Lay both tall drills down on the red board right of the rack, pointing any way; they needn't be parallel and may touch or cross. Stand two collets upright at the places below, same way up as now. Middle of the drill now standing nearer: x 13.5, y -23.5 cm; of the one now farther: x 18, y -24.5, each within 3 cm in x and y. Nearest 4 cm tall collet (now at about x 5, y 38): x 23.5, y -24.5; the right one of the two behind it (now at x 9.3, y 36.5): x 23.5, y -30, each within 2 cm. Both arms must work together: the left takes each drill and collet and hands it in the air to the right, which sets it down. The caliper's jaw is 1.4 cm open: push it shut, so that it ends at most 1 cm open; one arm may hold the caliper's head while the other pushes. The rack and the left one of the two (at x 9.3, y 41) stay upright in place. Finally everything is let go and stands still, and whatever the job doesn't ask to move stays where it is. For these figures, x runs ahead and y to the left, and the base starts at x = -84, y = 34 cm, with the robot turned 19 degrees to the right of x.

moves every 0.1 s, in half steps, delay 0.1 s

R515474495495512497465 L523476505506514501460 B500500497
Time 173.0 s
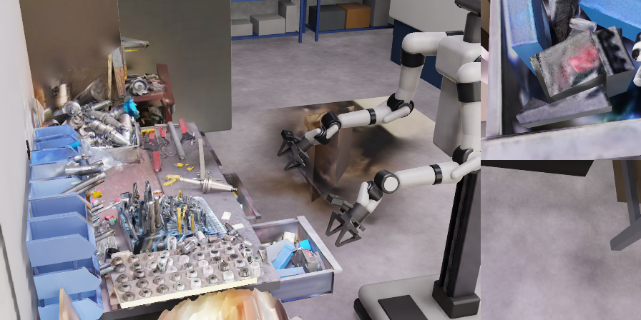C527 R540771782426568497476478595089e657716797 L571770645432568472482521596089e685715678

R529450490489524493465 L545450519513530505460
R533434483485530494477 L565442511513536505466
R535440481483528494500 L572454510512534501486
R539444482483528492500e526520412 L571456520515536499500
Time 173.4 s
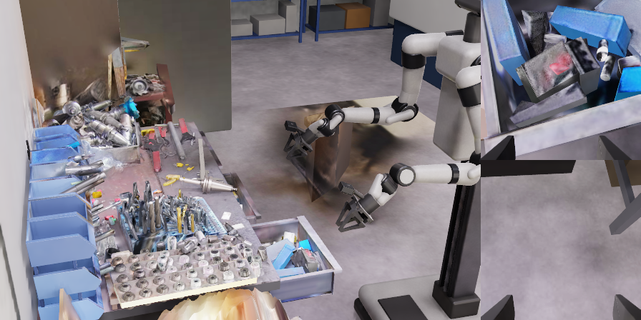C527 R546759781429570504493487599052e660718790 L579757648424565494502512599041e698713671

R540444484485530493500e521514396 L567450521514536501500
R538444476481530492500 L565450519512536503500
R535444479483528492500 L563452522514536503500
R525454489489522495500 L549466519512528503500
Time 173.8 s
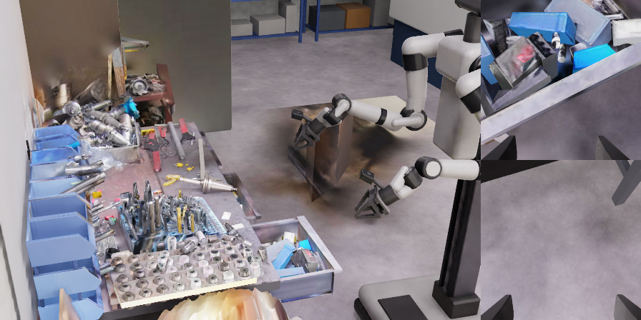C527 R554747778434575510513498599053e663720774 L592746651424563518526503597041e711709664

R519468490493516496500e500488434 L535476516508520502500
R513490495497508495500e501492457 L519492517506512499500
R505498487 L508500512502506498500
R498500489 L499500506
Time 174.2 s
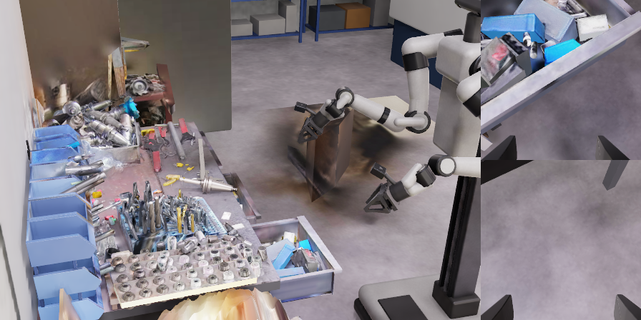C527 R557743779437576514521499598053e663719766 L597743652426562525533501594041e717706662

R500500492 L499498506
R500500492 L499498506
R499500494 L499498506
R497500493 L499498504
R499498496 L499498504
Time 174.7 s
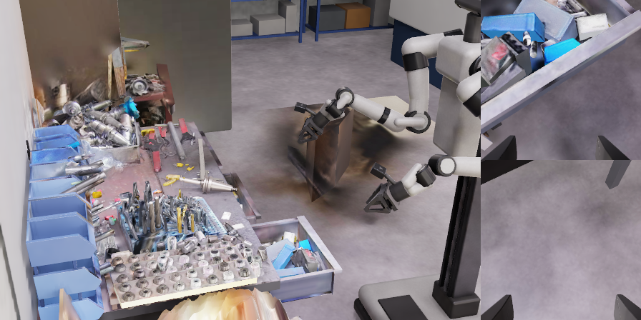C527 R557744778437576513521500598053e663719766 L597743652426562526533501594041e717706662

R499500496
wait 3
B504498503
B509496506
B513494508
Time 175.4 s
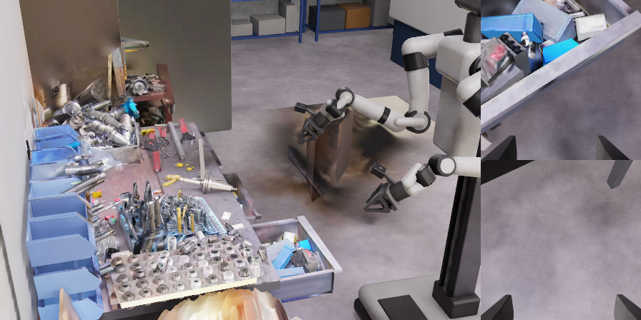C527 R556744777437576513520500598053e662719766 L596743652426562526533501594041e716706662

B516492508
B517491509
B518491509
B518491509
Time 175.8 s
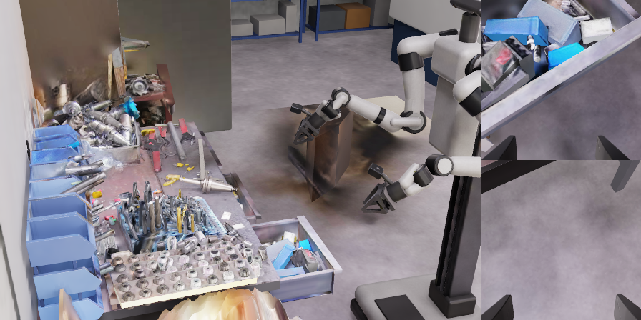C527 R551744776437576512518500598053e658719766 L594743651425562525532501595041e714706663

B518491509
B518491509
B518491509
B517491509
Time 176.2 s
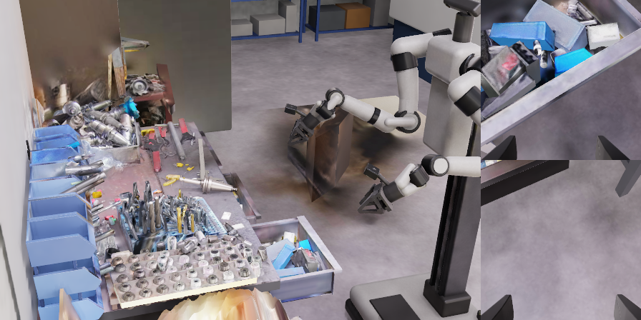C527 R546744774436576510516500599053e653719766 L591743650425562523530501595041e711706664

B517491509
B517491510
B517491510
B518491509
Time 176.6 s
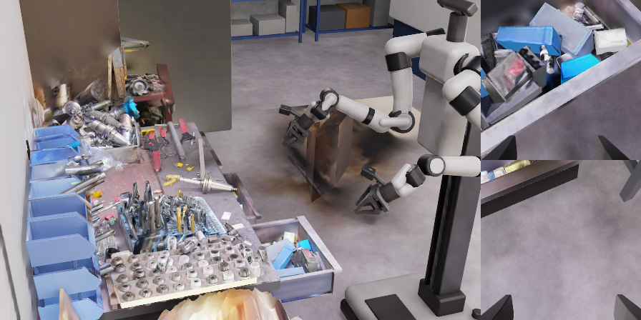C527 R540744772436576509514500599053e647719766 L588743649425562522528501596041e708706665

B518491509
B518491509
B518491509
B517491510
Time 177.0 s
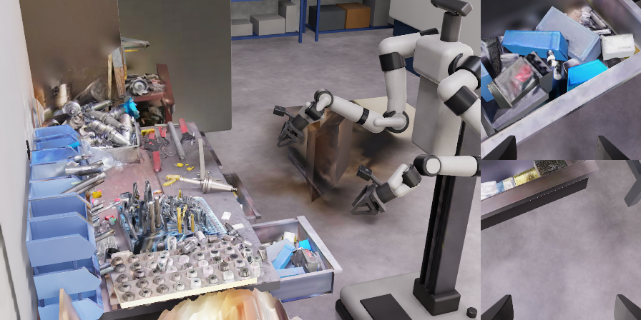C527 R535744769436576508512500599053e642719766 L585743648424562520526501597041e704706667

B517491510
B517490509
B518490509
B518490509
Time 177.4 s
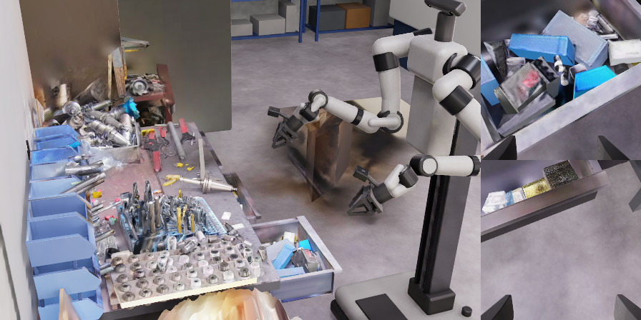C527 R530744767436576506510500599053e637719766 L582743647424562519524501597041e701706668

B518491509
B518491509
B517491509
B517491509
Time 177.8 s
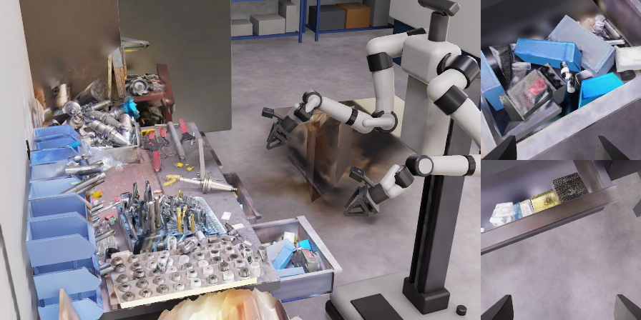C527 R524744765436576505508500600053e631719766 L579743646423562517522501597041e697706669

B517491509
B517491510
B517491510
B518491509
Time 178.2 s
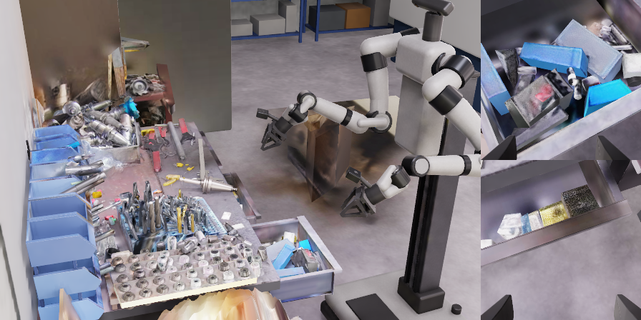C527 R519744763436576504506500600053e626719765 L576743644423562516520501598041e694706670

B518491509
B518491509
B518491509
B517491509
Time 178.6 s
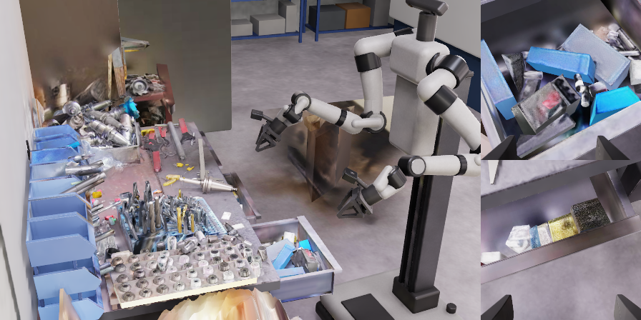C527 R514744760436576503504500600053e621719765 L573743643423562514518501598041e691706671

B517491509
B517491509
B517491510
B517490510
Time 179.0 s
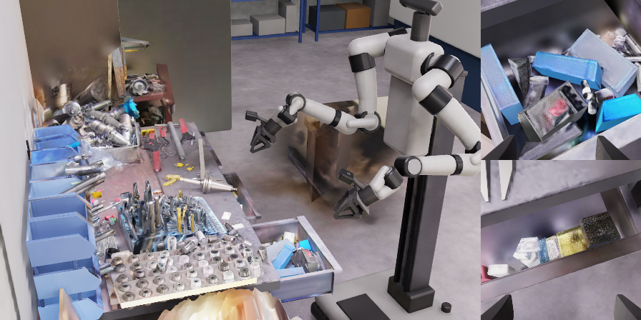C527 R509744757436576501503500600053e616719764 L570743641423562513516501599041e687706672

B517490510
B518490509
B518491509
B518491509
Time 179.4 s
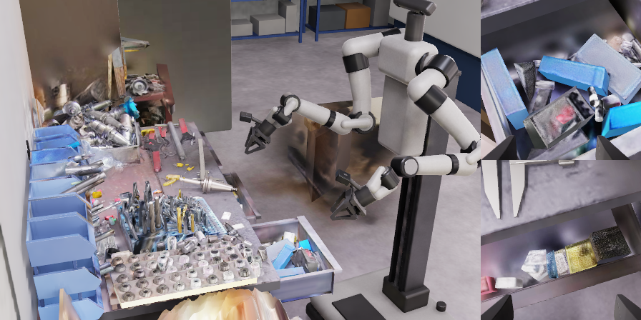C527 R503744755436576500500500600053e610719764 L567743640422562511514501599041e684706673

B518491509
B517491509
B517491509
B517491509
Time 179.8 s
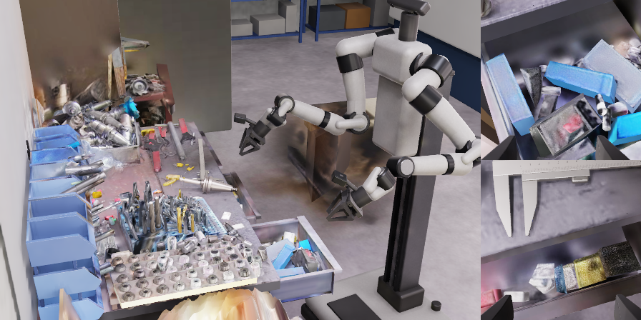C527 R498744752436576499499500600053e605719763 L565743638422562509512501599041e680706673

B517491509
B517491509
B517491510
B517490510
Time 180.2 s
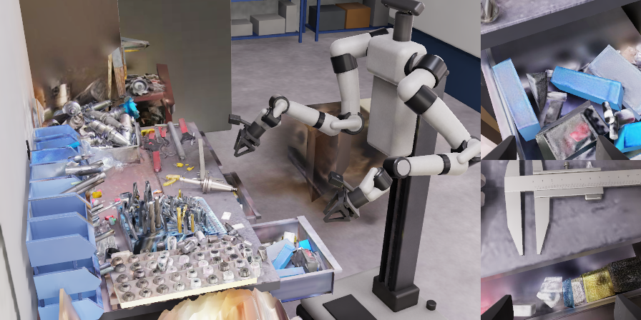C527 R493744749436576498497500600053e600719762 L562743637422562508511501599041e677706674

B518490509
B518490509
B518491509
B517491509
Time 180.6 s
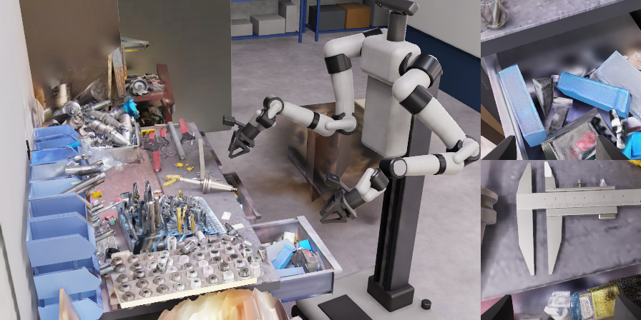C527 R488744746436576496495500600053e595719761 L559743635422562506509501600041e673706675

B517491509
B517491509
B517491509
B517491510
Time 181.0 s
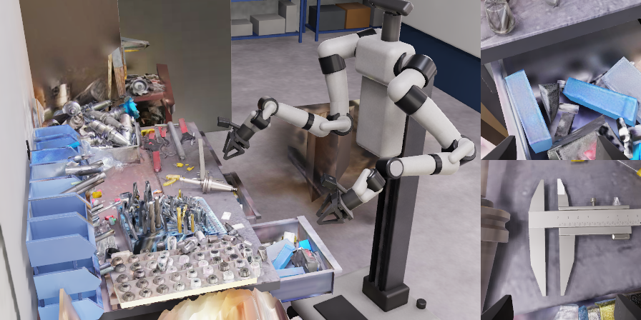C527 R484744743436576495493500600053e590719760 L556743633422562505507501600041e670706675

B517491510
B517490509
B513492506
B509495503
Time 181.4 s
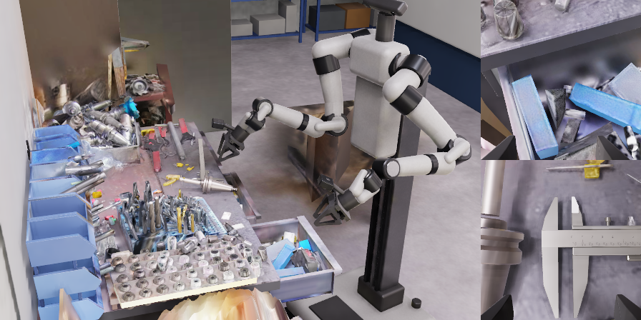C527 R479744740436576494491500600053e585719759 L554743632422562503505501600041e667706675

B505497502
hold
hold
hold
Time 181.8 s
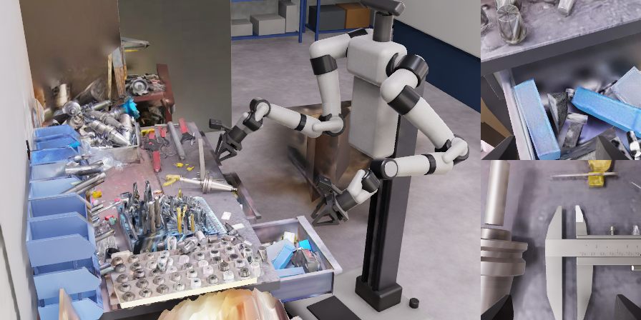C527 R478744739436576494490500600053e583718759 L553743631422562503504501600041e666706676

hold
R492528502
R481556505499500497500
R478570510
R477568512502502497500e494492483
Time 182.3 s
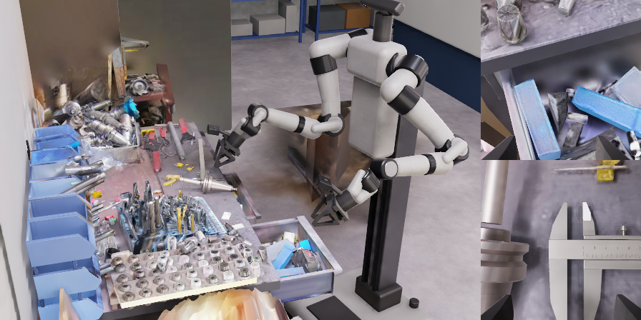C527 R476754739438578493490501600053e582718759 L553743631422562503504501600041e666706676

R475564507e492488474
R483544502
R491532499
R489528503
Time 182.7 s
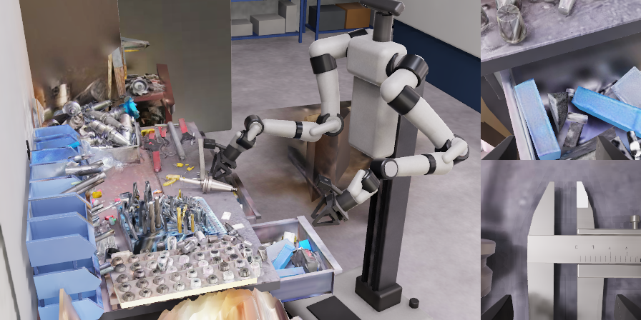C527 R473764740438578494490500599053e582717757 L553743631422562503504501600041e666706676

R494526503
R499520502e502492480
R497504501500500500491e502492476
R499502497498500499491
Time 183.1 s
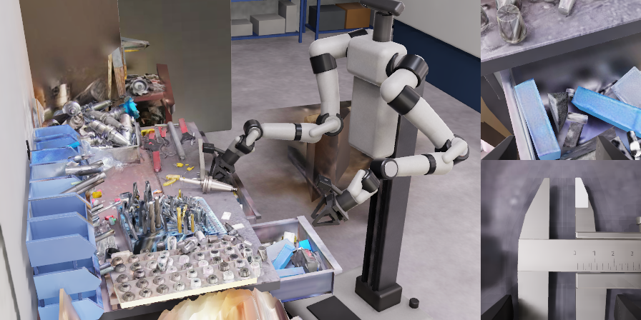C527 R472767740438578494490500599050e581717755 L553743631422562503504501600041e666706676

R500502496498502499487
R502502497501502498493
R504504493501502498485
R503502490500500500489
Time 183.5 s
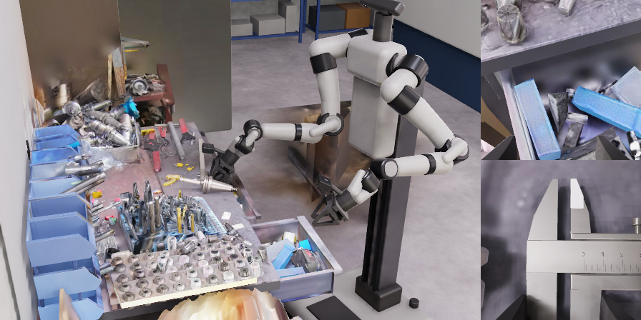C527 R472768739438578493490501599033e581716754 L553743631422562503504501600041e666706676

R503502495500500500493
R500500496e502494489
R500500496500500500512e502494489
R499500497500500500512
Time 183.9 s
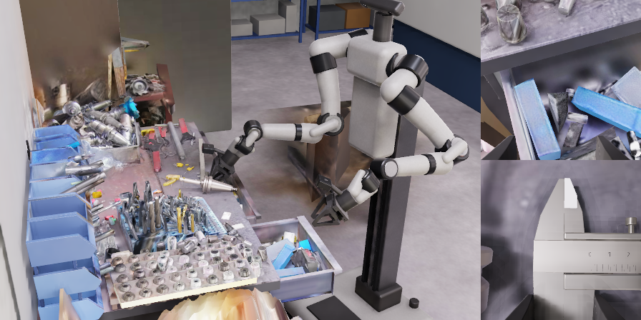C527 R472768738438578493490500599033e581716753 L553743631422562503504501600041e666706676

R498500499500500500509
hold
hold
hold
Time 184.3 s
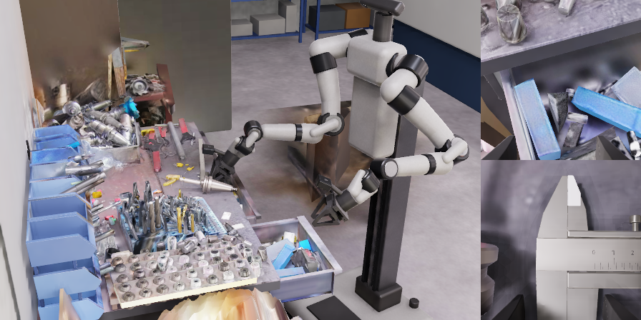C527 R472768738438579493490500599041e582716753 L553743631422562503504501600041e666706676

hold
R501468505
R499438509499498502500
R495406513498490508509
R494402519499484513509
R497406537501482514506
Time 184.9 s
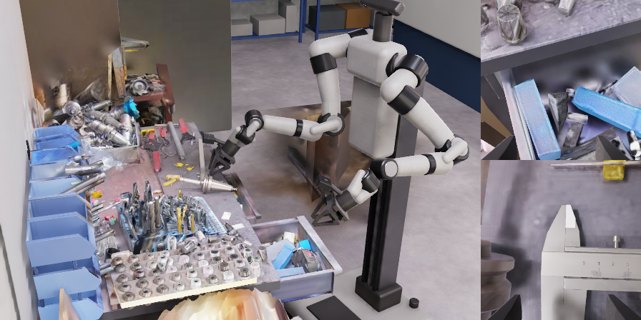C527 R471752740435575488485502599048e582717757 L553743631422562503504501600041e666706676

R500414539500480512500
R502434529501484510500
R499450518500488507500
R501476505501492503500
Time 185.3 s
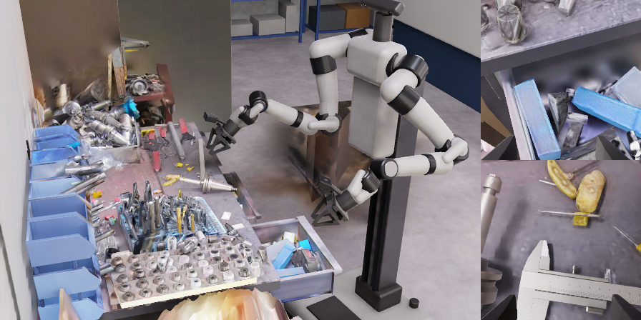C527 R471739746432571481474501597049e581720766 L553743631422562503504501600041e666706676

R501490503
R500496500
R501496498
R501496498
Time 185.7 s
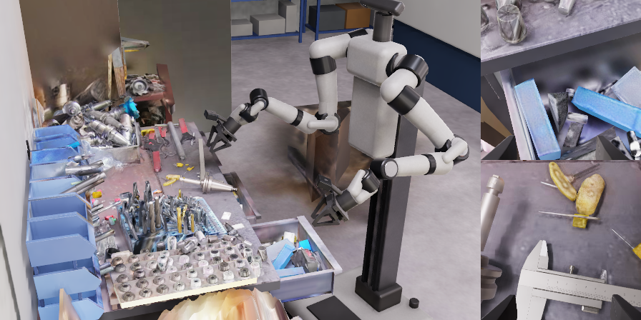C527 R471738747432570481473500596049e581720768 L553743631422562503504501600041e666706676

R501496498
R501496498
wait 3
B504496502
B509494505
B513491507
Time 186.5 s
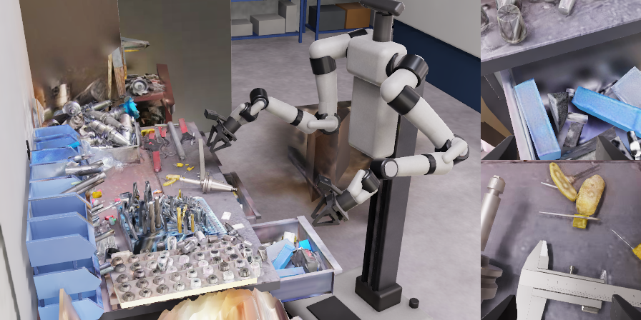C527 R471738746432570481473500596049e579720768 L553743631422562503504501600041e665706676

B515490508
B516489508
B516489508
B516489509
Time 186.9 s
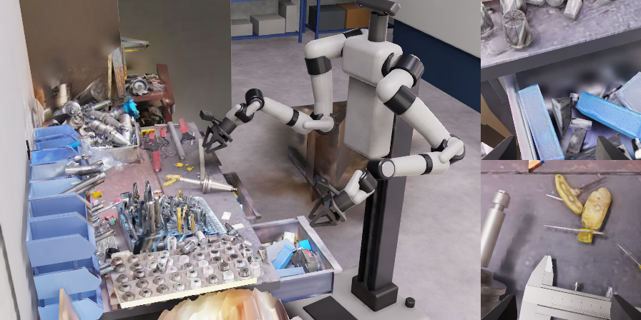C527 R466738744432570480471500596049e575720768 L550743630422562502502501600041e662706676

B516489509
B516489509
B516489509
B516489508
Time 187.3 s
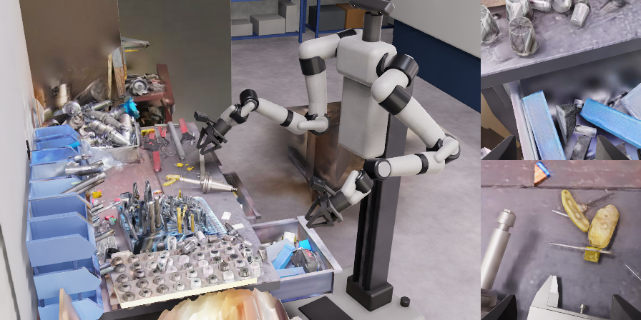C527 R461738741432570478469500595049e570720767 L548743629422562500500501600041e658706677

B516489508
B516489508
B516489508
B516489509
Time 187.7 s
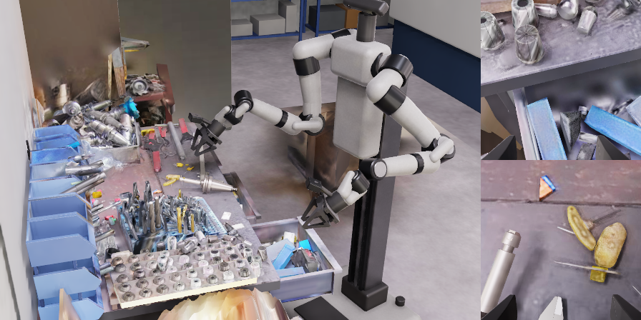C527 R456738738433570477468500595049e564720766 L545743627422562499499501600041e655706678

B516489509
B516489509
B516489509
B516489508
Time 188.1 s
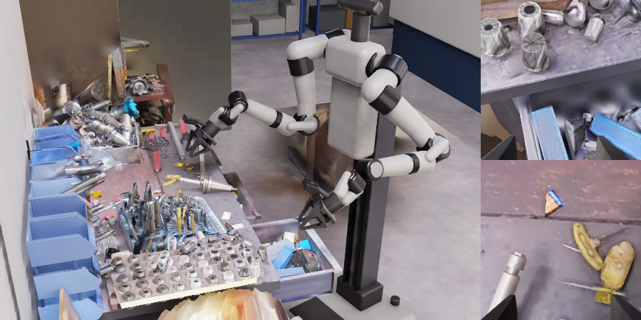C527 R452738735433570476466500594049e559720765 L542743626422562497497501600041e651706679

B516489508
B516489508
B516489509
B516489509
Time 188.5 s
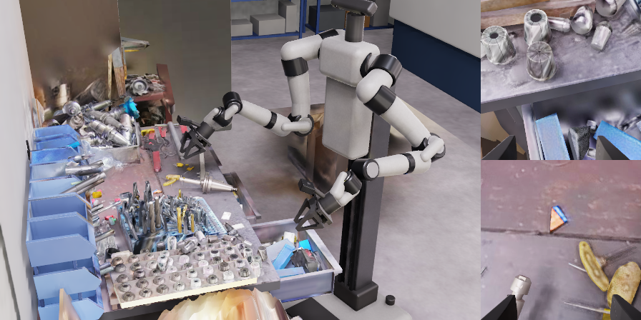C527 R447738732434570475464500593049e554720764 L539743625422562496495501600041e647706679

B516489509
B516489509
B516489508
B516489508
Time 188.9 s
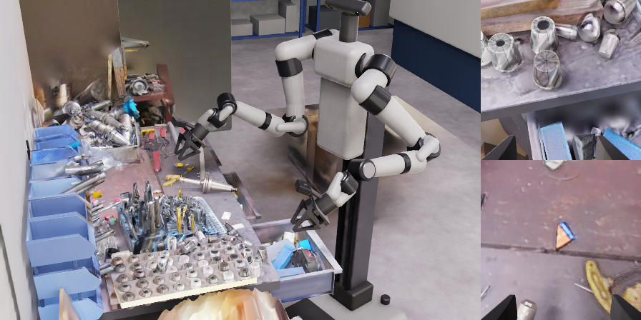C527 R442738729434570473462500593049e549720763 L537743623422562494493501600041e644706680

B516489508
B516489509
B516489509
B516489509
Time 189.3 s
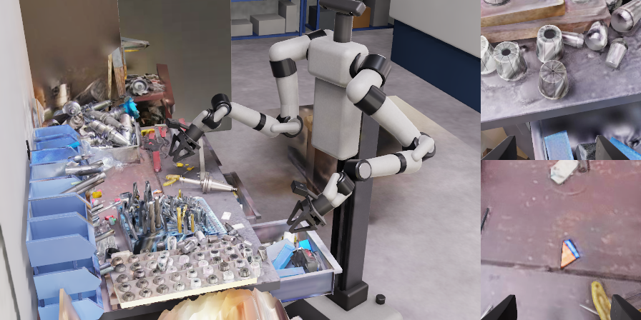C527 R438738726435570472461500592049e544720762 L534743622422562493491501600041e640706680

B516489508
B516489508
B516489508
B516489509
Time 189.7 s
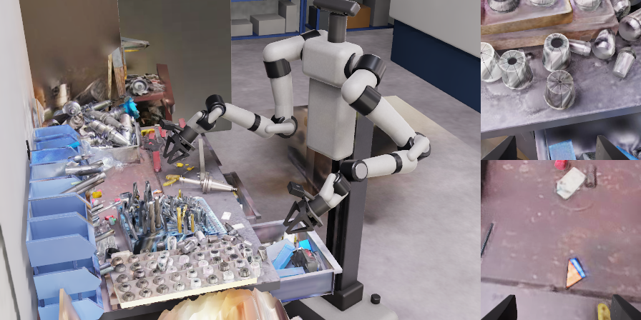C527 R433738722435570471459500591049e538720760 L531743620422562491490501599041e636706681

B516489509
B516489509
B516489509
B516489508
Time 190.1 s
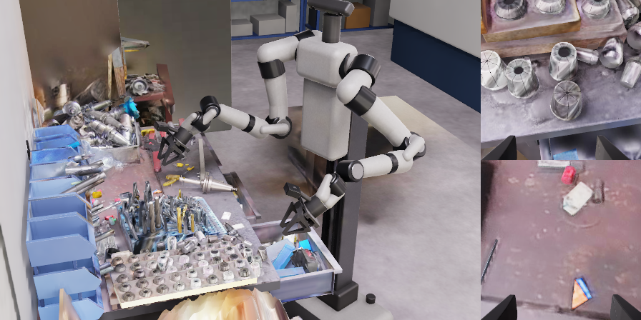C527 R429738719436570470457500590049e533720759 L529743619422562490488501599041e632706681

B516489508
B516489508
B516489508
B512491506
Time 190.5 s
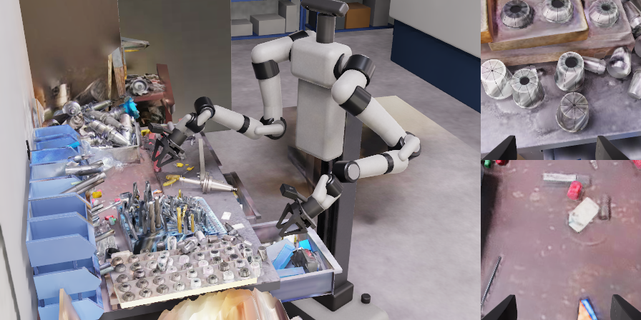C527 R425738716436570469456500590049e529720757 L526743617422562489486501599041e629706681

B508494504
B504496502
hold
hold
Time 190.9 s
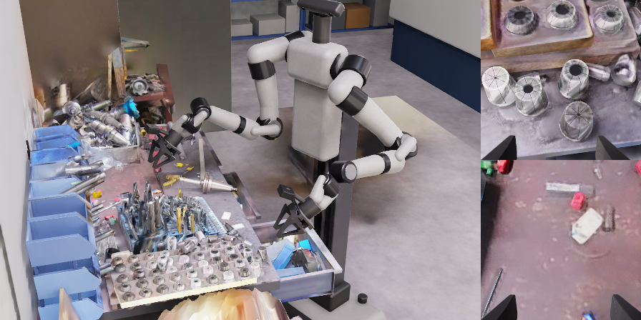C527 R423738714437570468455500589049e526720757 L525743616422562488485501599041e627706681

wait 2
R506498500497492500500 L490520505
R511498499494482500500 L481540510
R513500503495478503500 L478552510
R514508512496478502500 L478550504502498501500
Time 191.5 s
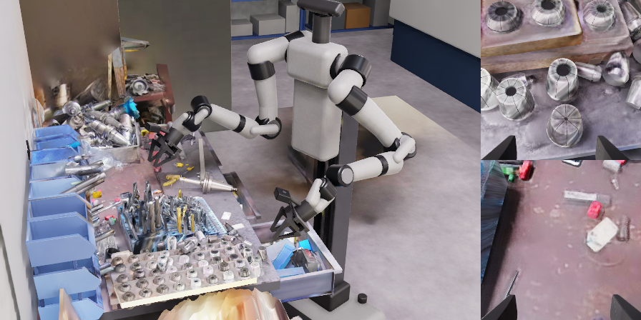C527 R424736712440569459446503584049e525721762 L522750619423563490487500599041e625707681

R512508510496478502500 L473542503
R509502508496478505500 L476540500
R510502506496478505500 L473530498
R513504509497480503500 L472524492
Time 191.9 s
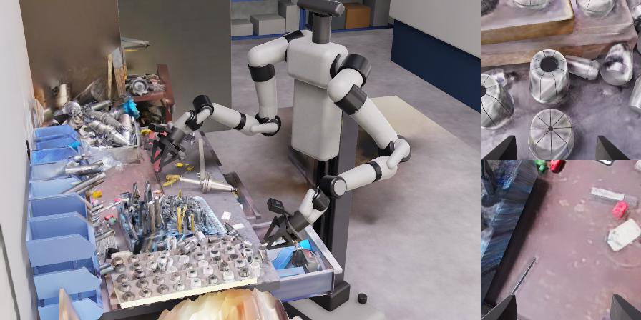C527 R427737712447566447432505574049e525722771 L517758621422562491487499599041e621709681

R512502508495480503500 L477512490
R512500505495478503500 L484506491
R511502509495478503500 L491502495497500500475
R513502506495478503500 L495502496499500502476
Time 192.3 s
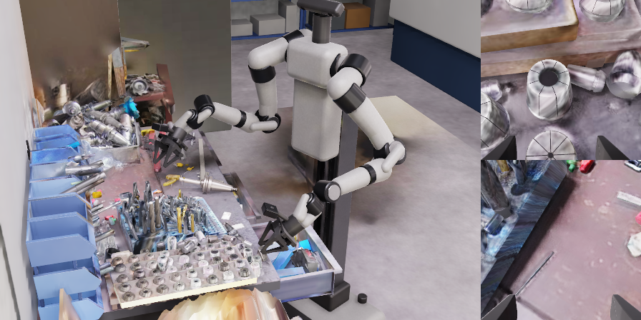C527 R430737712455563436422507562049e525722779 L514760620422562490487500599031e618709680

R512502508496478505500 L500502497499498502486
R513502506497478503500 L500502497500498500488
R510502506497478503500 L500502497500498500488
R510502506495478503500 L500500497500498500488
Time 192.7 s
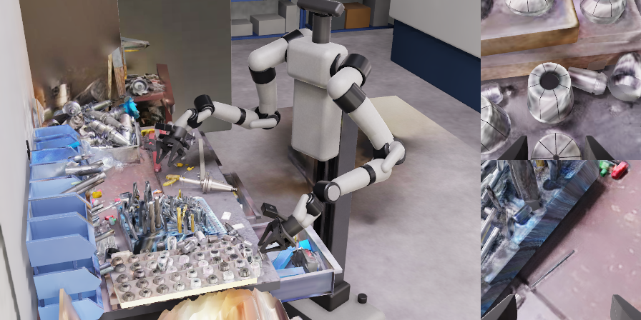C527 R434736712465559427412507548049e525721786 L513760620422561490487500599030e618709680

R510504506495480503500 L501474498
R511510509497482500500e495490536 L501450498
R508510507498488499500e494490529 L498448499
R502506510499490502500 L500456497
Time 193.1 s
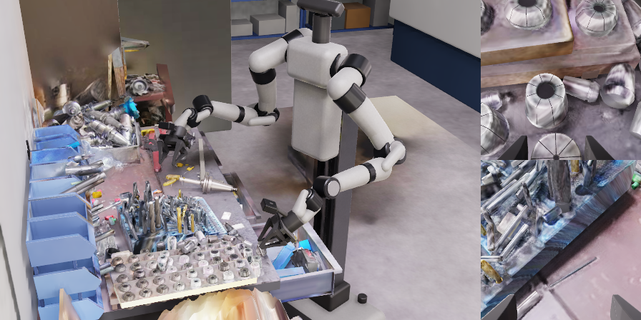C527 R436736711475556421407508535049e525720790 L513754620421561489486500599030e619709680

R503504508499490502500 L502464501
R502506510499492502500 L500462500
R501506508499494502500 L500468500
R501506508500494500500 L502476501
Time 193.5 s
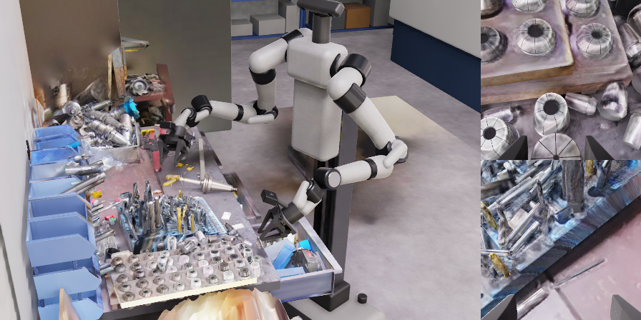C527 R437736711479554419405507529049e524719793 L513748620422561489486500599030e620708679

R499506507 L499482502
R499504507499496502500 L500484500
R500502506496492502500 L502482501
R502506510497490500500 L500476500
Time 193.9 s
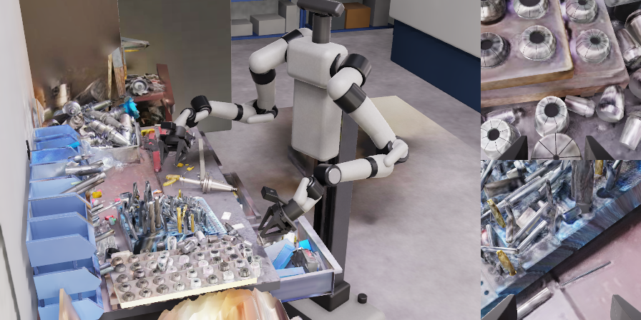C527 R438736711483553417403507524049e524718794 L513745620422561489486500599030e620708678

R502508510499490502500 L499480502
R501504508499494502500 L497488503
R499504507e495494512 L499490502
R496504507e495494512 L500490500
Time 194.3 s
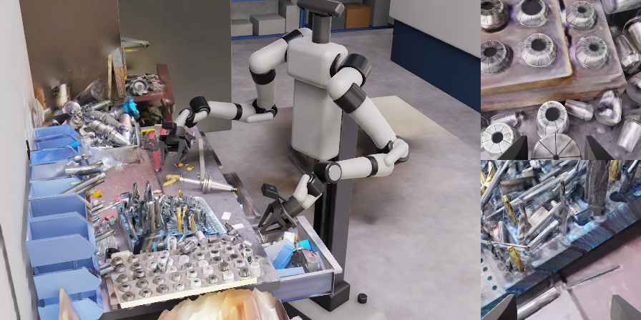C527 R440736711488552415402507518049e523718796 L513744620422562489486500599030e620708678

R492506509 L499492502
R492506509 L499494502
R493504508 L499494502
R495502506 L499494502
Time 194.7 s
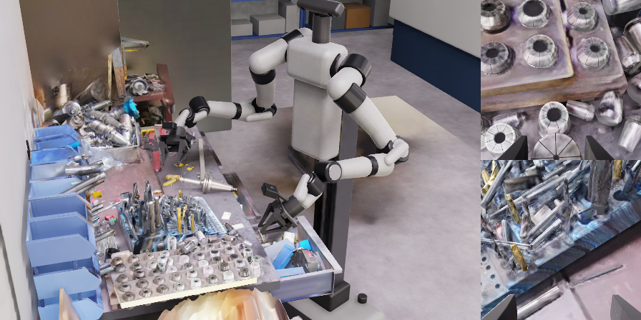C527 R440736712488552415402507518049e523717797 L514743620422562489486500599030e620707678

R496502505 L499496502
R497502503
hold
hold
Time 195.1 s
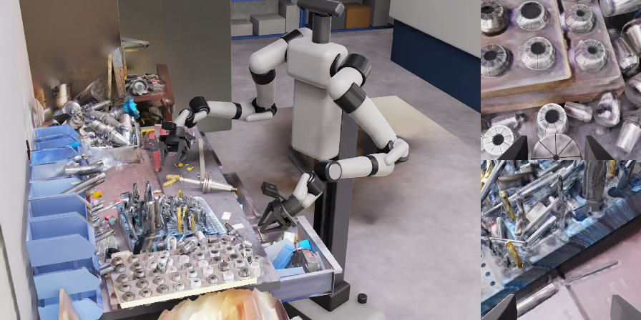C527 R439737712487552416402507519049e523717797 L513743620422561489486500599030e620707677

hold
R503498500500494500500 L482496524500512500490
R506498500499490502500 L465492549500522500490
R508500499497488500500 L456488560499528502490
R510498498497486500500 L456488557499526502490
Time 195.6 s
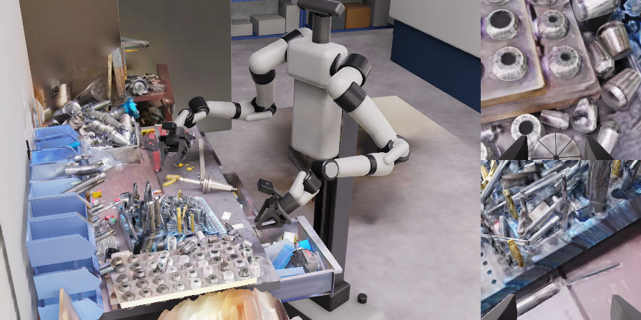C527 R440737712490551415401506515049e522717798 L508742628421562499498498600030e619706675

R511500499497486500500 L456488554497526500490
R510498501497486500500 L454486556497526500490
R511498499497486500500 L457484553496526502490
R508498499497486500500 L456486554497528503490
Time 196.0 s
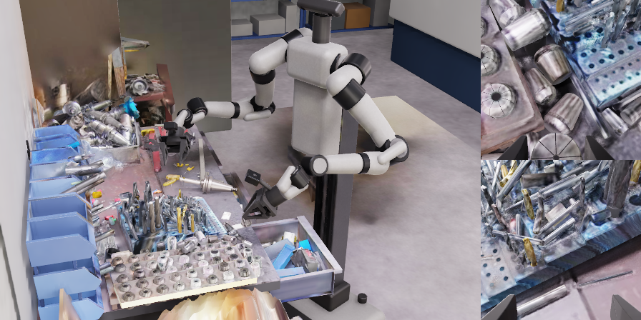C527 R442737712498550413400506506049e521716799 L500740639423562513516499599030e616703670

R508498499497486500500 L457488553497526503490
R508498499497486500500 L457490550499524502490
R508494499497486500500 L454488553499526502490e465484473
R510494498497486500500 L453486554499526502490e463484476
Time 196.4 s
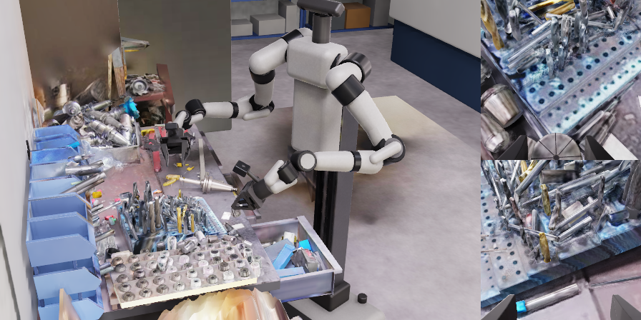C527 R444738712505548412400506497049e520715800 L492739651427562528534498594030e611701666

R508496499497486500500 L453484552497526503490
R508496499496486502500 L450486555499526504490
R508496497496486502500 L452486556499524504490
R510496498497486500500 L452486559500526503490
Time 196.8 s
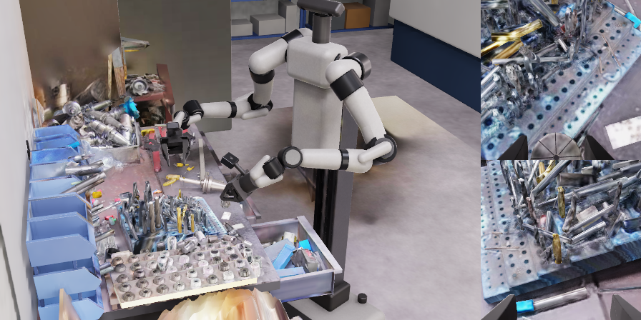C527 R445737713512546412401504489049e519714801 L484737663433562540550499586030e603699662

R511496496497486500500 L450484557500526503490
R512496495497486500500 L450484555499526504490
R512498495497486500500 L449484559499526504490
R514498496497484500500 L449486562500526503490
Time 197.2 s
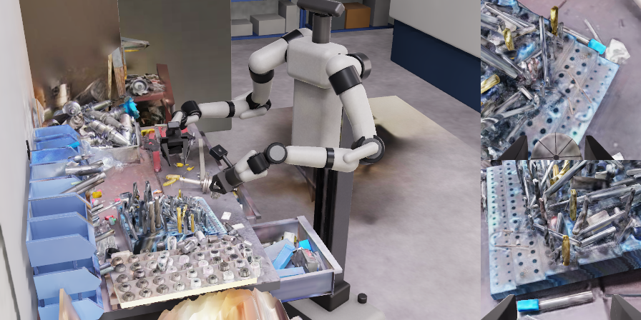C527 R446737713518545412402503481049e517713801 L476736673441562551565499576030e593698661

R514498496497484500500 L450484560500526503490
R514498496497484500500 L449482562499528504490
R515498495497484500500 L449484565499528504490
R515498495497486500500e479484509 L451484563502526504490
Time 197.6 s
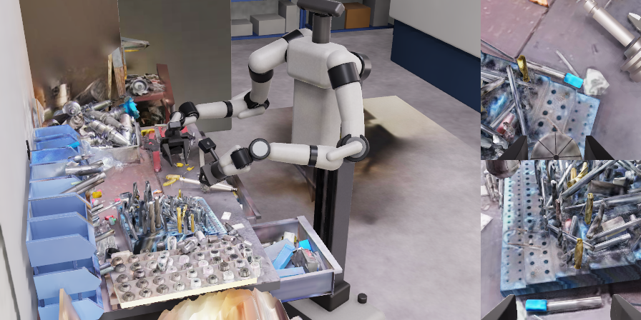C527 R448737713526543413404501472049e515712801 L467734685451562561578499563030e581696661

R512498495497486500500e478484513 L455484559502524504490
R508500497500488500500 L461486551500522503490
R505498497500490500500 L468488546500520503490
R512498495498490499500 L473490537500516503490
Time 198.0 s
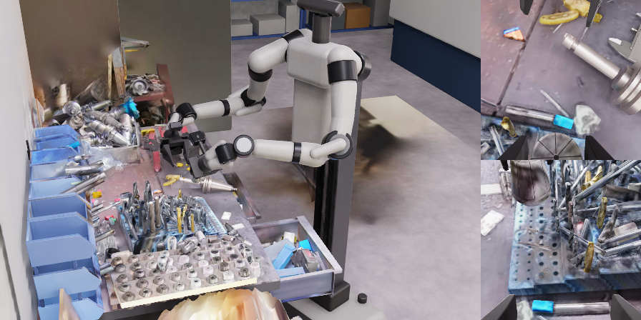C527 R449737713531542415406501466049e512710803 L461732694461561568586499551030e571695663

R511500496498492499500 L477492530499512502490
R508500497498494499500e486486509 L485494524499508502490
R508498497498494499500e484484512 L486494522500508503490
R503498497 L489498519500508503490
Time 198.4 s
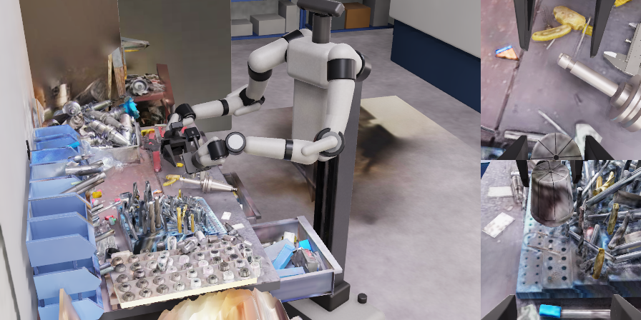C527 R450737713535541416407501462049e511709803 L458731698464562570589499546030e566693665

R503498497500496500500 L487498521500508503490
R505500497 L488496524500508503490
R507502498500494500500 L486496522499508502490
R506500500e486486509 L489496519500506500490
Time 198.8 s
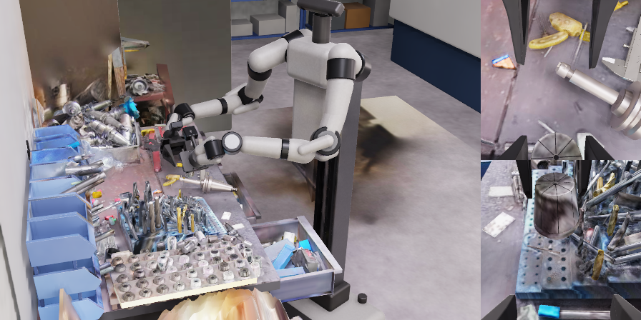C527 R450737712536541416408500461049e509708804 L456731700467562572591499542030e564693666

Re488486511 L493496515
L496498510
L498500509
L498500509
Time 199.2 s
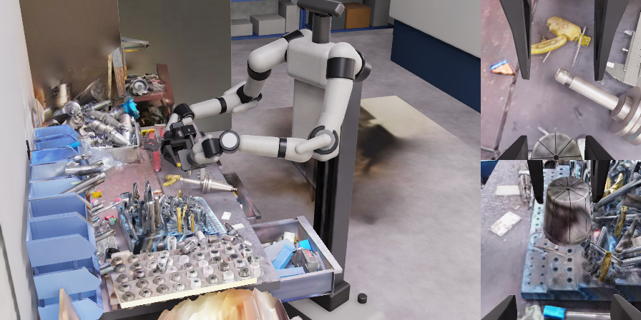C527 R451737712537541417409501459049e508707805 L455731701468562572591499542030e562692666

L498500509
L498500506
hold
hold
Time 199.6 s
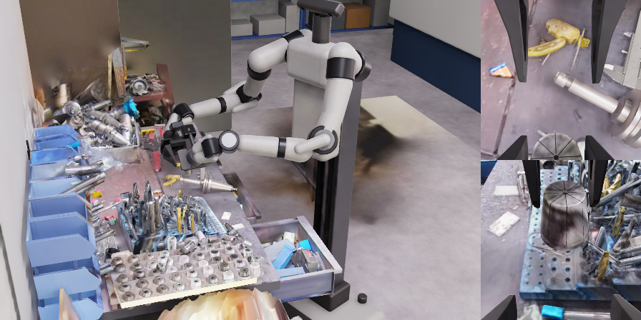C527 R451737712537541417409500460049e508707805 L455731702468561572591499541030e562692666

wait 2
R511500472
R523500443497500500500
R521498452
R514492462
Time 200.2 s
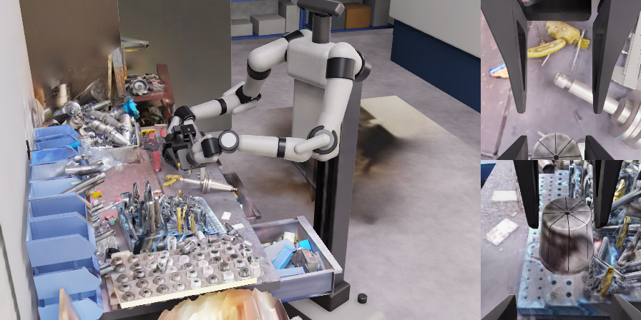C527 R454737705538540417409500459049e507707803 L455731702468561572591500541030e562692666

R509494465
R515494465
R510494477
R501496490500500500468
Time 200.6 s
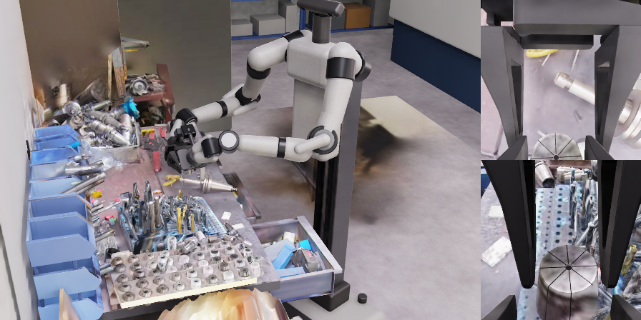C527 R456737701537540416409500459049e507708801 L455731702468561572591500541030e562692666

R502496494500500500468
R501496496500500500480
R501496498500500500488
R501498498500500500488
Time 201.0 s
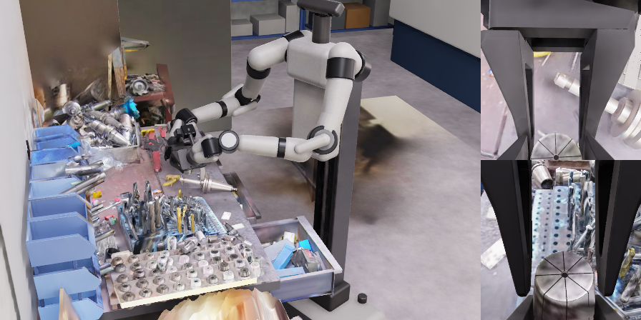C527 R456737700537540416409500459030e507708801 L455731702468561572591500541030e562692666

R501498498500500500488
R501496498 L500500500500500500514
R501496498 L500500500500500500511
L500500500500500500509
hold
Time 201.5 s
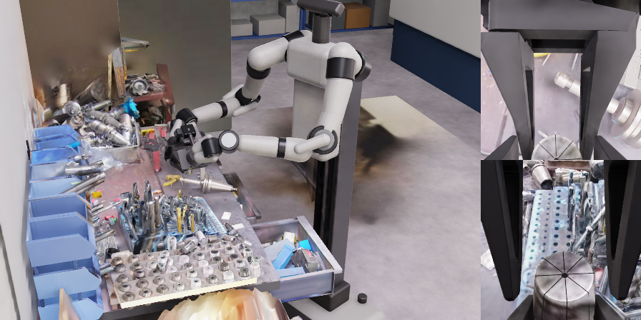C527 R456737700537540416409500459029e507708801 L455731702468561572591500541039e562692666

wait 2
R480502520500506500490 L512486476500496500500
R463506539500512500490 L525472453500494500500
R458508548500514500490 L530470441498492499500
R451520542501524498490 L541496432498478496500
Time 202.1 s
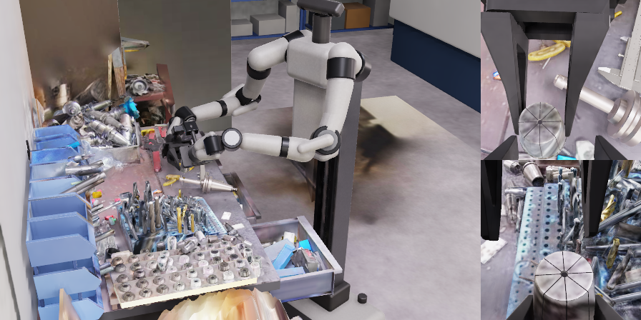C527 R450736705532540414406499465030e508708802 L457726697465561571590501543040e567692664

R444522531500532497490 L548506438500470497500
R456516520500526497490 L536516455500476497500
R457516519500526497490 L541526453500474494500
R446518522498532499490 L543518447500466497500
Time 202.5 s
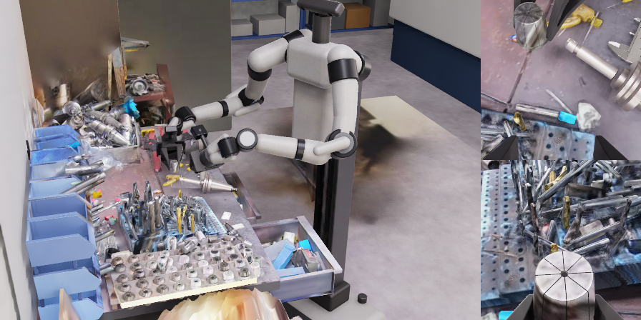C527 R442740710517540410402500482030e511710802 L464727688454561565582500557040e577694660

R453512520500526500490 L534512458500476500500
R453518520501526498490 L539526455500474497500
R442522524500534500490 L545520449500466497500
R453518523500528500490 L538516459500474497500
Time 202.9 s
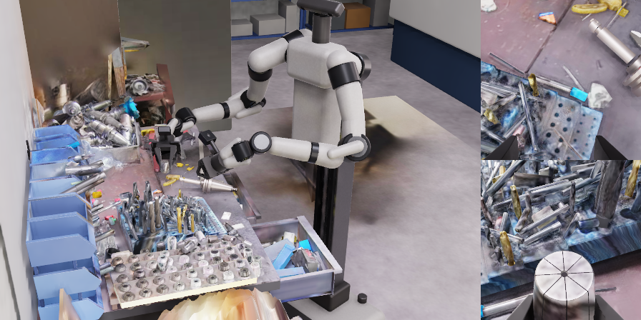C527 R431742713497540408400499502030e513712800 L471727679441560554569502573040e588697661

R455518522501526498490 L541524459501474496500
R445518524501532498490 L546518450501468498500
R453514520500526500490 L538516459500476497500
R452512519500526500490 L542526460500474494500
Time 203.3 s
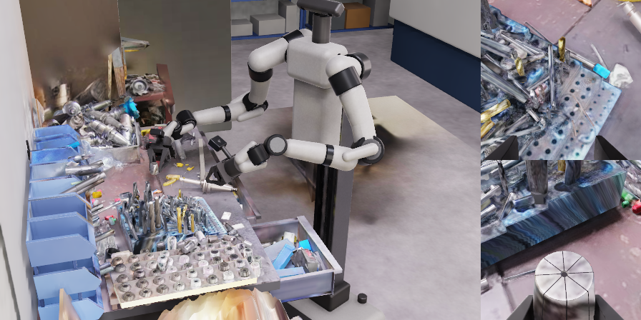C527 R423746718481540410402500520030e514714798 L478730670433560543554501584040e598700663

R441514523500532500490 L545520454501468496500
R450510521500526500490 L538516462500476497500
R450512521500526500490 L541524464501476496500
R439514524500534500490 L545518457501468498500
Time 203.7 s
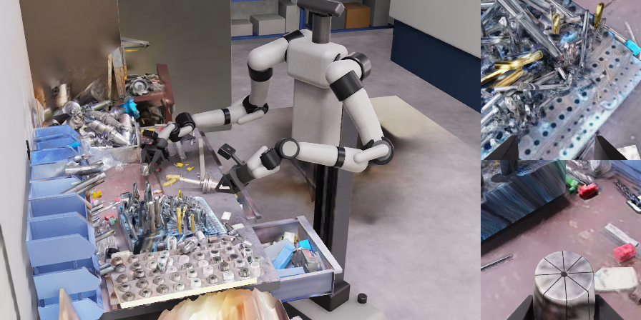C527 R414748721466540415407500537030e514715794 L484732663426560531539501592040e605702666

R452510519500526500490 L538518462500474497500e536500510
R455510519500524500490 L540524469501476496500e535498509
R439514524500532500490 L546518456500470497500
R450510521500526500490 L537514460498476496500
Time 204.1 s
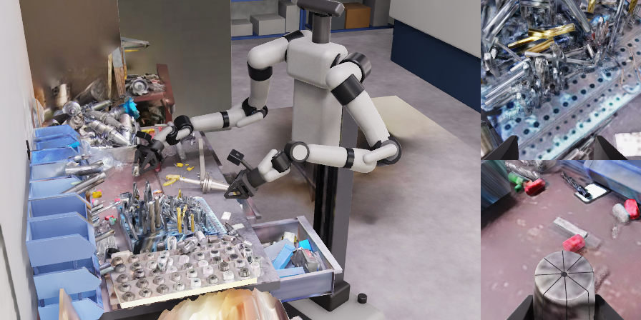C527 R403752726449540424417500556030e513716789 L491734653421559514519502598040e612703669

R459514514500522500490 L539522470502478494500
R453524518500526500490 L544518459503470497500
R463520515500520500490 L536512462500474500500
R482530503499510502490 L536518473504476498500
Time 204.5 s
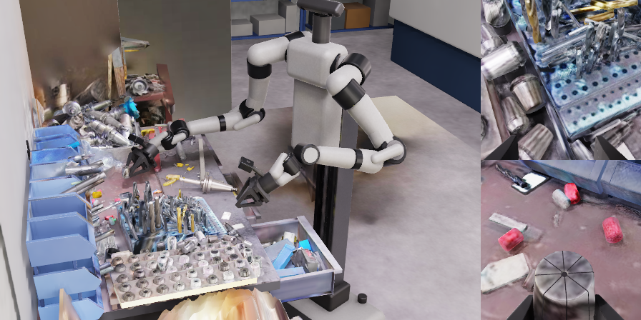C527 R397757729439542433427502568030e510716783 L499737645421561500501502600040e617706674

R485546503499506504490 L541514462503470500500e522508524
R490558502 L547514448498466499500e520508525
R502552494 L544518459500470497500
R499524492 L538516462501474498500
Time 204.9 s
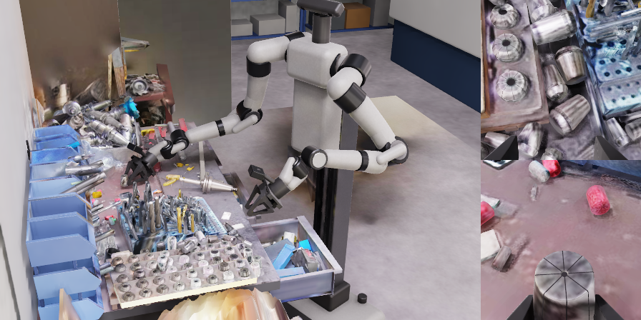C527 R395767731437541435429501570029e508715779 L506740636422561484481501598040e620709680

R494506492 L533514465503476500500
R497502495500498500518 L526520467501486498500
R500502494500498500518 L519524466501492498500e507492492
R501502496500500500514 L513524466e507486482
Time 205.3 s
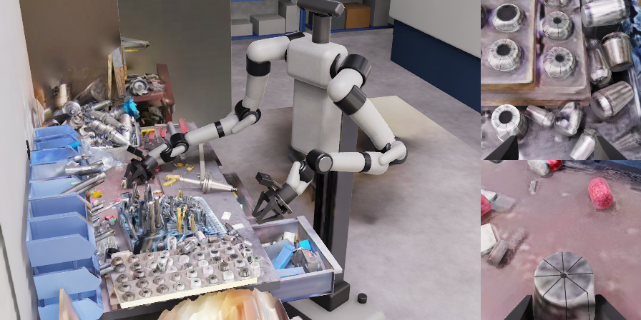C527 R394767730436540434429501570044e507714778 L511743630424561477470499595040e620710683

R503506497 L512520468
R510482504 L509512471
R515462510 L507510477
R512462513 L506508484
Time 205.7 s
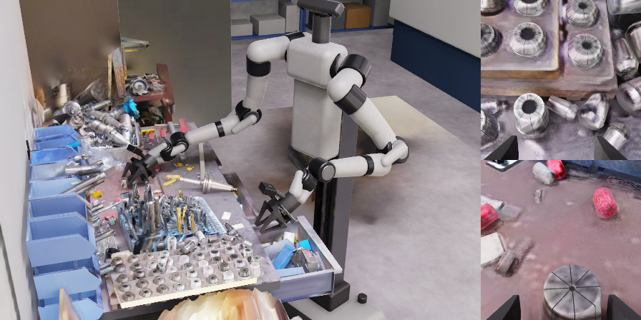C527 R395762728437539433428501569045e509715779 L513747625425561476469499595040e621709682

R507478525 L506506487
R510484522 L505504488
R510480516 L505504488
R503478515 L504502490
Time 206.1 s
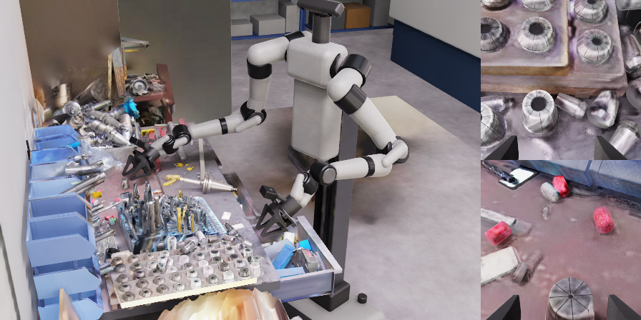C527 R397757730436539434428501570045e513717782 L513748624424561476469499595040e621709681

R502484513 L504502490e505488485
R502492513 L504502493e505488485
R504494511e501496517 L505500491
R502492513 L504504495
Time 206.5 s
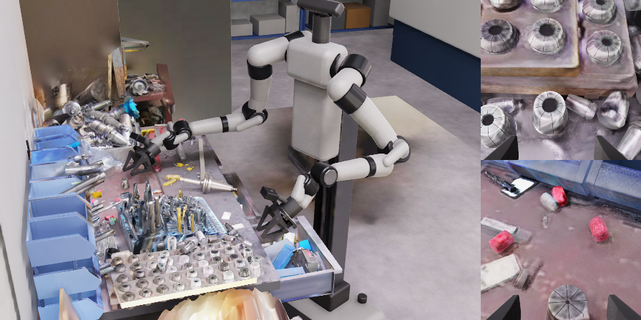C527 R398754731436539433428501570045e514717784 L513748622424561476469500595040e621708679

R504488511 L502504494
R503490508 L501504496
R502496510 L501500496
R499500513
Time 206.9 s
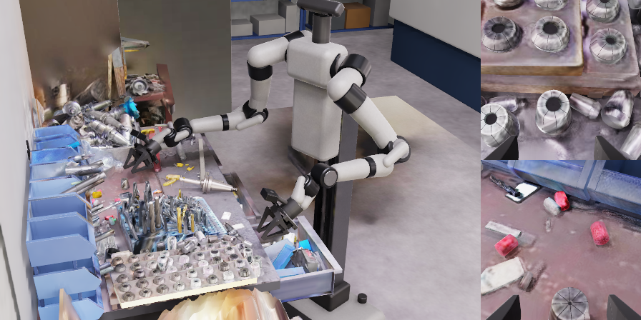C527 R398752732436539433428501569045e514717786 L514749621425561476469500595040e621708679

R499502510
R498502509
R498500509
R498500509
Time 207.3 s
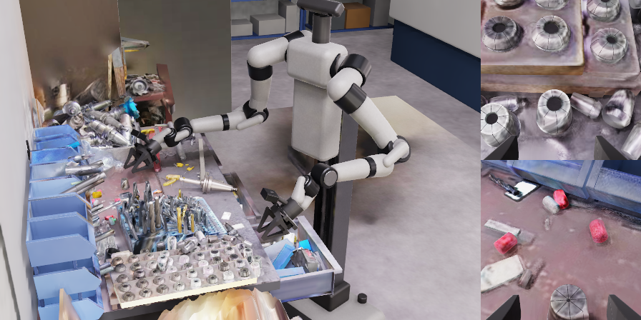C527 R398752732436539433428501569045e515717786 L514749621425561475469500595040e621708679

R499502507
hold
hold
hold
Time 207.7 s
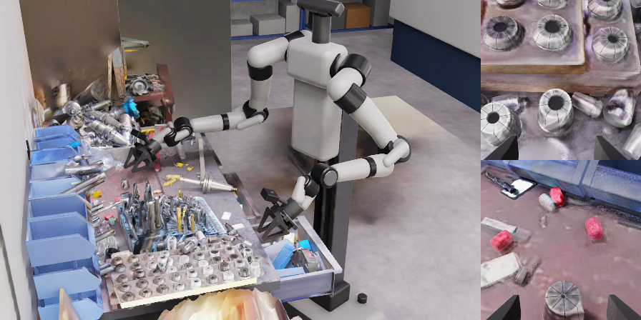C527 R398752733436539434428501570045e515717787 L514749621425561475469500595040e620708678

hold
R510496495500492500505 L481522494
R521492491500484500505 L462546489
R519494490500486500500 L468536491
R522494490500486500500 L469516489
R529492485500482500500 L468516488
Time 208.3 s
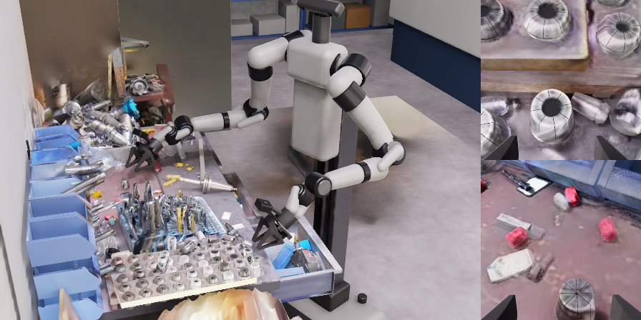C527 R401751732441540430423500564049e515716790 L509756619425562475469500595040e615708677

R533488484500478500500 L470522492
R532490485500478500500 L473516498
R532490485500478500500 L480508499
R533490486500478500500 L483502498
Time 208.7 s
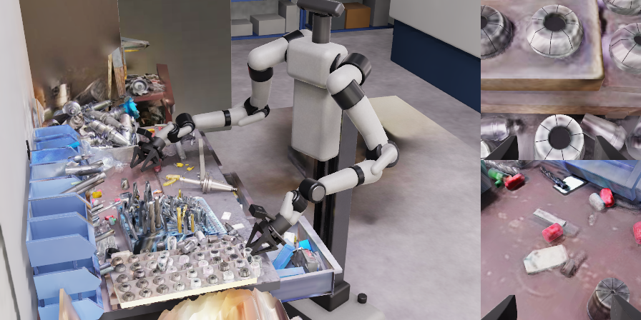C527 R408750729452541422415501553049e516716793 L505761617425562475469500595040e611709676

R532488485499478502500 L489500501500502500477
R530488487500478503500 L493500502500502500477
R530488487502478501500 L496500502500500500487
R532486485500478500500 L497500503500500500488
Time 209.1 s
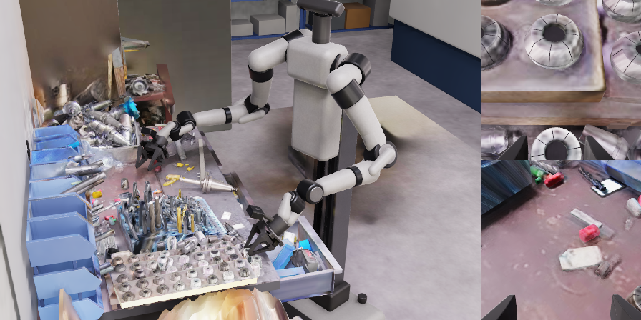C527 R413748727463541417409500541049e516715797 L504760617425562476469500595029e610709675

R533486484499478502500 L497500503500500500488
R534488485499478502500 L497500503500500500488
R533490486500480500500 L497470503
R530490487500480500500 L497448503
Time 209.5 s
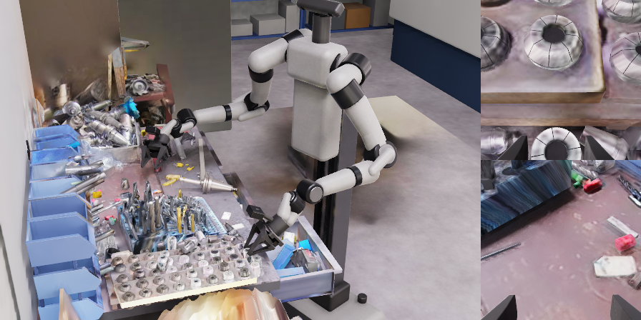C527 R419746725474541413404501529049e516713800 L504760618426562476470500595029e610709675

R523492488499486502500 L497446500
R519494490499488502500 L504454490
R522496490500488500500 L504464495
R519494490500488500500 L500462497
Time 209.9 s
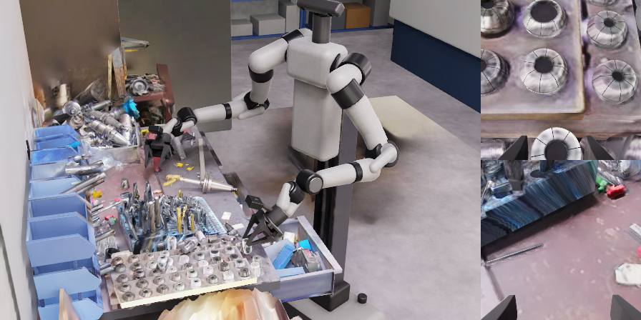C527 R423745724480541411402500522049e516713801 L503751619425562477470499595029e611708674

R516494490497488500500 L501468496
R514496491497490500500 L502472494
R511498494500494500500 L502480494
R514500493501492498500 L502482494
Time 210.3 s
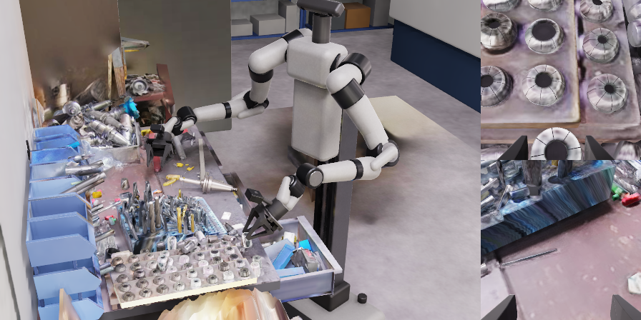C527 R424744723484540410401499517049e515712802 L502747618425561477470499595024e611708674

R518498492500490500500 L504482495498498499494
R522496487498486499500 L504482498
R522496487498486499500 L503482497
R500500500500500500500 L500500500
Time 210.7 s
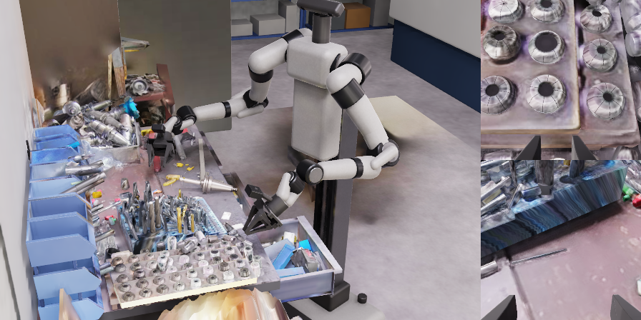C527 R427743722490541409401500511049e515711803 L502744618425561476470499595016e611708673

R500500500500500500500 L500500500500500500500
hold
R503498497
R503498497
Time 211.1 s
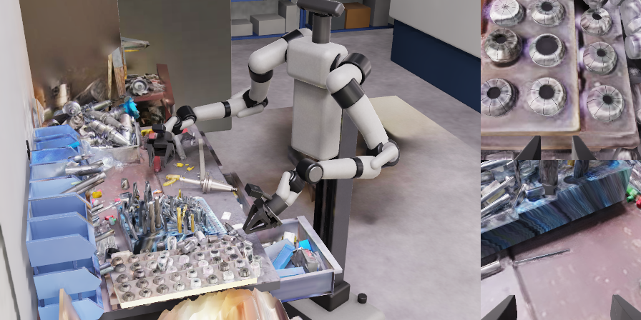C527 R426743722489541409401500512049e515711803 L502743618425561476470500595016e612707673

R503500497 L520508504500500500524
R503498497 L535514509500500500524
R503498497 L542520513500500497514
L532520515
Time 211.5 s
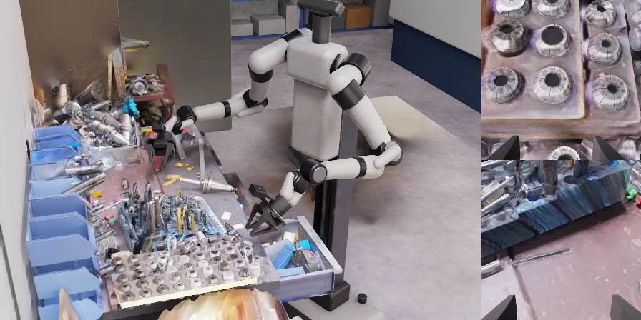C527 R426743722489541409401500512049e515711803 L507745619425562475469500595039e615707675

L525510511
L516506506
L513506506
L513504506
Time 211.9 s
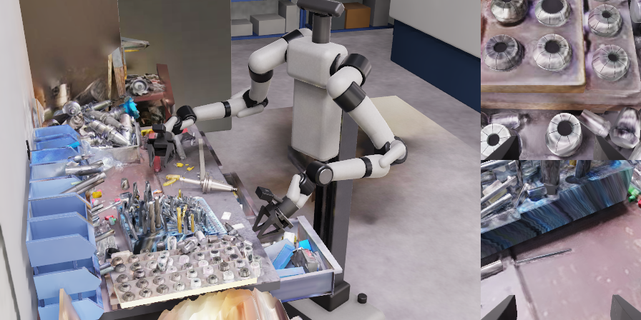C527 R427743722490541409401500512049e515711803 L511747620425562475469500595039e619707677

L515504507
L513504509
L513506506
L510504504
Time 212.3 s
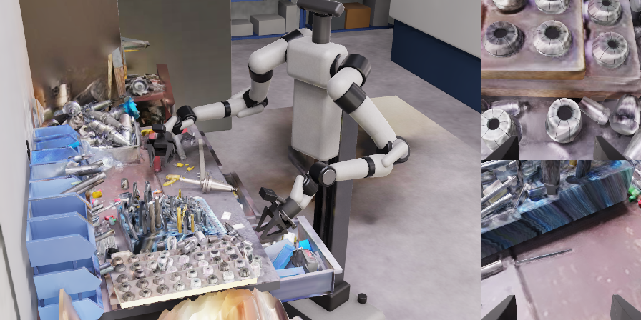C527 R427743722490541409401500511049e515711803 L514748621425562475469500595039e621707678

L505500504
L500498503
L499496502
hold
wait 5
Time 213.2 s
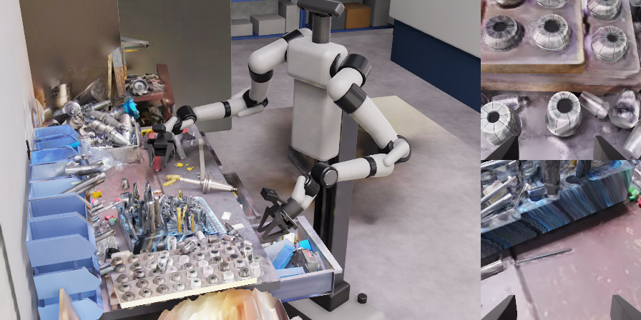C527 R427743722490541409401500511049e515711803 L514748621425562476470500595039e620708678

R504500498500496500500 L482524500
R511498496500494500500 L464546498
R510498495 L471544496
R511498496500494500500 L472524489
R515492492500490500500 L468520485
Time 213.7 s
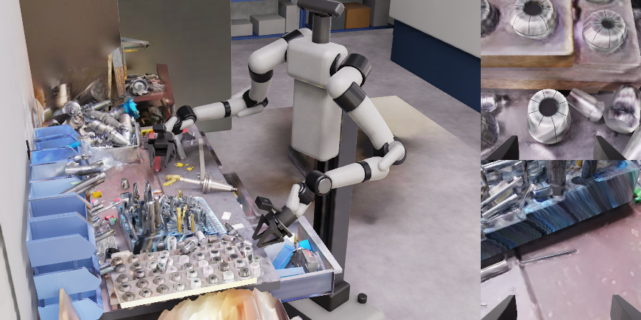C527 R428743722492541409400501509049e514711803 L509756621425562477470500595039e616709678

R516492490499488502500 L471524491
R516492490499490502500 L475518492
R515494492500490500500 L482512493
R515494492500490500500 L484504494
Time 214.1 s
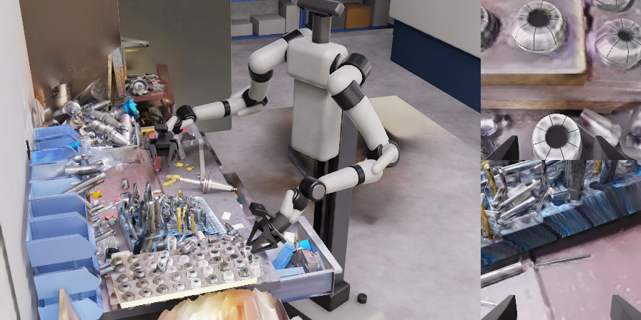C527 R431742721498541409400501502049e514711804 L505760619425562476470500595039e612710677

R516494490499490502500 L491502498500498500478
R518494492499490502500 L496504499500498500478
R518492492500490500500 L498504499500498500487
R516492490500490500500 L497504500500498500488
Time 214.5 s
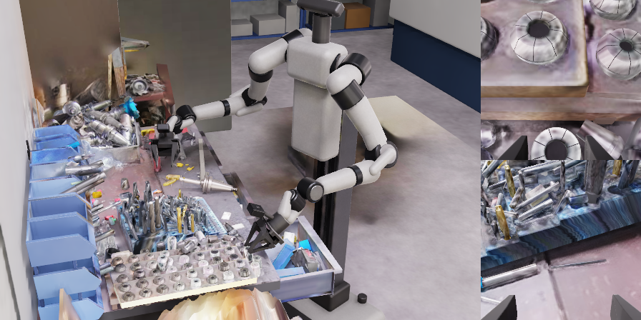C527 R434742719504541409400501496049e513710805 L504760619425562476469500595029e611710677

R516492490500490500500 L498504499500498500488
R518494492499490502500 L498502499500498500488
R515490492499490502500 L500474500
R515492492499490502500 L500452500
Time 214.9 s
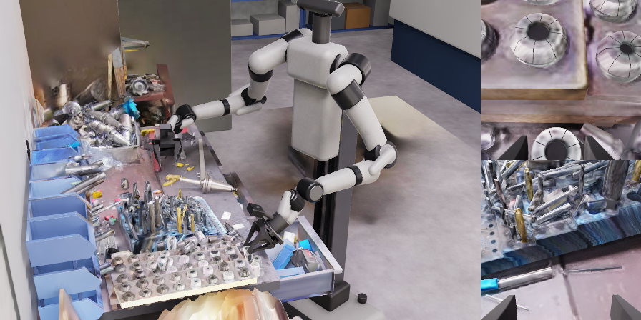C527 R437741719509541409400501490049e513709805 L504760620425562476469500595029e611710677

R511494494500492500500 L497448500
R508494494499494502500 L502452491
R507494492499494502500 L503462497
R508496494 L500460497
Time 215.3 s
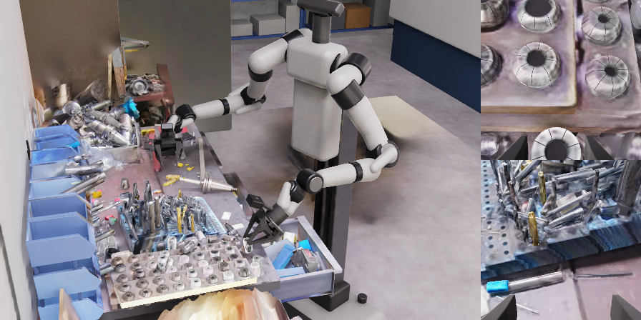C527 R438741718513540409401501486049e512709805 L503751620425561476469499595029e612709676

R507494495502496501500 L500468497
R504496498 L501470496
R504496498 L500478497
R504498498500496500500 L500480497
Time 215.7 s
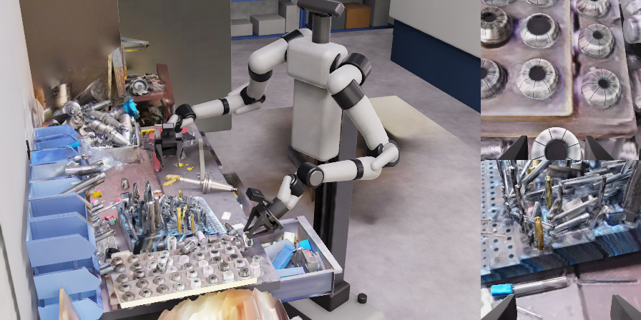C527 R439740717514540410401500485049e512709806 L503747620425561476469499595029e612709675

R507496495500494500500 L500480497
R508498497 L501474496
R507496495500494500500 L500474494
R505498497 L501480496
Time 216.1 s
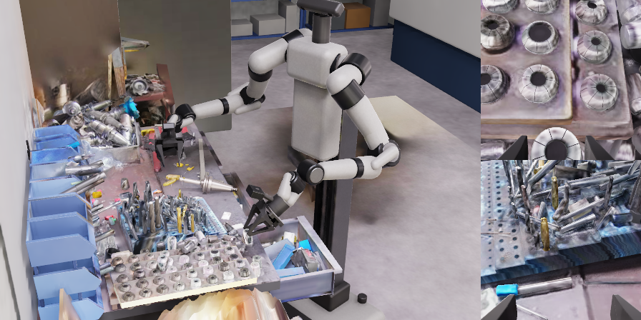C527 R440740717517541410402501482049e512708806 L504745620425562476469499595029e612708675

R503496497 L500486497
L501490496
L500492497
L500492497
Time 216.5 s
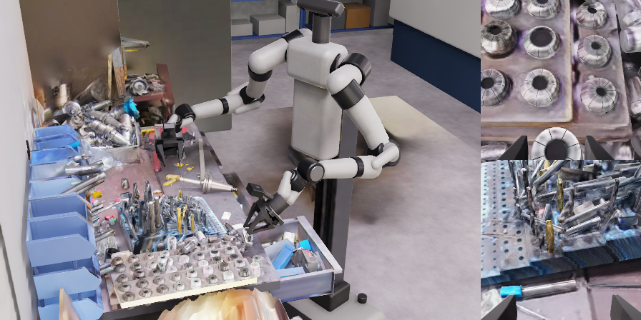C527 R441740716518541410402501481049e511708806 L504744620425562476469499595029e612708674

L500492497
L500492497
L500496497
hold
hold
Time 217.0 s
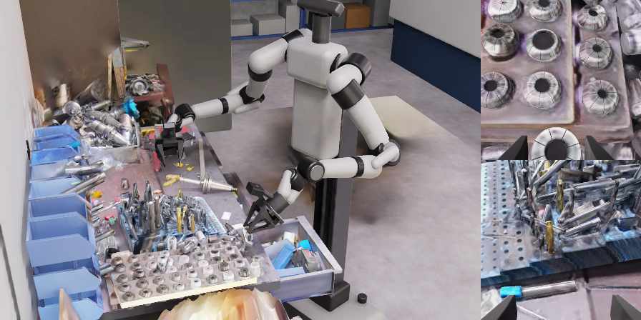C527 R441739716518541410402500481049e511708806 L503743620425561476469499595029e612707674

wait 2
R504498498500498500500 L485496527500514500490
R507498498 L468492555500528500490
R507498498499496502500 L466490558500528500490
R508498497500494500500 L467486551499528502490
R510498495 L463486555499530502490
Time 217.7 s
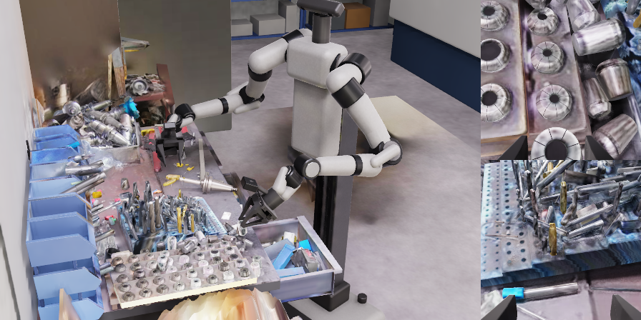C527 R442739716520540411402500478049e511708806 L498742629423562489485499599029e612705671

R504498498500496500500 L465486549499526502490
R505496497 L467488551499528502490
R508496497500496500500 L464490556499532502490
R507498498 L466488548499526502490
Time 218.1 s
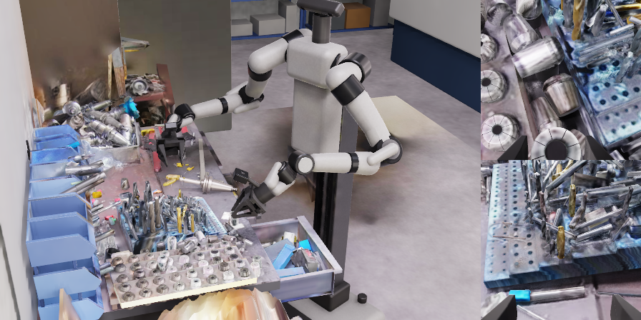C527 R443739715522540411403500476049e510708806 L491740641422562505505500600029e610702667

R508498497500494500500 L469490548499526502490
R510496495 L464492556499530502490
R507494495 L467490551500526503490
R506496500500496500500 L466488548502526501490
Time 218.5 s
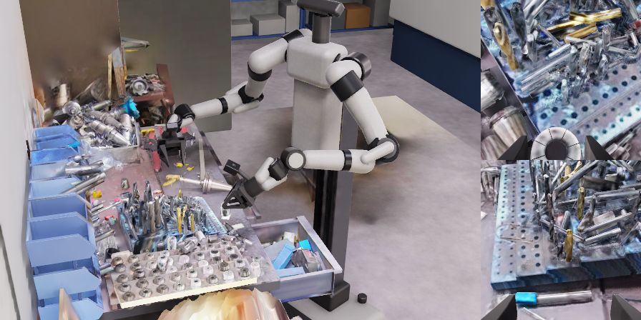C527 R444739715525540412404500473049e510707806 L486739651424562518523500597029e606699663

R508496497 L463488558502530501490
R508496497500496500500 L463484552500528503490
R507496495500494500500 L461484554500528503490
R510494495499494502500 L460488558500530503490
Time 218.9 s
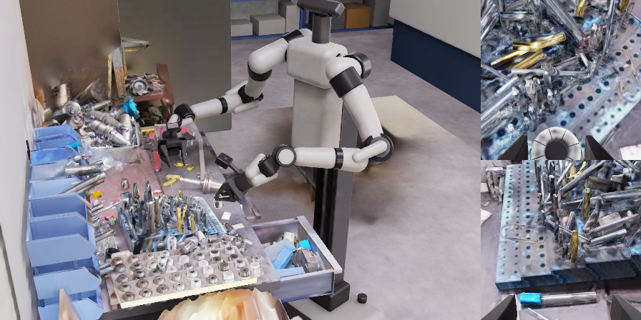C527 R446739715528540413405501470049e510707806 L480738660429563532540500591029e600697660

R507494495 L463484555500526503490
R507498498502496501500 L463484558502528504490
R508496497 L460486561500532503490
R508496497500494500500 L466488555502528501490
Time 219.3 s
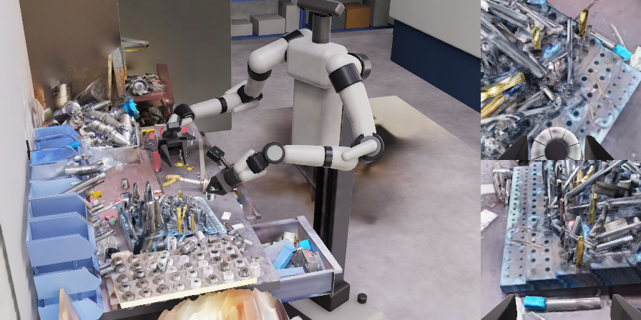C527 R447738714529541413405500468049e509707806 L474737671436563545557500582029e592695659

R508496497 L463482558503528503490
R508496497500494500500 L460484564500532503490
R505498497 L464486556500526503490
R507496495500496500500 L463482564503528503490
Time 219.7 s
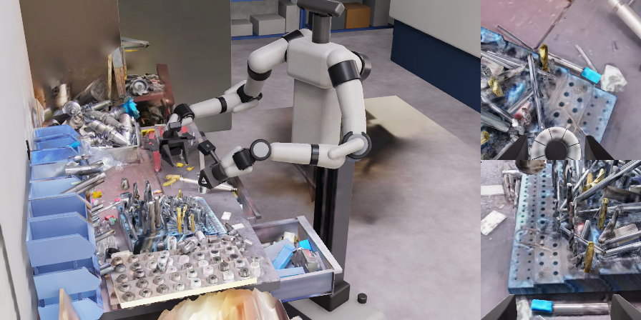C527 R448737713533540414406500465049e509706806 L467735682445562556571499570029e583693659

R507496498500496500500 L462486565502532501490
R508496497 L466486555500528503490
R505496497499496502500 L468482555500524503490
R505498497 L475488547502522501490
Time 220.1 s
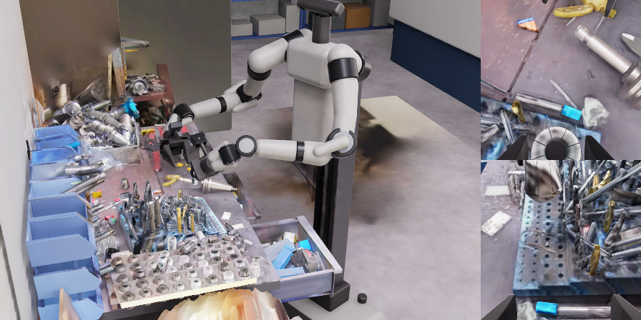C527 R449737713534540415407500463049e508706806 L461733691455562565582500557029e573692661

R505496497500496500500 L478492544502520501490
R504498498 L482492540502518501490
R504498498 L485492532502514501490
L490492523502510501490
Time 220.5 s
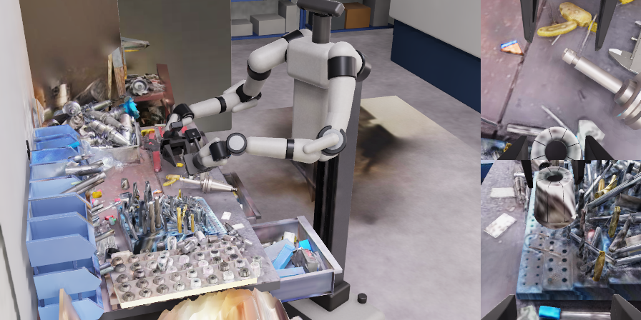C527 R450737713536540416408500461049e508706806 L458732697462562569587499548029e567691662

R503500500500498500500 L493496520500510500490
L493498520500510500490
R503498497 L490496523502510501490
Re493490508 L492494525502510501490
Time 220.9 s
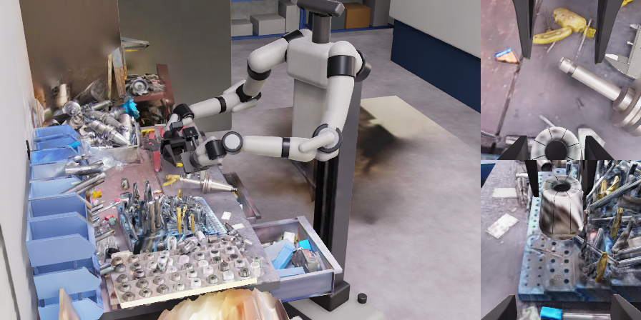C527 R451737712536540416408500460049e508706806 L456731699465562571589499545029e564690663

R501498498e493490508 L492496525502510501490
L494496519499508502490
L497496513
L499496510
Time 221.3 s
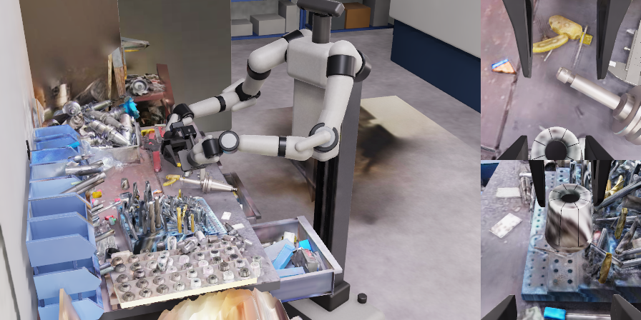C527 R451737712537540416409501459049e507705807 L455731701467562571591500542029e562690664

L501498508
L501498508
L501498508
L500498506
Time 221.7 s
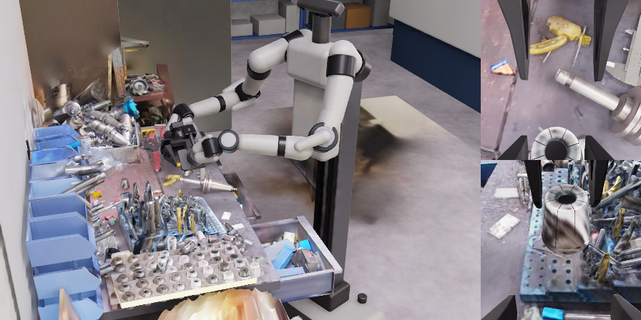C527 R451737712537540416408500460049e507705807 L455731702468562572591500541029e562689664

hold
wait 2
R512500474
R523500446
R524496452502498501500
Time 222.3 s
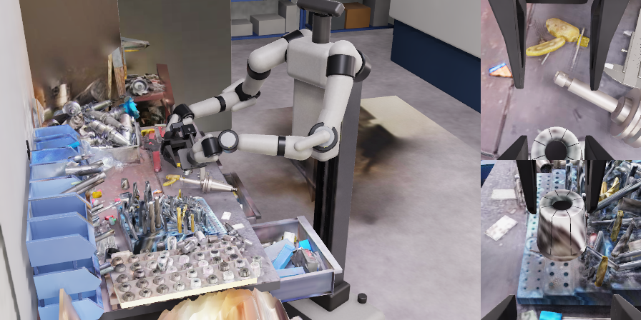C527 R453737708537540416408500460049e507705806 L455731702468562572591500541029e562689664

R513492464
R508496467
R512498468
R508498478
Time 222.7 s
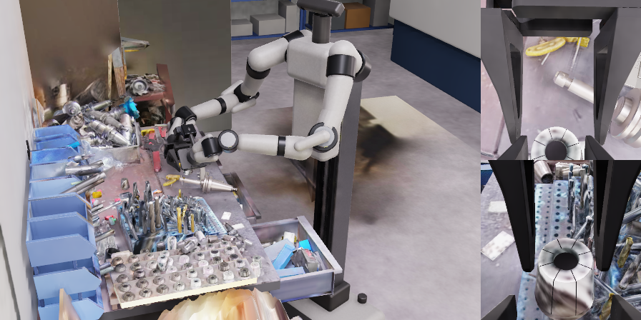C527 R456737702537541417409500459049e506706804 L455731702468562572591500541029e562689664

R501498490500500500468
R502498494500500500468
R501498496500500500480
R503500497500500500489
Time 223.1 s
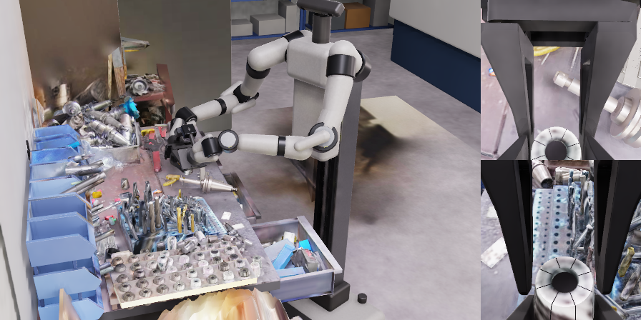C527 R456736701537541416409499459029e505706803 L455731702468562572591500541029e562689664

R503500497500500500489
R503500497500500500489
L500500500503500500514
L500500500501500498511
L500500503500500500509
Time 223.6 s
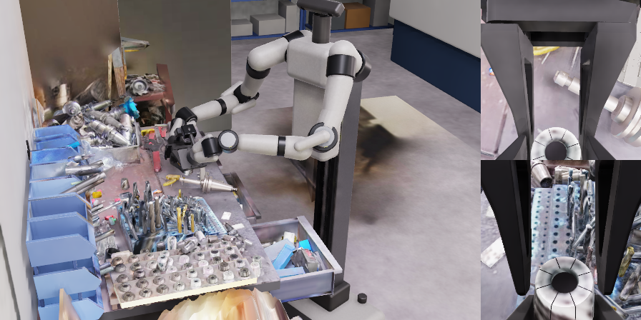C527 R456736701537541417409499459029e505706803 L455731702468562572592500540039e562689664

hold
L501502496
L501502496
R480502523500506500490 L508484475500496500500
R462504547500512500490 L515468455502494501500
R454506553500514500490 L516470448500492500500
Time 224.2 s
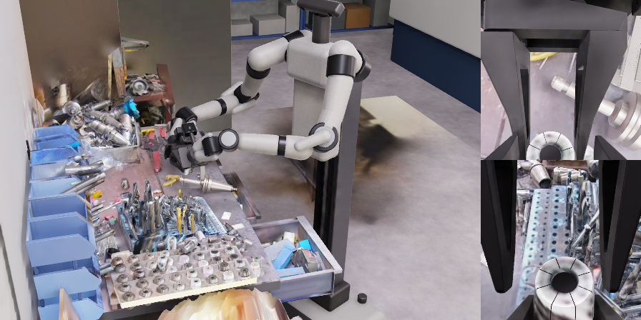C527 R453736703533540415407499463029e506706804 L456727700467560573591501541039e563689663

R449514546501522498490 L509486453498486499493
R442516540501530498490 L502494464502480501493
R450510530500526500490 L500498476500484503495
R452514527500526500490 L500506473500480503500
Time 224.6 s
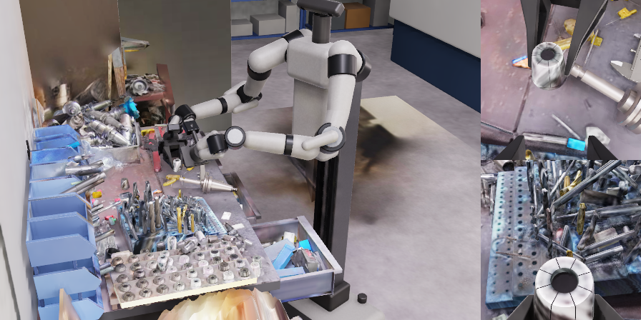C527 R444739711520541411403499477029e509707805 L456724693459560569587502550032e568689661

R438514531500532500490 L497504470502474504500
R447510528500526500490 L497504476503480503500
R448512529500526500490 L500508476502480501500
R439514534500534500490 L495504472500476503500
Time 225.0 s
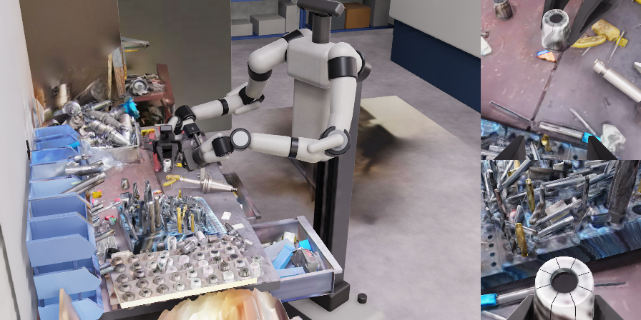C527 R435741714506541409400500494029e511709804 L455724689448558563579503561032e571692661

R448510529499528502490 L498502477502482501500
R450512530500526500490 L498506477502480501500
R439514534500532500490 L495504472502474504500
R447512533502526501490 L498504477502482504500
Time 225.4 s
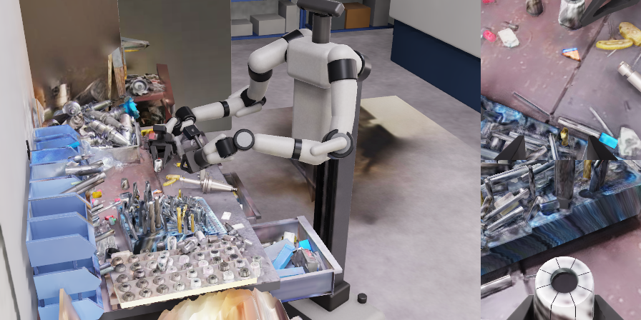C527 R425744720487540409401500514029e513711803 L454724684438556555568505573032e574694662

R447508531500526503490 L500508476502482501500
R434506533500532503490 L495504472502476504500
R444504531500526500490 L497502479502480501500
R447506531500526500490 L499504480502480501500
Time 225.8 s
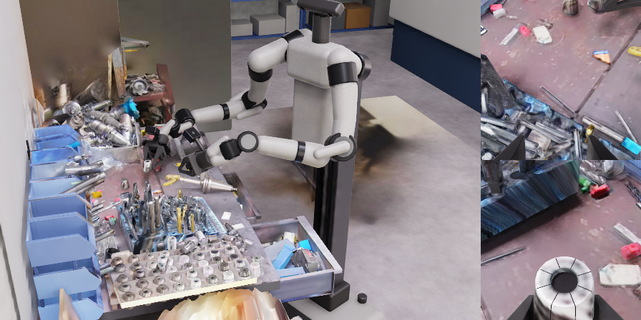C527 R416747725472541413405500531029e513712800 L453725680430554547559505581032e576698664

R434508533500534503490 L494500473502476504500
R445504529500528503490 L496500480502482504500
R447506531499526502490 L497504482503482503500
R436508537499532502490 L493498478503476505500
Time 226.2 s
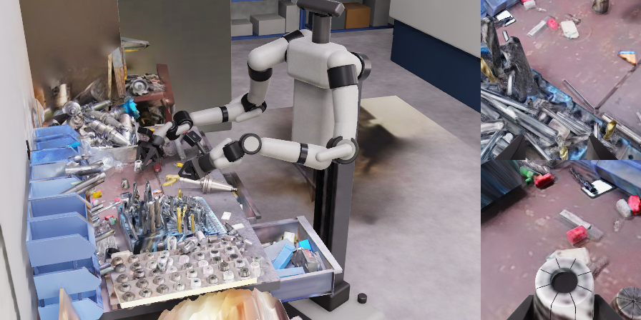C527 R407749729457540419412500547029e513713796 L453726675423552538547506588032e577701666

R444504534502526501490 L494498482503482503500
R447502531500526503490 L496502486503482503500
R434504536500532503490 L493498475502476504500
R447504531499526502490 L494498482502482504500
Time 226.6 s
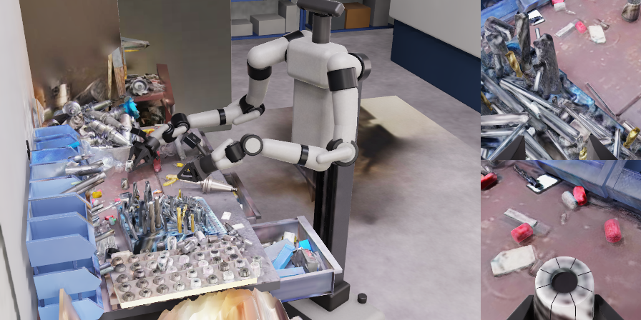C527 R396752735442541430423500564029e510714791 L451725670417549526533506594032e578704669

R452506527500524503490 L494500482502480504500
R446516532500528503490 L492498472502474504500
R455538524500522503490 L492498469503470505500
R474552512499510502490 L492500469503470505500
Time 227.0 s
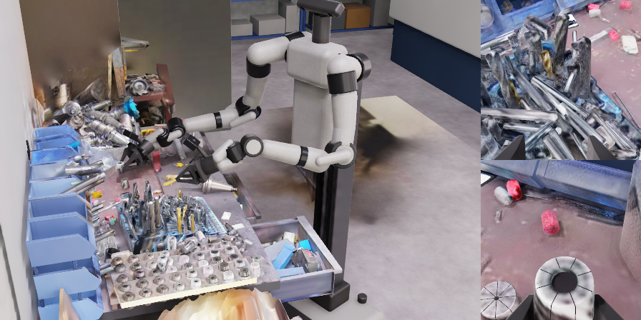C527 R388757740431541440434500575029e506713785 L450726666413547514518505598032e577708674

R489552504 L493500468503470505500
R494542500 L495500469503470505500
R493516499 L495500469502470504500
R491502498 L494502471502472504500
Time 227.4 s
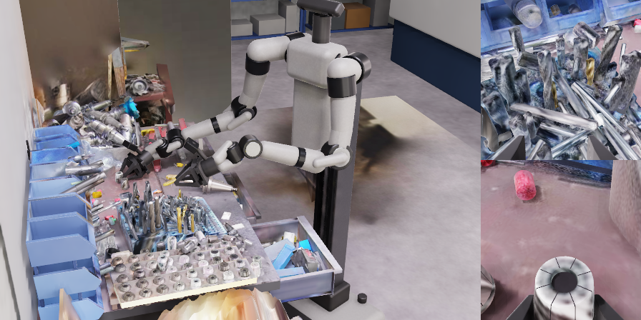C527 R387767741430541441436500577029e503712780 L449725660410543496497503600032e575711680

R496500499500500503518 L492500472502474504500
R498500499502500501518 L495504472502474504500
R498500499500500500514 L497502476502478504500
L496500478502480504500
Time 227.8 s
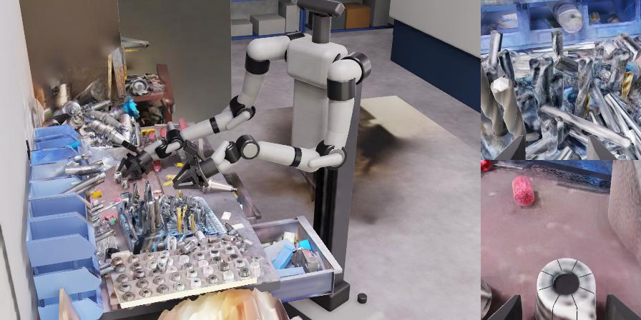C527 R387767741430540441436500577045e503711780 L448726655410541482481502598032e572713686

R508476507 L496500478502480504500
R514460512 L496500480502482504500
R508460518 L496500486500488503500
R506476529 L499500486499490502500
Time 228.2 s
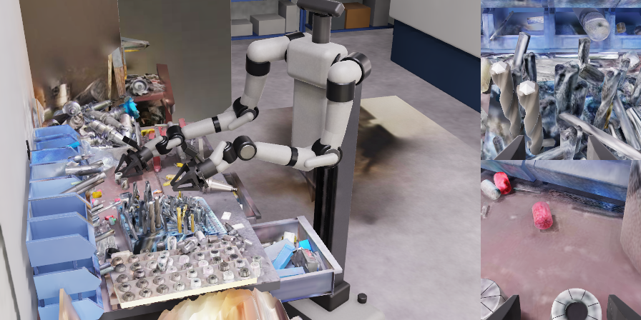C527 R388759739430538439434500575045e506713782 L447726652412539473471500596032e569714690

R510480528 L499500489499492502500
R507476522 L499500489500492503500e490506523
R501478520 L501502490502494501500e490506526
R501484520 L500500497502496501500
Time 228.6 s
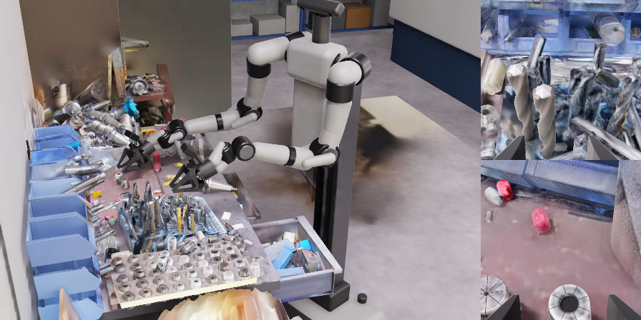C527 R390755741430539440435501576045e509715785 L447726650413538469466500594032e568715692

R501490517
R500490518 L500498494500496500500
R500488518 L500500494
R500484518 L501500493499494502500
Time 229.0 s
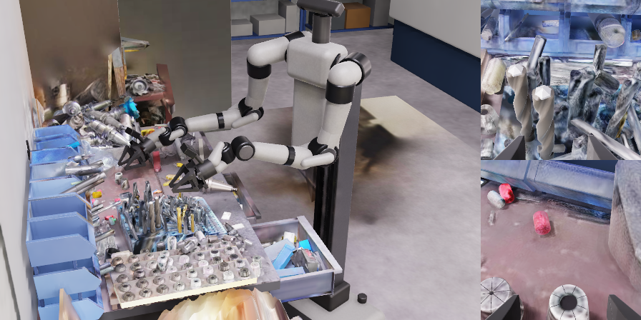C527 R391753742431540440435501576045e510715786 L446725650413538468465499594032e567715694

R500486516 L502502491e493504520
R500492516 L501502496e494504519
R497498516
R495500515
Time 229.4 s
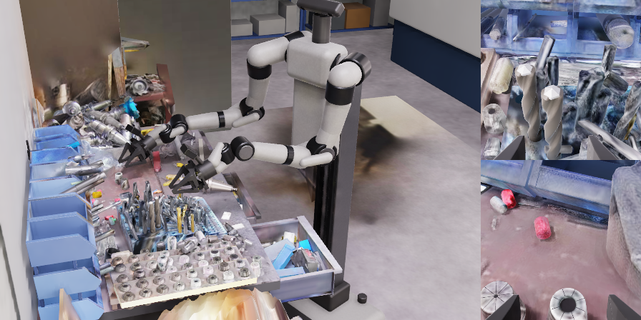C527 R391751742431539440435501576045e511715787 L447726649414538466463500593032e566716696

R495500515
R495498515
R495498515
R498500511
R499502504
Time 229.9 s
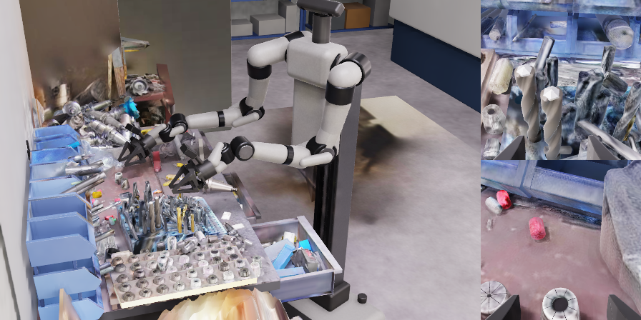C527 R391751743430540441435500576045e511715788 L447726649414538466463500593032e566715696

R500504503
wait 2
R508490491500494500492 L476512487
R516482482500488500492 L451526474
R514482483500488500494 L459520477
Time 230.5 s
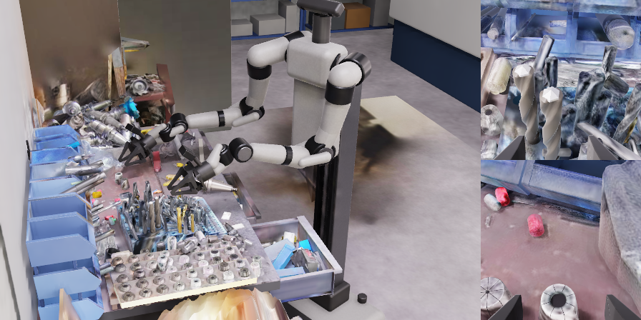C527 R392750743431540439434500575037e511715789 L443730647414539466462499593032e563714696

R516480479499486502500 L466502484
R522480474500484500500 L466502484
R526474470500482500500 L469512487
R525472469499480502500 L475508489
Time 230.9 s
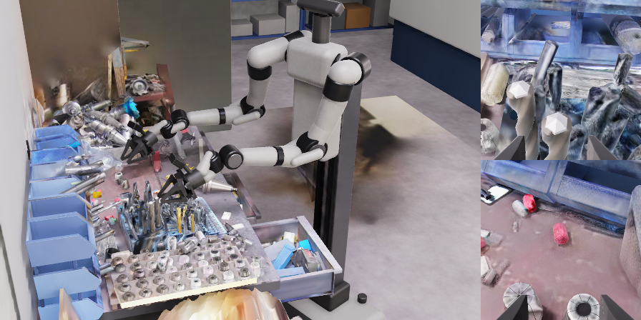C527 R395746739437540434427499569037e512714791 L437733644414538466462499593032e557710694

R525474469497480500500 L480500493
R526476470498480499500 L487500494
R526474470500480500500 L493498496497500500474
R525474469500480500500 L496500499498500499474
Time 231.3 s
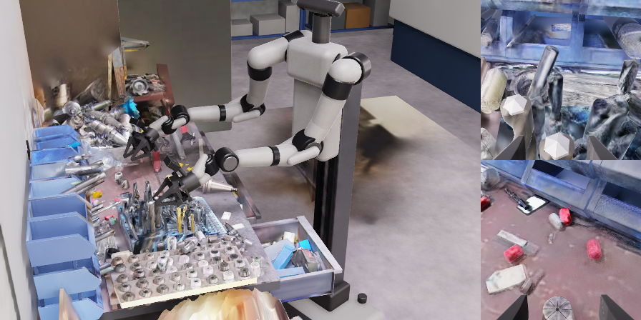C527 R399741734445539426420499559037e512713794 L434733643414538466463499593020e554708693

R526476470500482500500 L498498499500500500486
R526476470500482500500 L500498497500500500491
R528474468498480499500 L500498497500500500491
R529476467498480499500 L500500497500500500491
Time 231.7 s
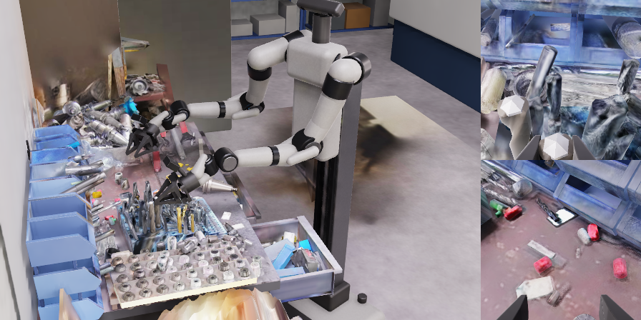C527 R403736730453539421414499550037e511712797 L434733643414538466463499593016e554708693

R528476468500480500500 L500468497
R526478470500482500500 L498438499
R521486476498486499500 L497434497
R522484474498486499500 L496432499
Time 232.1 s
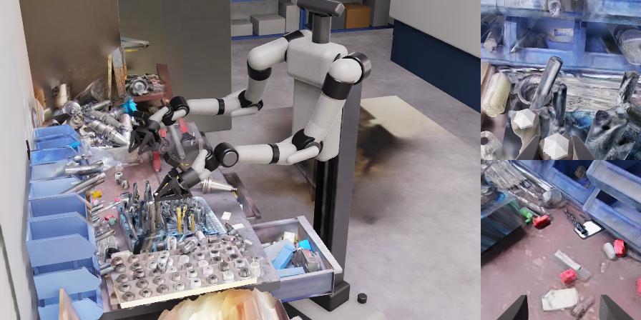C527 R407732726461539417409499542037e510711798 L434726642414538466462499593016e554708693

R524482473498484499500 L500432500
R522482472500486500500 L497428500
R521486476500486500500 L497430500
R518486476498488499500 L499444502
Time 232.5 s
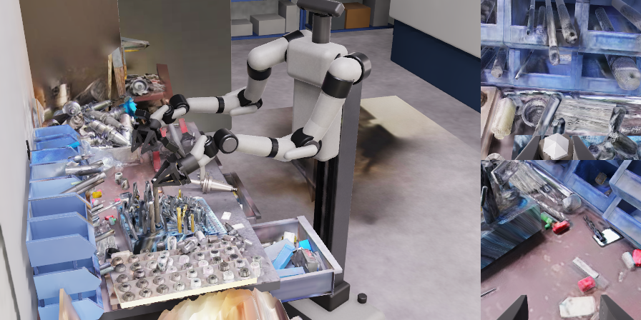C527 R410730723467539414406500535037e509710799 L435715642415539466462499593016e552706692

R516484479497488500500 L499448502
R514486481499490502500 L496450502e486492507
R514488481500490500500 L497460503e488494508
R512490484500492500500 L497472503
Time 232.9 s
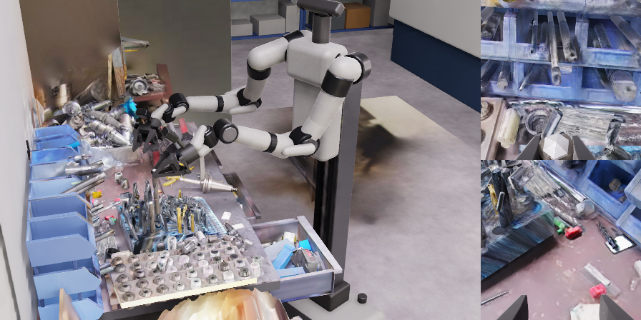C527 R411728721471539413405500532037e508709800 L434707642414539465462499593016e551705691

R518482476498488499500 L499470502
R526476470498482499500 L499458502
R521480473499486502500 L496458502
R510488485499492502500 L496472502
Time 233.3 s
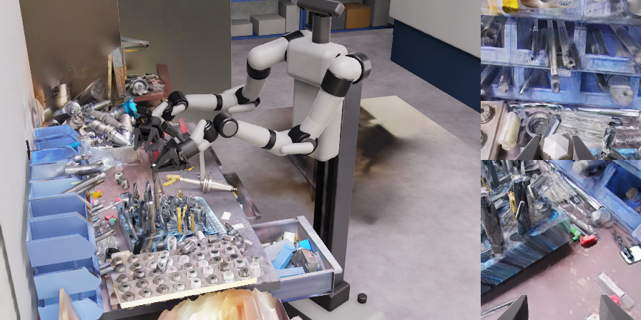C527 R414725718477539411403500525037e507708800 L434702642415539465462499593016e549704692

R508498491 L499492502
R507500492 L500496503
R509500492 L500496503
R509500492 L499496502
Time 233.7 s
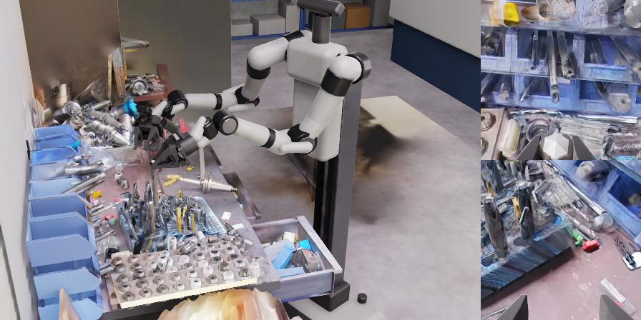C527 R414725718477539411403500524037e506708800 L434702642414538465462499593016e549704691

R505500494
R503498497
hold
hold
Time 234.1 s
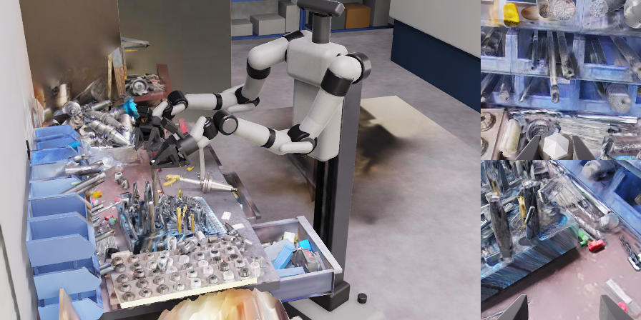C527 R415725717479539410403501523037e506708800 L434702642414538465462499593016e549704692

hold
R511488488500494500500 L500496524509508505490
R520476477500486500500 L501496548519518511490
R525464469499480502500 L500500561526524512490
R522464469499480502500 L501508562526524510490
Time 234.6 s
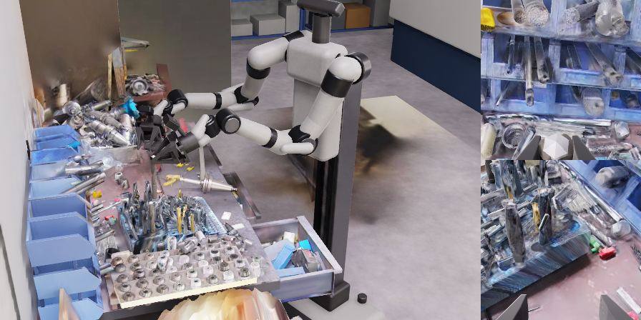C527 R418722714486538409401500515037e505707800 L434699649409535479472487595016e550705693

R523468470499482502500 L501508559525522511490
R526468470500482500500 L503506558526522512490
R526468470500480500500 L503506561526524512490
R523466470499480502500 L504504559525524511490
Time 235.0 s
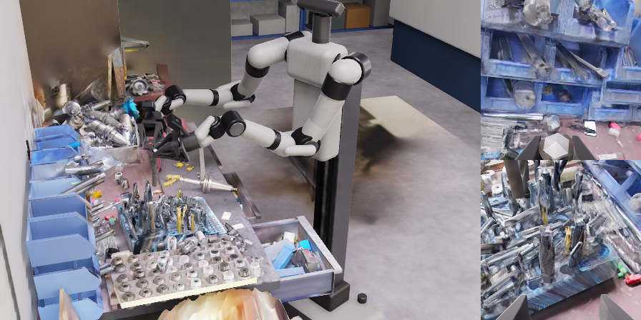C527 R423716708498538408400500502037e501704800 L433700662404529500490468594016e553708696

R522466472499482502500 L503504558525522511490
R519472475500484500500 L502506552523520510490
R514480481500488500500 L503504537518514507490
R510482485499490502500 L502502528513510506490
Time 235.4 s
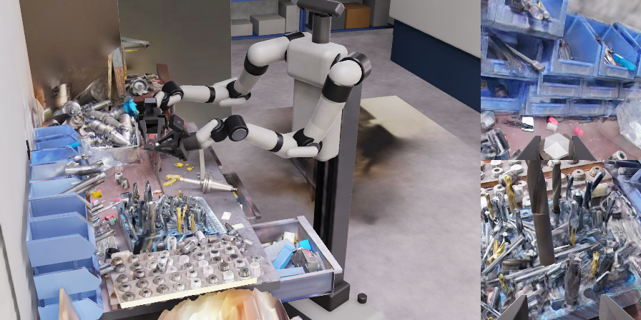C527 R427710703509537408400500491037e497702799 L434700672404521517506455589016e554710698

R511486488499492502500 L500498524513510506490
R511486488500492500500 L500498527513510506490
R508488491500494500500 L500500521510508504490
R505488491500494500500 L499502520510506504490
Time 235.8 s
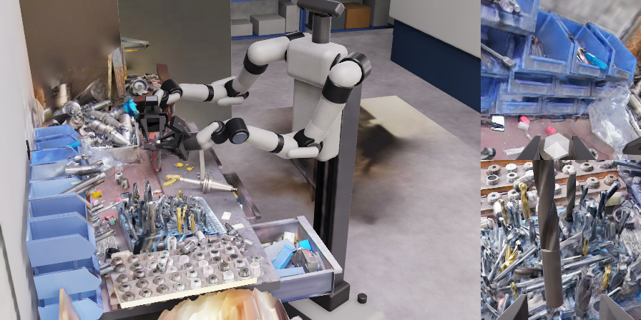C527 R429708701513537408401500486037e496700799 L434699676404516524513449585016e555711700

R505494494 L498502514506504502490
R504494493 L498504514506506502490
R504494495500498500500 L500504516507506504490
R505492491500496500500 L500502518510506504490
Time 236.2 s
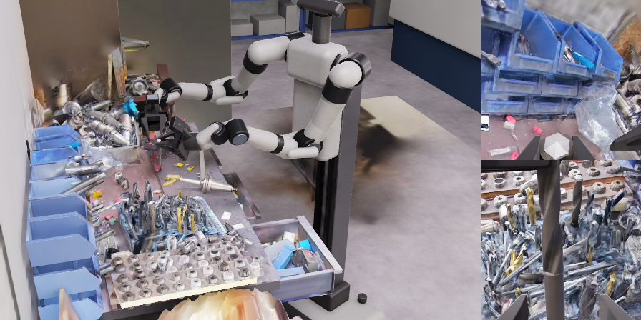C527 R430707700515537408401500484037e495699798 L434700679405514528517446582016e555711700

R504494493 L501502511506504502490
R501496496 L499500507
L499504504
L499504502
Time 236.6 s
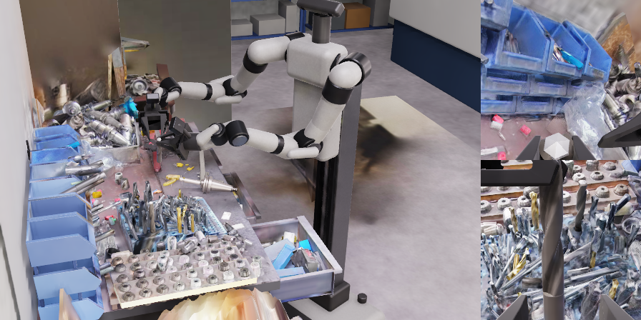C527 R430706699517537409402499482037e494699798 L434700680405512530518444581016e555711701

hold
hold
hold
hold
hold
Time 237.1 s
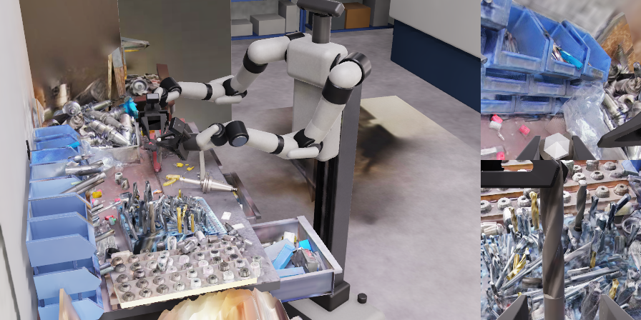C527 R430706699517537409402499482037e494699798 L434700681405512530519444581016e555711701

hold
R510514477
R519530453
R513524461
R502514470
R494510471
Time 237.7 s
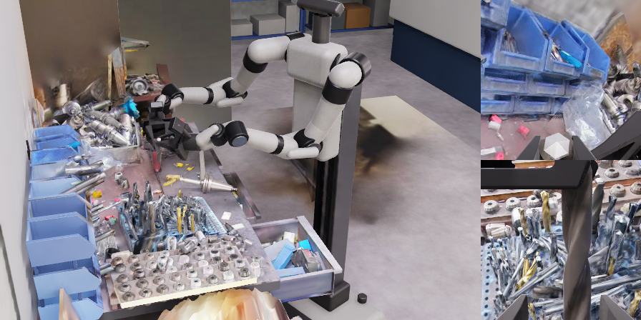C527 R434711692518538409402501481037e494700795 L434700681405512530519444581016e555711701

R501510472
R500506482
R491500492497502503470
R494498495497502503470
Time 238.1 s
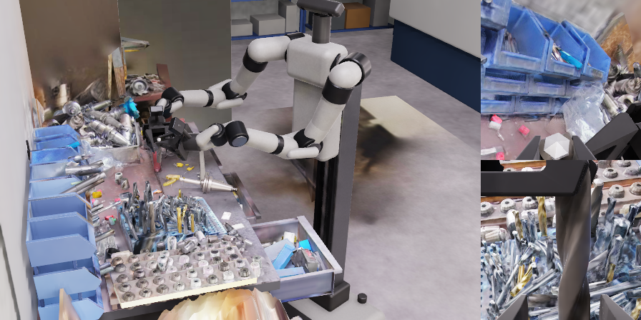C527 R435713688518538409402501481024e494701793 L434700681405512530519444581016e555711701

R494498498499502502483
R498498499499500502492
R498498499499500502492
R500498497497500500492
L500500500500500500517
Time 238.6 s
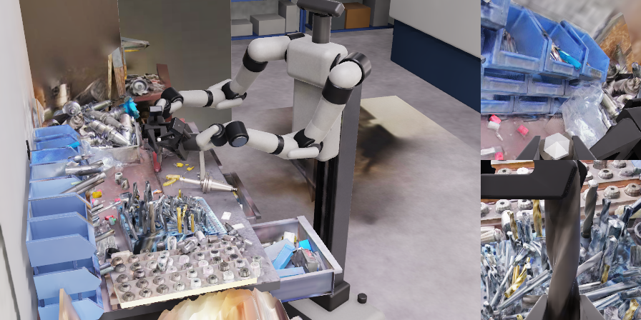C527 R434713688517538409402500481016e493701793 L434700681405511530519444580016e555711701

L500500500500500500517
L500500500500500500514
hold
hold
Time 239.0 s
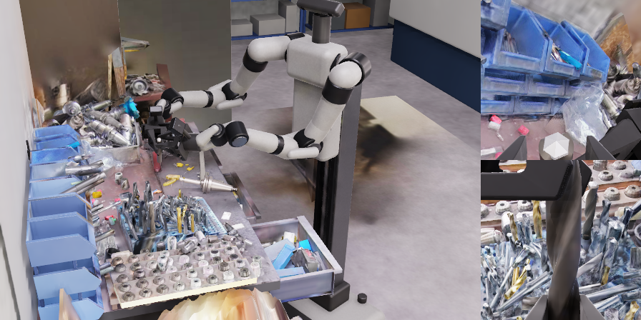C527 R434713688517537409402500481016e494701793 L434700681405511530519444580031e556712701

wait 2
R500500503 L527500487498498499500
R499502504503500500490 L555500473496498499500
R498504506 L556506472495498496500
R491520526513500503490 L535534469491494489500
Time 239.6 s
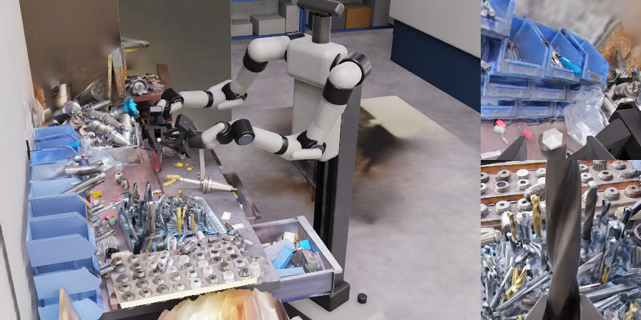C527 R434713688517537409402500481016e493700794 L441697676405511528518446583031e559713700

R483536547524500505490 L517538465485492490500
R476548561532502506490 L510534458481490491500
R473548564532502506490 L507532456481488491500
R474544560527500505490 L502526464485490493500
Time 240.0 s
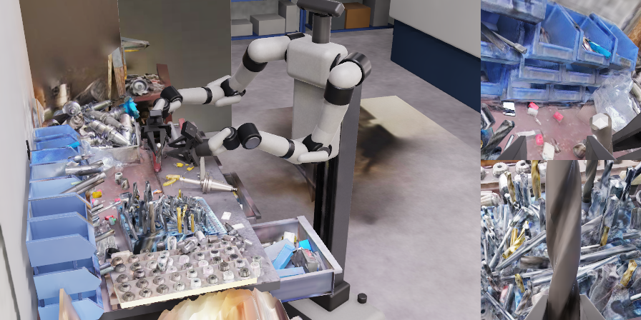C527 R432721697516552416402499480016e492697797 L443703670404519521510454588031e562714697

R476544561530502505490 L502530467485492493500
R476546561530502505490 L503532463485492493500
R479544558530500505490 L505528464485490493500
R481548558529500504490 L503526466485490493500
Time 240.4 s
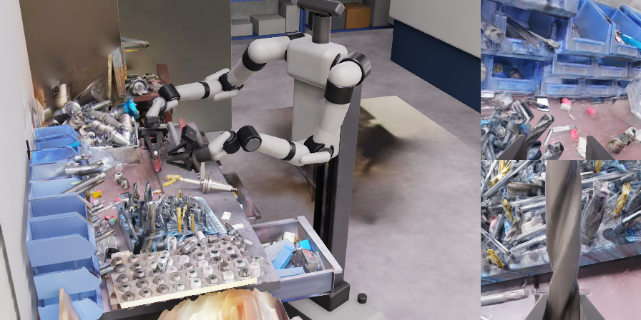C527 R427730707514567427402500481016e490692801 L443708664404524514504462592031e564714695

R477544560530500505490 L502524470487492494500
R476540558529500507490 L504526471488494492500
R476538558529500507490 L502524473488494492500
R476540561529500507490 L503522469487492494500
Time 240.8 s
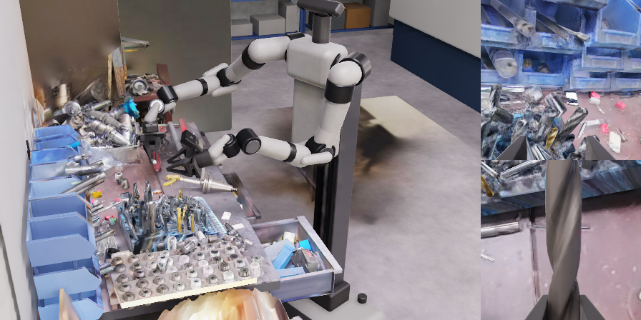C527 R424739718512580441402500480016e488688803 L443712659404528508499469595031e564714693

R476538558529502507490 L504522471488492495500
R474538560529502507490 L504524474490492494500
R474538560530500505490 L504524474490494494500
R474534560529502507490 L503516476491494495500
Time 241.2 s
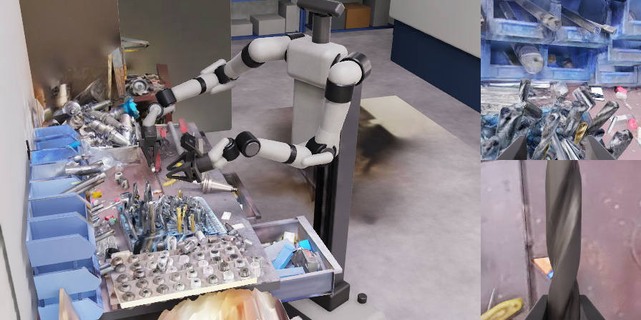C527 R420748728510590457402501479016e486685804 L443715654405531501494476597031e565714692

R476536556526502507490 L504518474491494495500
R474542554526502507490 L504518474490494496500
R476538546522502506490 L506518478491494495500
R486544525511500502490 L504520477491494495500
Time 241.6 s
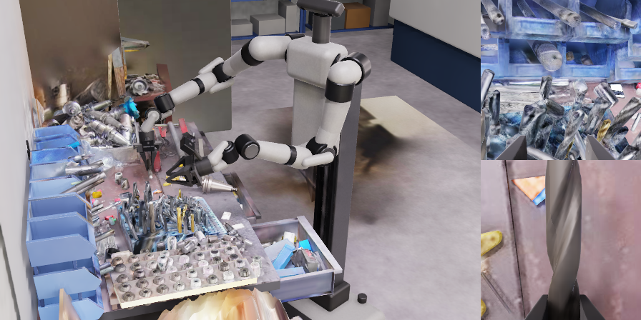C527 R416758740506596474402501481016e485684802 L444718651405532497490482598031e565714691

R492556509506500502490 L503520476490494494500
R495542503 L503516481494494495500
R498532499 L504512483493494496500
R493526496 L504514480493494496500
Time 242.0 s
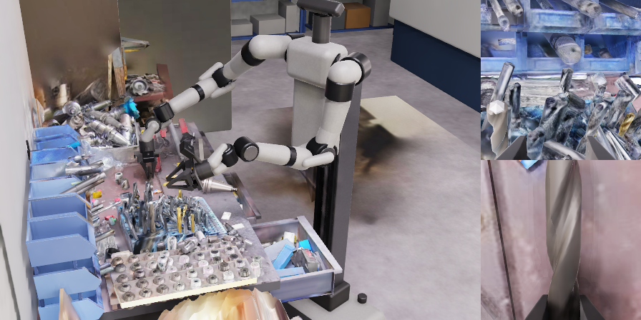C527 R417767741507597477402502481016e485687799 L444720648406534492487487598031e565713690

R490520499 L504518477491494495500
R497514500 L504518477491496495500
R496504499500500503514 L504516477491496495500
R494502500500500503512 L506516478491494495500
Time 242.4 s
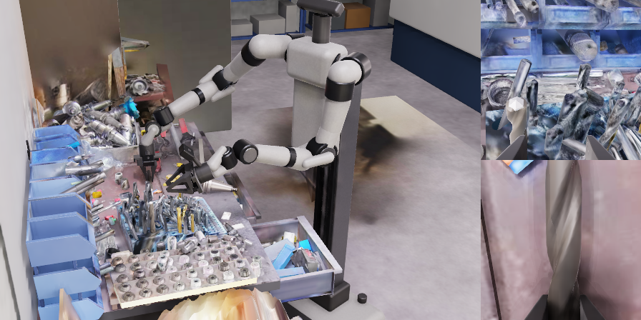C527 R416769740506597476402501481016e485688797 L444722644407536488484492598031e565713690

R497502503502500501511 L504514480493494496500
R496502505 L504514483493496496500
R497478503 L503512484495496496500
R497458503 L503510487495496496500
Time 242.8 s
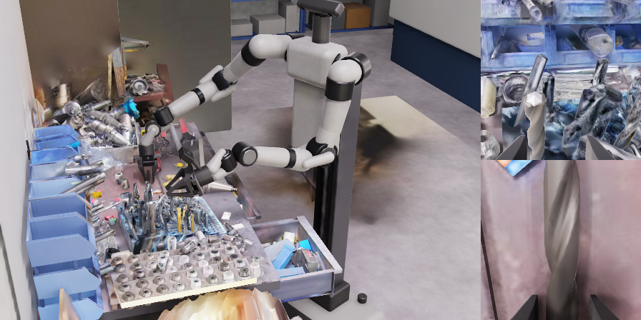C527 R416769740505597476402501480026e485688797 L444724642408537484482496598031e565713689

R497448503 L502508489
R495456512 L502506491
R495466512 L502504491497498497500
R496478510 L504504493
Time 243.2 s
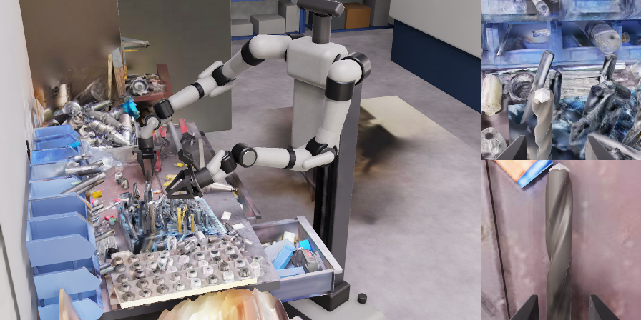C527 R415760739504597475402499480026e485685800 L444725641409537483481497598031e565712689

R499484510 L504504493
R498482509 L502506494
R498480509 L502506494
R496480507 L502506494
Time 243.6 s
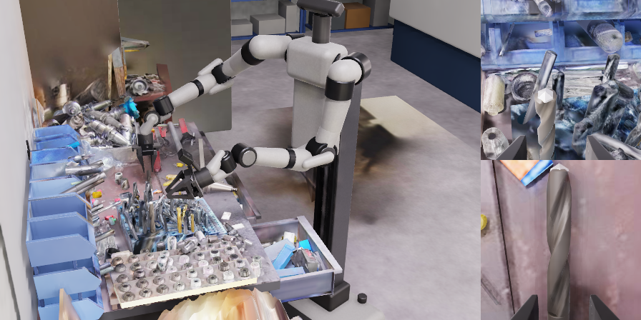C527 R415757739505597476402500480026e484683801 L444725641409538483480498598031e565712688

R499480507 L502502494
R499482507 L501502496497498500500
R496486507
R498494509
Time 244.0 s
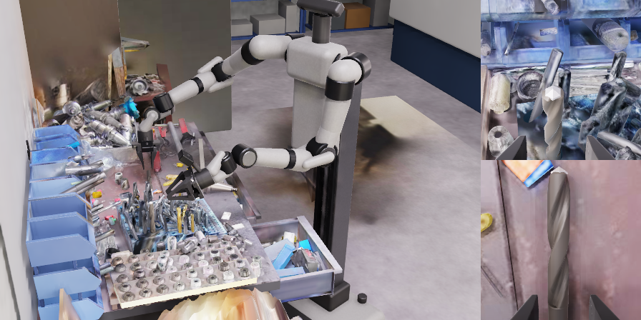C527 R415755739505597476402499479026e484682802 L444725639409537481479499598031e565712688

R499496507
R499496507
R498496506
R498496506
R499498504
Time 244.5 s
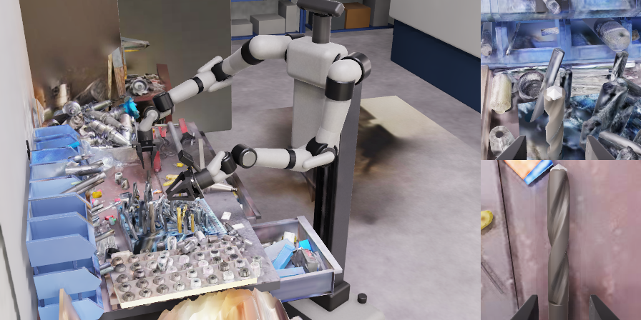C527 R415755740505597476402500480026e484682802 L444725639409537481479499598031e565712688

R499498504
hold
hold
hold
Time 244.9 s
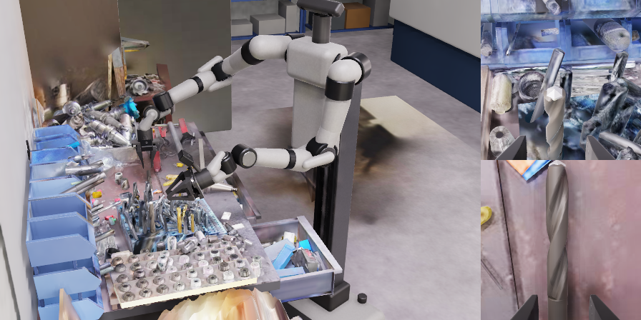C527 R415754740504597476402500480026e484681803 L444725639409537481479499598031e564712688

R502490491493500499511 L474512493
R507480482489500498511 L448526487
R503484487493498499507 L457516492
R505484486492498501500 L463494494
R506480481489500498500 L463496491
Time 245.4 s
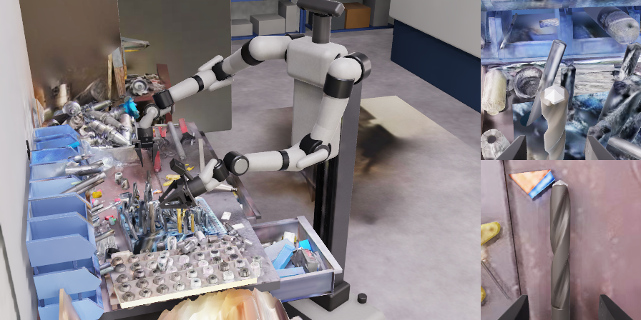C527 R416751738506595470402500481036e484681804 L437731638409538481479500598031e558708687

R507474477486500498500 L467508492
R507474477486500498500 L473504495
R508476478486498498500 L480496496
R508476478486498498500 L484496497
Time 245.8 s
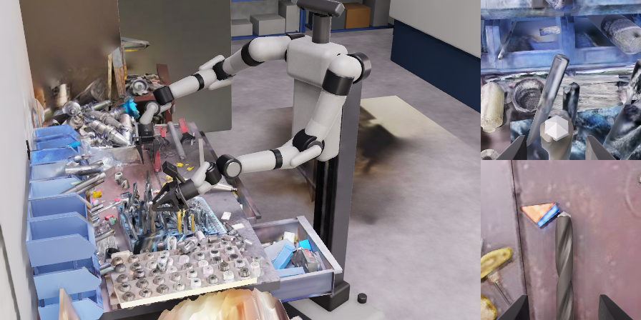C527 R418746733508592461402501481036e485682805 L432733636410538481479500598031e554705686

R507476477484500500500 L491496498502500501475
R508476475484500500500 L496494499500500500475
R508476475486498498500 L497494500500500500487
R508476475486498498500 L497494500500500500491
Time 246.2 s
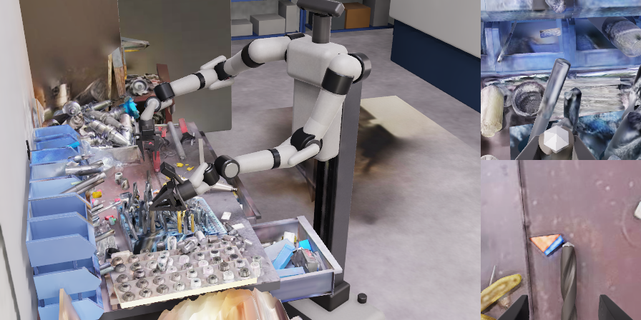C527 R420741729510587452402501481036e486683806 L432734636410538481479500598016e552704686

R507472474484500500500 L497492500502500501491
R508474473484500500500 L497492500502500501491
R510480474486500498500 L497464500
R510480474486500498500 L497436500
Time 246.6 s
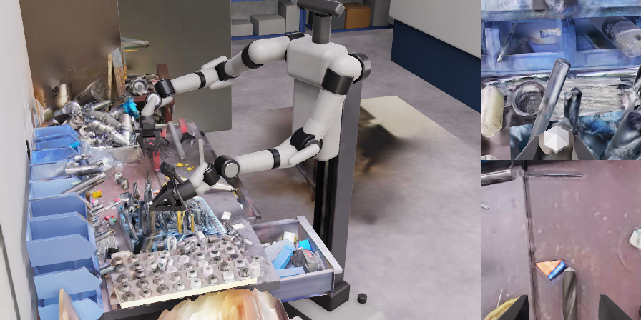C527 R421736725512582445402501481036e487684807 L432733636410540481479499598016e552704686

R506484478487500499500 L496432499
R504484480489500501500 L497432500
R504482480487500499500 L500432500
R504482480487500499500 L498428499
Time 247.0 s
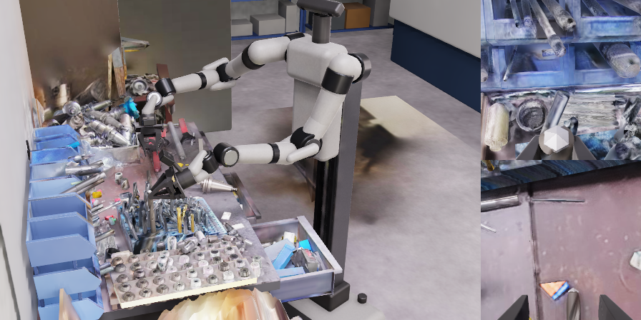C527 R423732722513578439402501481036e488685807 L432720636410539481478498598016e552703685

R503484481489500501500 L497434500
R504486483492500501500 L500448503
R503488481492500501500 L500456503
R500488484492500501500 L499458502
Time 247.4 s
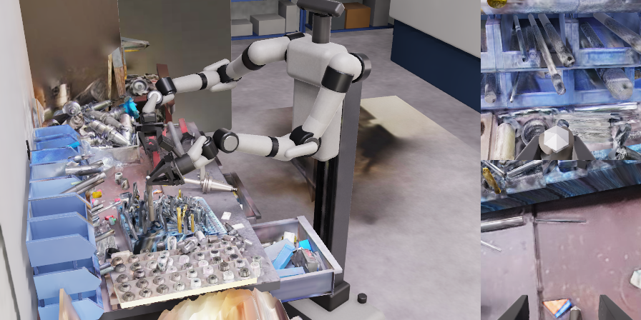C527 R424730720514575435402501481036e489687807 L431710635410538480478499598016e551701684

R498488487493500502500 L500466503
R498490490 L500476503
R502484483490500499500 L499470504
R505476476484500500500 L499460504
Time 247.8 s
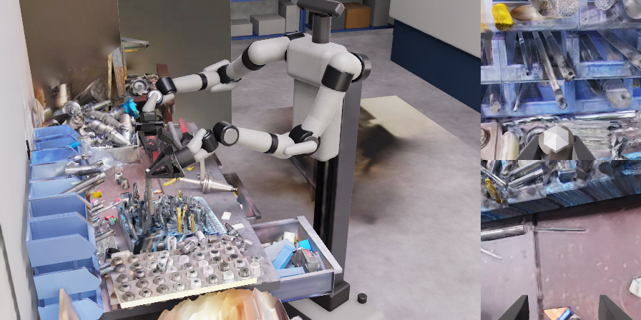C527 R424728718514573433402501481036e489687806 L432705635410539480478499597016e550700683

R503482481489500501500 L497466503
R501494490 L497478503
R500498494 L500496503
R500500494
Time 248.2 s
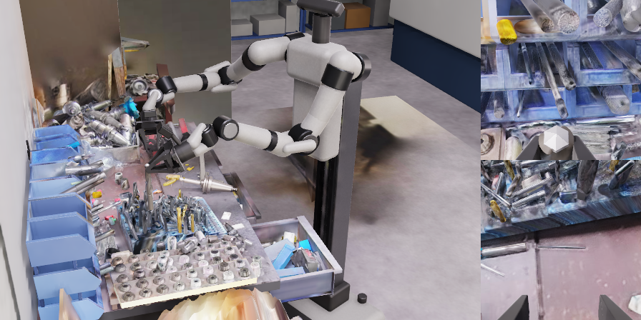C527 R424726716515570430402501480036e490688806 L431701635410538479478500597016e549699682

R500500494 L500498506
R500500494 L500498506
L500498503
hold
hold
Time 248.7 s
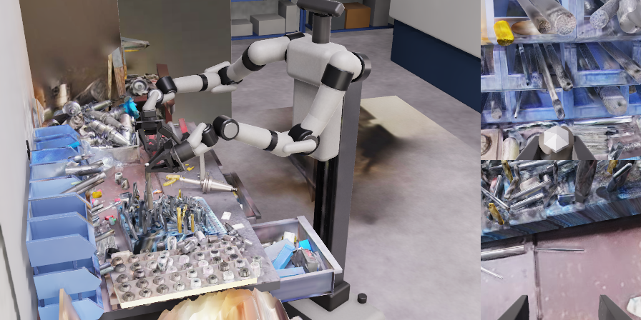C527 R424726716514569429402500481036e490689806 L431701635410538480478499598016e550700683

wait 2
R505486488493500499500 L502500531512508505490
R508474478484500497500 L504498562522514508490
R507474480487500497500 L502500552518512507490
R503474481489502498500 L504508551520512507490
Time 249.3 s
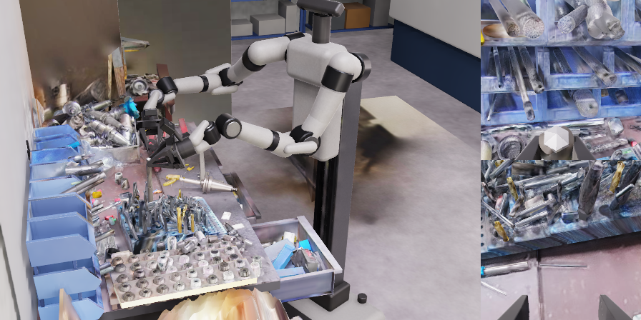C527 R426723713516564425402500480036e491690805 L432700643407536490486489598016e551702685

R505468476486502498500 L504504565526514510490
R503470481487500499500 L502496552519510509490
R504472483486500498500 L501498554520512507490
R504468480484502497500 L503498564526514510490
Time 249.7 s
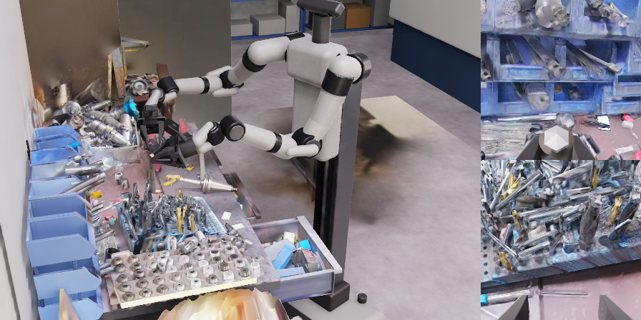C527 R427718709516557419402500480036e491693803 L433701654405531503494475597016e553706689

R504474483489502498500 L501496551521510510490
R506474481489500498500 L501498554522512508490
R504470480486500498500 L504502559525514508490
R503472481486502498500 L502494552521512510490
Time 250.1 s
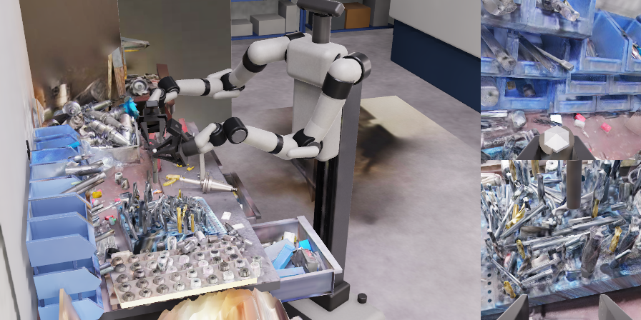C527 R429714705518549415402501480036e492695802 L433701665404524516505460591016e554708694

R502474486489502498500 L500496545518508507490
R501476487490500499500 L501496538516508506490
R501480487492500501500 L500494540513508506490
R501482490493500499500 L501496530512506505490
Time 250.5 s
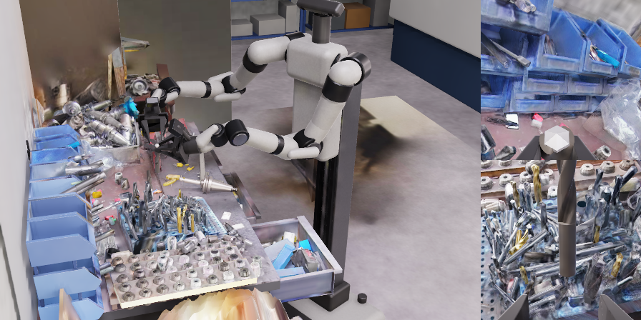C527 R430710702518543411402501481036e493697800 L434701673404518523512451586016e555710698

R501484493 L500494524512506505490
R500486494497500500500 L498494517507504504490
R500486494496500502500 L498494514506504502490
R500486494494502500500 L498494517506504502490
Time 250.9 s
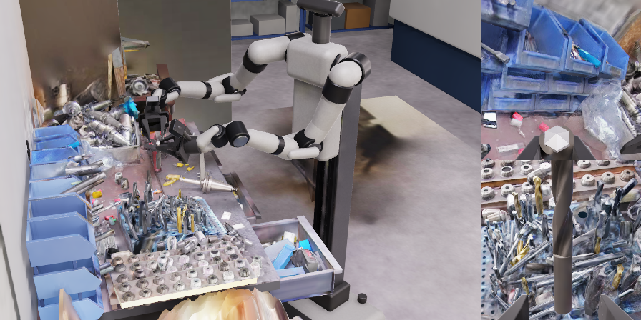C527 R431709701518540410402501480036e493697800 L434701676405515527515447584016e555711699

R500488494 L500496518507504504490
R498486496496500499500 L499496520507504504490
R497490497 L500496516507502504490
R498494499 L499494510
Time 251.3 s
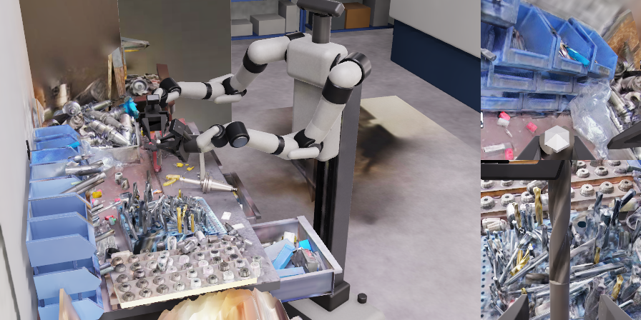C527 R431707699518538409402500481036e494698799 L434702680405513530518444581016e555711700

R497494500 L499494504
R497496500 L497492500
R497496500 L497492503
R497496500 L499492502
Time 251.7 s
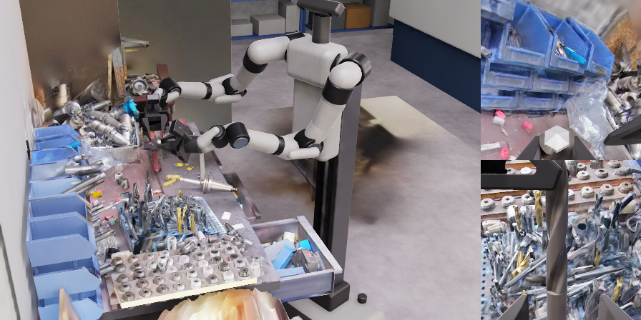C527 R431707699518538409402500481036e494698799 L434702680405513530518443581016e555712701

L497492500
L497494500
hold
hold
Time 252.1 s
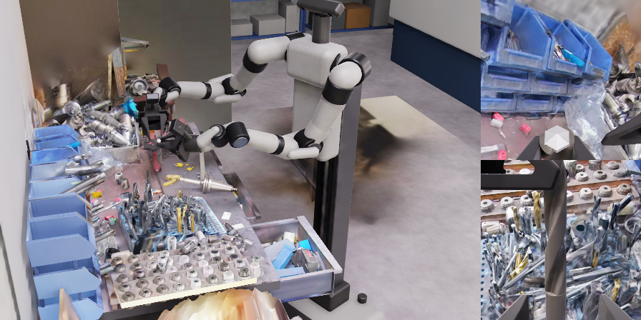C527 R431706699518538409402500481036e493698798 L434701680405512530518443580016e555712701

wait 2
R506512487
R512522471
R516530461
R510528461
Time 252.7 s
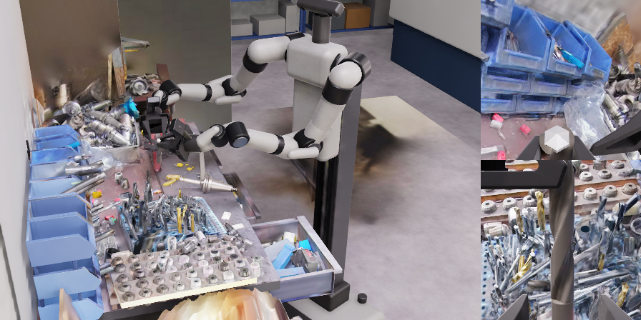C527 R433710695519537409402502480036e493699797 L434700680405512530518443580016e555712701

R503518466
R505514467
R503510476
R500506484
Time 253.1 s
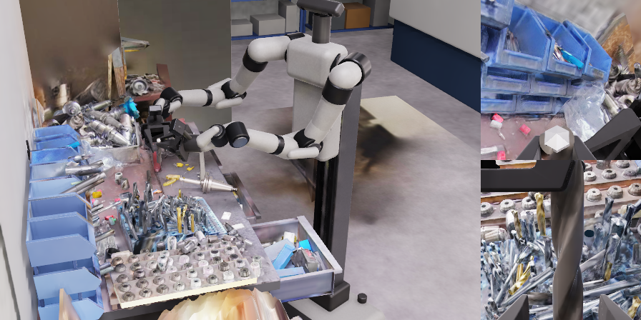C527 R435713689519537409402502480036e493700794 L434700680405512530518443580016e555711701

R498504493500502503470
R498500496500502503470
R500502497500500503482
R501502498499500502492
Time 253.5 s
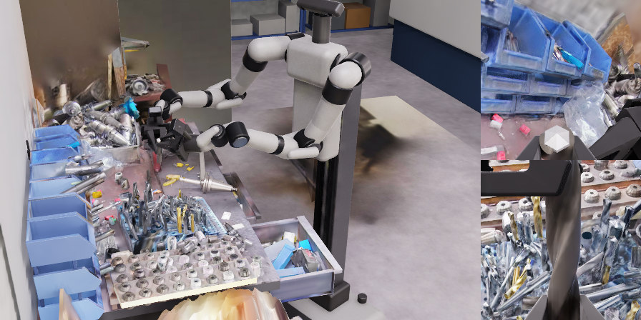C527 R434713688518537409402501481016e493700793 L434700680405511530518443580016e555711701

R501502498499500502492
R501502498500500500492
R501498498 L500502500498500499517
L500502500498500499517
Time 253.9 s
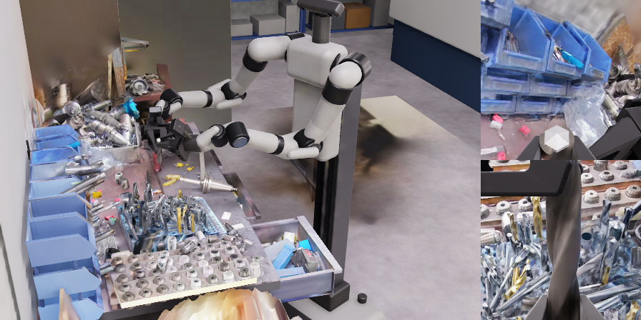C527 R434713688518537409402501481016e493700793 L434700680405511530518443580017e555711701

L500502500500500500514
L502506501
L502504501
hold
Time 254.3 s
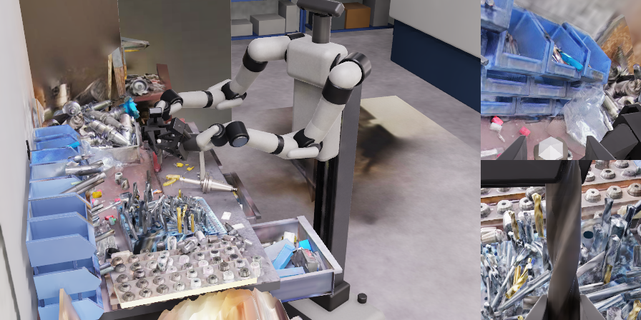C527 R434714688518537409402501481016e493700793 L434700680405511530519444581031e556712701

hold
R499500502 L522500493
R497502503503500503490 L544498486
R486520522513500503490 L558486482
R473536543524500505490 L561480482
R467544556530500505490 L546476484
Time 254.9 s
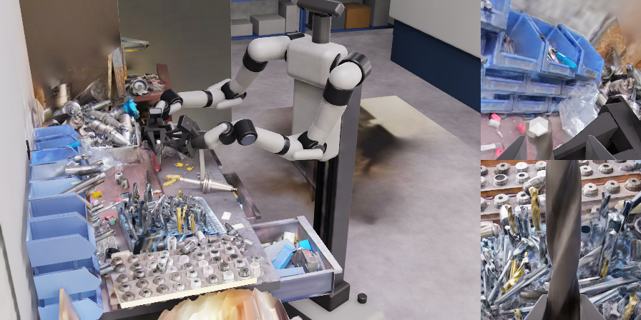C527 R432717691516543411402499482016e492699794 L443695678405510530520444580031e559714701

R470548559530498505490 L533480489
R475544553527498505490 L524486494
R475544553529498504490 L515494492
R471542554530498505490 L505504497
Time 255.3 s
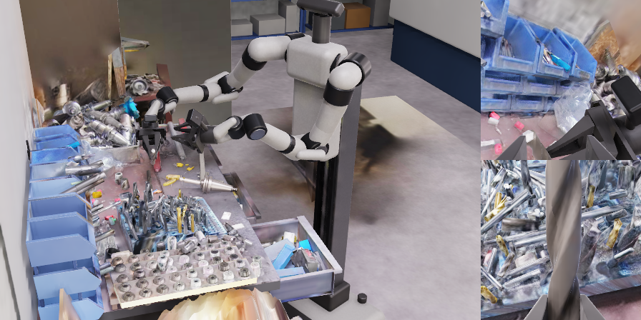C527 R426726701515559421402499481016e489694797 L447691676405509530520444580031e560714701

R470538553529500504490 L504506498
R471538554529500504490 L504506498
R473542556529498504490 L504506498
R471540554527500505490 L503506497
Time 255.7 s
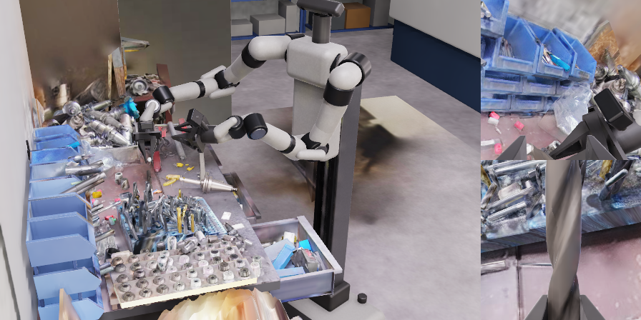C527 R421735711513574434402500481016e486689798 L447691677405510531520444580031e560714701

R467538556527500505490 L503504497
R470538556529500504490
R470534553527500505490
R468534555527498505490
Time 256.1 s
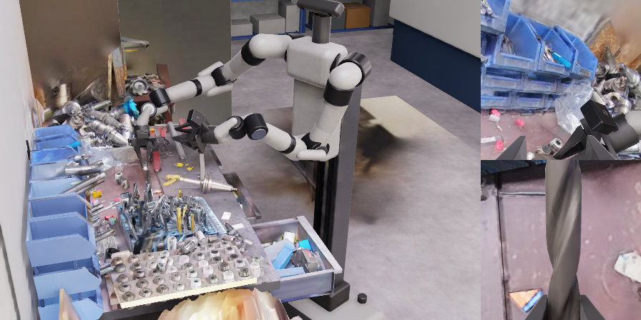C527 R415744721509585449402500482016e484685797 L448691676405510531520444580031e560714701

R469536557529498504490
R470532553526500504490
R475536544524500505490
R476542540523498504490
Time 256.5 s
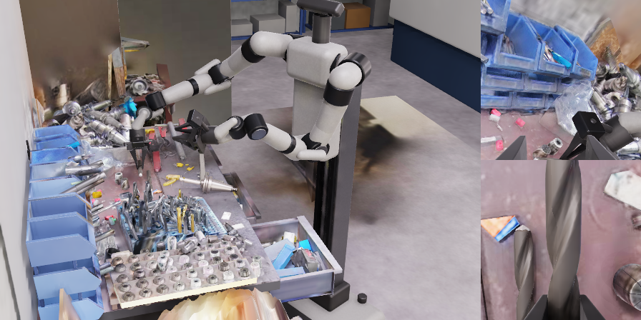C527 R408752732505594466402499482016e481683794 L448691676405510530520444580031e560714701

R482538532518498500490
R489546519511500499490
R493558508506500500490
R501544498
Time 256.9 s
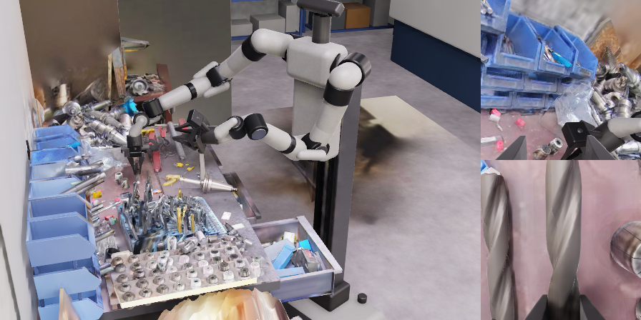C527 R405762737504597475402500482016e480684789 L448691676405511530520444580031e560714701

R505536497
R497528497
R493522499
R496512502
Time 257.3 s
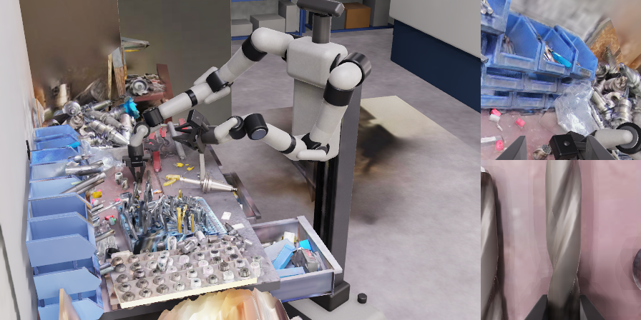C527 R407769736506597475402501481016e481686785 L448691676405511531520444580031e560714701

R500500500 B500500500
R500500500500500500490 B500500500
R503498497
R499500504
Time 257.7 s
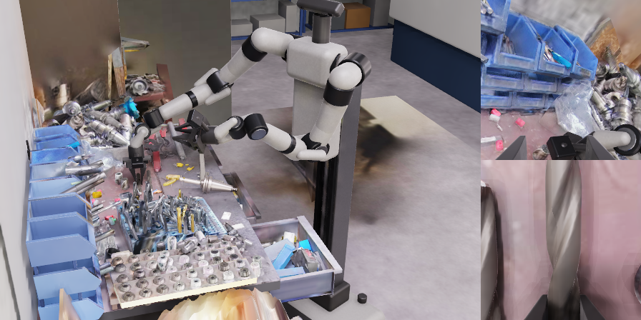C527 R407769736505597475402500481016e481687784 L448691676405511531520444580031e560714701

hold
hold
hold
R500500503501500498514
R500500503500500500512
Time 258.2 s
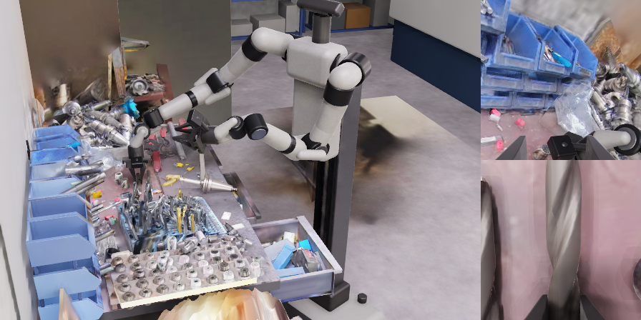C527 R406769736505597475402500481016e481687784 L448691676405511531520444580031e560714701

R502500501500500500510
R503502503
hold
hold
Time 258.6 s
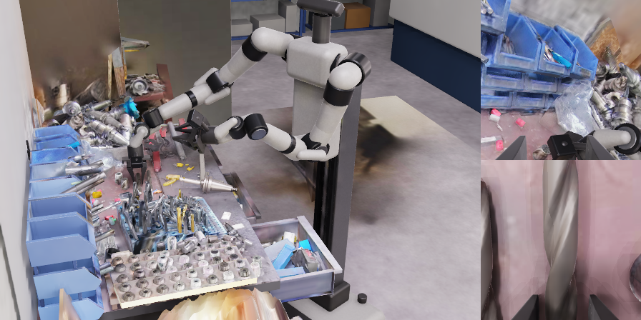C527 R406769736505597475402500481026e481686785 L448691676405511530520444580031e560714701

R502462501
R502426501
R496406510
R493404515
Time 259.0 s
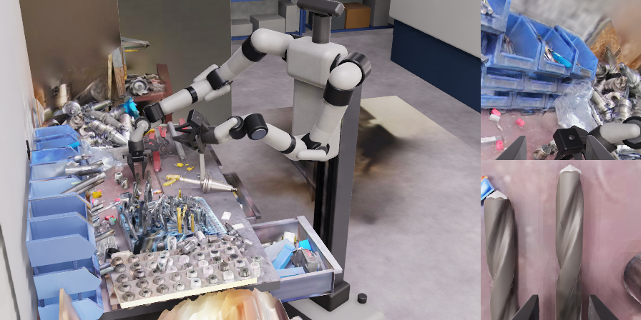C527 R407758734506596474402500480026e480683790 L448691676405511530520444580031e560714701

R495410512
R495410509
R495430509
R493444508
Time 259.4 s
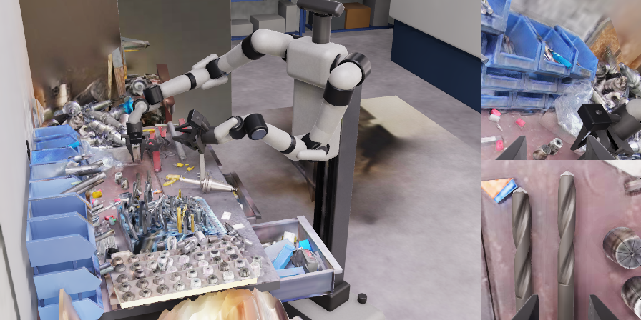C527 R407741735506596474402500480026e479677796 L448691676405511530520444580031e560714701

R498474506
R499490504
R499498504
R500500506
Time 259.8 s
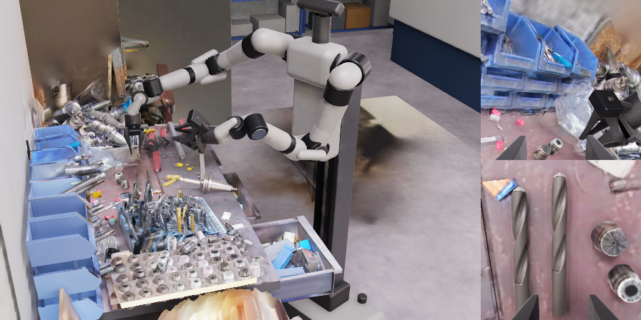C527 R406738735505597474402500480026e479674797 L448691676405511530520444580031e560714701

R500500506
hold
hold
hold
hold
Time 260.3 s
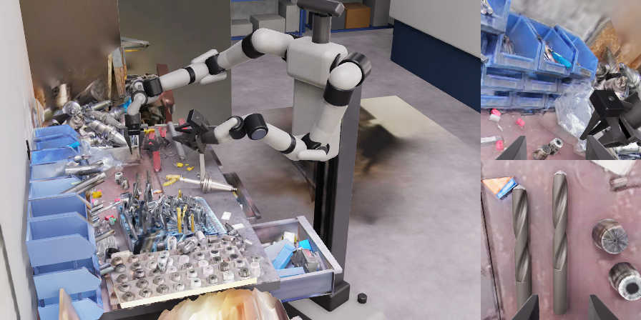C527 R406738735505597475402500480026e479674797 L448691676405511530520444580031e560714701

hold
hold
hold
hold
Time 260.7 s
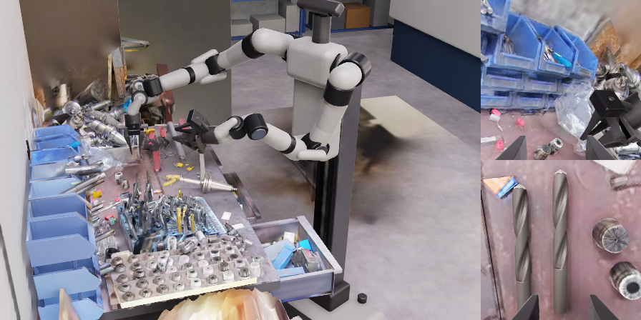C527 R406738736505597475402500480026e479674797 L448691676405511530520444580031e560714701

hold
hold
hold
hold
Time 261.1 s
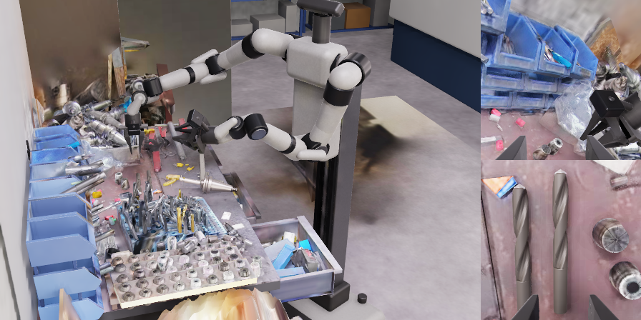C527 R406738736505597475402500480026e479674797 L448691676405511530520444580031e560714701

hold
hold
hold
hold
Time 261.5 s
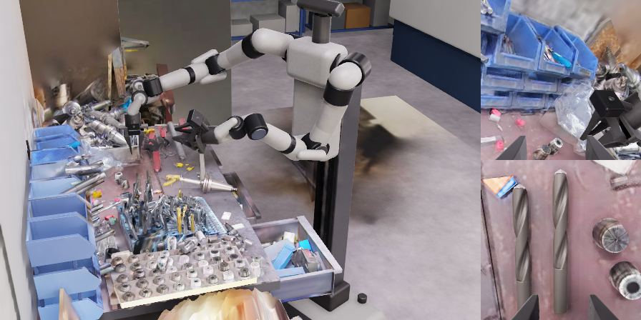C527 R406738736505597475402500480026e479674797 L448691676405511530520444580031e560714701

done
